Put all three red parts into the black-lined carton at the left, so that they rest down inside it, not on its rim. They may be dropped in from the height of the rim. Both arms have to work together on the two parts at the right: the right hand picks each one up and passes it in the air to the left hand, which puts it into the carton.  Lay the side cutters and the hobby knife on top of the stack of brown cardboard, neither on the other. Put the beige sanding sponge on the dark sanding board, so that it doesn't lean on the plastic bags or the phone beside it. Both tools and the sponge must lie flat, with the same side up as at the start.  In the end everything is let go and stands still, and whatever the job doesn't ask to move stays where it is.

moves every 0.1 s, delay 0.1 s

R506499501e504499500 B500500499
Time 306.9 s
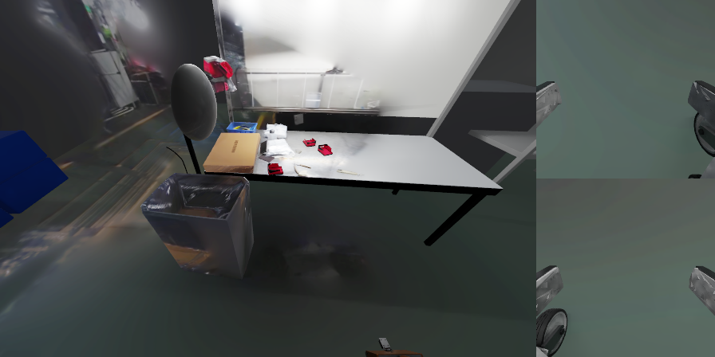C539 R609746275499598521600501501083e616638183 L383746254499598522600501498084e380630166 E500539

R520494504503502499500e514497497 L503498504
R542488511506504497500e529493495 L503498504
R561481516507504496500e543489496 L501499502
R574471522510504496500e554483496 L501499502
R584459527512505496500e564476496 L502499503
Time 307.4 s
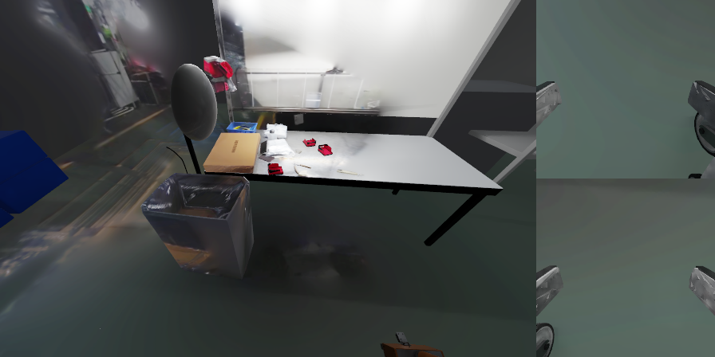C539 R629740282504595530600497495083e630634183 L383746254499598522600501499084e380630166 E500539

R588447533514504496500e572467499 L501499502
R584435539515502496500e575459503
R575424544515501498500e576450508
R563415549516499499500e575442514
R545412550515496500500e569435520
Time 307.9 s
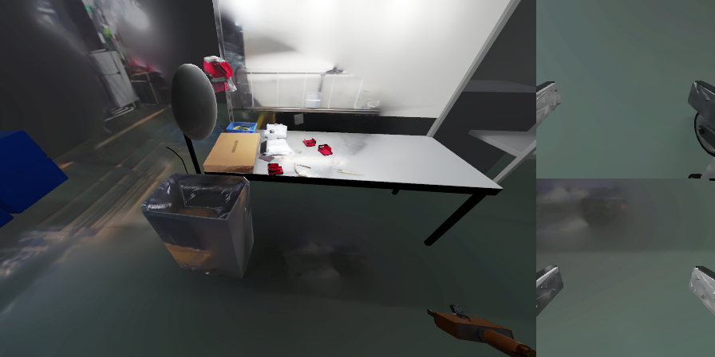C539 R670711301511585552599495487083e665617184 L383746254499598522600501499084e380630166 E500539

R526411551513494502500e562431527
R508414551512493504500e553430533
R491420548510492505500e544430538
R478428544507491506500e535432542
R468438538505491507500e526438543
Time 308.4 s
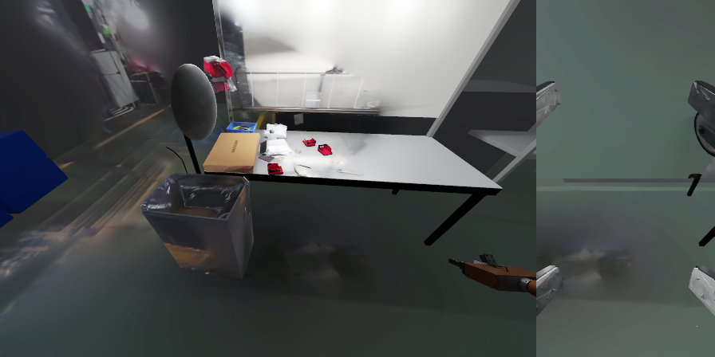C539 R680659332498568573600505498083e698578202 L383746254499598522600501499084e380630166 E500539

R463450530504492507500e517445541
R462461523502492506500e511454537
R465473516500494505500e506464531
R473482510500496504500e503475523
R483491504500497502500e501486513
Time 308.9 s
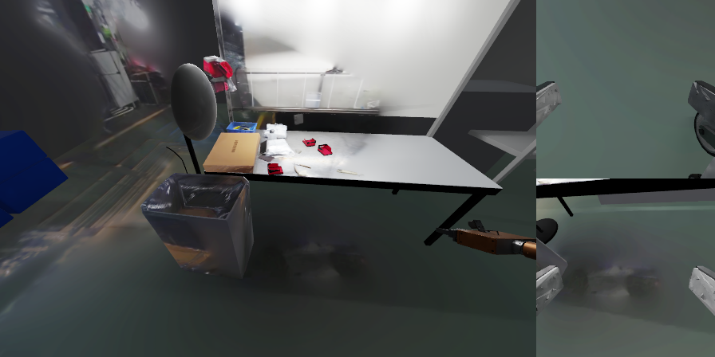C539 R663635347481562576598517510083e706553221 L383746254499598522600501499084e380630166 E500539

R493499499e500495504
R498501498
R499502497
R499502497
R499502497
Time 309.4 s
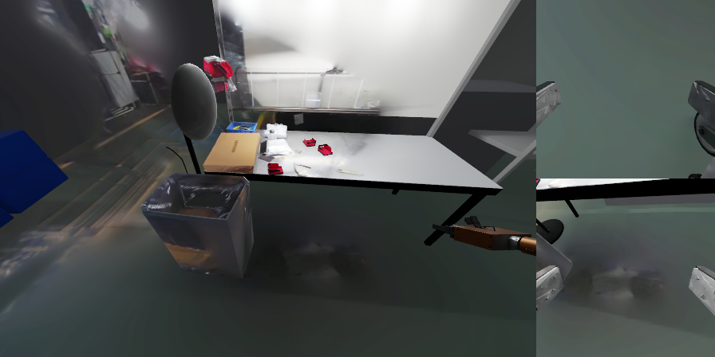C539 R660634348479562576598518512083e706550225 L383746254499598522600501499084e380630166 E500539

R499502497
hold
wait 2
L506500505500500499500e502502503
L522498520501499496500e505509513
L542495541501497493500e509517527
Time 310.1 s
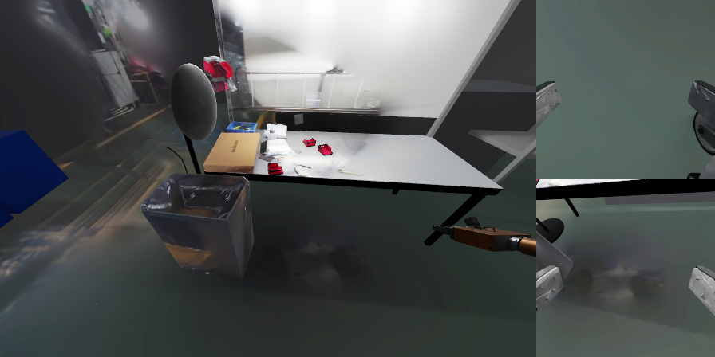C539 R660634348479562575598518512083e706550224 L385746255500598521600500499084e381631169 E500539

L562489559502497490500e515524541
L579479574502497487500e520526553
L592467584502498486500e524527565
L600453590502499485500e527524575
L605438589502501485500e531518583
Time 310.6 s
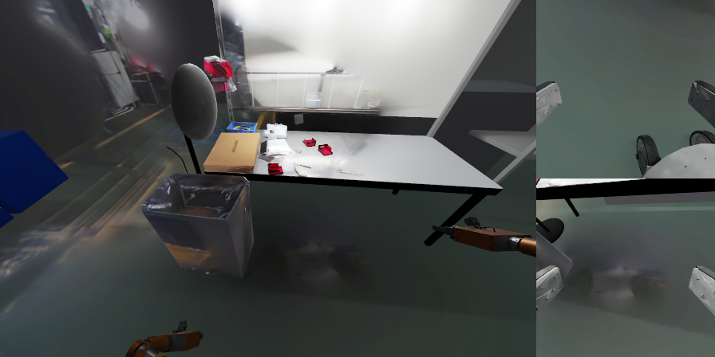C539 R660634347479562575598518512083e706550224 L425735291520595524597478504084e390642195 E500539

L604424585502503486500e533509588
L601412577501505488500e535500592
L594403567502507491500e536490593
L584398557503507493500e535481589
L572400543502508496500e533473583
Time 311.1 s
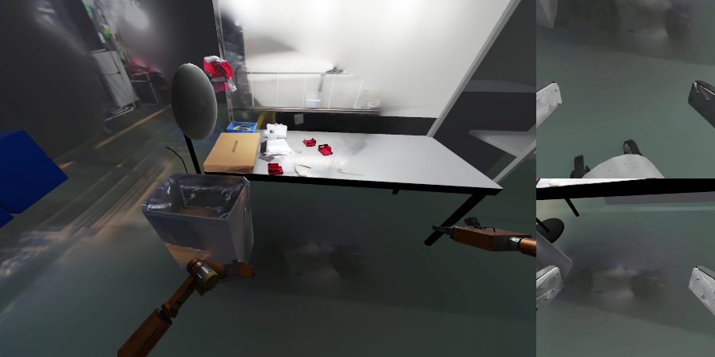C539 R660634347479562575598518512083e706550224 L478691331543587523590457497084e407644241 E500539

L558405532503507498500e530467574
L546413523504506500500e526465563
L535425516503505502500e523465553
L525438511503504502500e518468542
L517455507503503502500e512476529
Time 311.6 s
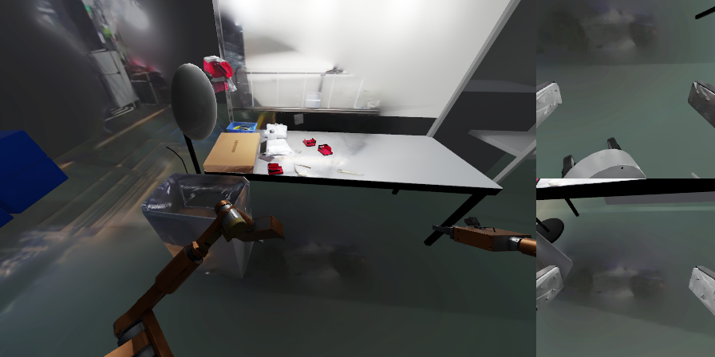C539 R660634347479562575598518512083e706550224 L504646345546586522589456485084e421628275 E500539

L509474504e507485517
L504491501e503495506
hold
hold
hold
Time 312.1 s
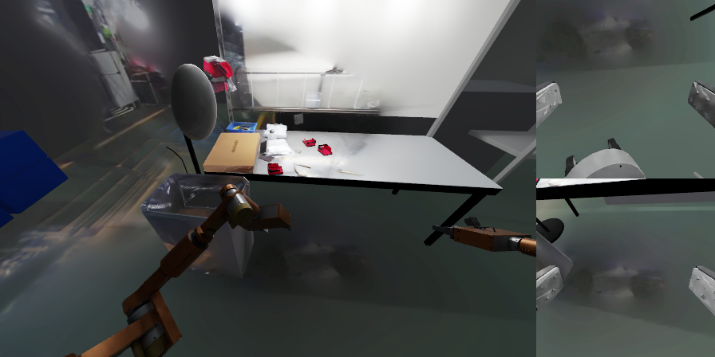C539 R660634348479562575598518512083e706550225 L508636346545586523589458482084e425622283 E500539

hold
B505499501
B510499501
B514498501
B518497501
B518497501
B519497502
B519497502
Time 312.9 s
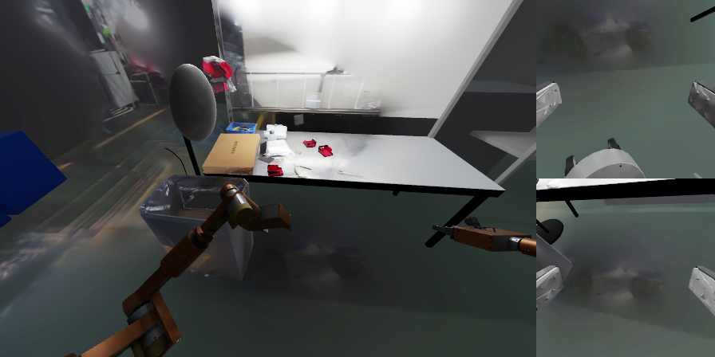C539 R664636342480562576598518511083e709551218 L512638341545586522589458482084e428624278 E500539

B519497502
B519497502
B519496502
B519496502
B519496502
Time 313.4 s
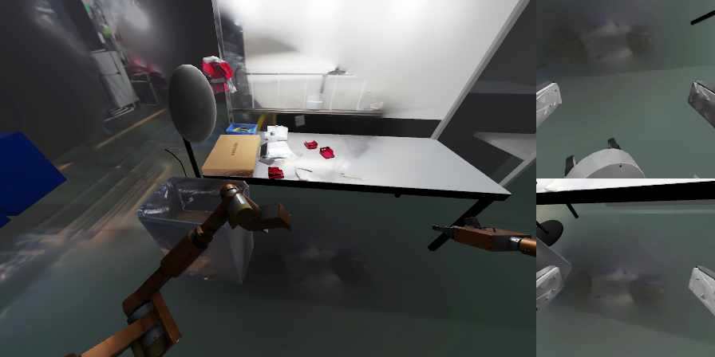C539 R658635345479562575598518512083e705550222 L507637343545586523589458483084e423622279 E500539

B519497502
B519497502
B519497502
B519497502
B519497502
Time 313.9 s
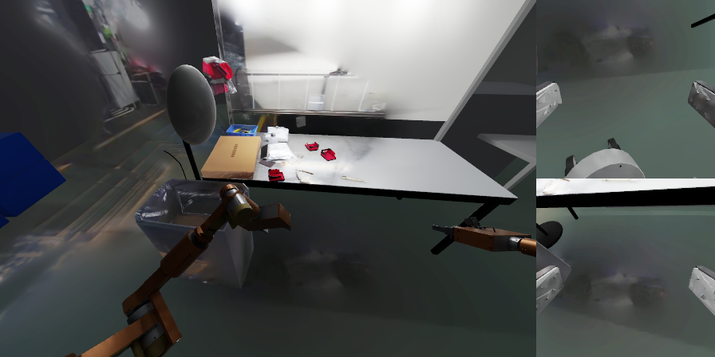C540 R659639341479562575598518512083e705554217 L507641340545586523589458482084e423627276 E500539

B519496502
B519496502
B519496502
B519497502
B519497502
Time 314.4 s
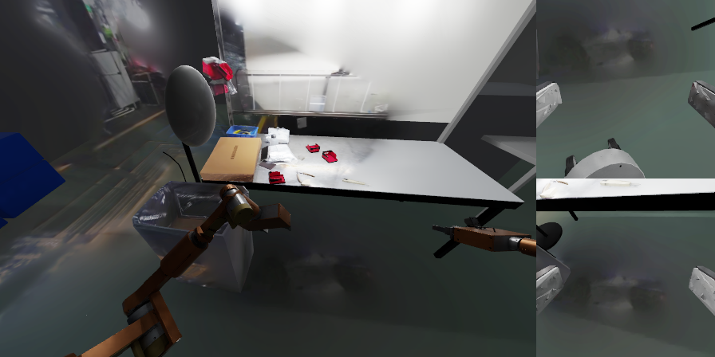C539 R659635347479562575598518512083e706550224 L508637345545586523589458483084e424623281 E500539

B519497502
B518497502
B518496502
B518496502
B519496502
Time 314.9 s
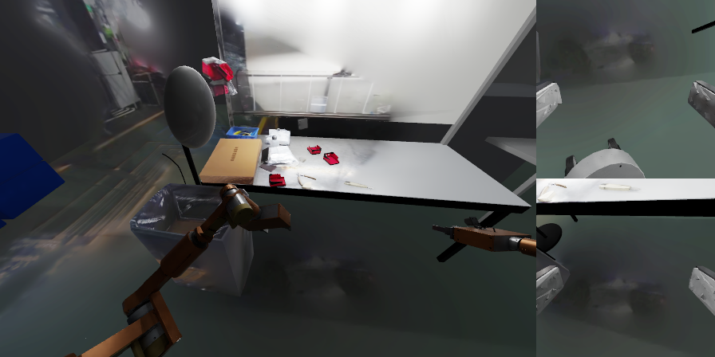C539 R662637347479562575598518513083e709552224 L511639346545586523589458483084e428625281 E500539

B519497502
B519497502
B519497502
B519497502
B519496502
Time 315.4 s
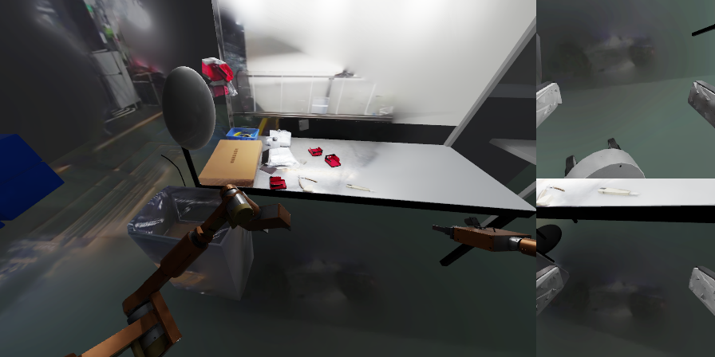C540 R659638342480562576598518511083e704553219 L507640343545586522589458482084e423625279 E500539

B519496502
B519496502
B519497502
B519497502
B519497502
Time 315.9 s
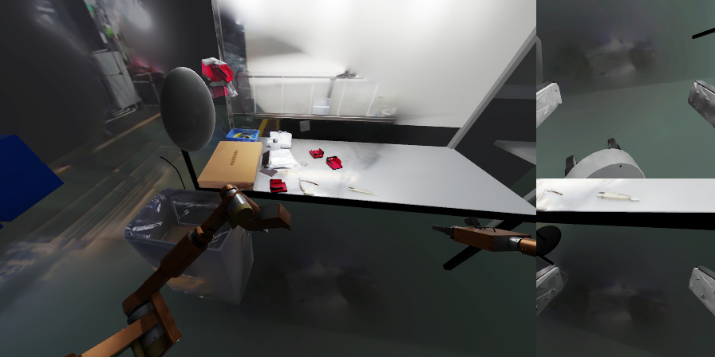C540 R661637344480562576598518511083e706552221 L509639344545586522589458482084e425625281 E500539

B519497502
B519497502
B519496502
B519496502
B519496502
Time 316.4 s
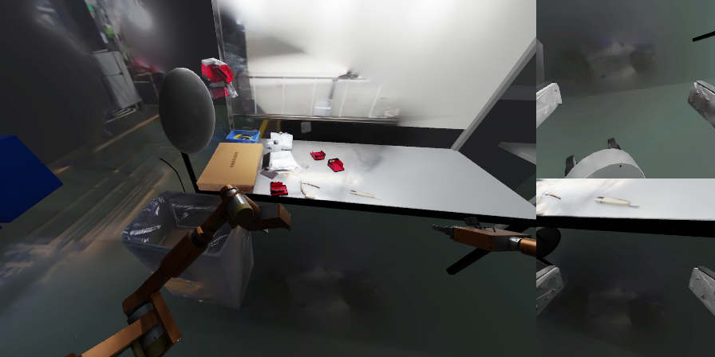C540 R661638345479562576598518512083e707553222 L510640345545586523589458482084e426626282 E500539

B519497502
B519497502
B519497502
B519497502
B519496502
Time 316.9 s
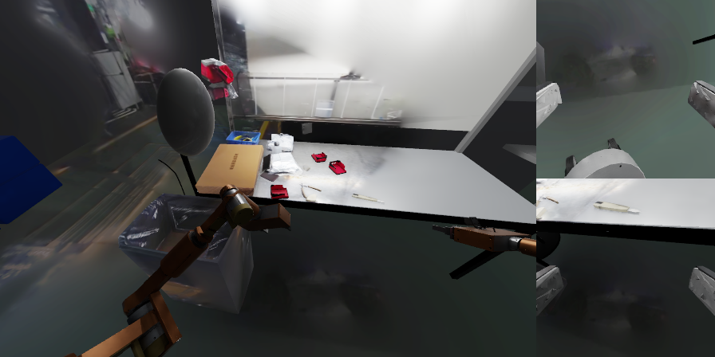C539 R659636347479562575598518512083e705551224 L507638347545586523589458482084e424624283 E500539

B519496502
B519496502
B519497502
B518497502
B518497502
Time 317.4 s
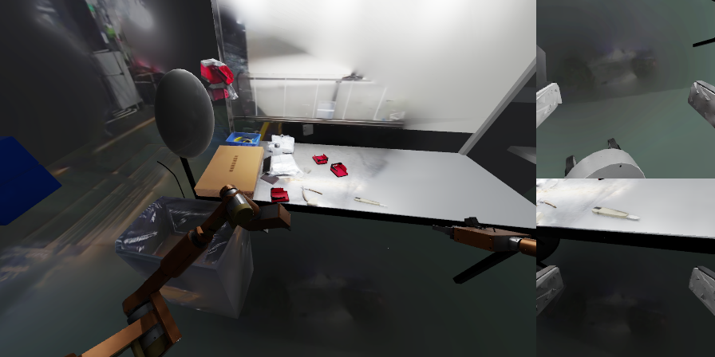C539 R660638345479562575598518512083e706553222 L509640345545586523589458482084e425626281 E500539

B518497502
B519496502
B519496502
B519496502
B519497502
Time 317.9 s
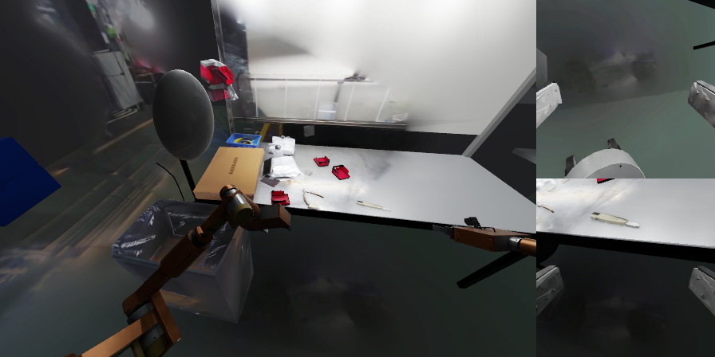C540 R661638345479562575598518512083e707553222 L510640344545586523589458482084e426626281 E500539

B519497502
B519497502
B519497502
B519496502
B519496502
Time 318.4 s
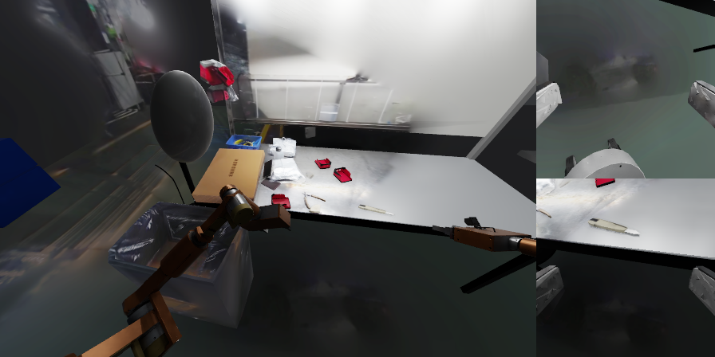C540 R660639349479562575598518513083e706554226 L508641347545586523589458483084e425627283 E500539

B519496502
B519497502
B519497502
B519497502
B519497502
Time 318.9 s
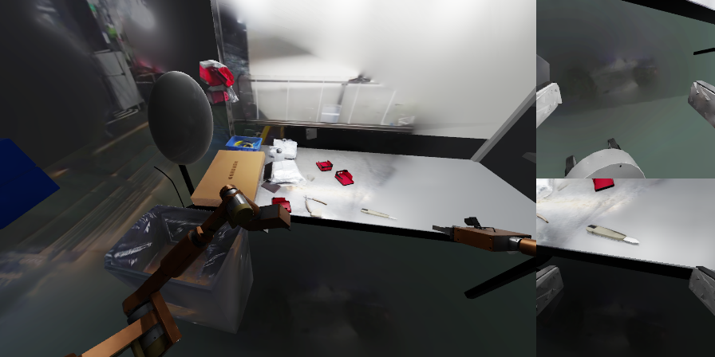C539 R663634348480562576598518511083e708550224 L511637348545586522589458481084e427622285 E500539

B519496502
B519496502
B519496502
B519497502
B518497502
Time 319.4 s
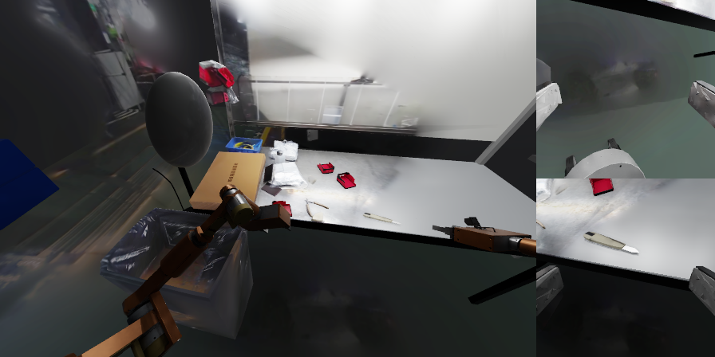C539 R663636344480562576598518511083e708551220 L511638344545586522589458482084e427624281 E500539

B518497502
B518497502
B519496502
B519496502
B519496502
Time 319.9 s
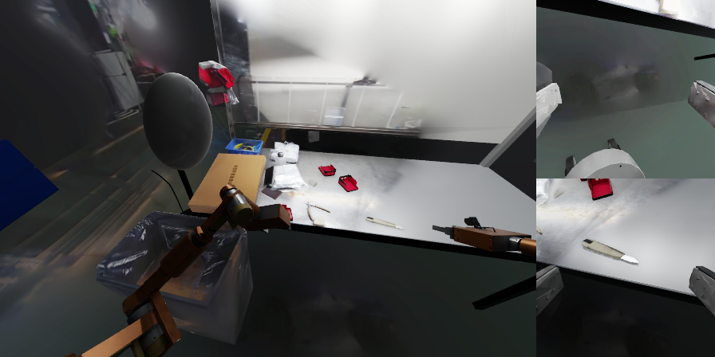C540 R660638345480562576598518511083e706553222 L509640345545586522589458482084e425625282 E500539

B519497502
B519497502
B519497502
B519497502
B519496502
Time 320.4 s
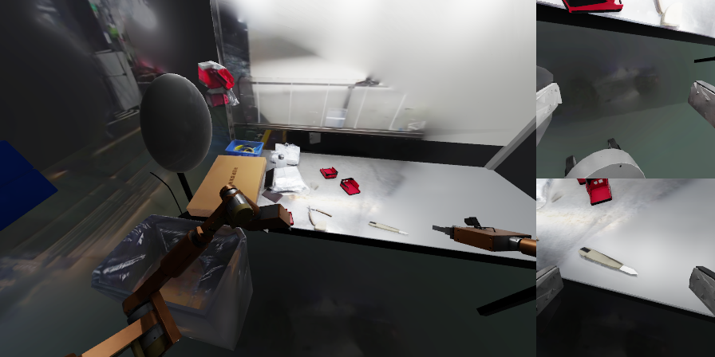C539 R662636347479562575598518512083e708551224 L510638346545586523589458482084e427624282 E500539

B519496502
B519496502
B519497502
B519497502
B519497502
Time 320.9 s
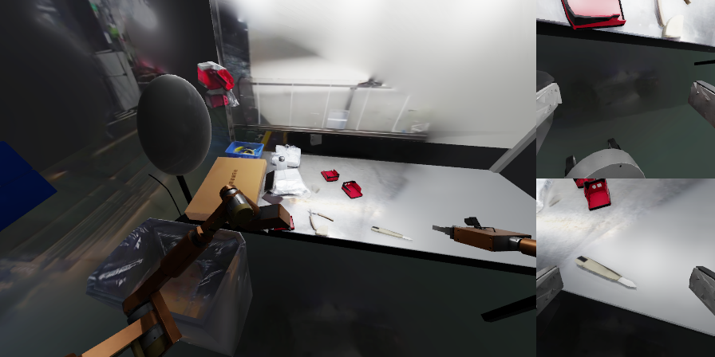C539 R659636350479562575598518513083e706551227 L507638348545586523589458483084e424624283 E500539

B519496502
B519496502
B518496502
B518497502
B518497502
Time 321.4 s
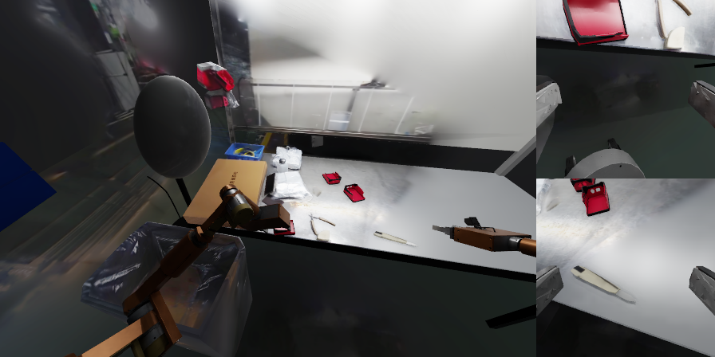C540 R661638347479562575597518513083e707553225 L509640345545586523589458483084e426625281 E500539

B519497502
B519497502
B519496502
B519496502
B519496502
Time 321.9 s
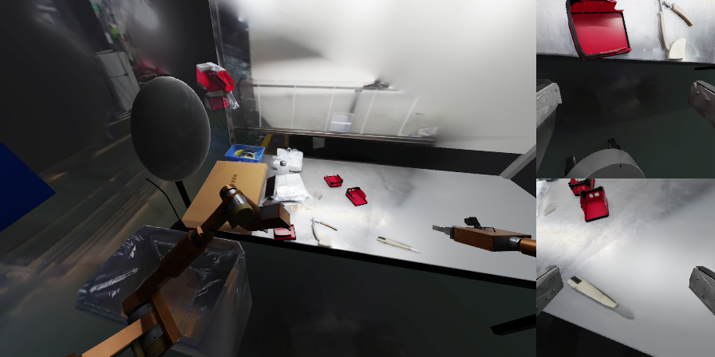C539 R661636350478562575597518513083e708551228 L509638348545586523589458483084e426624283 E500539

B519497502
B519497502
B519497502
B519497502
B519496502
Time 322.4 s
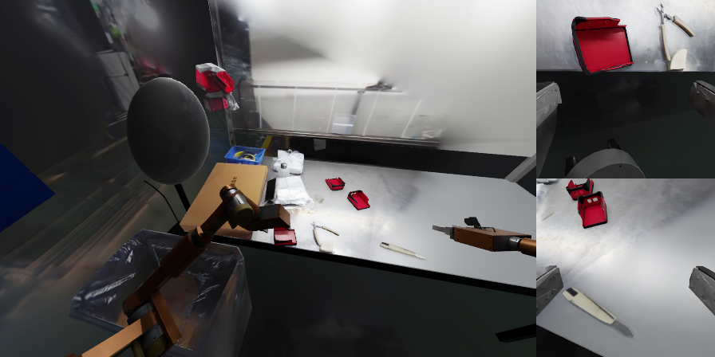C540 R661639344480562576598518511083e706554221 L509641344545586522589458482084e425626281 E500539

B519496502
B519496502
B519497502
B519497502
B519497502
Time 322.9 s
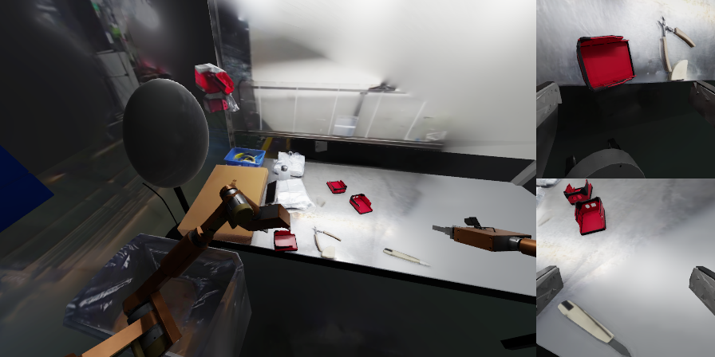C539 R660637346479562575598518513083e707553223 L508640345545586523589458483084e425625280 E500539

B518497502
B518496502
B518496502
B519496502
B519497502
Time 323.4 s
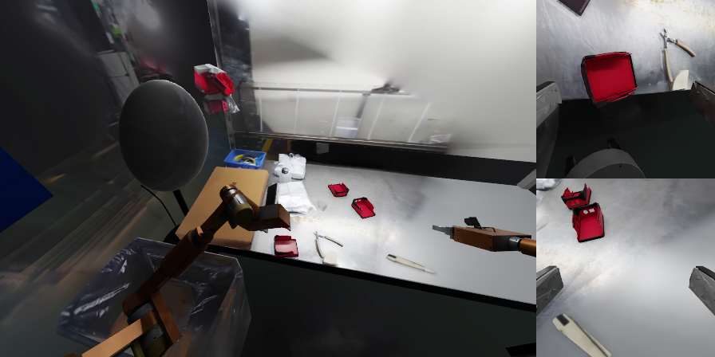C540 R660642343479562575598518512083e705557220 L508644342545586523589458482084e424630279 E500539

B519497502
B519497502
B519497502
B514497502
B509498501
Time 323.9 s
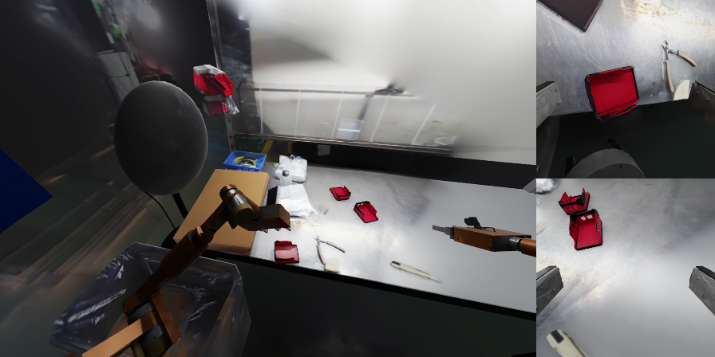C540 R659637346479562576598518512083e705552222 L508639346545586523589458482084e424624282 E500539

hold
hold
hold
hold
E337606
E337606
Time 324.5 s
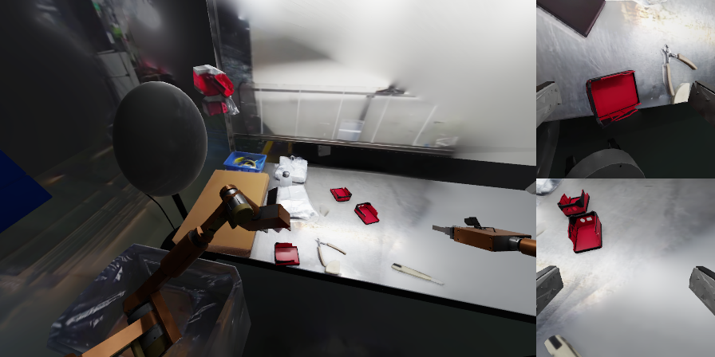C539 R660636345480562576598518511083e705551221 L508638345545586522589458481084e424623282 E497541

E383560
E453514
E491501
hold
hold
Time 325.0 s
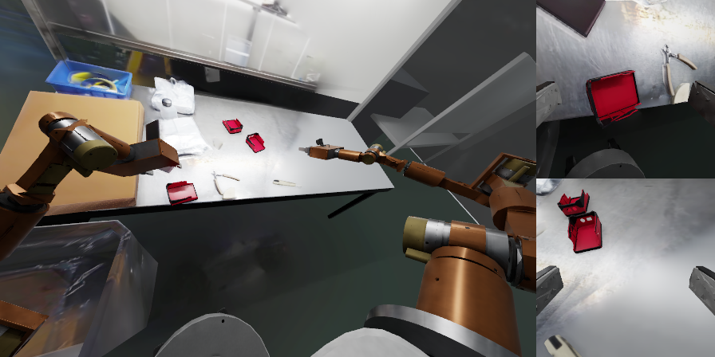C551 R596632406447562558582518555083e692546317 L461634337530586541587458524084e416620242 E467560

R503500504500500499500e498494505
R511501515499501494500e494485513
R520500529498501488500e487476523
R524497541497501484500e479468533
R522494549496502482500e468463542
R513490554495502481500e457462549
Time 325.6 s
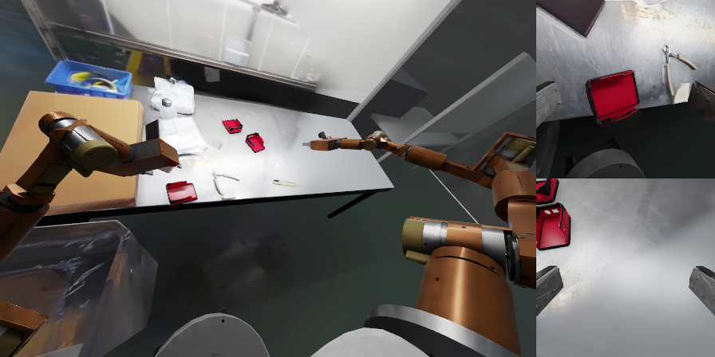C551 R605631420462573557585504552083e684537328 L461634337530586541587458524084e416620242 E467560

R499491552493501480500e444466555
R478491548492500481500e432473556
R457498538490498483500e421483555
R439508523488497487500e415496550
R424517509487497490500e412508542
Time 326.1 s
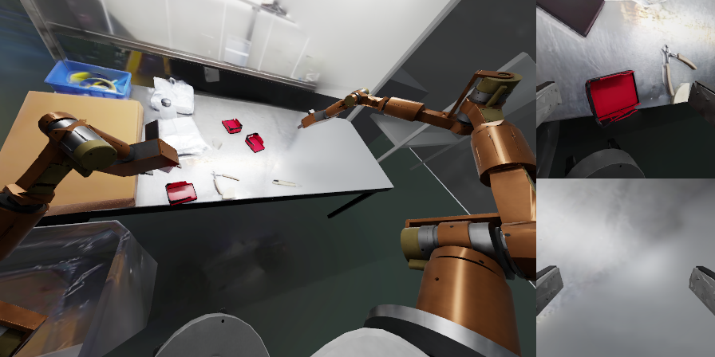C551 R598627444488588547583484553084e655522354 L461634337530586541587458524084e416620242 E467560

R414528491485496492500e410519535
R414537474482495494500e415528525
R417540462482495496500e422534516
R426539455483496497500e433534508
R441535455485496498500e446531502
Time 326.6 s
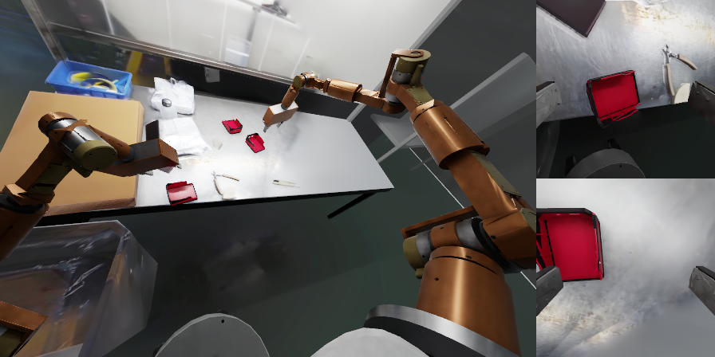C551 R551644434499599515577492564084e608534370 L461634337530586541587458524084e416620242 E467560

R456527463489497500500e462524499
R475516477493499500500e479514499
R492506491e492506499
R499501498
hold
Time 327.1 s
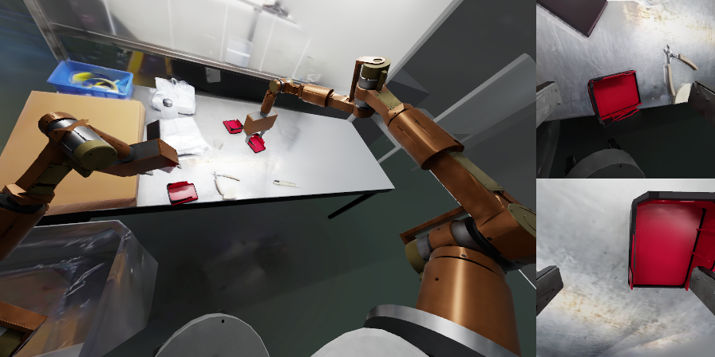C551 R535654420499600500574501567084e592544370 L461634337530586541587458524084e416620242 E467560

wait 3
L505506499497501501500e500496504
L514520494489501505500e502486515
L517535488480499510500e505474526
L510539487476495515500e507465533
L494535487477491517500e508463531
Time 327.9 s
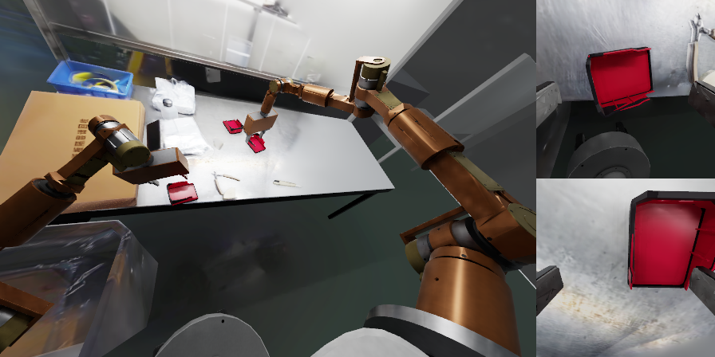C551 R535654420499600500574501567084e592544370 L467646332520596520590474534084e417613249 E467560

L483523491483490516500e507467525
L484510495490493511500e504478515
L493502499496498505500e502490507
hold
hold
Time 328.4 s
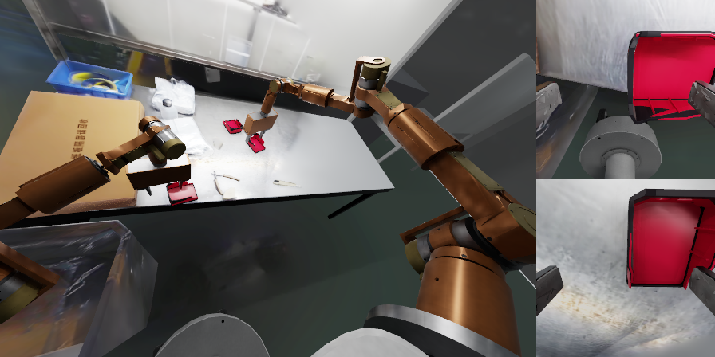C551 R535654420499600500574501567084e591544370 L462655329500600499588500547084e419600259 E467560

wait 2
R500507502e497506499
R499522504e490517498
R500525504e489519498
R500513501e495510499
R500503500
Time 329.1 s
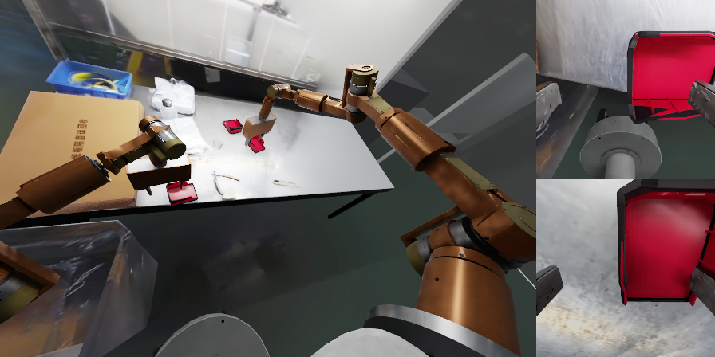C551 R536661421500600500575500567084e589549369 L462655329500600499588501547084e419600259 E467560

hold
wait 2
L500506500e500503498
L501517501500501500500e501505496
L502519501e502505496
L501510500e501504497
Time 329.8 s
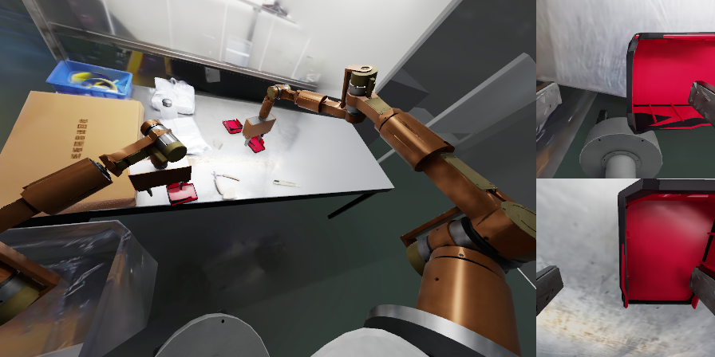C551 R536661421500600499575501566084e589549369 L462659329500600499588501547084e420601258 E467560

hold
hold
hold
hold
R499505500500501500460 L500505500501501500460
R499512500500501500460 L501511500500501500460
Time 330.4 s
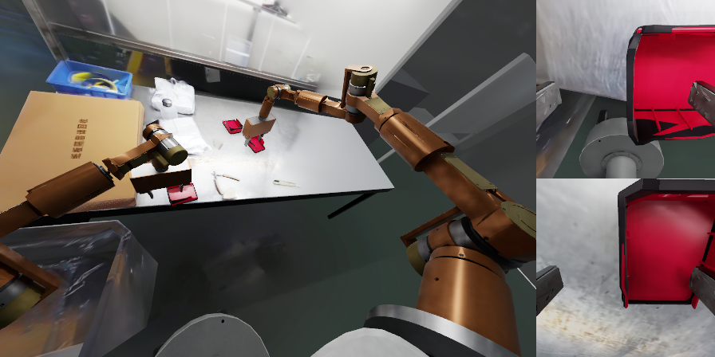C551 R536662421500600500575501566073e588550369 L462661329500600499589501546074e420602258 E467560

R498514500500500500476 L501514501500500500477
R498508500500500500492 L501509501500500500492
R499503500500500500462 L500503500500500500462e495497502
R500500500500500500464 L500500500500500500463e494497503
R500500500500500500485 L499499500500500500485
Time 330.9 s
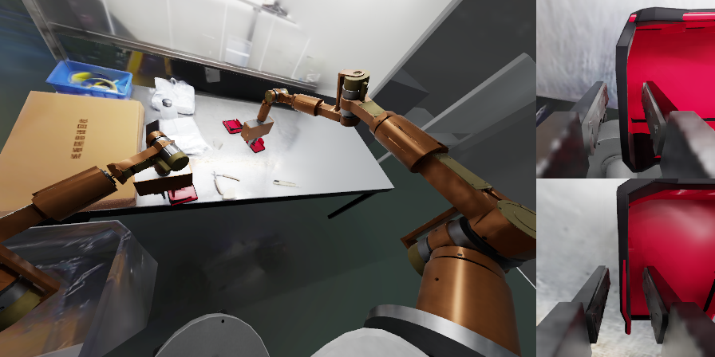C551 R535666421500600500575500566012e586553368 L463666329500600499589501545013e420602257 E467560

hold
hold
hold
R500476500 L500476500
R500452500 L500452500
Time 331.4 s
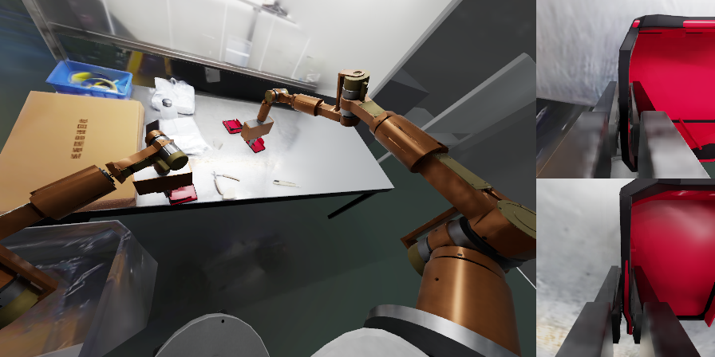C551 R535664421500600500575500566004e587551368 L463664329500600499589501546004e419602258 E467560

R490448489 L493449488
R481453478 L486455474
R477455474 L483458469e470501498
R477455474 L482458469e472498499
R477455474 L482457469
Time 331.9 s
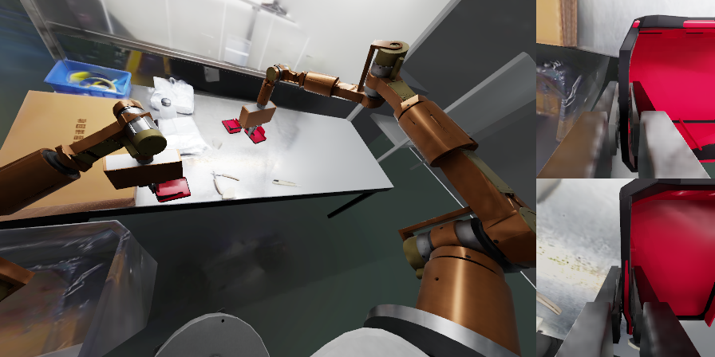C551 R527639411499600499575501566004e592534369 L457639318500600499589500546004e410600259 E467560

R478456473 L483458470
R487475485 L490477483
R496492497 L497494496
hold
hold
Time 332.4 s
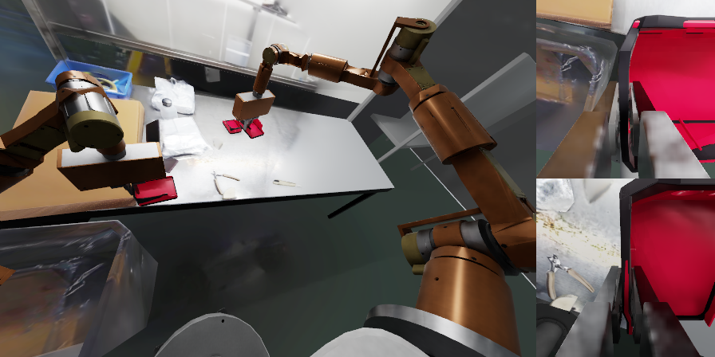C551 R520626402499600500575501567004e591524368 L452625309500600499589500545004e404599259 E467560

hold
B504502506
B508505512
B511508517
B513511519
B514513521
B514513521
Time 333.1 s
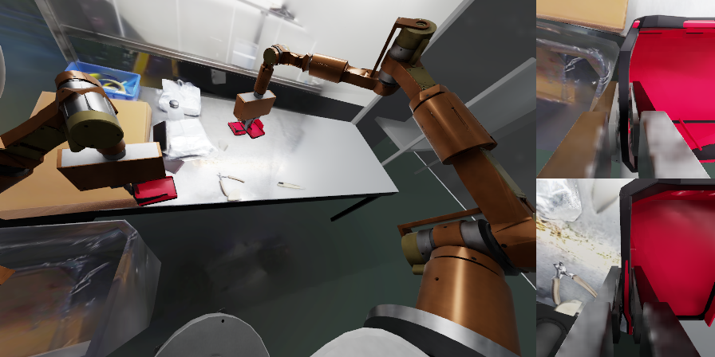C552 R517624400500600500576500565004e587522364 L447623306500600499590500544004e398598257 E467560

B514513521
B514513521
B514513521
B514513521
B514513521
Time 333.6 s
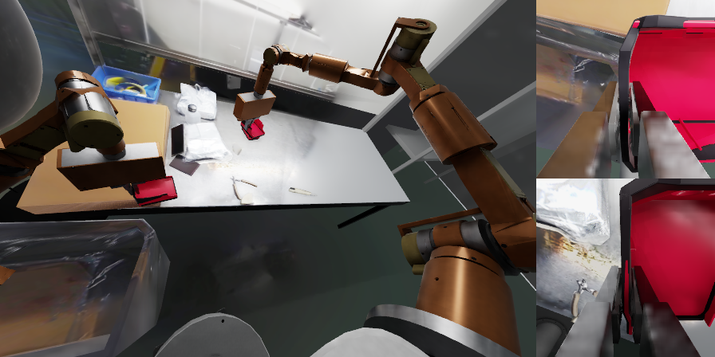C552 R520627401500600500576500565004e590525365 L450626307500600499590500544004e401601258 E467560

B514513521
B514513521
B514513521
B514513521
B511509515
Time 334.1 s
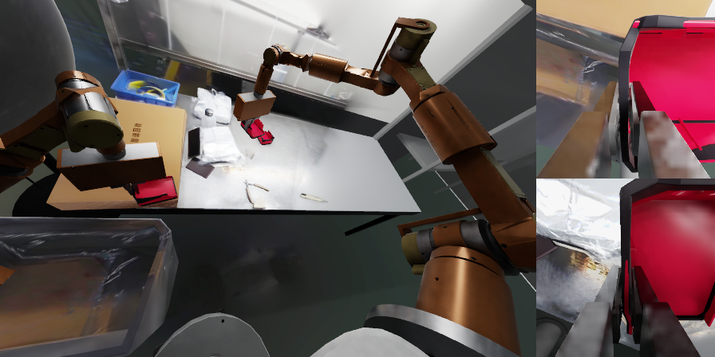C551 R521627400500600500576500565004e591525364 L451626307500600499590500544004e402600258 E467560

B507506509
B504503505
hold
hold
hold
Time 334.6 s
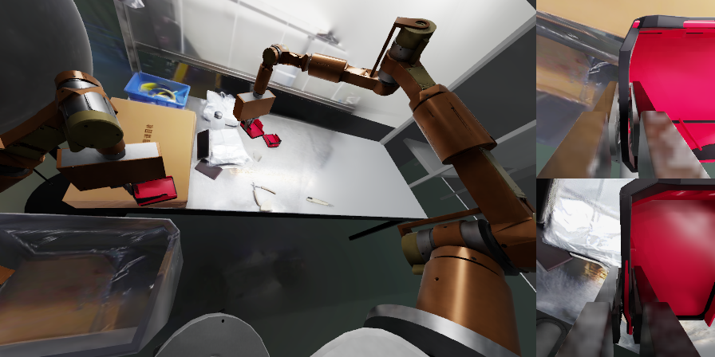C551 R522626402500600500576500565004e592524365 L451625309500600499590500544004e401601258 E467560

hold
L490513488496503501500e491507494
L463544455485511503500e469523477
L436570415473519504500e447537455
L424574388466521503500e437540440
L429559387467520502500e442531439
L454533422478513500500e463517457
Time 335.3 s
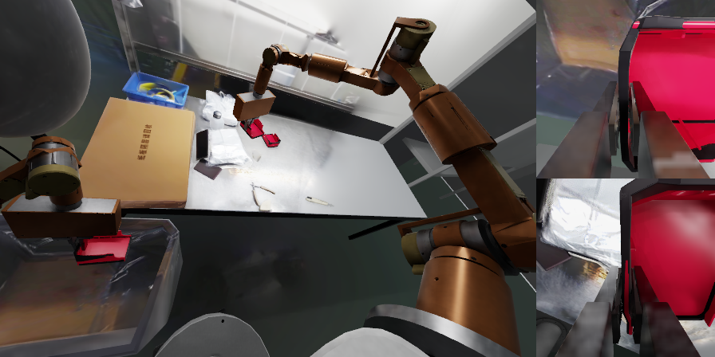C551 R522627404500600500575500566004e592526369 L426654273490591461598516514004e384614244 E467560

L481512468491504500500e485506481
L496502494
hold
hold
hold
L500499501500500500536
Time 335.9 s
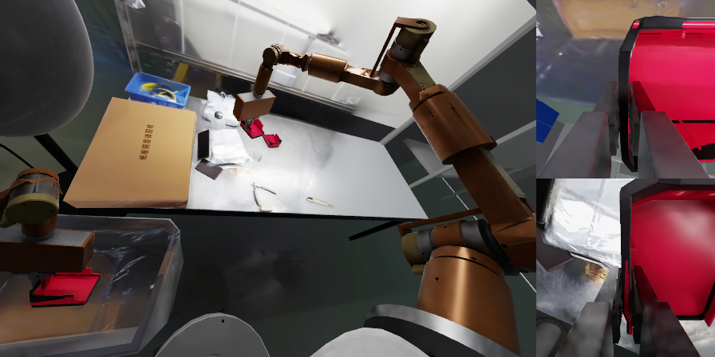C551 R522626402500600500576500565004e592524365 L416658256486585449598518503004e373617232 E467560

L501498501500500500536
L501475500500500500517
L500452500
L500469502
L500493501
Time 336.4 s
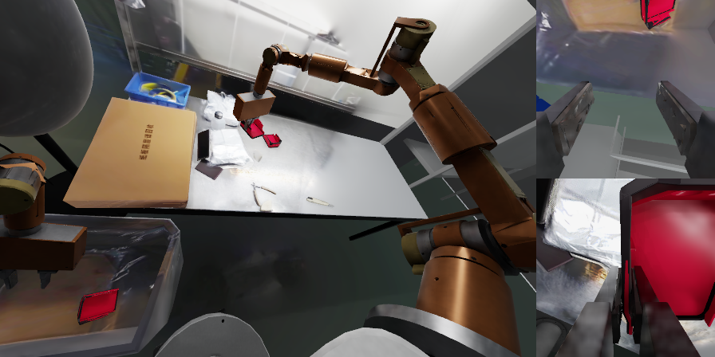C551 R522626402500600500576500565004e592524365 L416646257486585449598518503040e374615235 E467560

hold
hold
hold
L506499506502503500500e504498505
L521497519506510500500e516492519
L541492535512519501500e532483535
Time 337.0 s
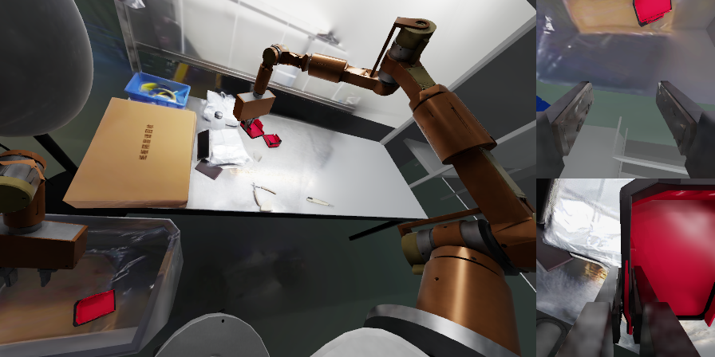C551 R522626402500600500576500565004e592524365 L418645258484586452598518499040e377613239 E467560

L559485549518528502500e547473547
L571477557523535504500e559462552
L581467558526539507500e567453551
L586459554527541511500e572446544
L587454547528541513500e572443534
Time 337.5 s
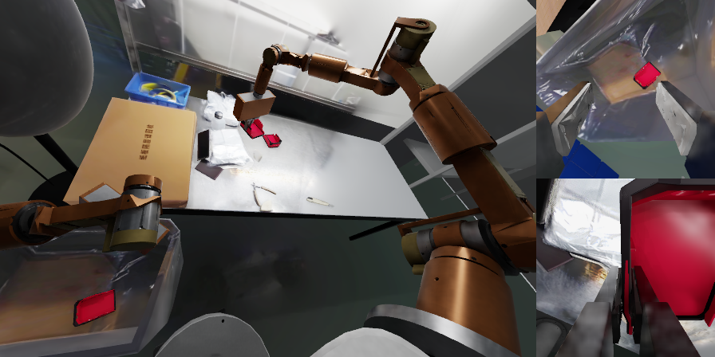C551 R522626402500600500576500565004e592524365 L454634286462593505580535452040e404596261 E467560

L582453536526538514500e566446523
L571457524523533514500e557453513
L555467514518525512500e543464506
L533480507511515507500e526478502
L512492502504505502500e509492501
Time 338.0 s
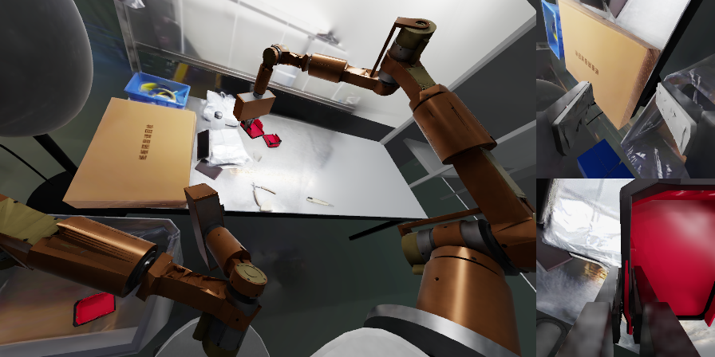C551 R522626402500600500576500565004e592524365 L491614300465570563533572439040e434572271 E467560

L502498500
hold
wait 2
R492501493498501500500e493503500
R471502470493504498500e473510498
R446504439487507495500e449519494
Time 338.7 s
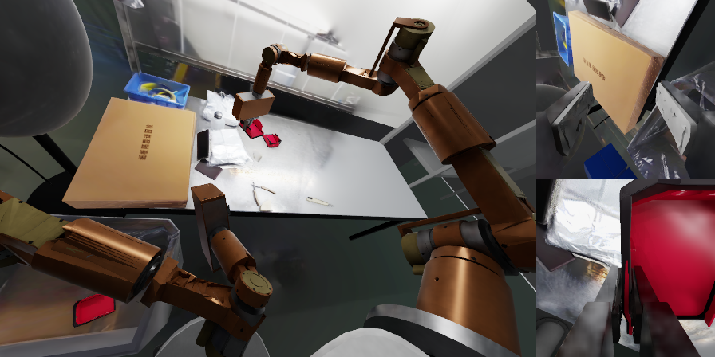C551 R519626399500600497578501563004e588526365 L493612301466568565530574439040e436570271 E467560

R430505409482508492500e431529487
R426503385478508489500e422536478
R433499369475507486500e421541469
R446492367475505484500e427541462
R462487380477503484500e439537460
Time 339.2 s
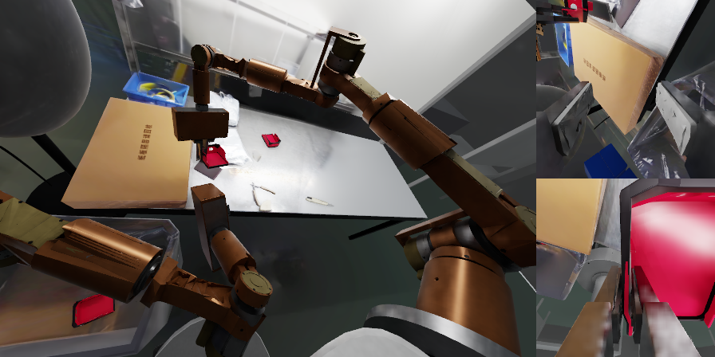C551 R485627346517590459587506549004e554543358 L494614303465568565531574440040e437572273 E467560

R477486404482501486500e455529464
R489490443489500491500e474518477
R496496479496499497500e490507491
R500500497
hold
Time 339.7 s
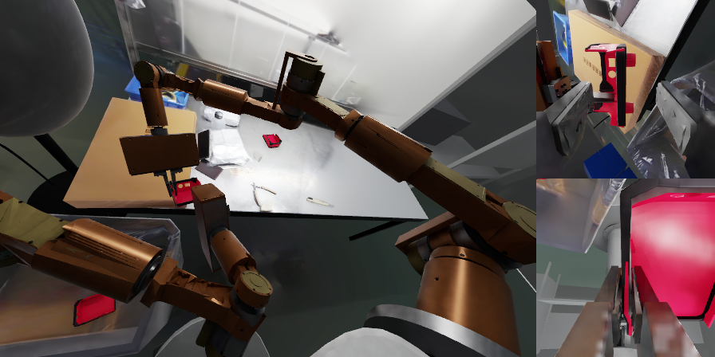C551 R475621309529574439589502546004e535553342 L493612301465568565530574440040e436570271 E467560

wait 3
L498504504
L495508508
L494509509
L494509509
L494509509
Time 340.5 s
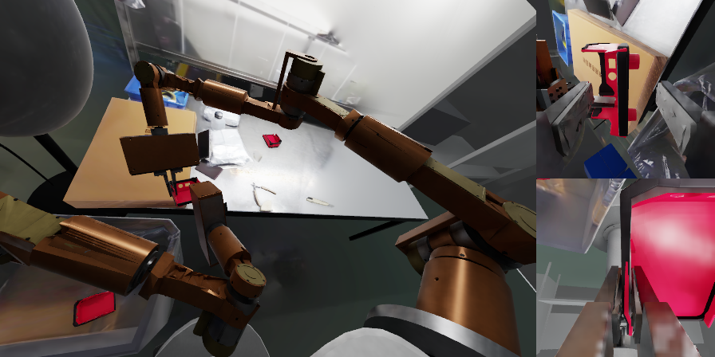C551 R475621309529574439589502546004e535553342 L491615304465568565530574440040e434571271 E467560

L494509509
L494509509
L495507507
L498503503500500501465
L500500500500500501465
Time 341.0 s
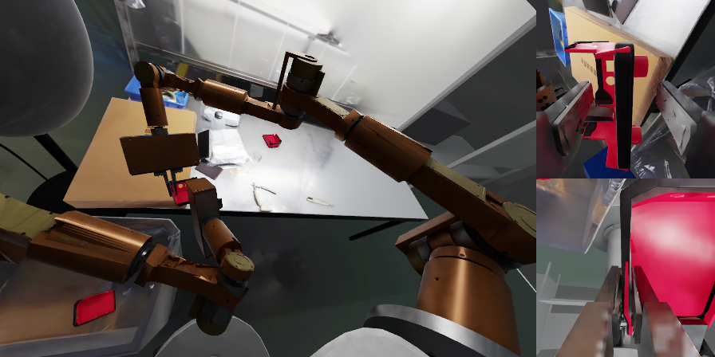C551 R475621309529574439589502546004e535553342 L488619308465567565530574440030e430572272 E467560

L500500500500500500486
hold
hold
hold
R500500500500500500531
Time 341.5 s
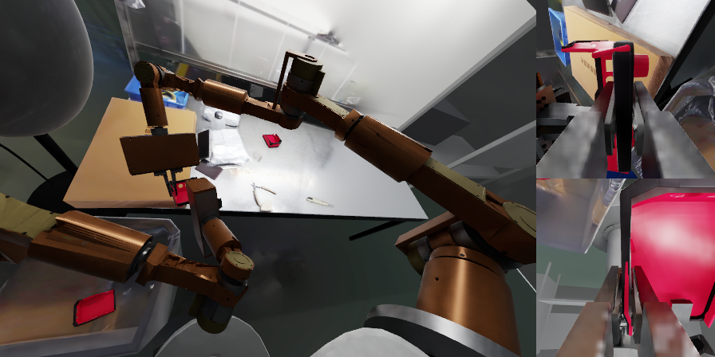C551 R475621309529574439589502546004e535553342 L488619308465567565530574440007e430572272 E467560

R500500500500500500531
R500500500500500500513
hold
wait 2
R498495504
R496491507
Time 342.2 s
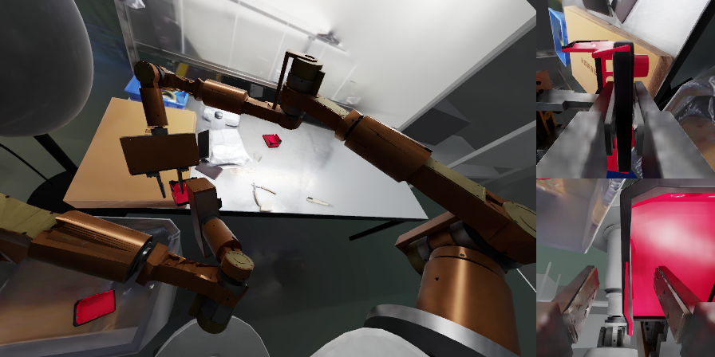C551 R475621309530574439589502545035e535553342 L488619308465567565530574440007e430572272 E467560

R496490508
R496490508
R496489508
R496489508
R496490508
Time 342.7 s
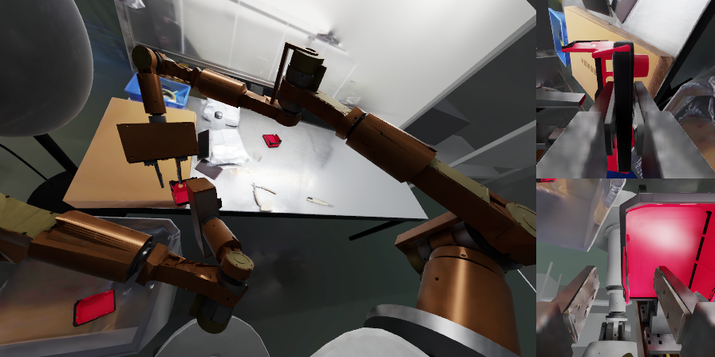C551 R473615314529574439589502545035e532549339 L488619308465567565530574440007e431572272 E467560

R496491508
R494476510500500500505 L507480487
R493461513500500500505 L514461474
R495475508 L511474484
R499494502 L504494497e504493501
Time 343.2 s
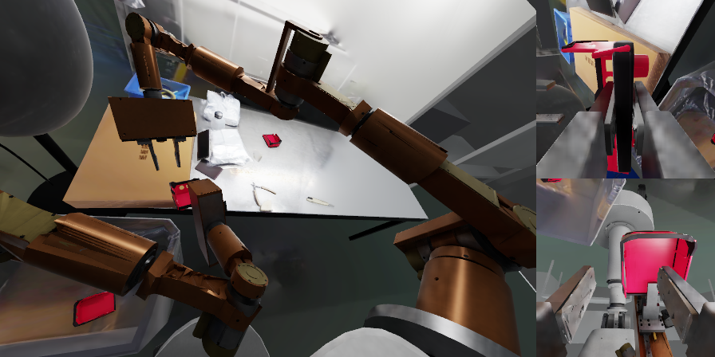C551 R470604319529574439589502545040e527543335 L491611302465567565530574440007e434569272 E467560

hold
hold
hold
hold
R501504507501503500500e504501504
R505514525505509499500e513503514
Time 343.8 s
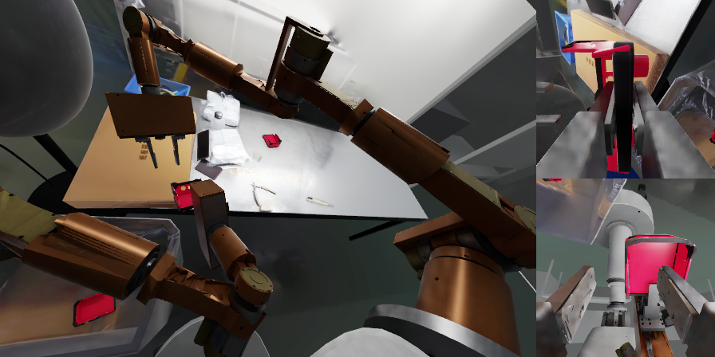C551 R470603320529574439589502545040e528542336 L492610301465568565530574439007e435568272 E467560

R513526551509517498500e526506526
R524537575513524497500e540508536
R539546593516530495500e553509542
R555551606518534494500e564509543
R572552613519537494500e574508541
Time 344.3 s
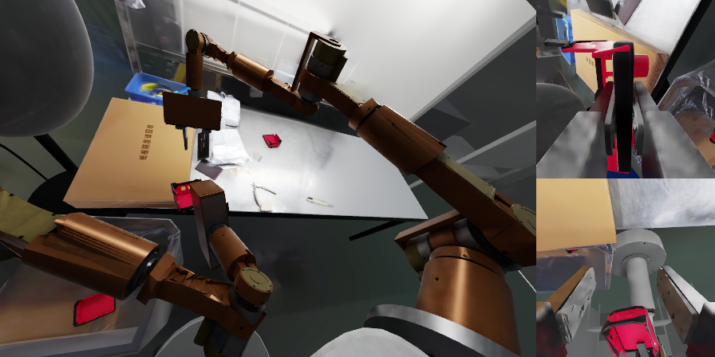C551 R483621356510586450599490503040e547545351 L492610301465568565530574439007e435568272 E467560

R590551614519538494500e582507536
R605547608519538493500e585505528
R614540596518536493500e584503520
R616532582517533494500e580500511
R611524566515529495500e572498505
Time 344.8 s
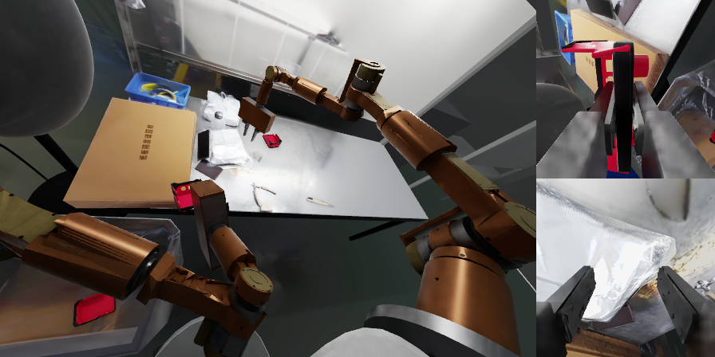C551 R534646413496598482575491434040e589548366 L492610301465568565530574439007e435568272 E467560

R596517548512523496500e559498500
R575511532509517497500e544498498
R545506517505509498500e526498498
R516502505501503499500e509500499
R501500500
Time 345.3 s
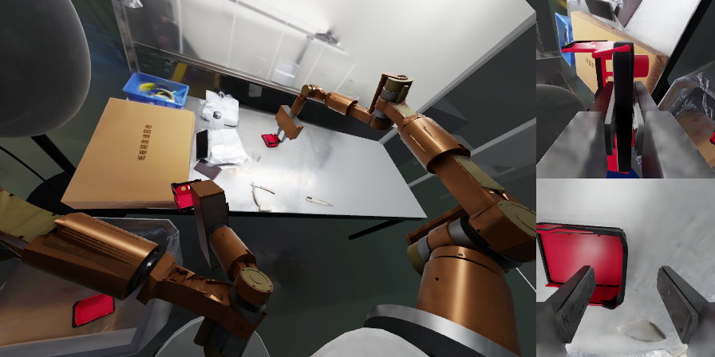C551 R574655436500600500550500413040e615549370 L493611304465568565530574439007e437569274 E467560

hold
hold
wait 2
L492504499498498499500e493505500
L472517497492492497500e476517499
L446533492485485494500e455532496
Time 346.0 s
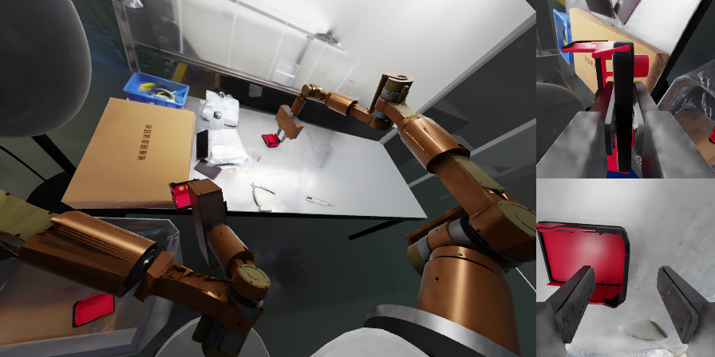C551 R573655436500600500550500413040e615549370 L490613304463570562533572439007e432572273 E467560

L424546482479480492500e436545489
L408554471475475492500e423554478
L399556457474473493500e417558464
L397553444474472494500e415556450
L400546436476473495500e418547441
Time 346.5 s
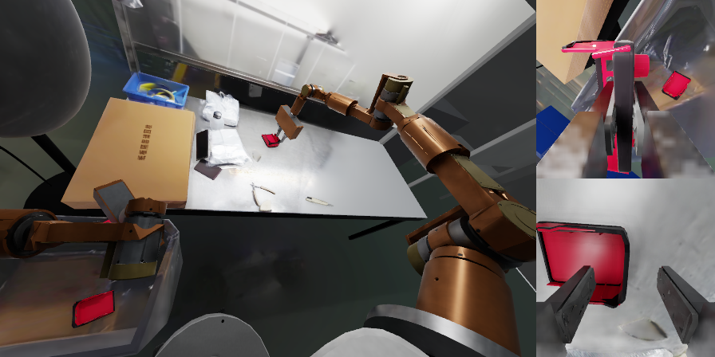C551 R573655436500600500550500413040e615549370 L445638288459591510568538438007e397595262 E467560

L409536433479475497500e426536437
L423525437482479499500e440525440
L442515449487485500500e455515451
L466508469493491500500e474508469
L487503488497497500500e490503488
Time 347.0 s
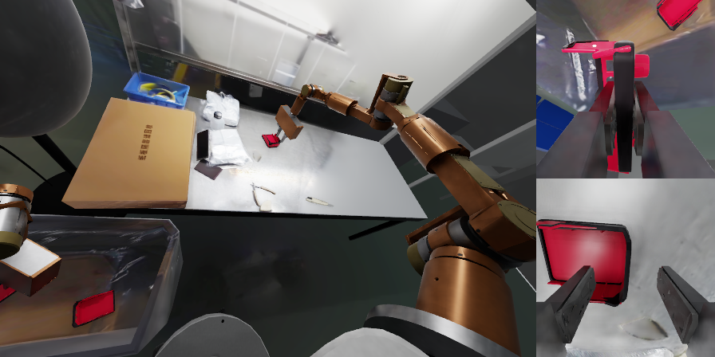C551 R573655436500600500550500413040e615549370 L404653258467588466590518459007e365611235 E467560

L498500497
hold
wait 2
R499508499500502500500e500504500
R496523495500506500500e496512500
R495526493500506500500e496512499
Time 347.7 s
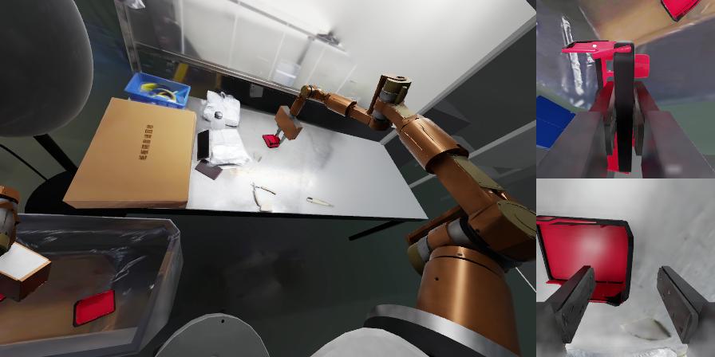C551 R573654432499600500548500412040e614548366 L401652254468588464590517460007e361610230 E467560

R498514496e499506500
R501503499
hold
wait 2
R500506500
R500512500
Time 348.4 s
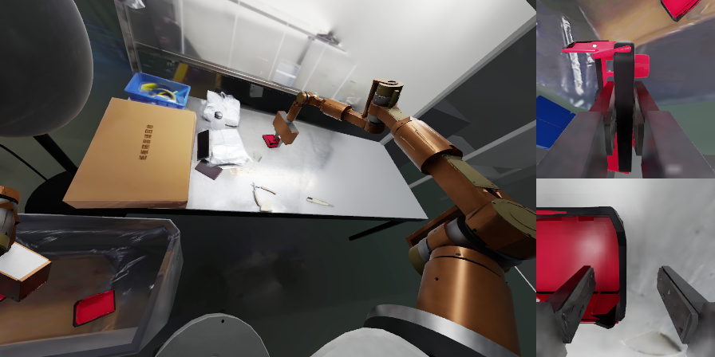C551 R572662430500600500543500410040e612552366 L401652254468588464590517460007e361610230 E467560

R500514501
R500508500
R500502499500500500465 L500500500500500500534
R500500500500500500465 L500500500500500500534
R501500500500500500485 L500500500500500500515
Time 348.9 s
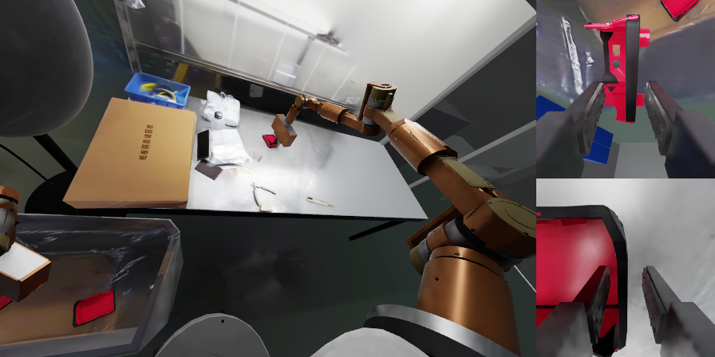C551 R572666430500600500543500410012e610555366 L401652254468588464590517460033e361610230 E467560

hold
hold
hold
R500476500 L500482501
R500452500 L500463501
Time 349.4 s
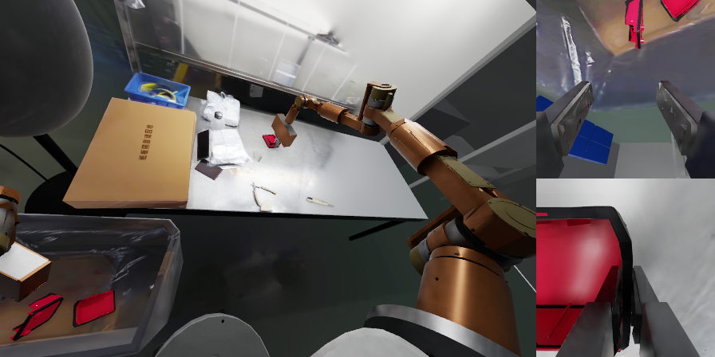C551 R572664430500600499543500410004e611553366 L401650254468587464590517460041e362610231 E467560

R491448489 L500457501
R484453477 L500457501
R489475485 L500476501
R498493498 L500495501e497493504
Le496495502
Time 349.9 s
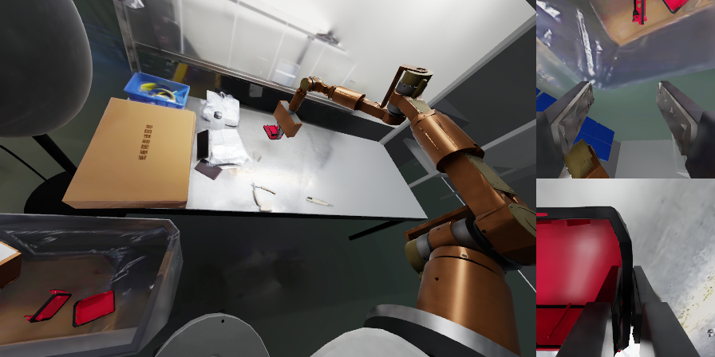C551 R566646427499600500544500410004e619542370 L403634256468588464590517460041e365608239 E467560

hold
hold
hold
L506501503502498498500e502501501
L524504512506492492500e507504502
L546506525509485484500e513507503
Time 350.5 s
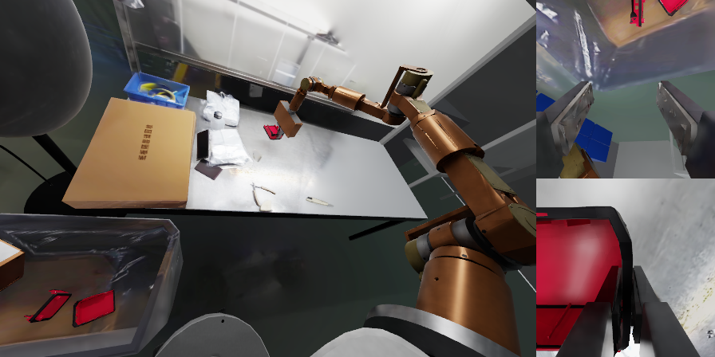C551 R567646427499600500544500410004e620542370 L403635257469588465591516461041e364607239 E467560

L564502537512479477500e518510504
L575494548513474472500e523513504
L580482557512471468500e526514504
L577470564510470466500e528514503
L567460566508470466500e528514503
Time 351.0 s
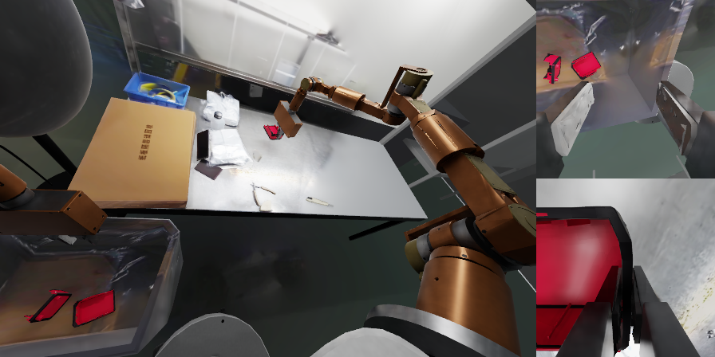C551 R567646427499600500544500410004e620542370 L442631283531594488595470508041e376613241 E467560

L552456562505473469500e526512502
L536458554503478473500e523510501
L523466541502483479500e518508500
L512480524501490488500e511505499
L504493509500497496500e504502500
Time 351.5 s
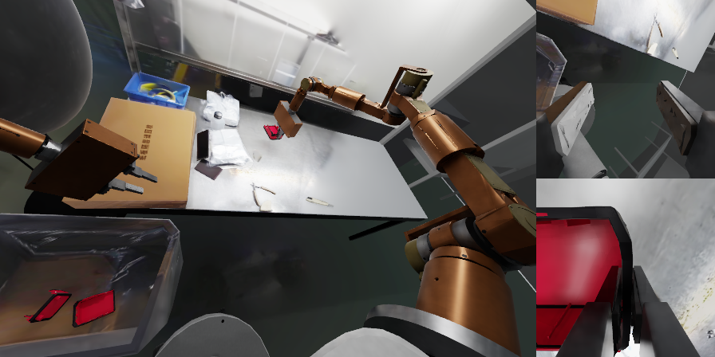C551 R567646427499600500544500410004e620542370 L464611311571568517559429539041e388618242 E467560

L501498502
hold
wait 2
R494501497500498501500e500500500
R477504488500491504500e499502500
R456507474500483507500e496504501
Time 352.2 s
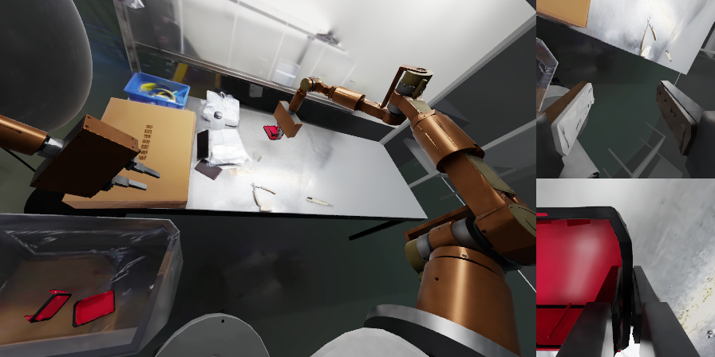C551 R565646426498600500546501411004e619542370 L465610312572567518557428540041e389619242 E467560

R438507459501476510500e494505501
R424505444501470513500e492507501
R416502429500467515500e489509501
R415496414500465518500e489510501
R419487402501464520500e490510501
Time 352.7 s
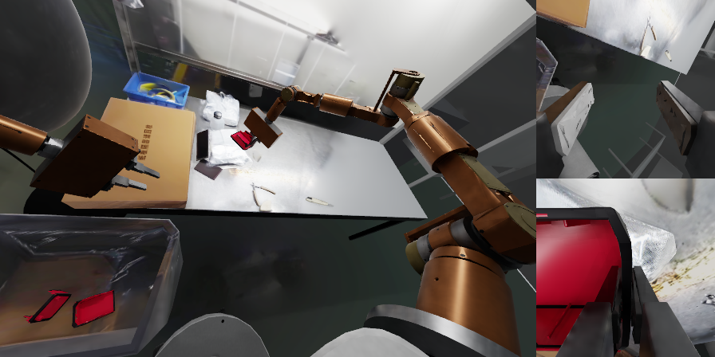C551 R527648397476597495583518447004e616545370 L465610312572567518557428540041e389619242 E467560

R428479394501465521500e490510501
R440472390500466522500e490510501
R454467395500470521500e491509500
R467466406500475519500e491508500
R479468421499479517500e493507500
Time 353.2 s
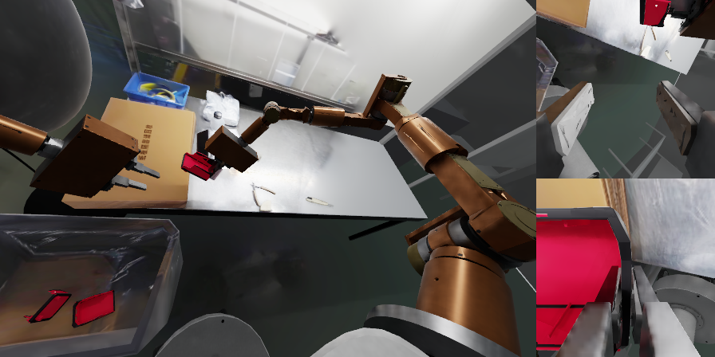C551 R494634341450582472585553503004e611550370 L465610312572567518557428540041e389619242 E467560

R489475441499485513500e495505500
R495485465500491507500e497503500
R498494488500497502500e498502500
R500499498
hold
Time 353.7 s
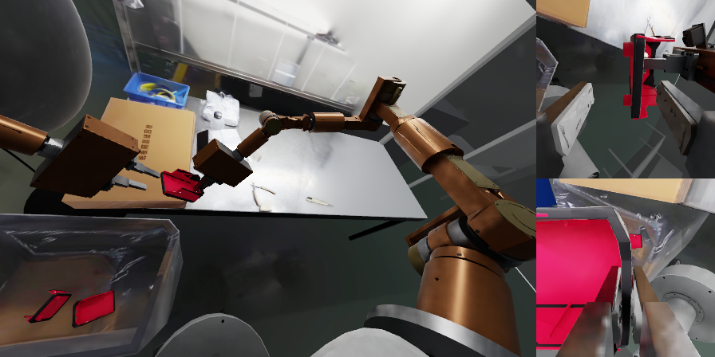C551 R489625319444573461573566518004e609552370 L465610312572567518557428540041e389619242 E467560

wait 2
L505503501
L510506502
L511507502
L511507502
L508505502
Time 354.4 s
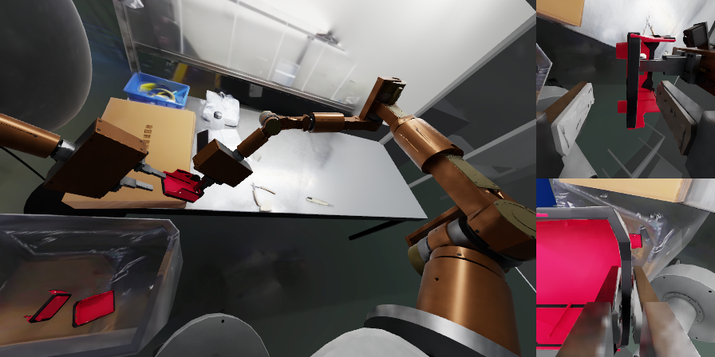C551 R489625319444573461573566518004e609553370 L468612313572567518556428540041e391619242 E467560

L508505502
L510506502
L512507502
L512507502
L508505501
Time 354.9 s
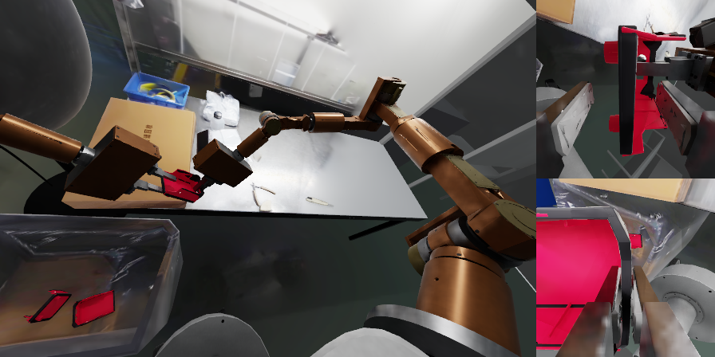C551 R489625319444573461573566518004e609553370 L474615315572567518556428540041e394620242 E467560

L503502500500500500465
L500500500500500500465
L500500500500500500486
hold
hold
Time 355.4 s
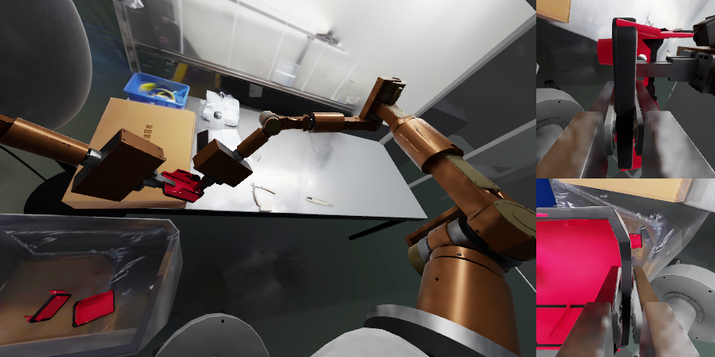C551 R489625319444573461573566518004e609553370 L475616315572567518557428540007e396621242 E467560

hold
R500500500500500500531
R500500500500500500531
R500500500500500500513
hold
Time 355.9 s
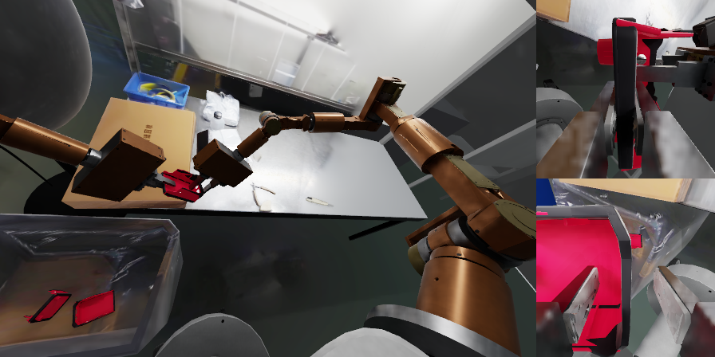C551 R489625319444573461573566518035e609552370 L475616315572567518556428540007e396621242 E467560

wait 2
R503496502
R506491504
R508489506
R508490506
R507490506
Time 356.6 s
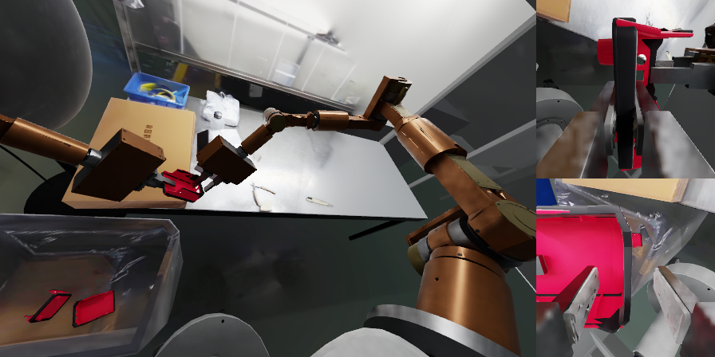C551 R492622321444573461573566518035e612551370 L475616315572567518556428540007e396621242 E467560

R508490506
R508490506
R507490506
R510476507500500500505 L486480497
R513462509500500500505 L472461493
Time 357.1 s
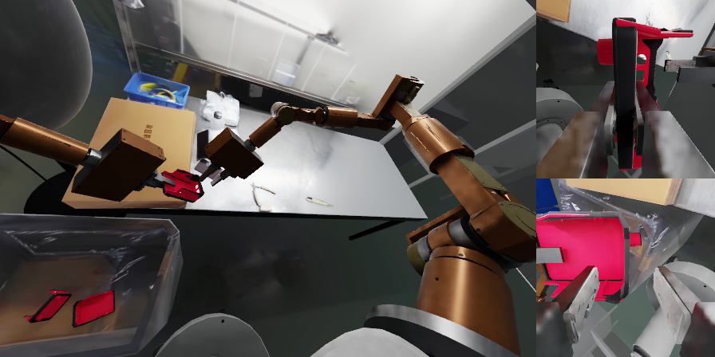C551 R496616324444573461573566518036e617548370 L474615314572567517557428541007e395620242 E467560

R507475507 L481473497
R501494502 L496493500
hold
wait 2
R502501502501499500500e502500500
R506506507503499501500e506501499
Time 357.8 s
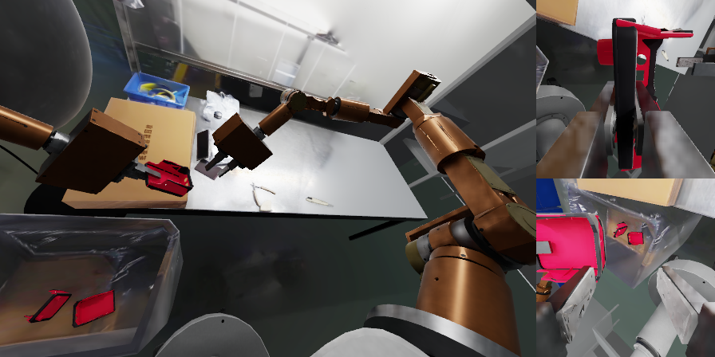C551 R499607326443573461573566518039e622543369 L468606313572567518557428540007e391617245 E467560

R512513513505498501500e512501497
R519519519507497500500e516501496
R526524524510496500500e521500495
R534529527512494499500e526500493
R541533530513493498500e530500491
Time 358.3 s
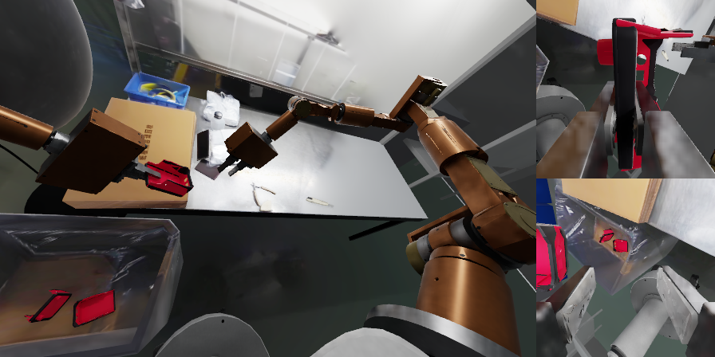C551 R507615332445577468570563532039e630542363 L467605311572567518557428540007e390615243 E467560

R547536531514493498500e533499488
R555537531515491497500e536497486
R562537530515489496500e537496484
R567537528514489494500e537495482
R572536525514488493500e536493480
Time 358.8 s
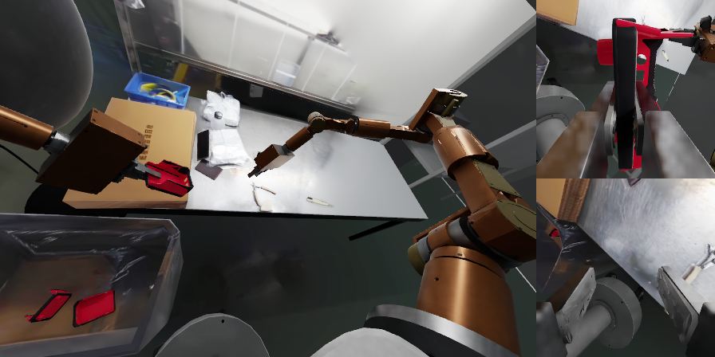C551 R536635348455587482564546561039e648541356 L467605311572567518557428540007e390615243 E467560

R576534521514486492500e536491478
R580531517513485491500e535490476
R581527513511485491500e533488475
R582524508509485490500e531487474
R579520504508485490500e528487474
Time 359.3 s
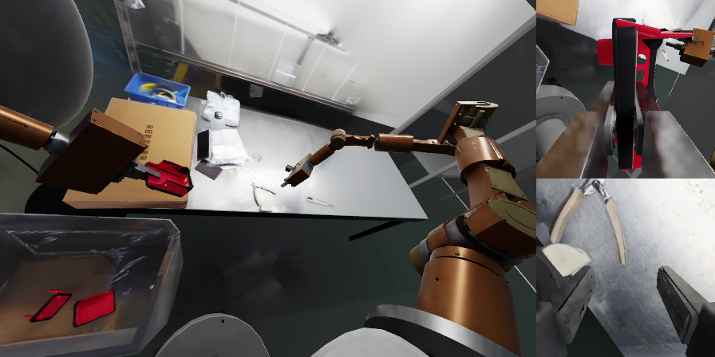C551 R578652357473596494547519586039e666536344 L467605311572567518557428540007e390615243 E467560

R577517500507485490500e525486475
R573513496505486490500e522486476
R566509493503487490500e519487478
R557505494503488492500e516488480
R548503494502490493500e513489482
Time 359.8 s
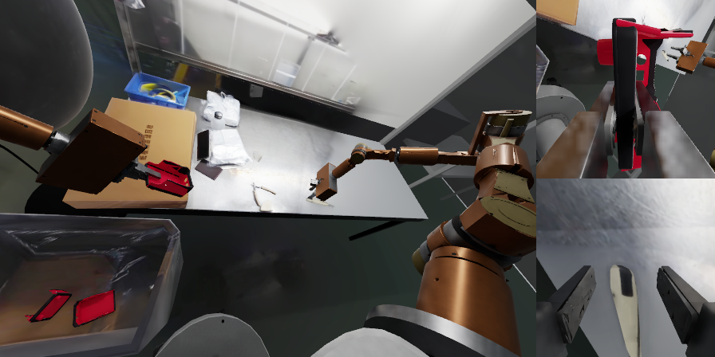C551 R617660356492600499523503597039e678529331 L467605311572567518557428540007e390615243 E467560

R540503493501492494500e509491486
R528501495501494496500e507493490
R516500496500497498500e504496494
R506500498e501499498
hold
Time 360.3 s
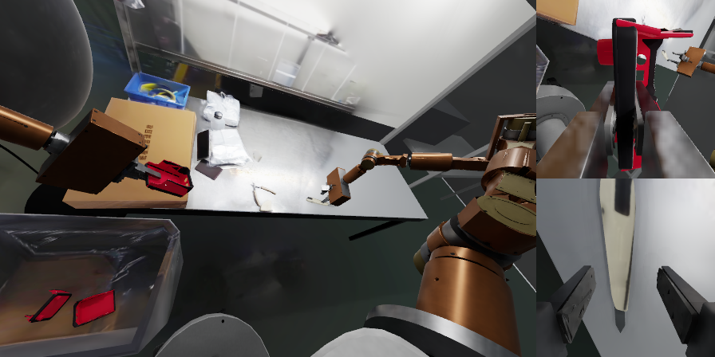C551 R632661353500600500512500599039e682525325 L467605311572567518557428540007e389616243 E467560

hold
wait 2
L487515492498501503500e491503493
L454552467492505513500e468508476
L417586434484509524500e443510456
L391596406478511530500e430506441
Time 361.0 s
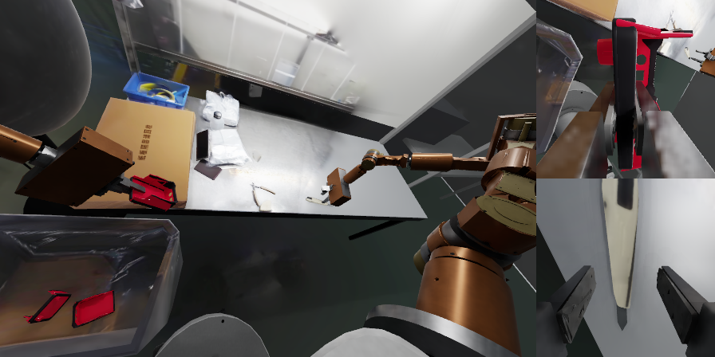C551 R633662357500600500511500599039e683527329 L455622303563577508568440542007e383619238 E467560

L432554440486507517500e458502462
L433542435485507516500e461497461
L417544412480511519500e453493452
L434529430483508514500e465493462
L474509472493503506500e486496485
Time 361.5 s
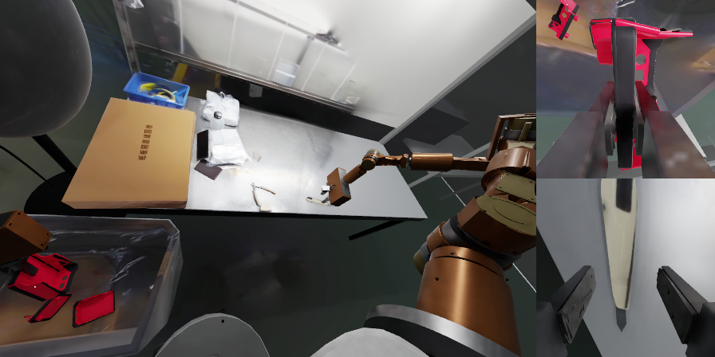C551 R633662357499600500511500599039e683527329 L411652261529591470590485541007e357619215 E467560

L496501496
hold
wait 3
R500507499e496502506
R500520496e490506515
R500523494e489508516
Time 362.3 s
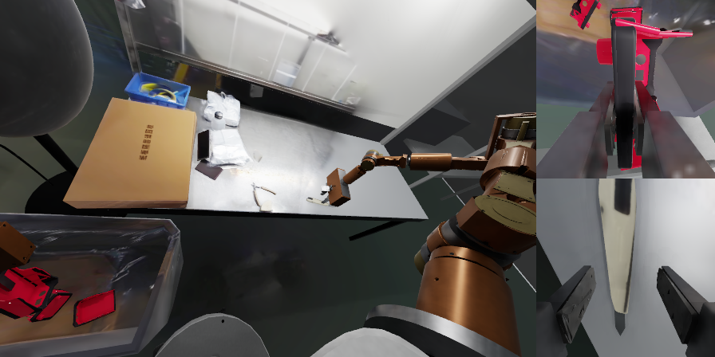C551 R633664357499600500511500599039e682527330 L407653257525591466591489539007e354618212 E467560

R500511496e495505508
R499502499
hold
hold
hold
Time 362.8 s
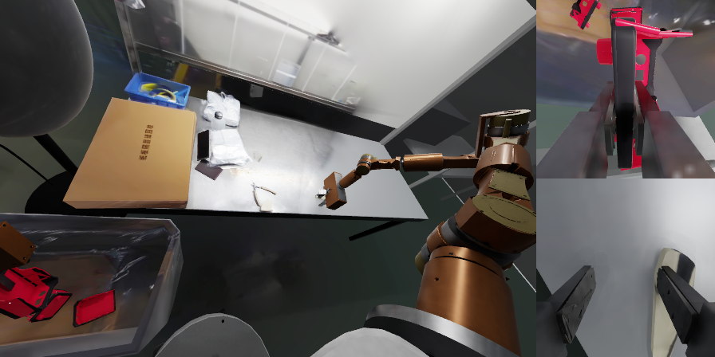C551 R633669355500600500511500599039e680528333 L407653257525591466591489539007e354618212 E467560

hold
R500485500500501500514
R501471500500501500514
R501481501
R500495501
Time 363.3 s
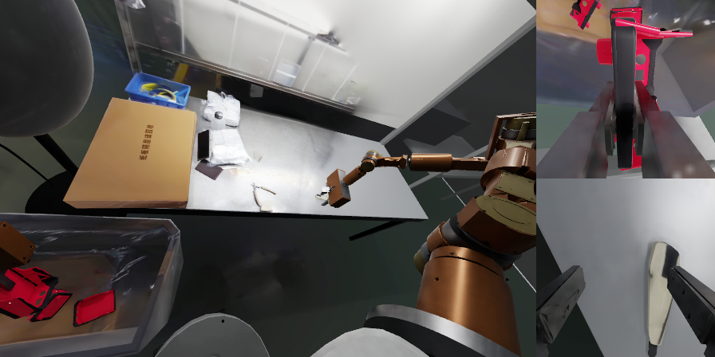C551 R633662356500600500512500599054e683527329 L407653257525591466591489539007e354618212 E467560

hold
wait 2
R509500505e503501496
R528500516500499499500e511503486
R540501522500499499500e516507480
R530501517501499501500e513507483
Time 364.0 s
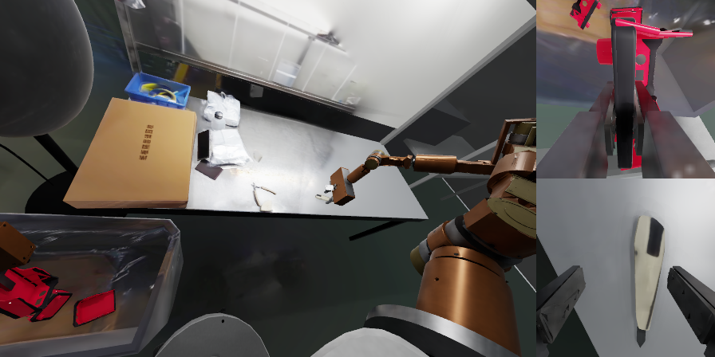C551 R641662360501600500510500600054e686527325 L407653257525591466591489539007e354618212 E467560

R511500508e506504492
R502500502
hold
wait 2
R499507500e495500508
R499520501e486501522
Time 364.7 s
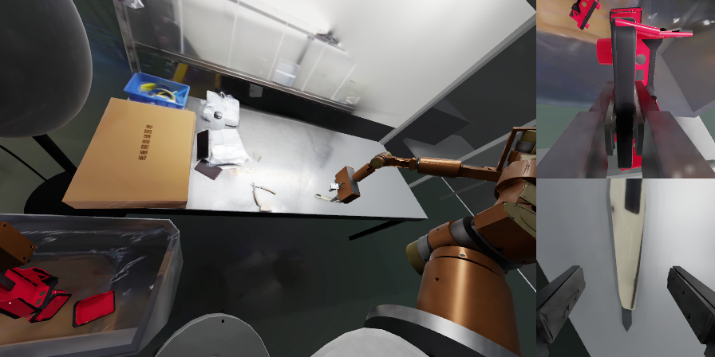C551 R647662363500600500509500600054e688529322 L407653257525591466591489539007e354618212 E467560

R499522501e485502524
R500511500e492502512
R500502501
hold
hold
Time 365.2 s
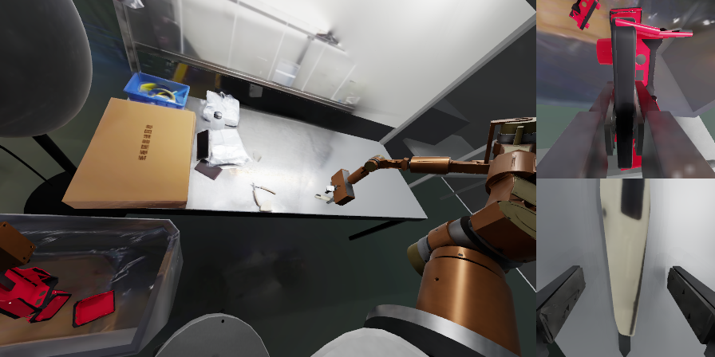C551 R646669363500600500509500600054e684529328 L407653257525591466591489539007e354618212 E467560

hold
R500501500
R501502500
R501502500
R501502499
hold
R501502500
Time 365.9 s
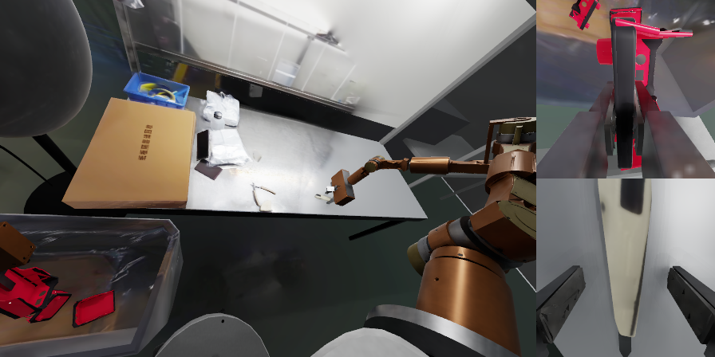C551 R647669363500600500510500600054e684529329 L407653257525591466591489539007e354618212 E467560

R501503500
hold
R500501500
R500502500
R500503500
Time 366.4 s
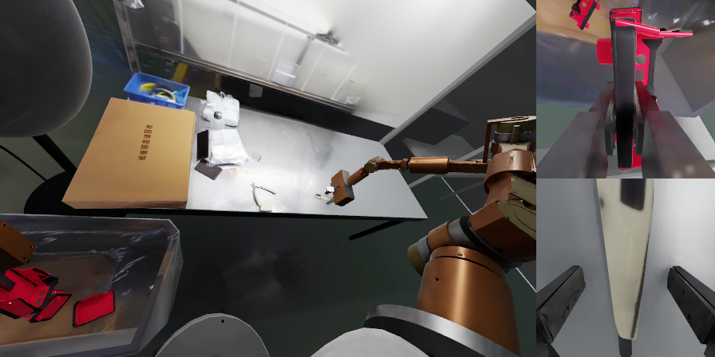C551 R647670363500600500510500600054e683529330 L407653257525591466591489539007e354618212 E467560

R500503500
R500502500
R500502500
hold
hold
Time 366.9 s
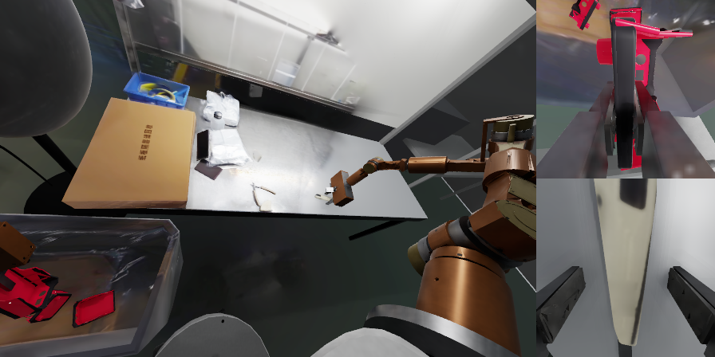C551 R647671363500600500510500600054e682529331 L407653257525591466591489539007e354618212 E467560

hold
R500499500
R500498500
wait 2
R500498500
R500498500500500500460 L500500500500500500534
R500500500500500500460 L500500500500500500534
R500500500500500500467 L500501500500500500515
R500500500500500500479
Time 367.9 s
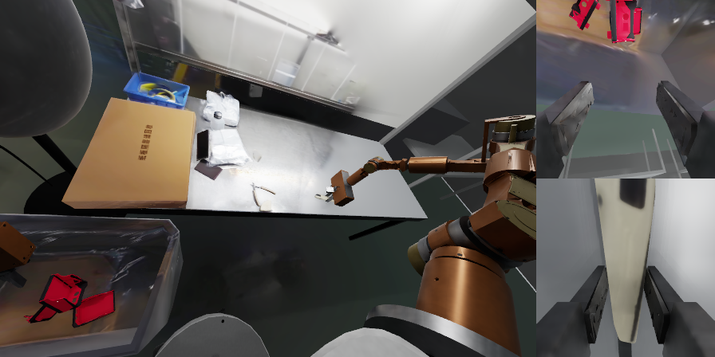C551 R647671363500600500510500600021e683529330 L407653257525591466591489539041e354618212 E467560

R500500500500500500479
R499500500500500500479
R500476500 L500481500
R500452500 L500463500
R484450501 L500457501
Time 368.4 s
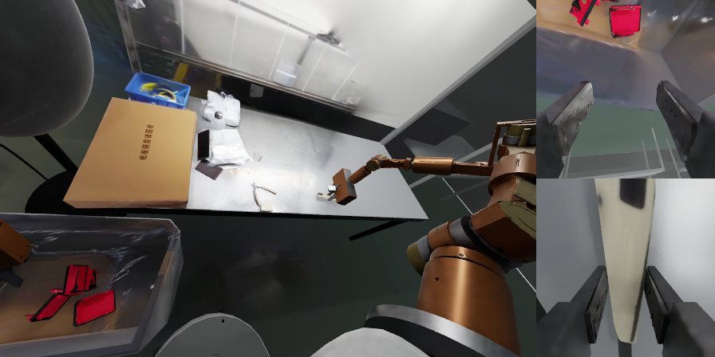C551 R647664363500600500509500600021e686529325 L408648256525591466591489539041e354617214 E467560

R470456498 L500457501
R480476499 L500476501
R496494501 L500494501
hold
hold
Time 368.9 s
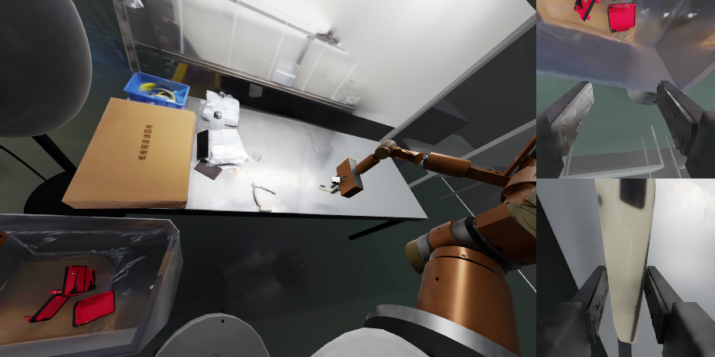C551 R639649363499600500509500600021e691529316 L408634257525591467591488539041e353612220 E467560

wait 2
R498500502500499500490e498500503
R493501509500496499490e494502511
R486502518500492499490e488504522
R476503527501488499490e481505532
R467503534501485498490e473507541
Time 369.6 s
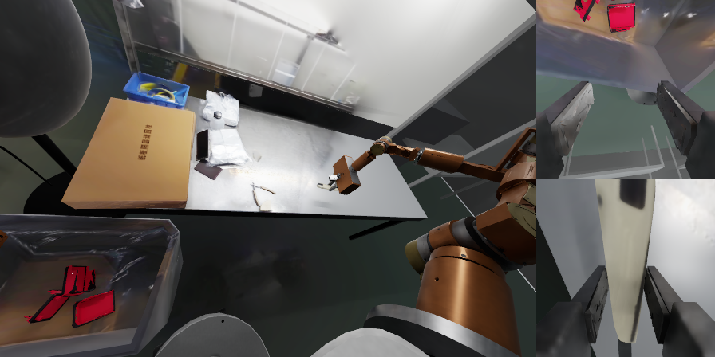C551 R635650368501600500501500600021e687530323 L408634257525591467591488539041e353612220 E467560

R457503538501482497490e465509548
R446504540501479497490e456511552
R434506538500477498490e447513553
R423505537500475498490e438513553
R410501535501473498490e429514550
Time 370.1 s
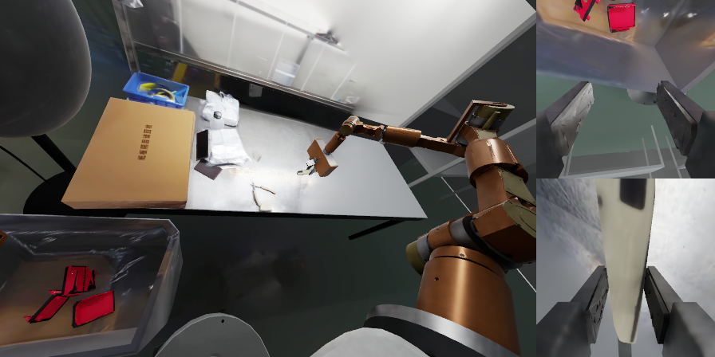C551 R608652388505600503463499593021e664536348 L408634257525591467591489539041e353612220 E467560

R401503525501473499490e421516545
R393503514500473499490e415516538
R387502503500472499490e409516530
R385501490499472500490e408516520
R385500479498473500490e407515511
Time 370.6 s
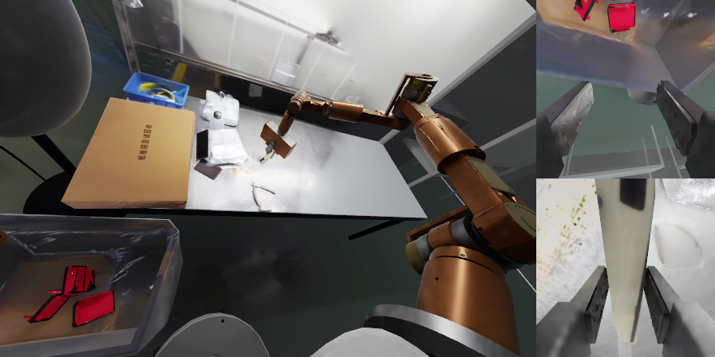C551 R552653398505600507422500562021e621544368 L408634257525591467591489539041e353612220 E467560

R388499468498474501490e408514501
R395498458498475501490e414513493
R403496450498476500490e418512485
R411496444498477501490e424510480
R422496443498480501490e433508476
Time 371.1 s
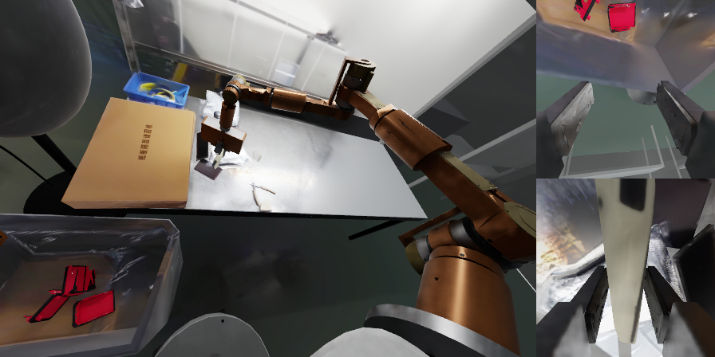C551 R496652377501600504402500519021e575551367 L408634257525591467591489539041e353612220 E467560

R435495445497483500490e442507475
R447495449497485500490e452505476
R459496457498488501490e464503479
R473497468499491501490e475502484
R485498481500495500490e486502490
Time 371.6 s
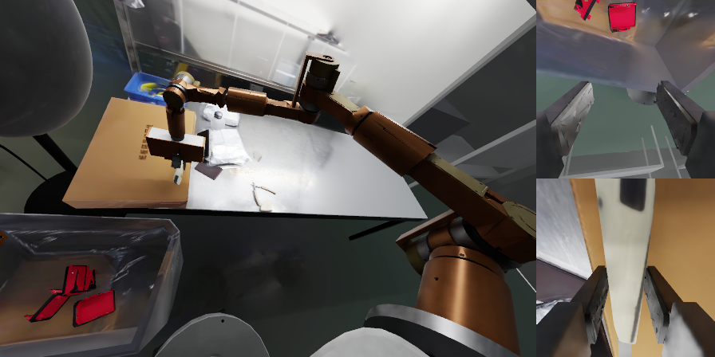C551 R467649351499600500400500491021e549554355 L408634257525591467591489539041e353612220 E467560

R494499493e494501496
hold
hold
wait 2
R500506501
R500512501
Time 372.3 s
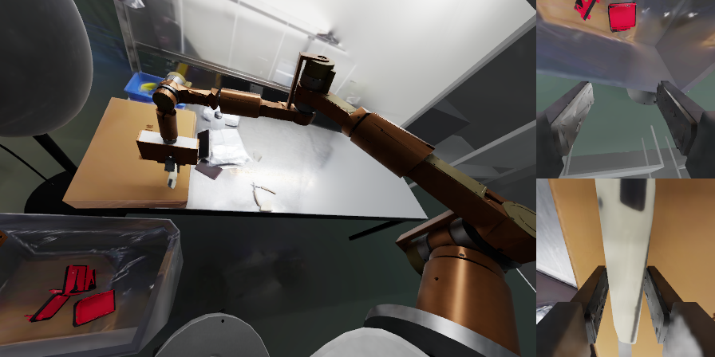C551 R465650348500600500401500488021e546555353 L408634257525591467591489539041e353612220 E467560

R501514500
R500512499
R500508500
R500505500
R500502500500500500514
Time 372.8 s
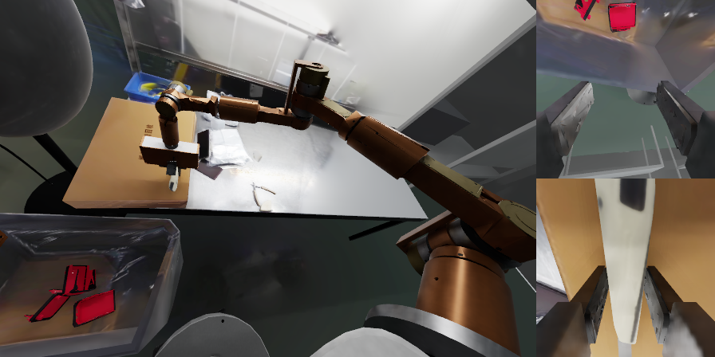C551 R465655348500600500401500488021e545558352 L408634257525591467591489539041e353612220 E467560

R500500500500500500514
R500500500500500500507
hold
hold
hold
R500476500500500500515
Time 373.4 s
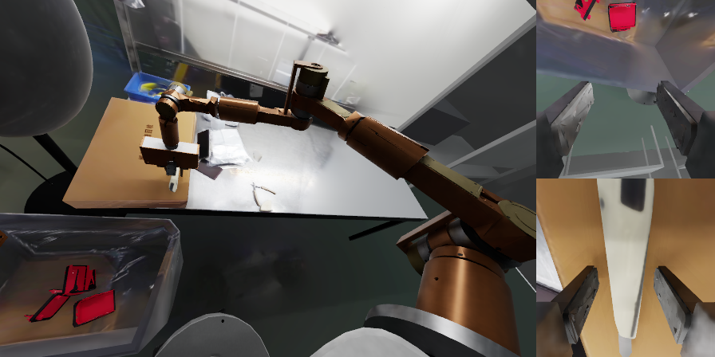C551 R465656348500600500401500488035e545558352 L408634257525591467591489539041e353612220 E467560

R500452500500500500515
R498467500
R499491502
hold
hold
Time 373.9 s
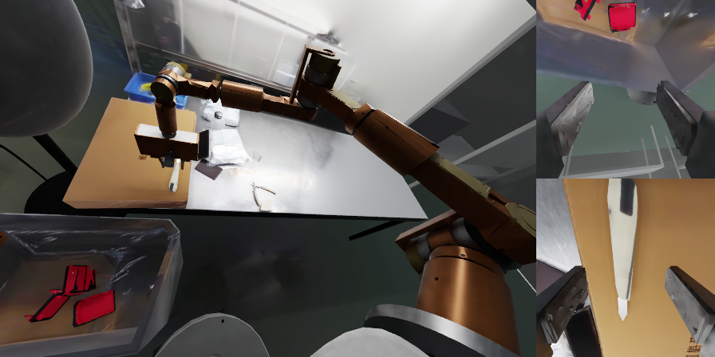C551 R464643348500600500401500488050e546551353 L408634257525591467591489539041e353612220 E467560

hold
R503501500499502500500e503501502
R511502500498507500500e511504507
R521503502497513500500e521508512
R529504504497518499500e529510516
R534503505497522498500e534511517
R536502504496523499500e538511517
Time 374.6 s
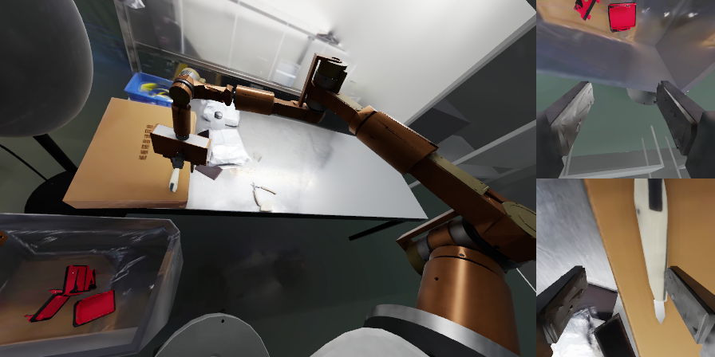C551 R474645349500600496401501511050e556554359 L408634257525591467591489539041e353612220 E467560

R536501505497522499500e539509515
R533499506498520499500e535507512
R525499504498515499500e528506509
R516500503499509499500e517504505
R506500502500503500500e507501502
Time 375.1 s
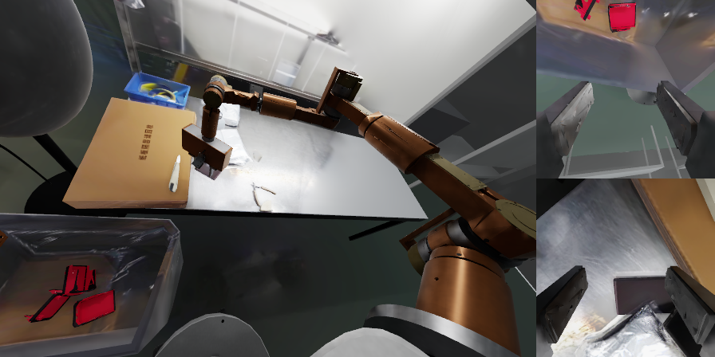C551 R490645351500600491411504545050e572559365 L408634257525591467591489539041e353612220 E467560

hold
hold
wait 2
R502501500500501500500e502501500
R506503501500504500500e507503501
R513507503499509500500e514506503
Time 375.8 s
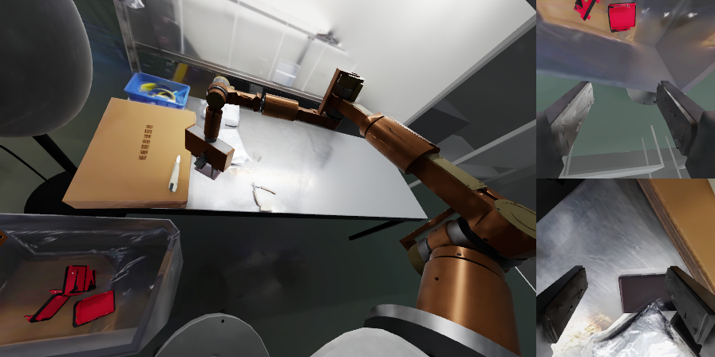C551 R492645351500600491412504548050e575560366 L408634257525591467591489539041e353612220 E467560

R520511504499512499500e521509503
R525513505499515499500e526512504
R530514505499519499500e532513503
R535516506499521498500e536513503
R539516506500523498500e540513502
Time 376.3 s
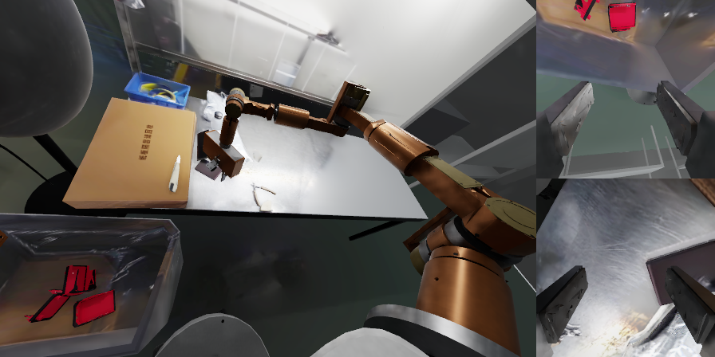C551 R504651354499599490430506571050e588565368 L408634257525591467591489539041e353612220 E467560

R542515506500524498500e543512500
R546515506500525498500e546510499
R547513507501526498500e546507497
R547511506501525497500e545504495
R546509505501525497500e543502494
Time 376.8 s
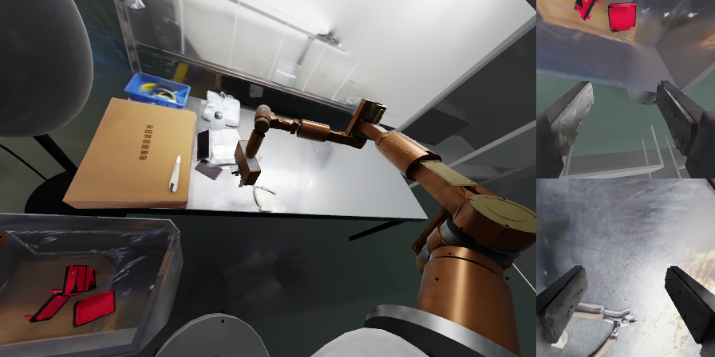C551 R527659357498600491471508595050e611570367 L408634257525591467591489539041e353612220 E467560

R545507504502524498500e543499493
R543505504503522498500e540497492
R540503504503520498500e536495492
R536502503503518498500e531494492
R531501502502515498500e526494493
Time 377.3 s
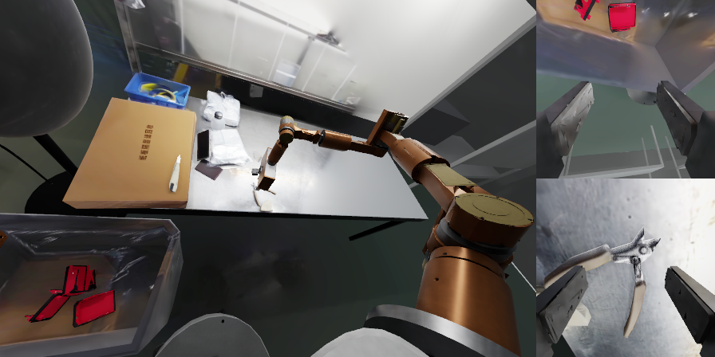C551 R550662359499600497514503599050e632569363 L408634257525591467591489539041e353612220 E467560

R524500501502512499500e521494494
R517499501502509499500e515495495
R510499500501504500500e509497497
R504500500e504498499
hold
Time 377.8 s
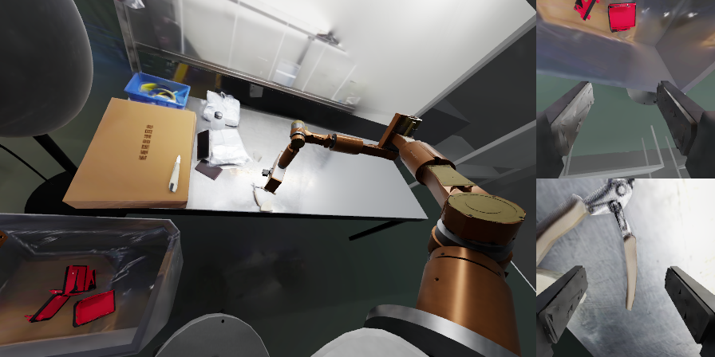C551 R559662359500600500530500595050e640567361 L408634257525591467591489539041e353612220 E467560

hold
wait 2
R501506501e499502500
R503518501e498505499
R504521501e498505499
R503510500e499503500
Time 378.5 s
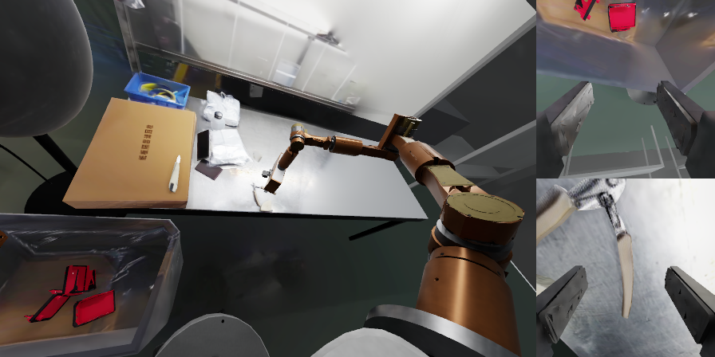C551 R560666360500600500531500595050e641568361 L408634257525591467591489539041e353612220 E467560

hold
hold
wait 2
R499506500
R498511500
R498507500500500500460
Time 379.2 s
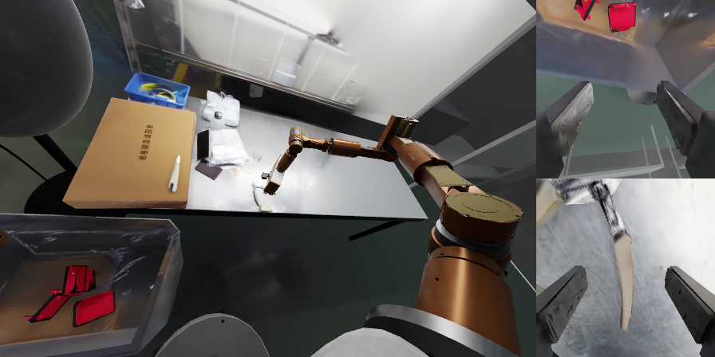C551 R560669360500600500531500595050e641569360 L408634257525591467591489539041e353612220 E467560

R500502499500499499460
R500500500500499500470
R500500500500500500485
R501500500500500500487
R500500500500500500488
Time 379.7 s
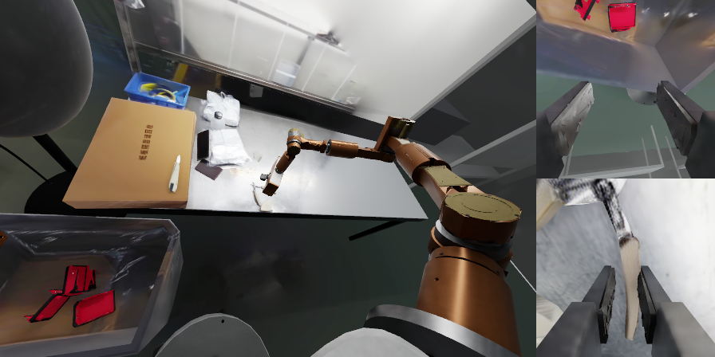C551 R560671360500600500530500595013e640569360 L408634257525591467591489539041e353612220 E467560

R500499500500500500487
R499475500
R500452501
R500444502
R500444501
R499468501
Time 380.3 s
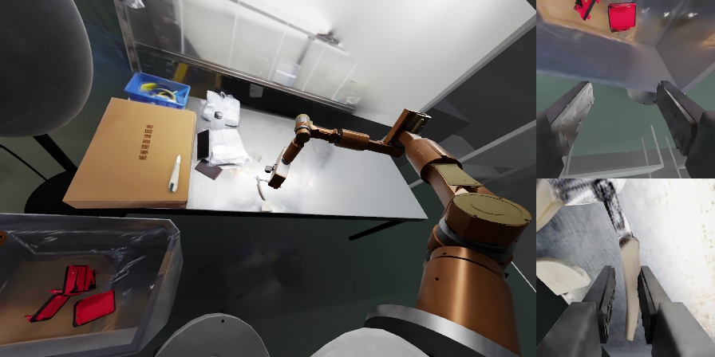C551 R560652359500600500529500596013e642563361 L408634257525591467591489539041e353612220 E467560

R499492501
hold
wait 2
R489499506500502500490e491504503
R459495518501507502490e467511511
R427489526502511505490e442514517
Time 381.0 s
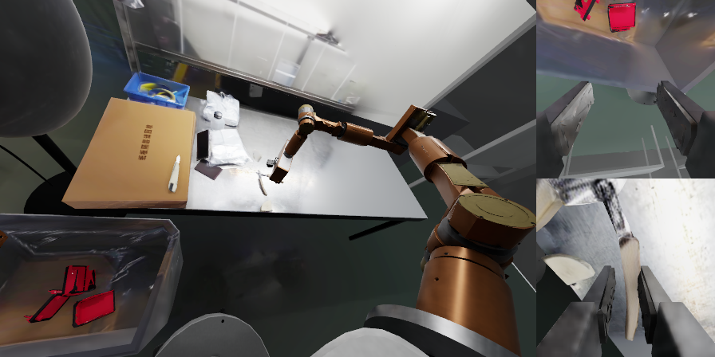C551 R556646362500600500533500594013e638561363 L408634257525591467591489539041e353612220 E467560

R411482526502512506490e428512517
R417478519501510504490e430506512
R444483509501506503490e451501506
R477492502e481500502
R496499500
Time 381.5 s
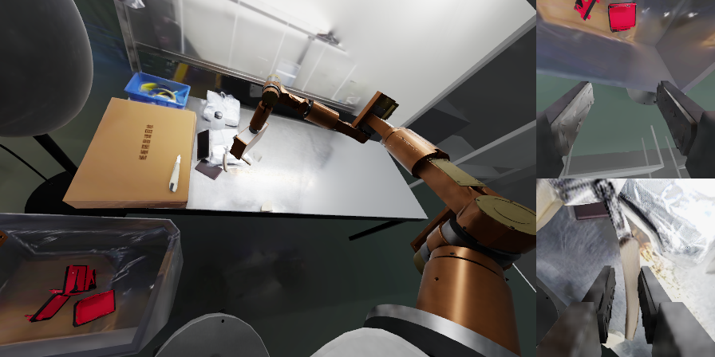C551 R519638372492600503548501588013e610565369 L408634257525591467591489539041e353612220 E467560

hold
hold
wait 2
R494500501500501500490e494501500
R477502503500503500490e478506500
R456505503500507501490e458511498
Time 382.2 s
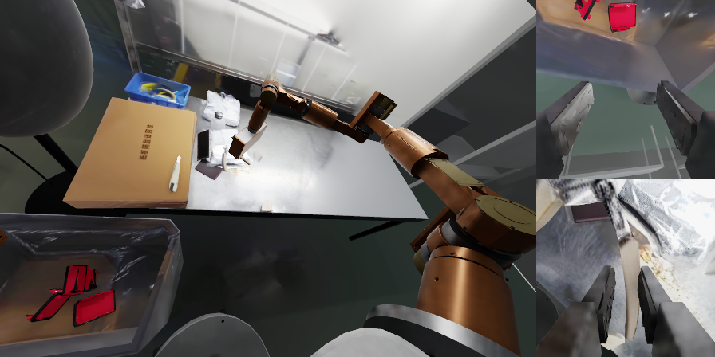C551 R518639373493600504550500586013e606566368 L408634257525591467591489539041e353612220 E467560

R436507499499509502490e441514494
R423509492499510502490e427515487
R417510483498512501490e418514479
R417511471498512499490e414512470
R421511460498511498490e415508462
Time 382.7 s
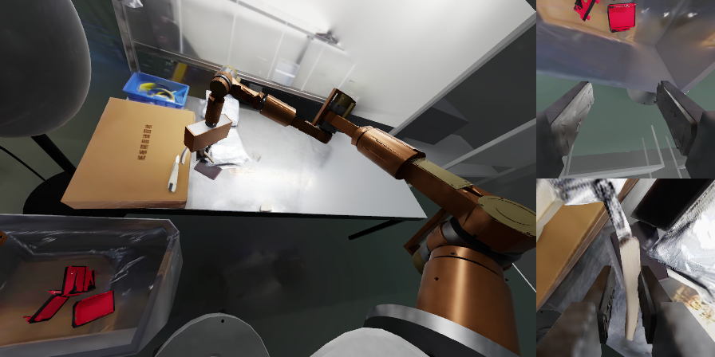C551 R481644369492600503567503574013e572572361 L408634257525591467591489539041e353612220 E467560

R430510451497510497490e423504456
R443510448497509496490e433500455
R456509450498507496490e446498458
R470506460499504497490e462498466
R483503475499502498490e478498479
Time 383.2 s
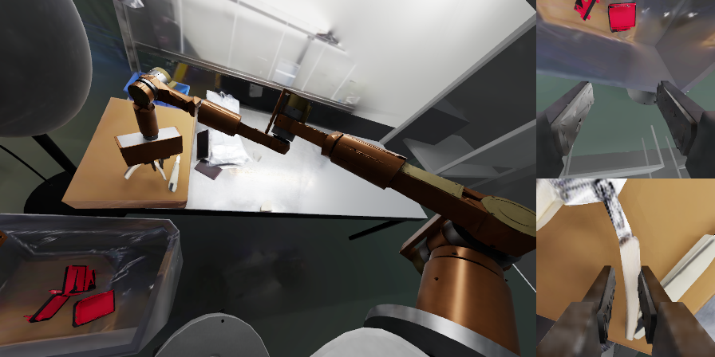C551 R450649345498600500579501562013e537574341 L408634257525591467591489539041e353612220 E467560

R494500490e491499492
R499499498
hold
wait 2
R499506500
R498512500
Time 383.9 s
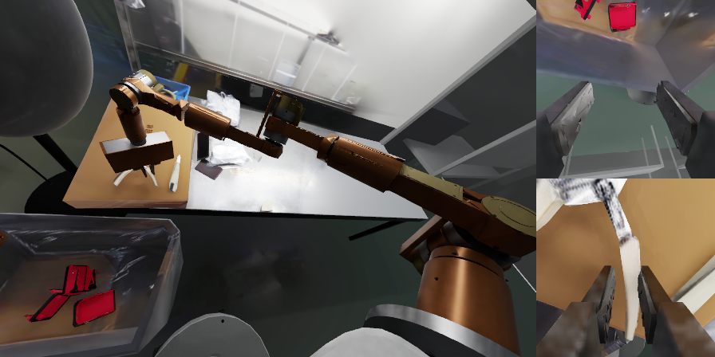C551 R447650340500600499580500560013e531574335 L408634257525591467591489539041e353612220 E467560

R497513499
R497511499
R499508500
R500505500
R500502500500500500514
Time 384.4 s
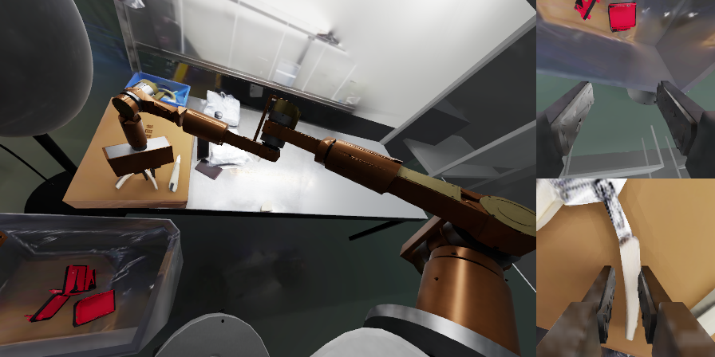C551 R447655340500600499580500560013e530575333 L408634257525591467591489539041e353612220 E467560

R500501499500499500514
R500500500500499500505
hold
hold
hold
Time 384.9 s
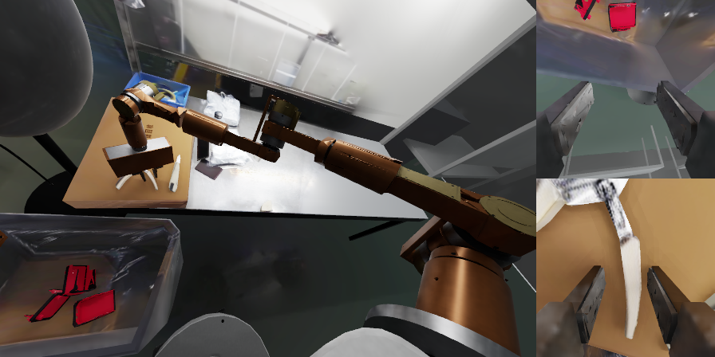C551 R447656340500600499580500560026e530575333 L408634257525591467591489539041e353612220 E467560

R500476500500500500540
R500452500500500500540
R499467501501500501531
R500491502501500500511
hold
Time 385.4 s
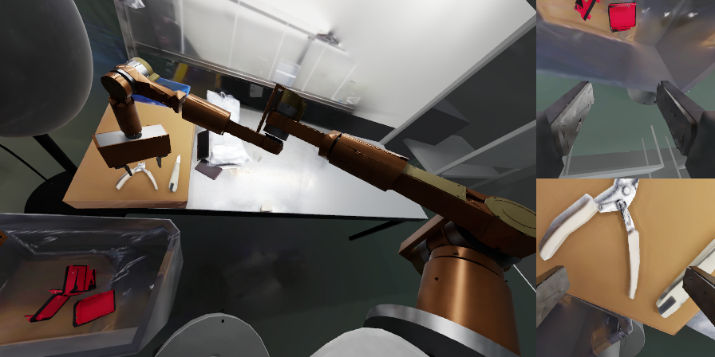C551 R446643340499600500579501561076e530570336 L408634257525591467591489539041e353612220 E467560

hold
hold
hold
R500500503500499501500e502500502
R503498512503495502500e508499508
R506496523507489503500e514496516
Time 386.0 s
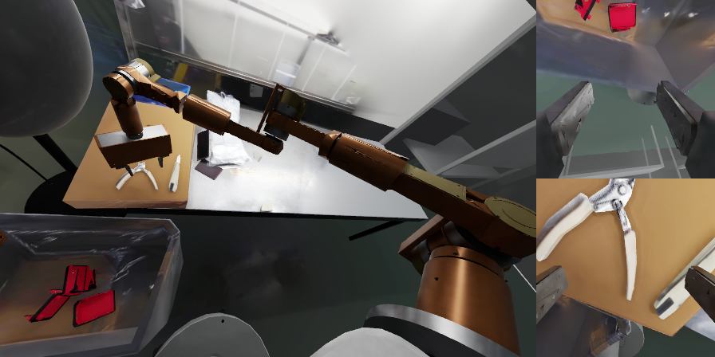C551 R446644341499600501578500562077e532570337 L408634257525591467591489539041e353612220 E467560

R511495533509484503500e521493522
R518496539511480502500e529492528
R526497541513476501500e537490532
R534499539513471500500e544487535
R544504535512468497500e550484535
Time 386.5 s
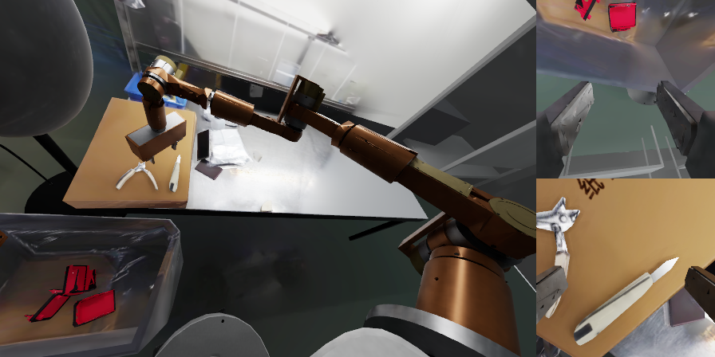C551 R456642359491598519549488587077e546566350 L408634257525591467591489539041e353612220 E467560

R555509529511467494500e555482533
R566514519509466492500e560480530
R578520509507466490500e564478526
R587523499503466489500e566478522
R593524487499468488500e567478516
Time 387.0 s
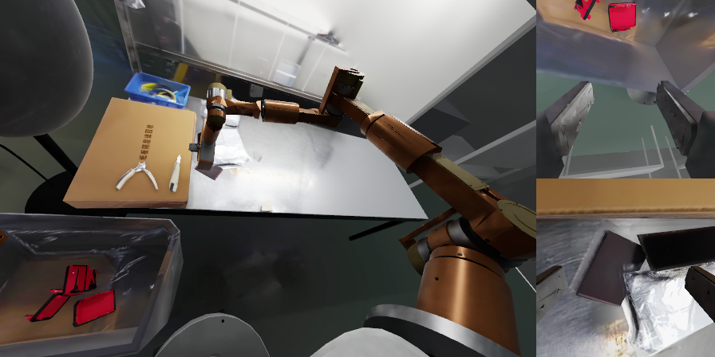C551 R485648370488595528490470595077e574557366 L408634257525591467591489539041e353612220 E467560

R596523476497471489500e564478510
R596520467494473490500e562479505
R592515461492476490500e557482501
R583510457491480492500e551484498
R571506457490483494500e544486496
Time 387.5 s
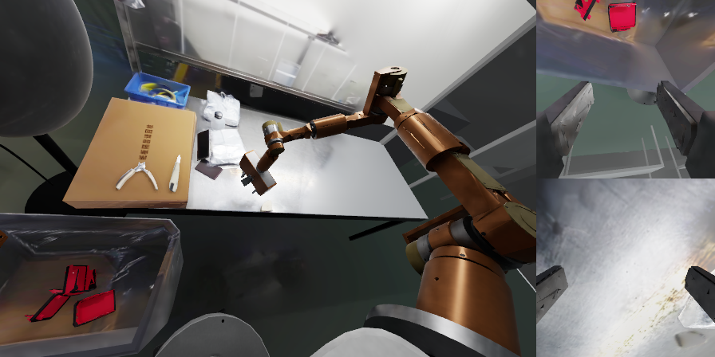C551 R540660353496599513432488572077e609546371 L408634257525591467591489539041e353612220 E467560

R556502461491487496500e536489495
R540500470493492498500e526492495
R523500482496495499500e514495497
R508500494e505499499
hold
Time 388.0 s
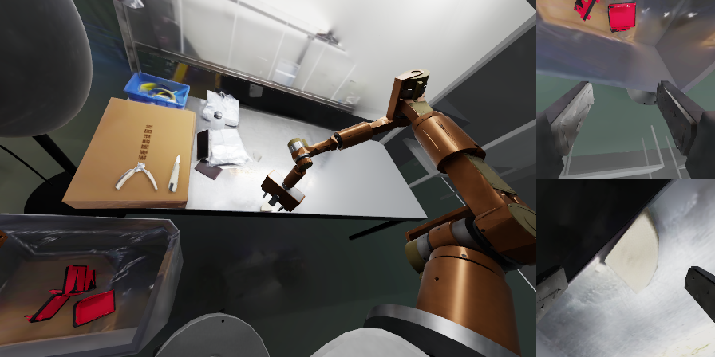C551 R563662337500600500420500560077e624541369 L408634257525591467591489539041e353612220 E467560

hold
hold
hold
R499506501e497503501
R498516502500502500500e493510502
R498518501e492511502
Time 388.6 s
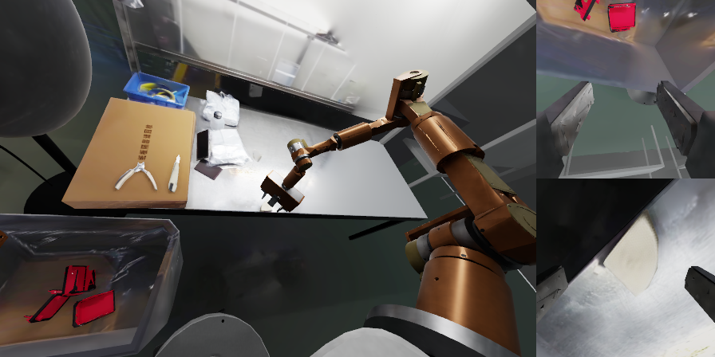C551 R562663337500600500420500560077e624542369 L408634257525591467591489539041e353612220 E467560

R500509499e496506501
R500502500
hold
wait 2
R499506500
R498512500
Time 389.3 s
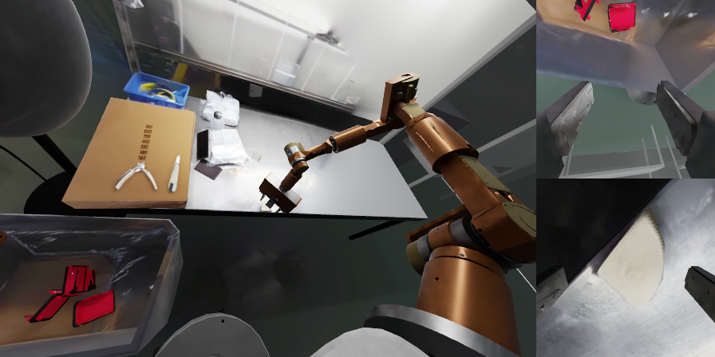C551 R562667337500600500420500560077e622544369 L408634257525591467591489539041e353612220 E467560

R499509500
R500503500500500500460
R500501500500500500460
R500500500500500500477
R500500500500500500493
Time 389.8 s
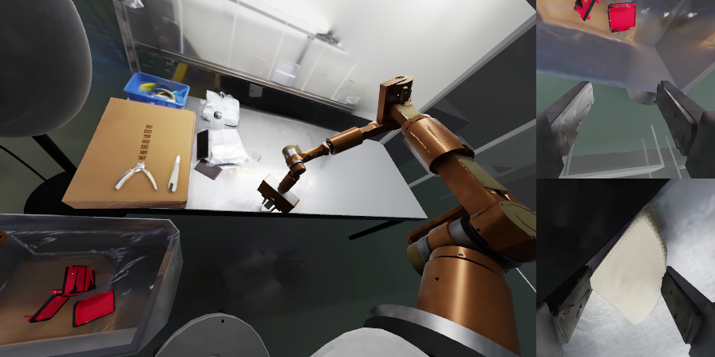C551 R562670337500600500420500560042e621546370 L408634257525591467591489539041e353612220 E467560

R500500500500500500495
R500500500500500500495
R500500500500500500495
R500476500500500500505
R500452500
R484450508
R471456513
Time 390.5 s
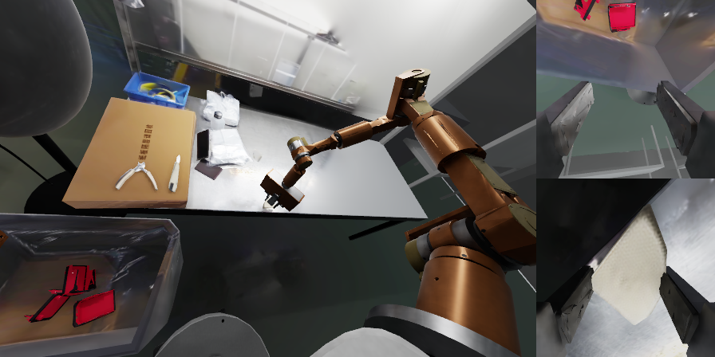C551 R561658337501600500420500560040e624540369 L408634257525591467591489539041e353612220 E467560

R480475509e490483501
R494493503e494491500
hold
hold
hold
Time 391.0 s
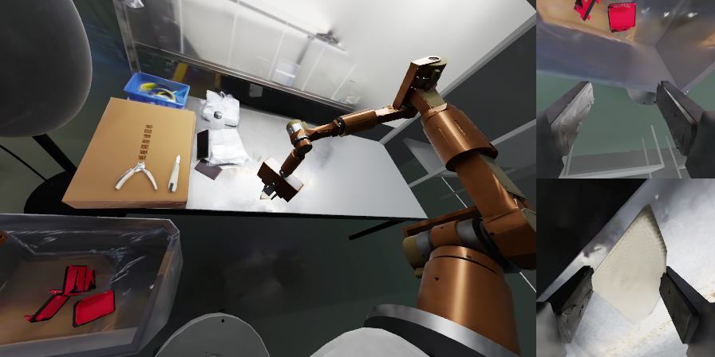C551 R555649340500600500420500560040e621534369 L408634257525591467591489539041e353612220 E467560

hold
R495501504501501500500e495501501
R482504515502504500500e485506503
R464506529503508500500e473511505
R449507537504512500500e461516505
R438508538503515501500e453521504
R431510534502517501500e448526501
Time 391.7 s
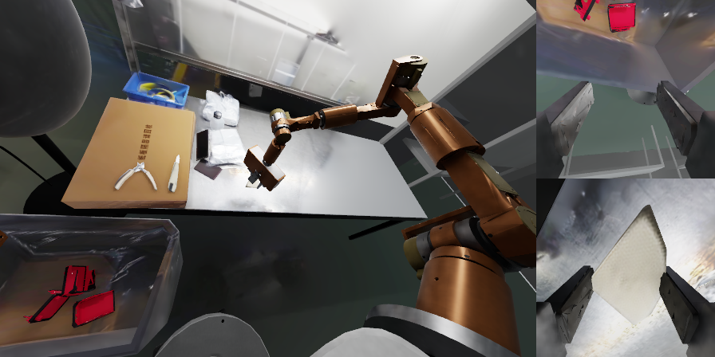C551 R540651352500600505428496569040e611538371 L408634257525591467591489539041e353612220 E467560

R431510528500519501500e447529498
R435511517498518502500e449529494
R443511510497517501500e454528491
R453511503496515500500e460526490
R466509499496512500500e470520491
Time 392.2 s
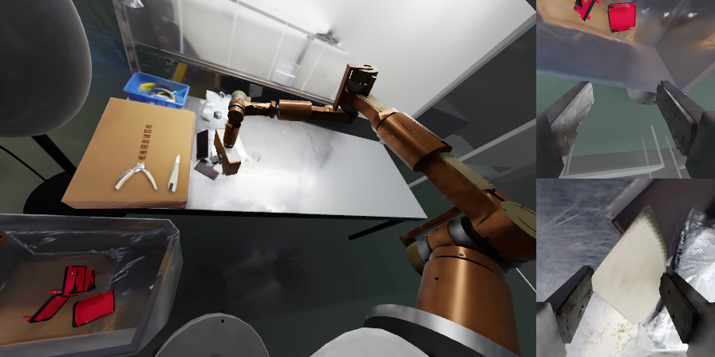C551 R503657366500600503458497591040e583553369 L408634257525591467591489539041e353612220 E467560

R480506498497507500500e483511494
R493502498e494504498
hold
hold
hold
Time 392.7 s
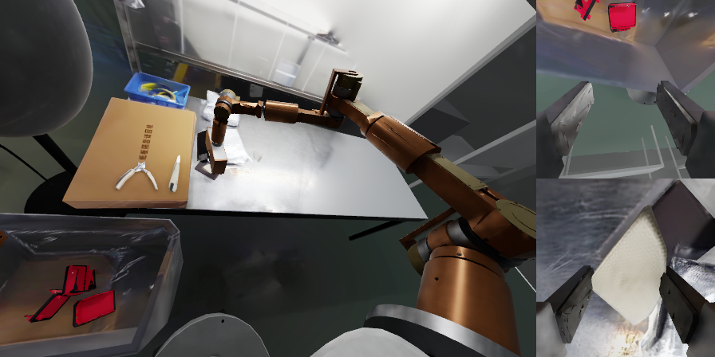C551 R496659365500600500466500594040e576558366 L408634257525591467591489539041e353612220 E467560

hold
R500506499
R500512497500501500500
R501513497
R501513497
R500513497500501500500
R500513497
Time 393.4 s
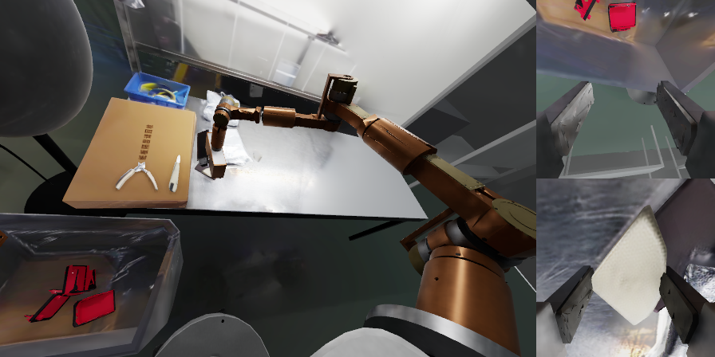C551 R497665363500600500468500595040e575561366 L408634257525591467591489539041e353612220 E467560

R501509498500501500500
R501505499
R500504500
R500503500500500500517
R500500500500500500517
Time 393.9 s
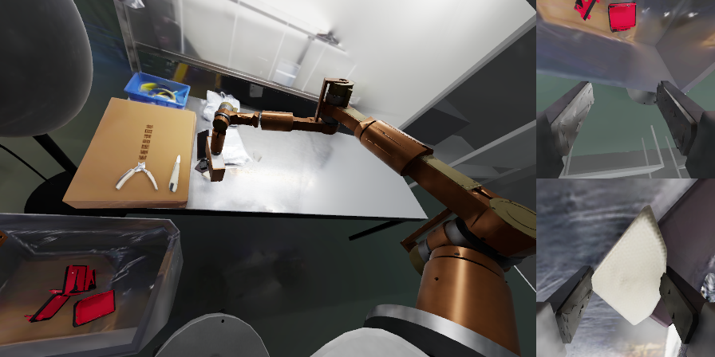C551 R497668363500600499469501595046e574564365 L408634257525591467591489539041e353612220 E467560

R500500501501500500505
hold
hold
hold
R500475500
R500452500
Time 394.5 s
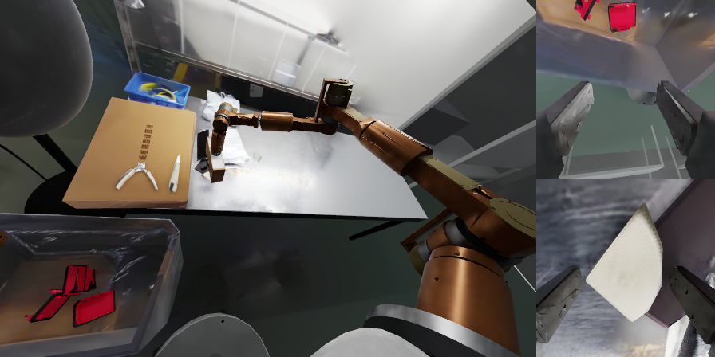C551 R497669363500600500469500595057e574564365 L408634257525591467591489539041e353612220 E467560

R510449491
R523454481
R515475488
R503494500
hold
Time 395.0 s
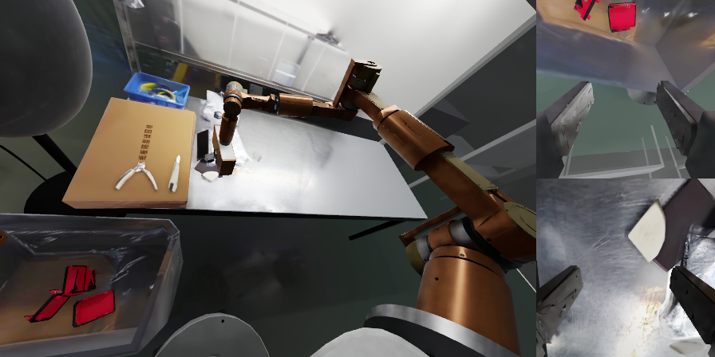C551 R503647358500600500469500595057e582551369 L408634257525591467591489539041e353612220 E467560

hold
hold
R496511503e496507499
R487535510e486522495
R483553514e479533491
R489545510e484528492
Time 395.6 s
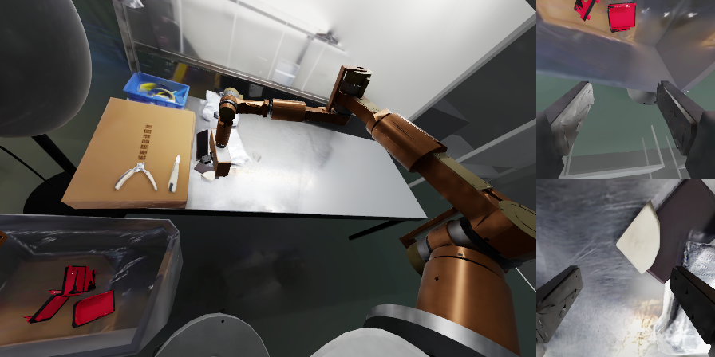C551 R499657361500600500469499595057e579555367 L408634257525591467591489539041e353612220 E467560

R497520502e494512496
R500504500
hold
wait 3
R498506499500500500505
R497512499500500500505
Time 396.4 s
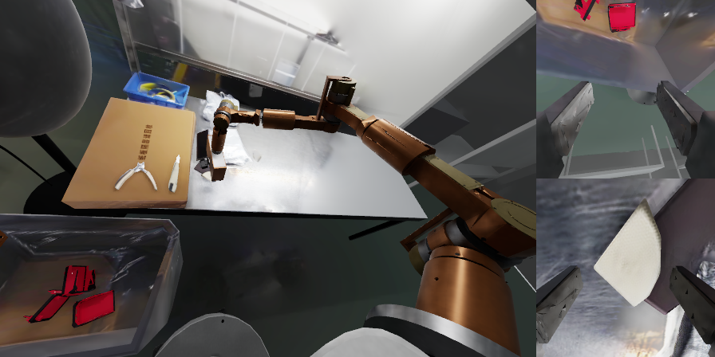C551 R497666363500600500469500595059e575562365 L408634257525591467591489539041e353612220 E467560

R498510499
R500504500500500500473
R500501500500500500473
R500500500500500500491
R500500500500500500495
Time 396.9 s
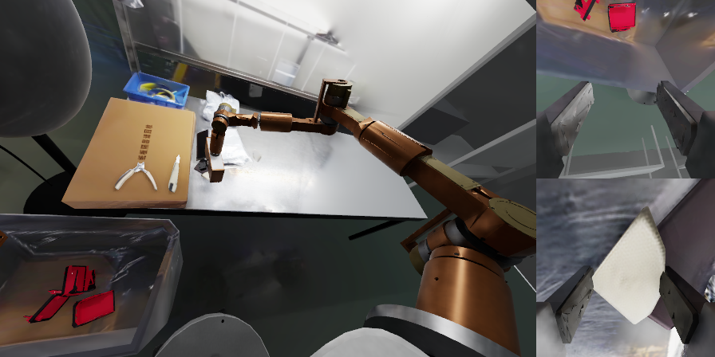C551 R496669362500600500469500595040e574564365 L408634257525591467591489539041e353612220 E467560

R500500501500500500495
R500500501500500500495
R500496503500500500505
R500493505
R500496507
R500500509
R501503506
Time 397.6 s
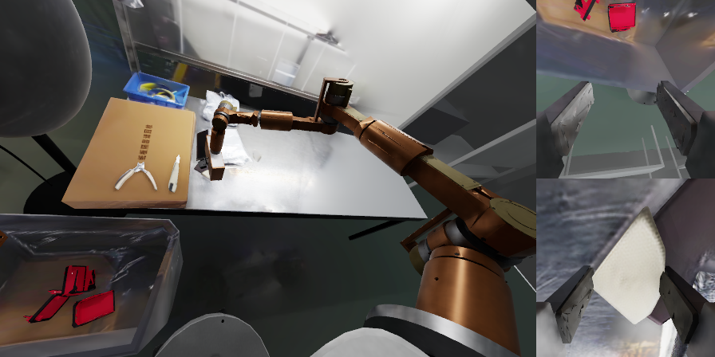C551 R496668364500600500468500595040e574563365 L408634257525591467591489539041e353612220 E467560

R500505502
R500503500500500500517
R500500500500500500517
R500500500500500500505
hold
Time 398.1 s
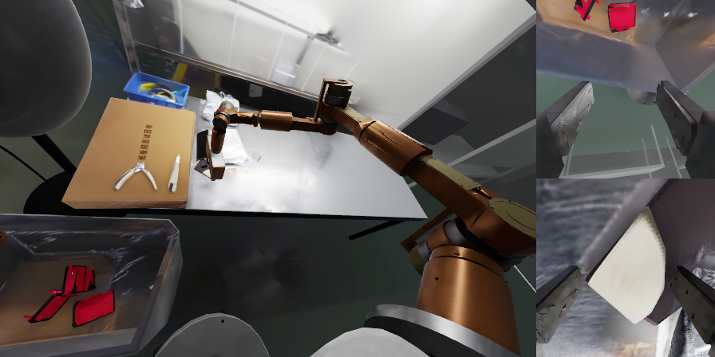C551 R496669366500600500469500595057e574563365 L408634257525591467591489539041e353612220 E467560

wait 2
R500476500
R500452500
R510449491
R522455481
R515475488
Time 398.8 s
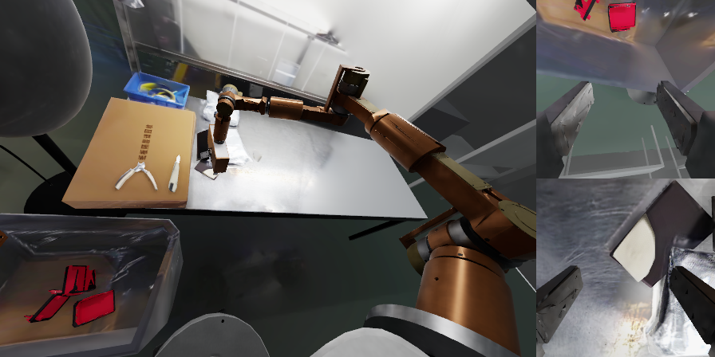C551 R499652362500600500469500595057e578555367 L408634257525591467591489539041e353612220 E467560

R504494498
hold
hold
hold
hold
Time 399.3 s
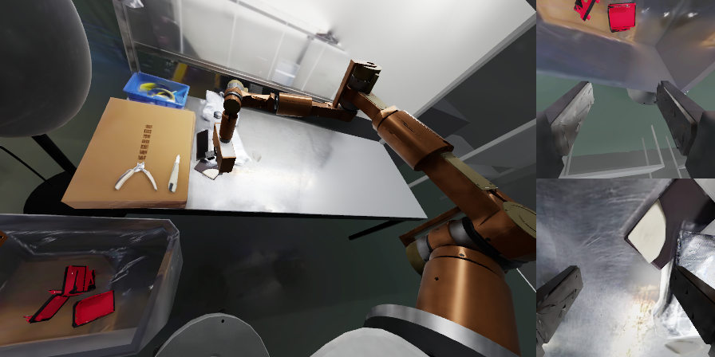C551 R502648361500600500469500595057e582551369 L408634257525591467591489539041e353612220 E467560

hold
hold
hold
hold
hold
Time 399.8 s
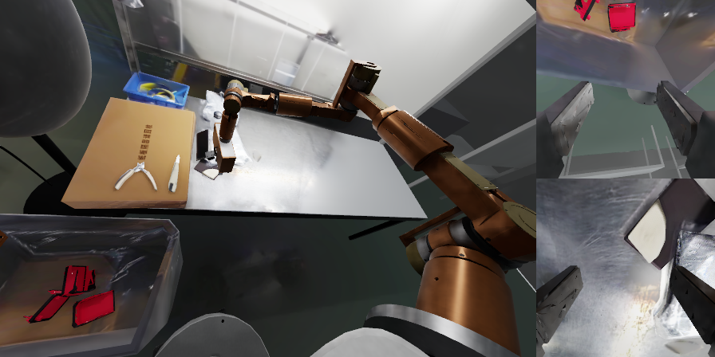C551 R502648361500600500469500595057e582551369 L408634257525591467591489539041e353612220 E467560

hold
hold
hold
hold
hold
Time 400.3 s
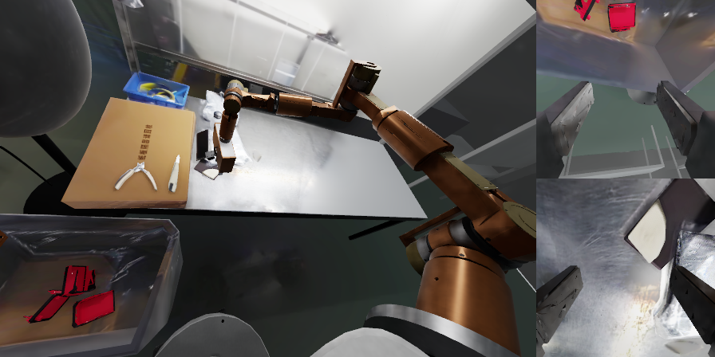C551 R502648361500600500469500595057e582551369 L408634257525591467591489539041e353612220 E467560

done
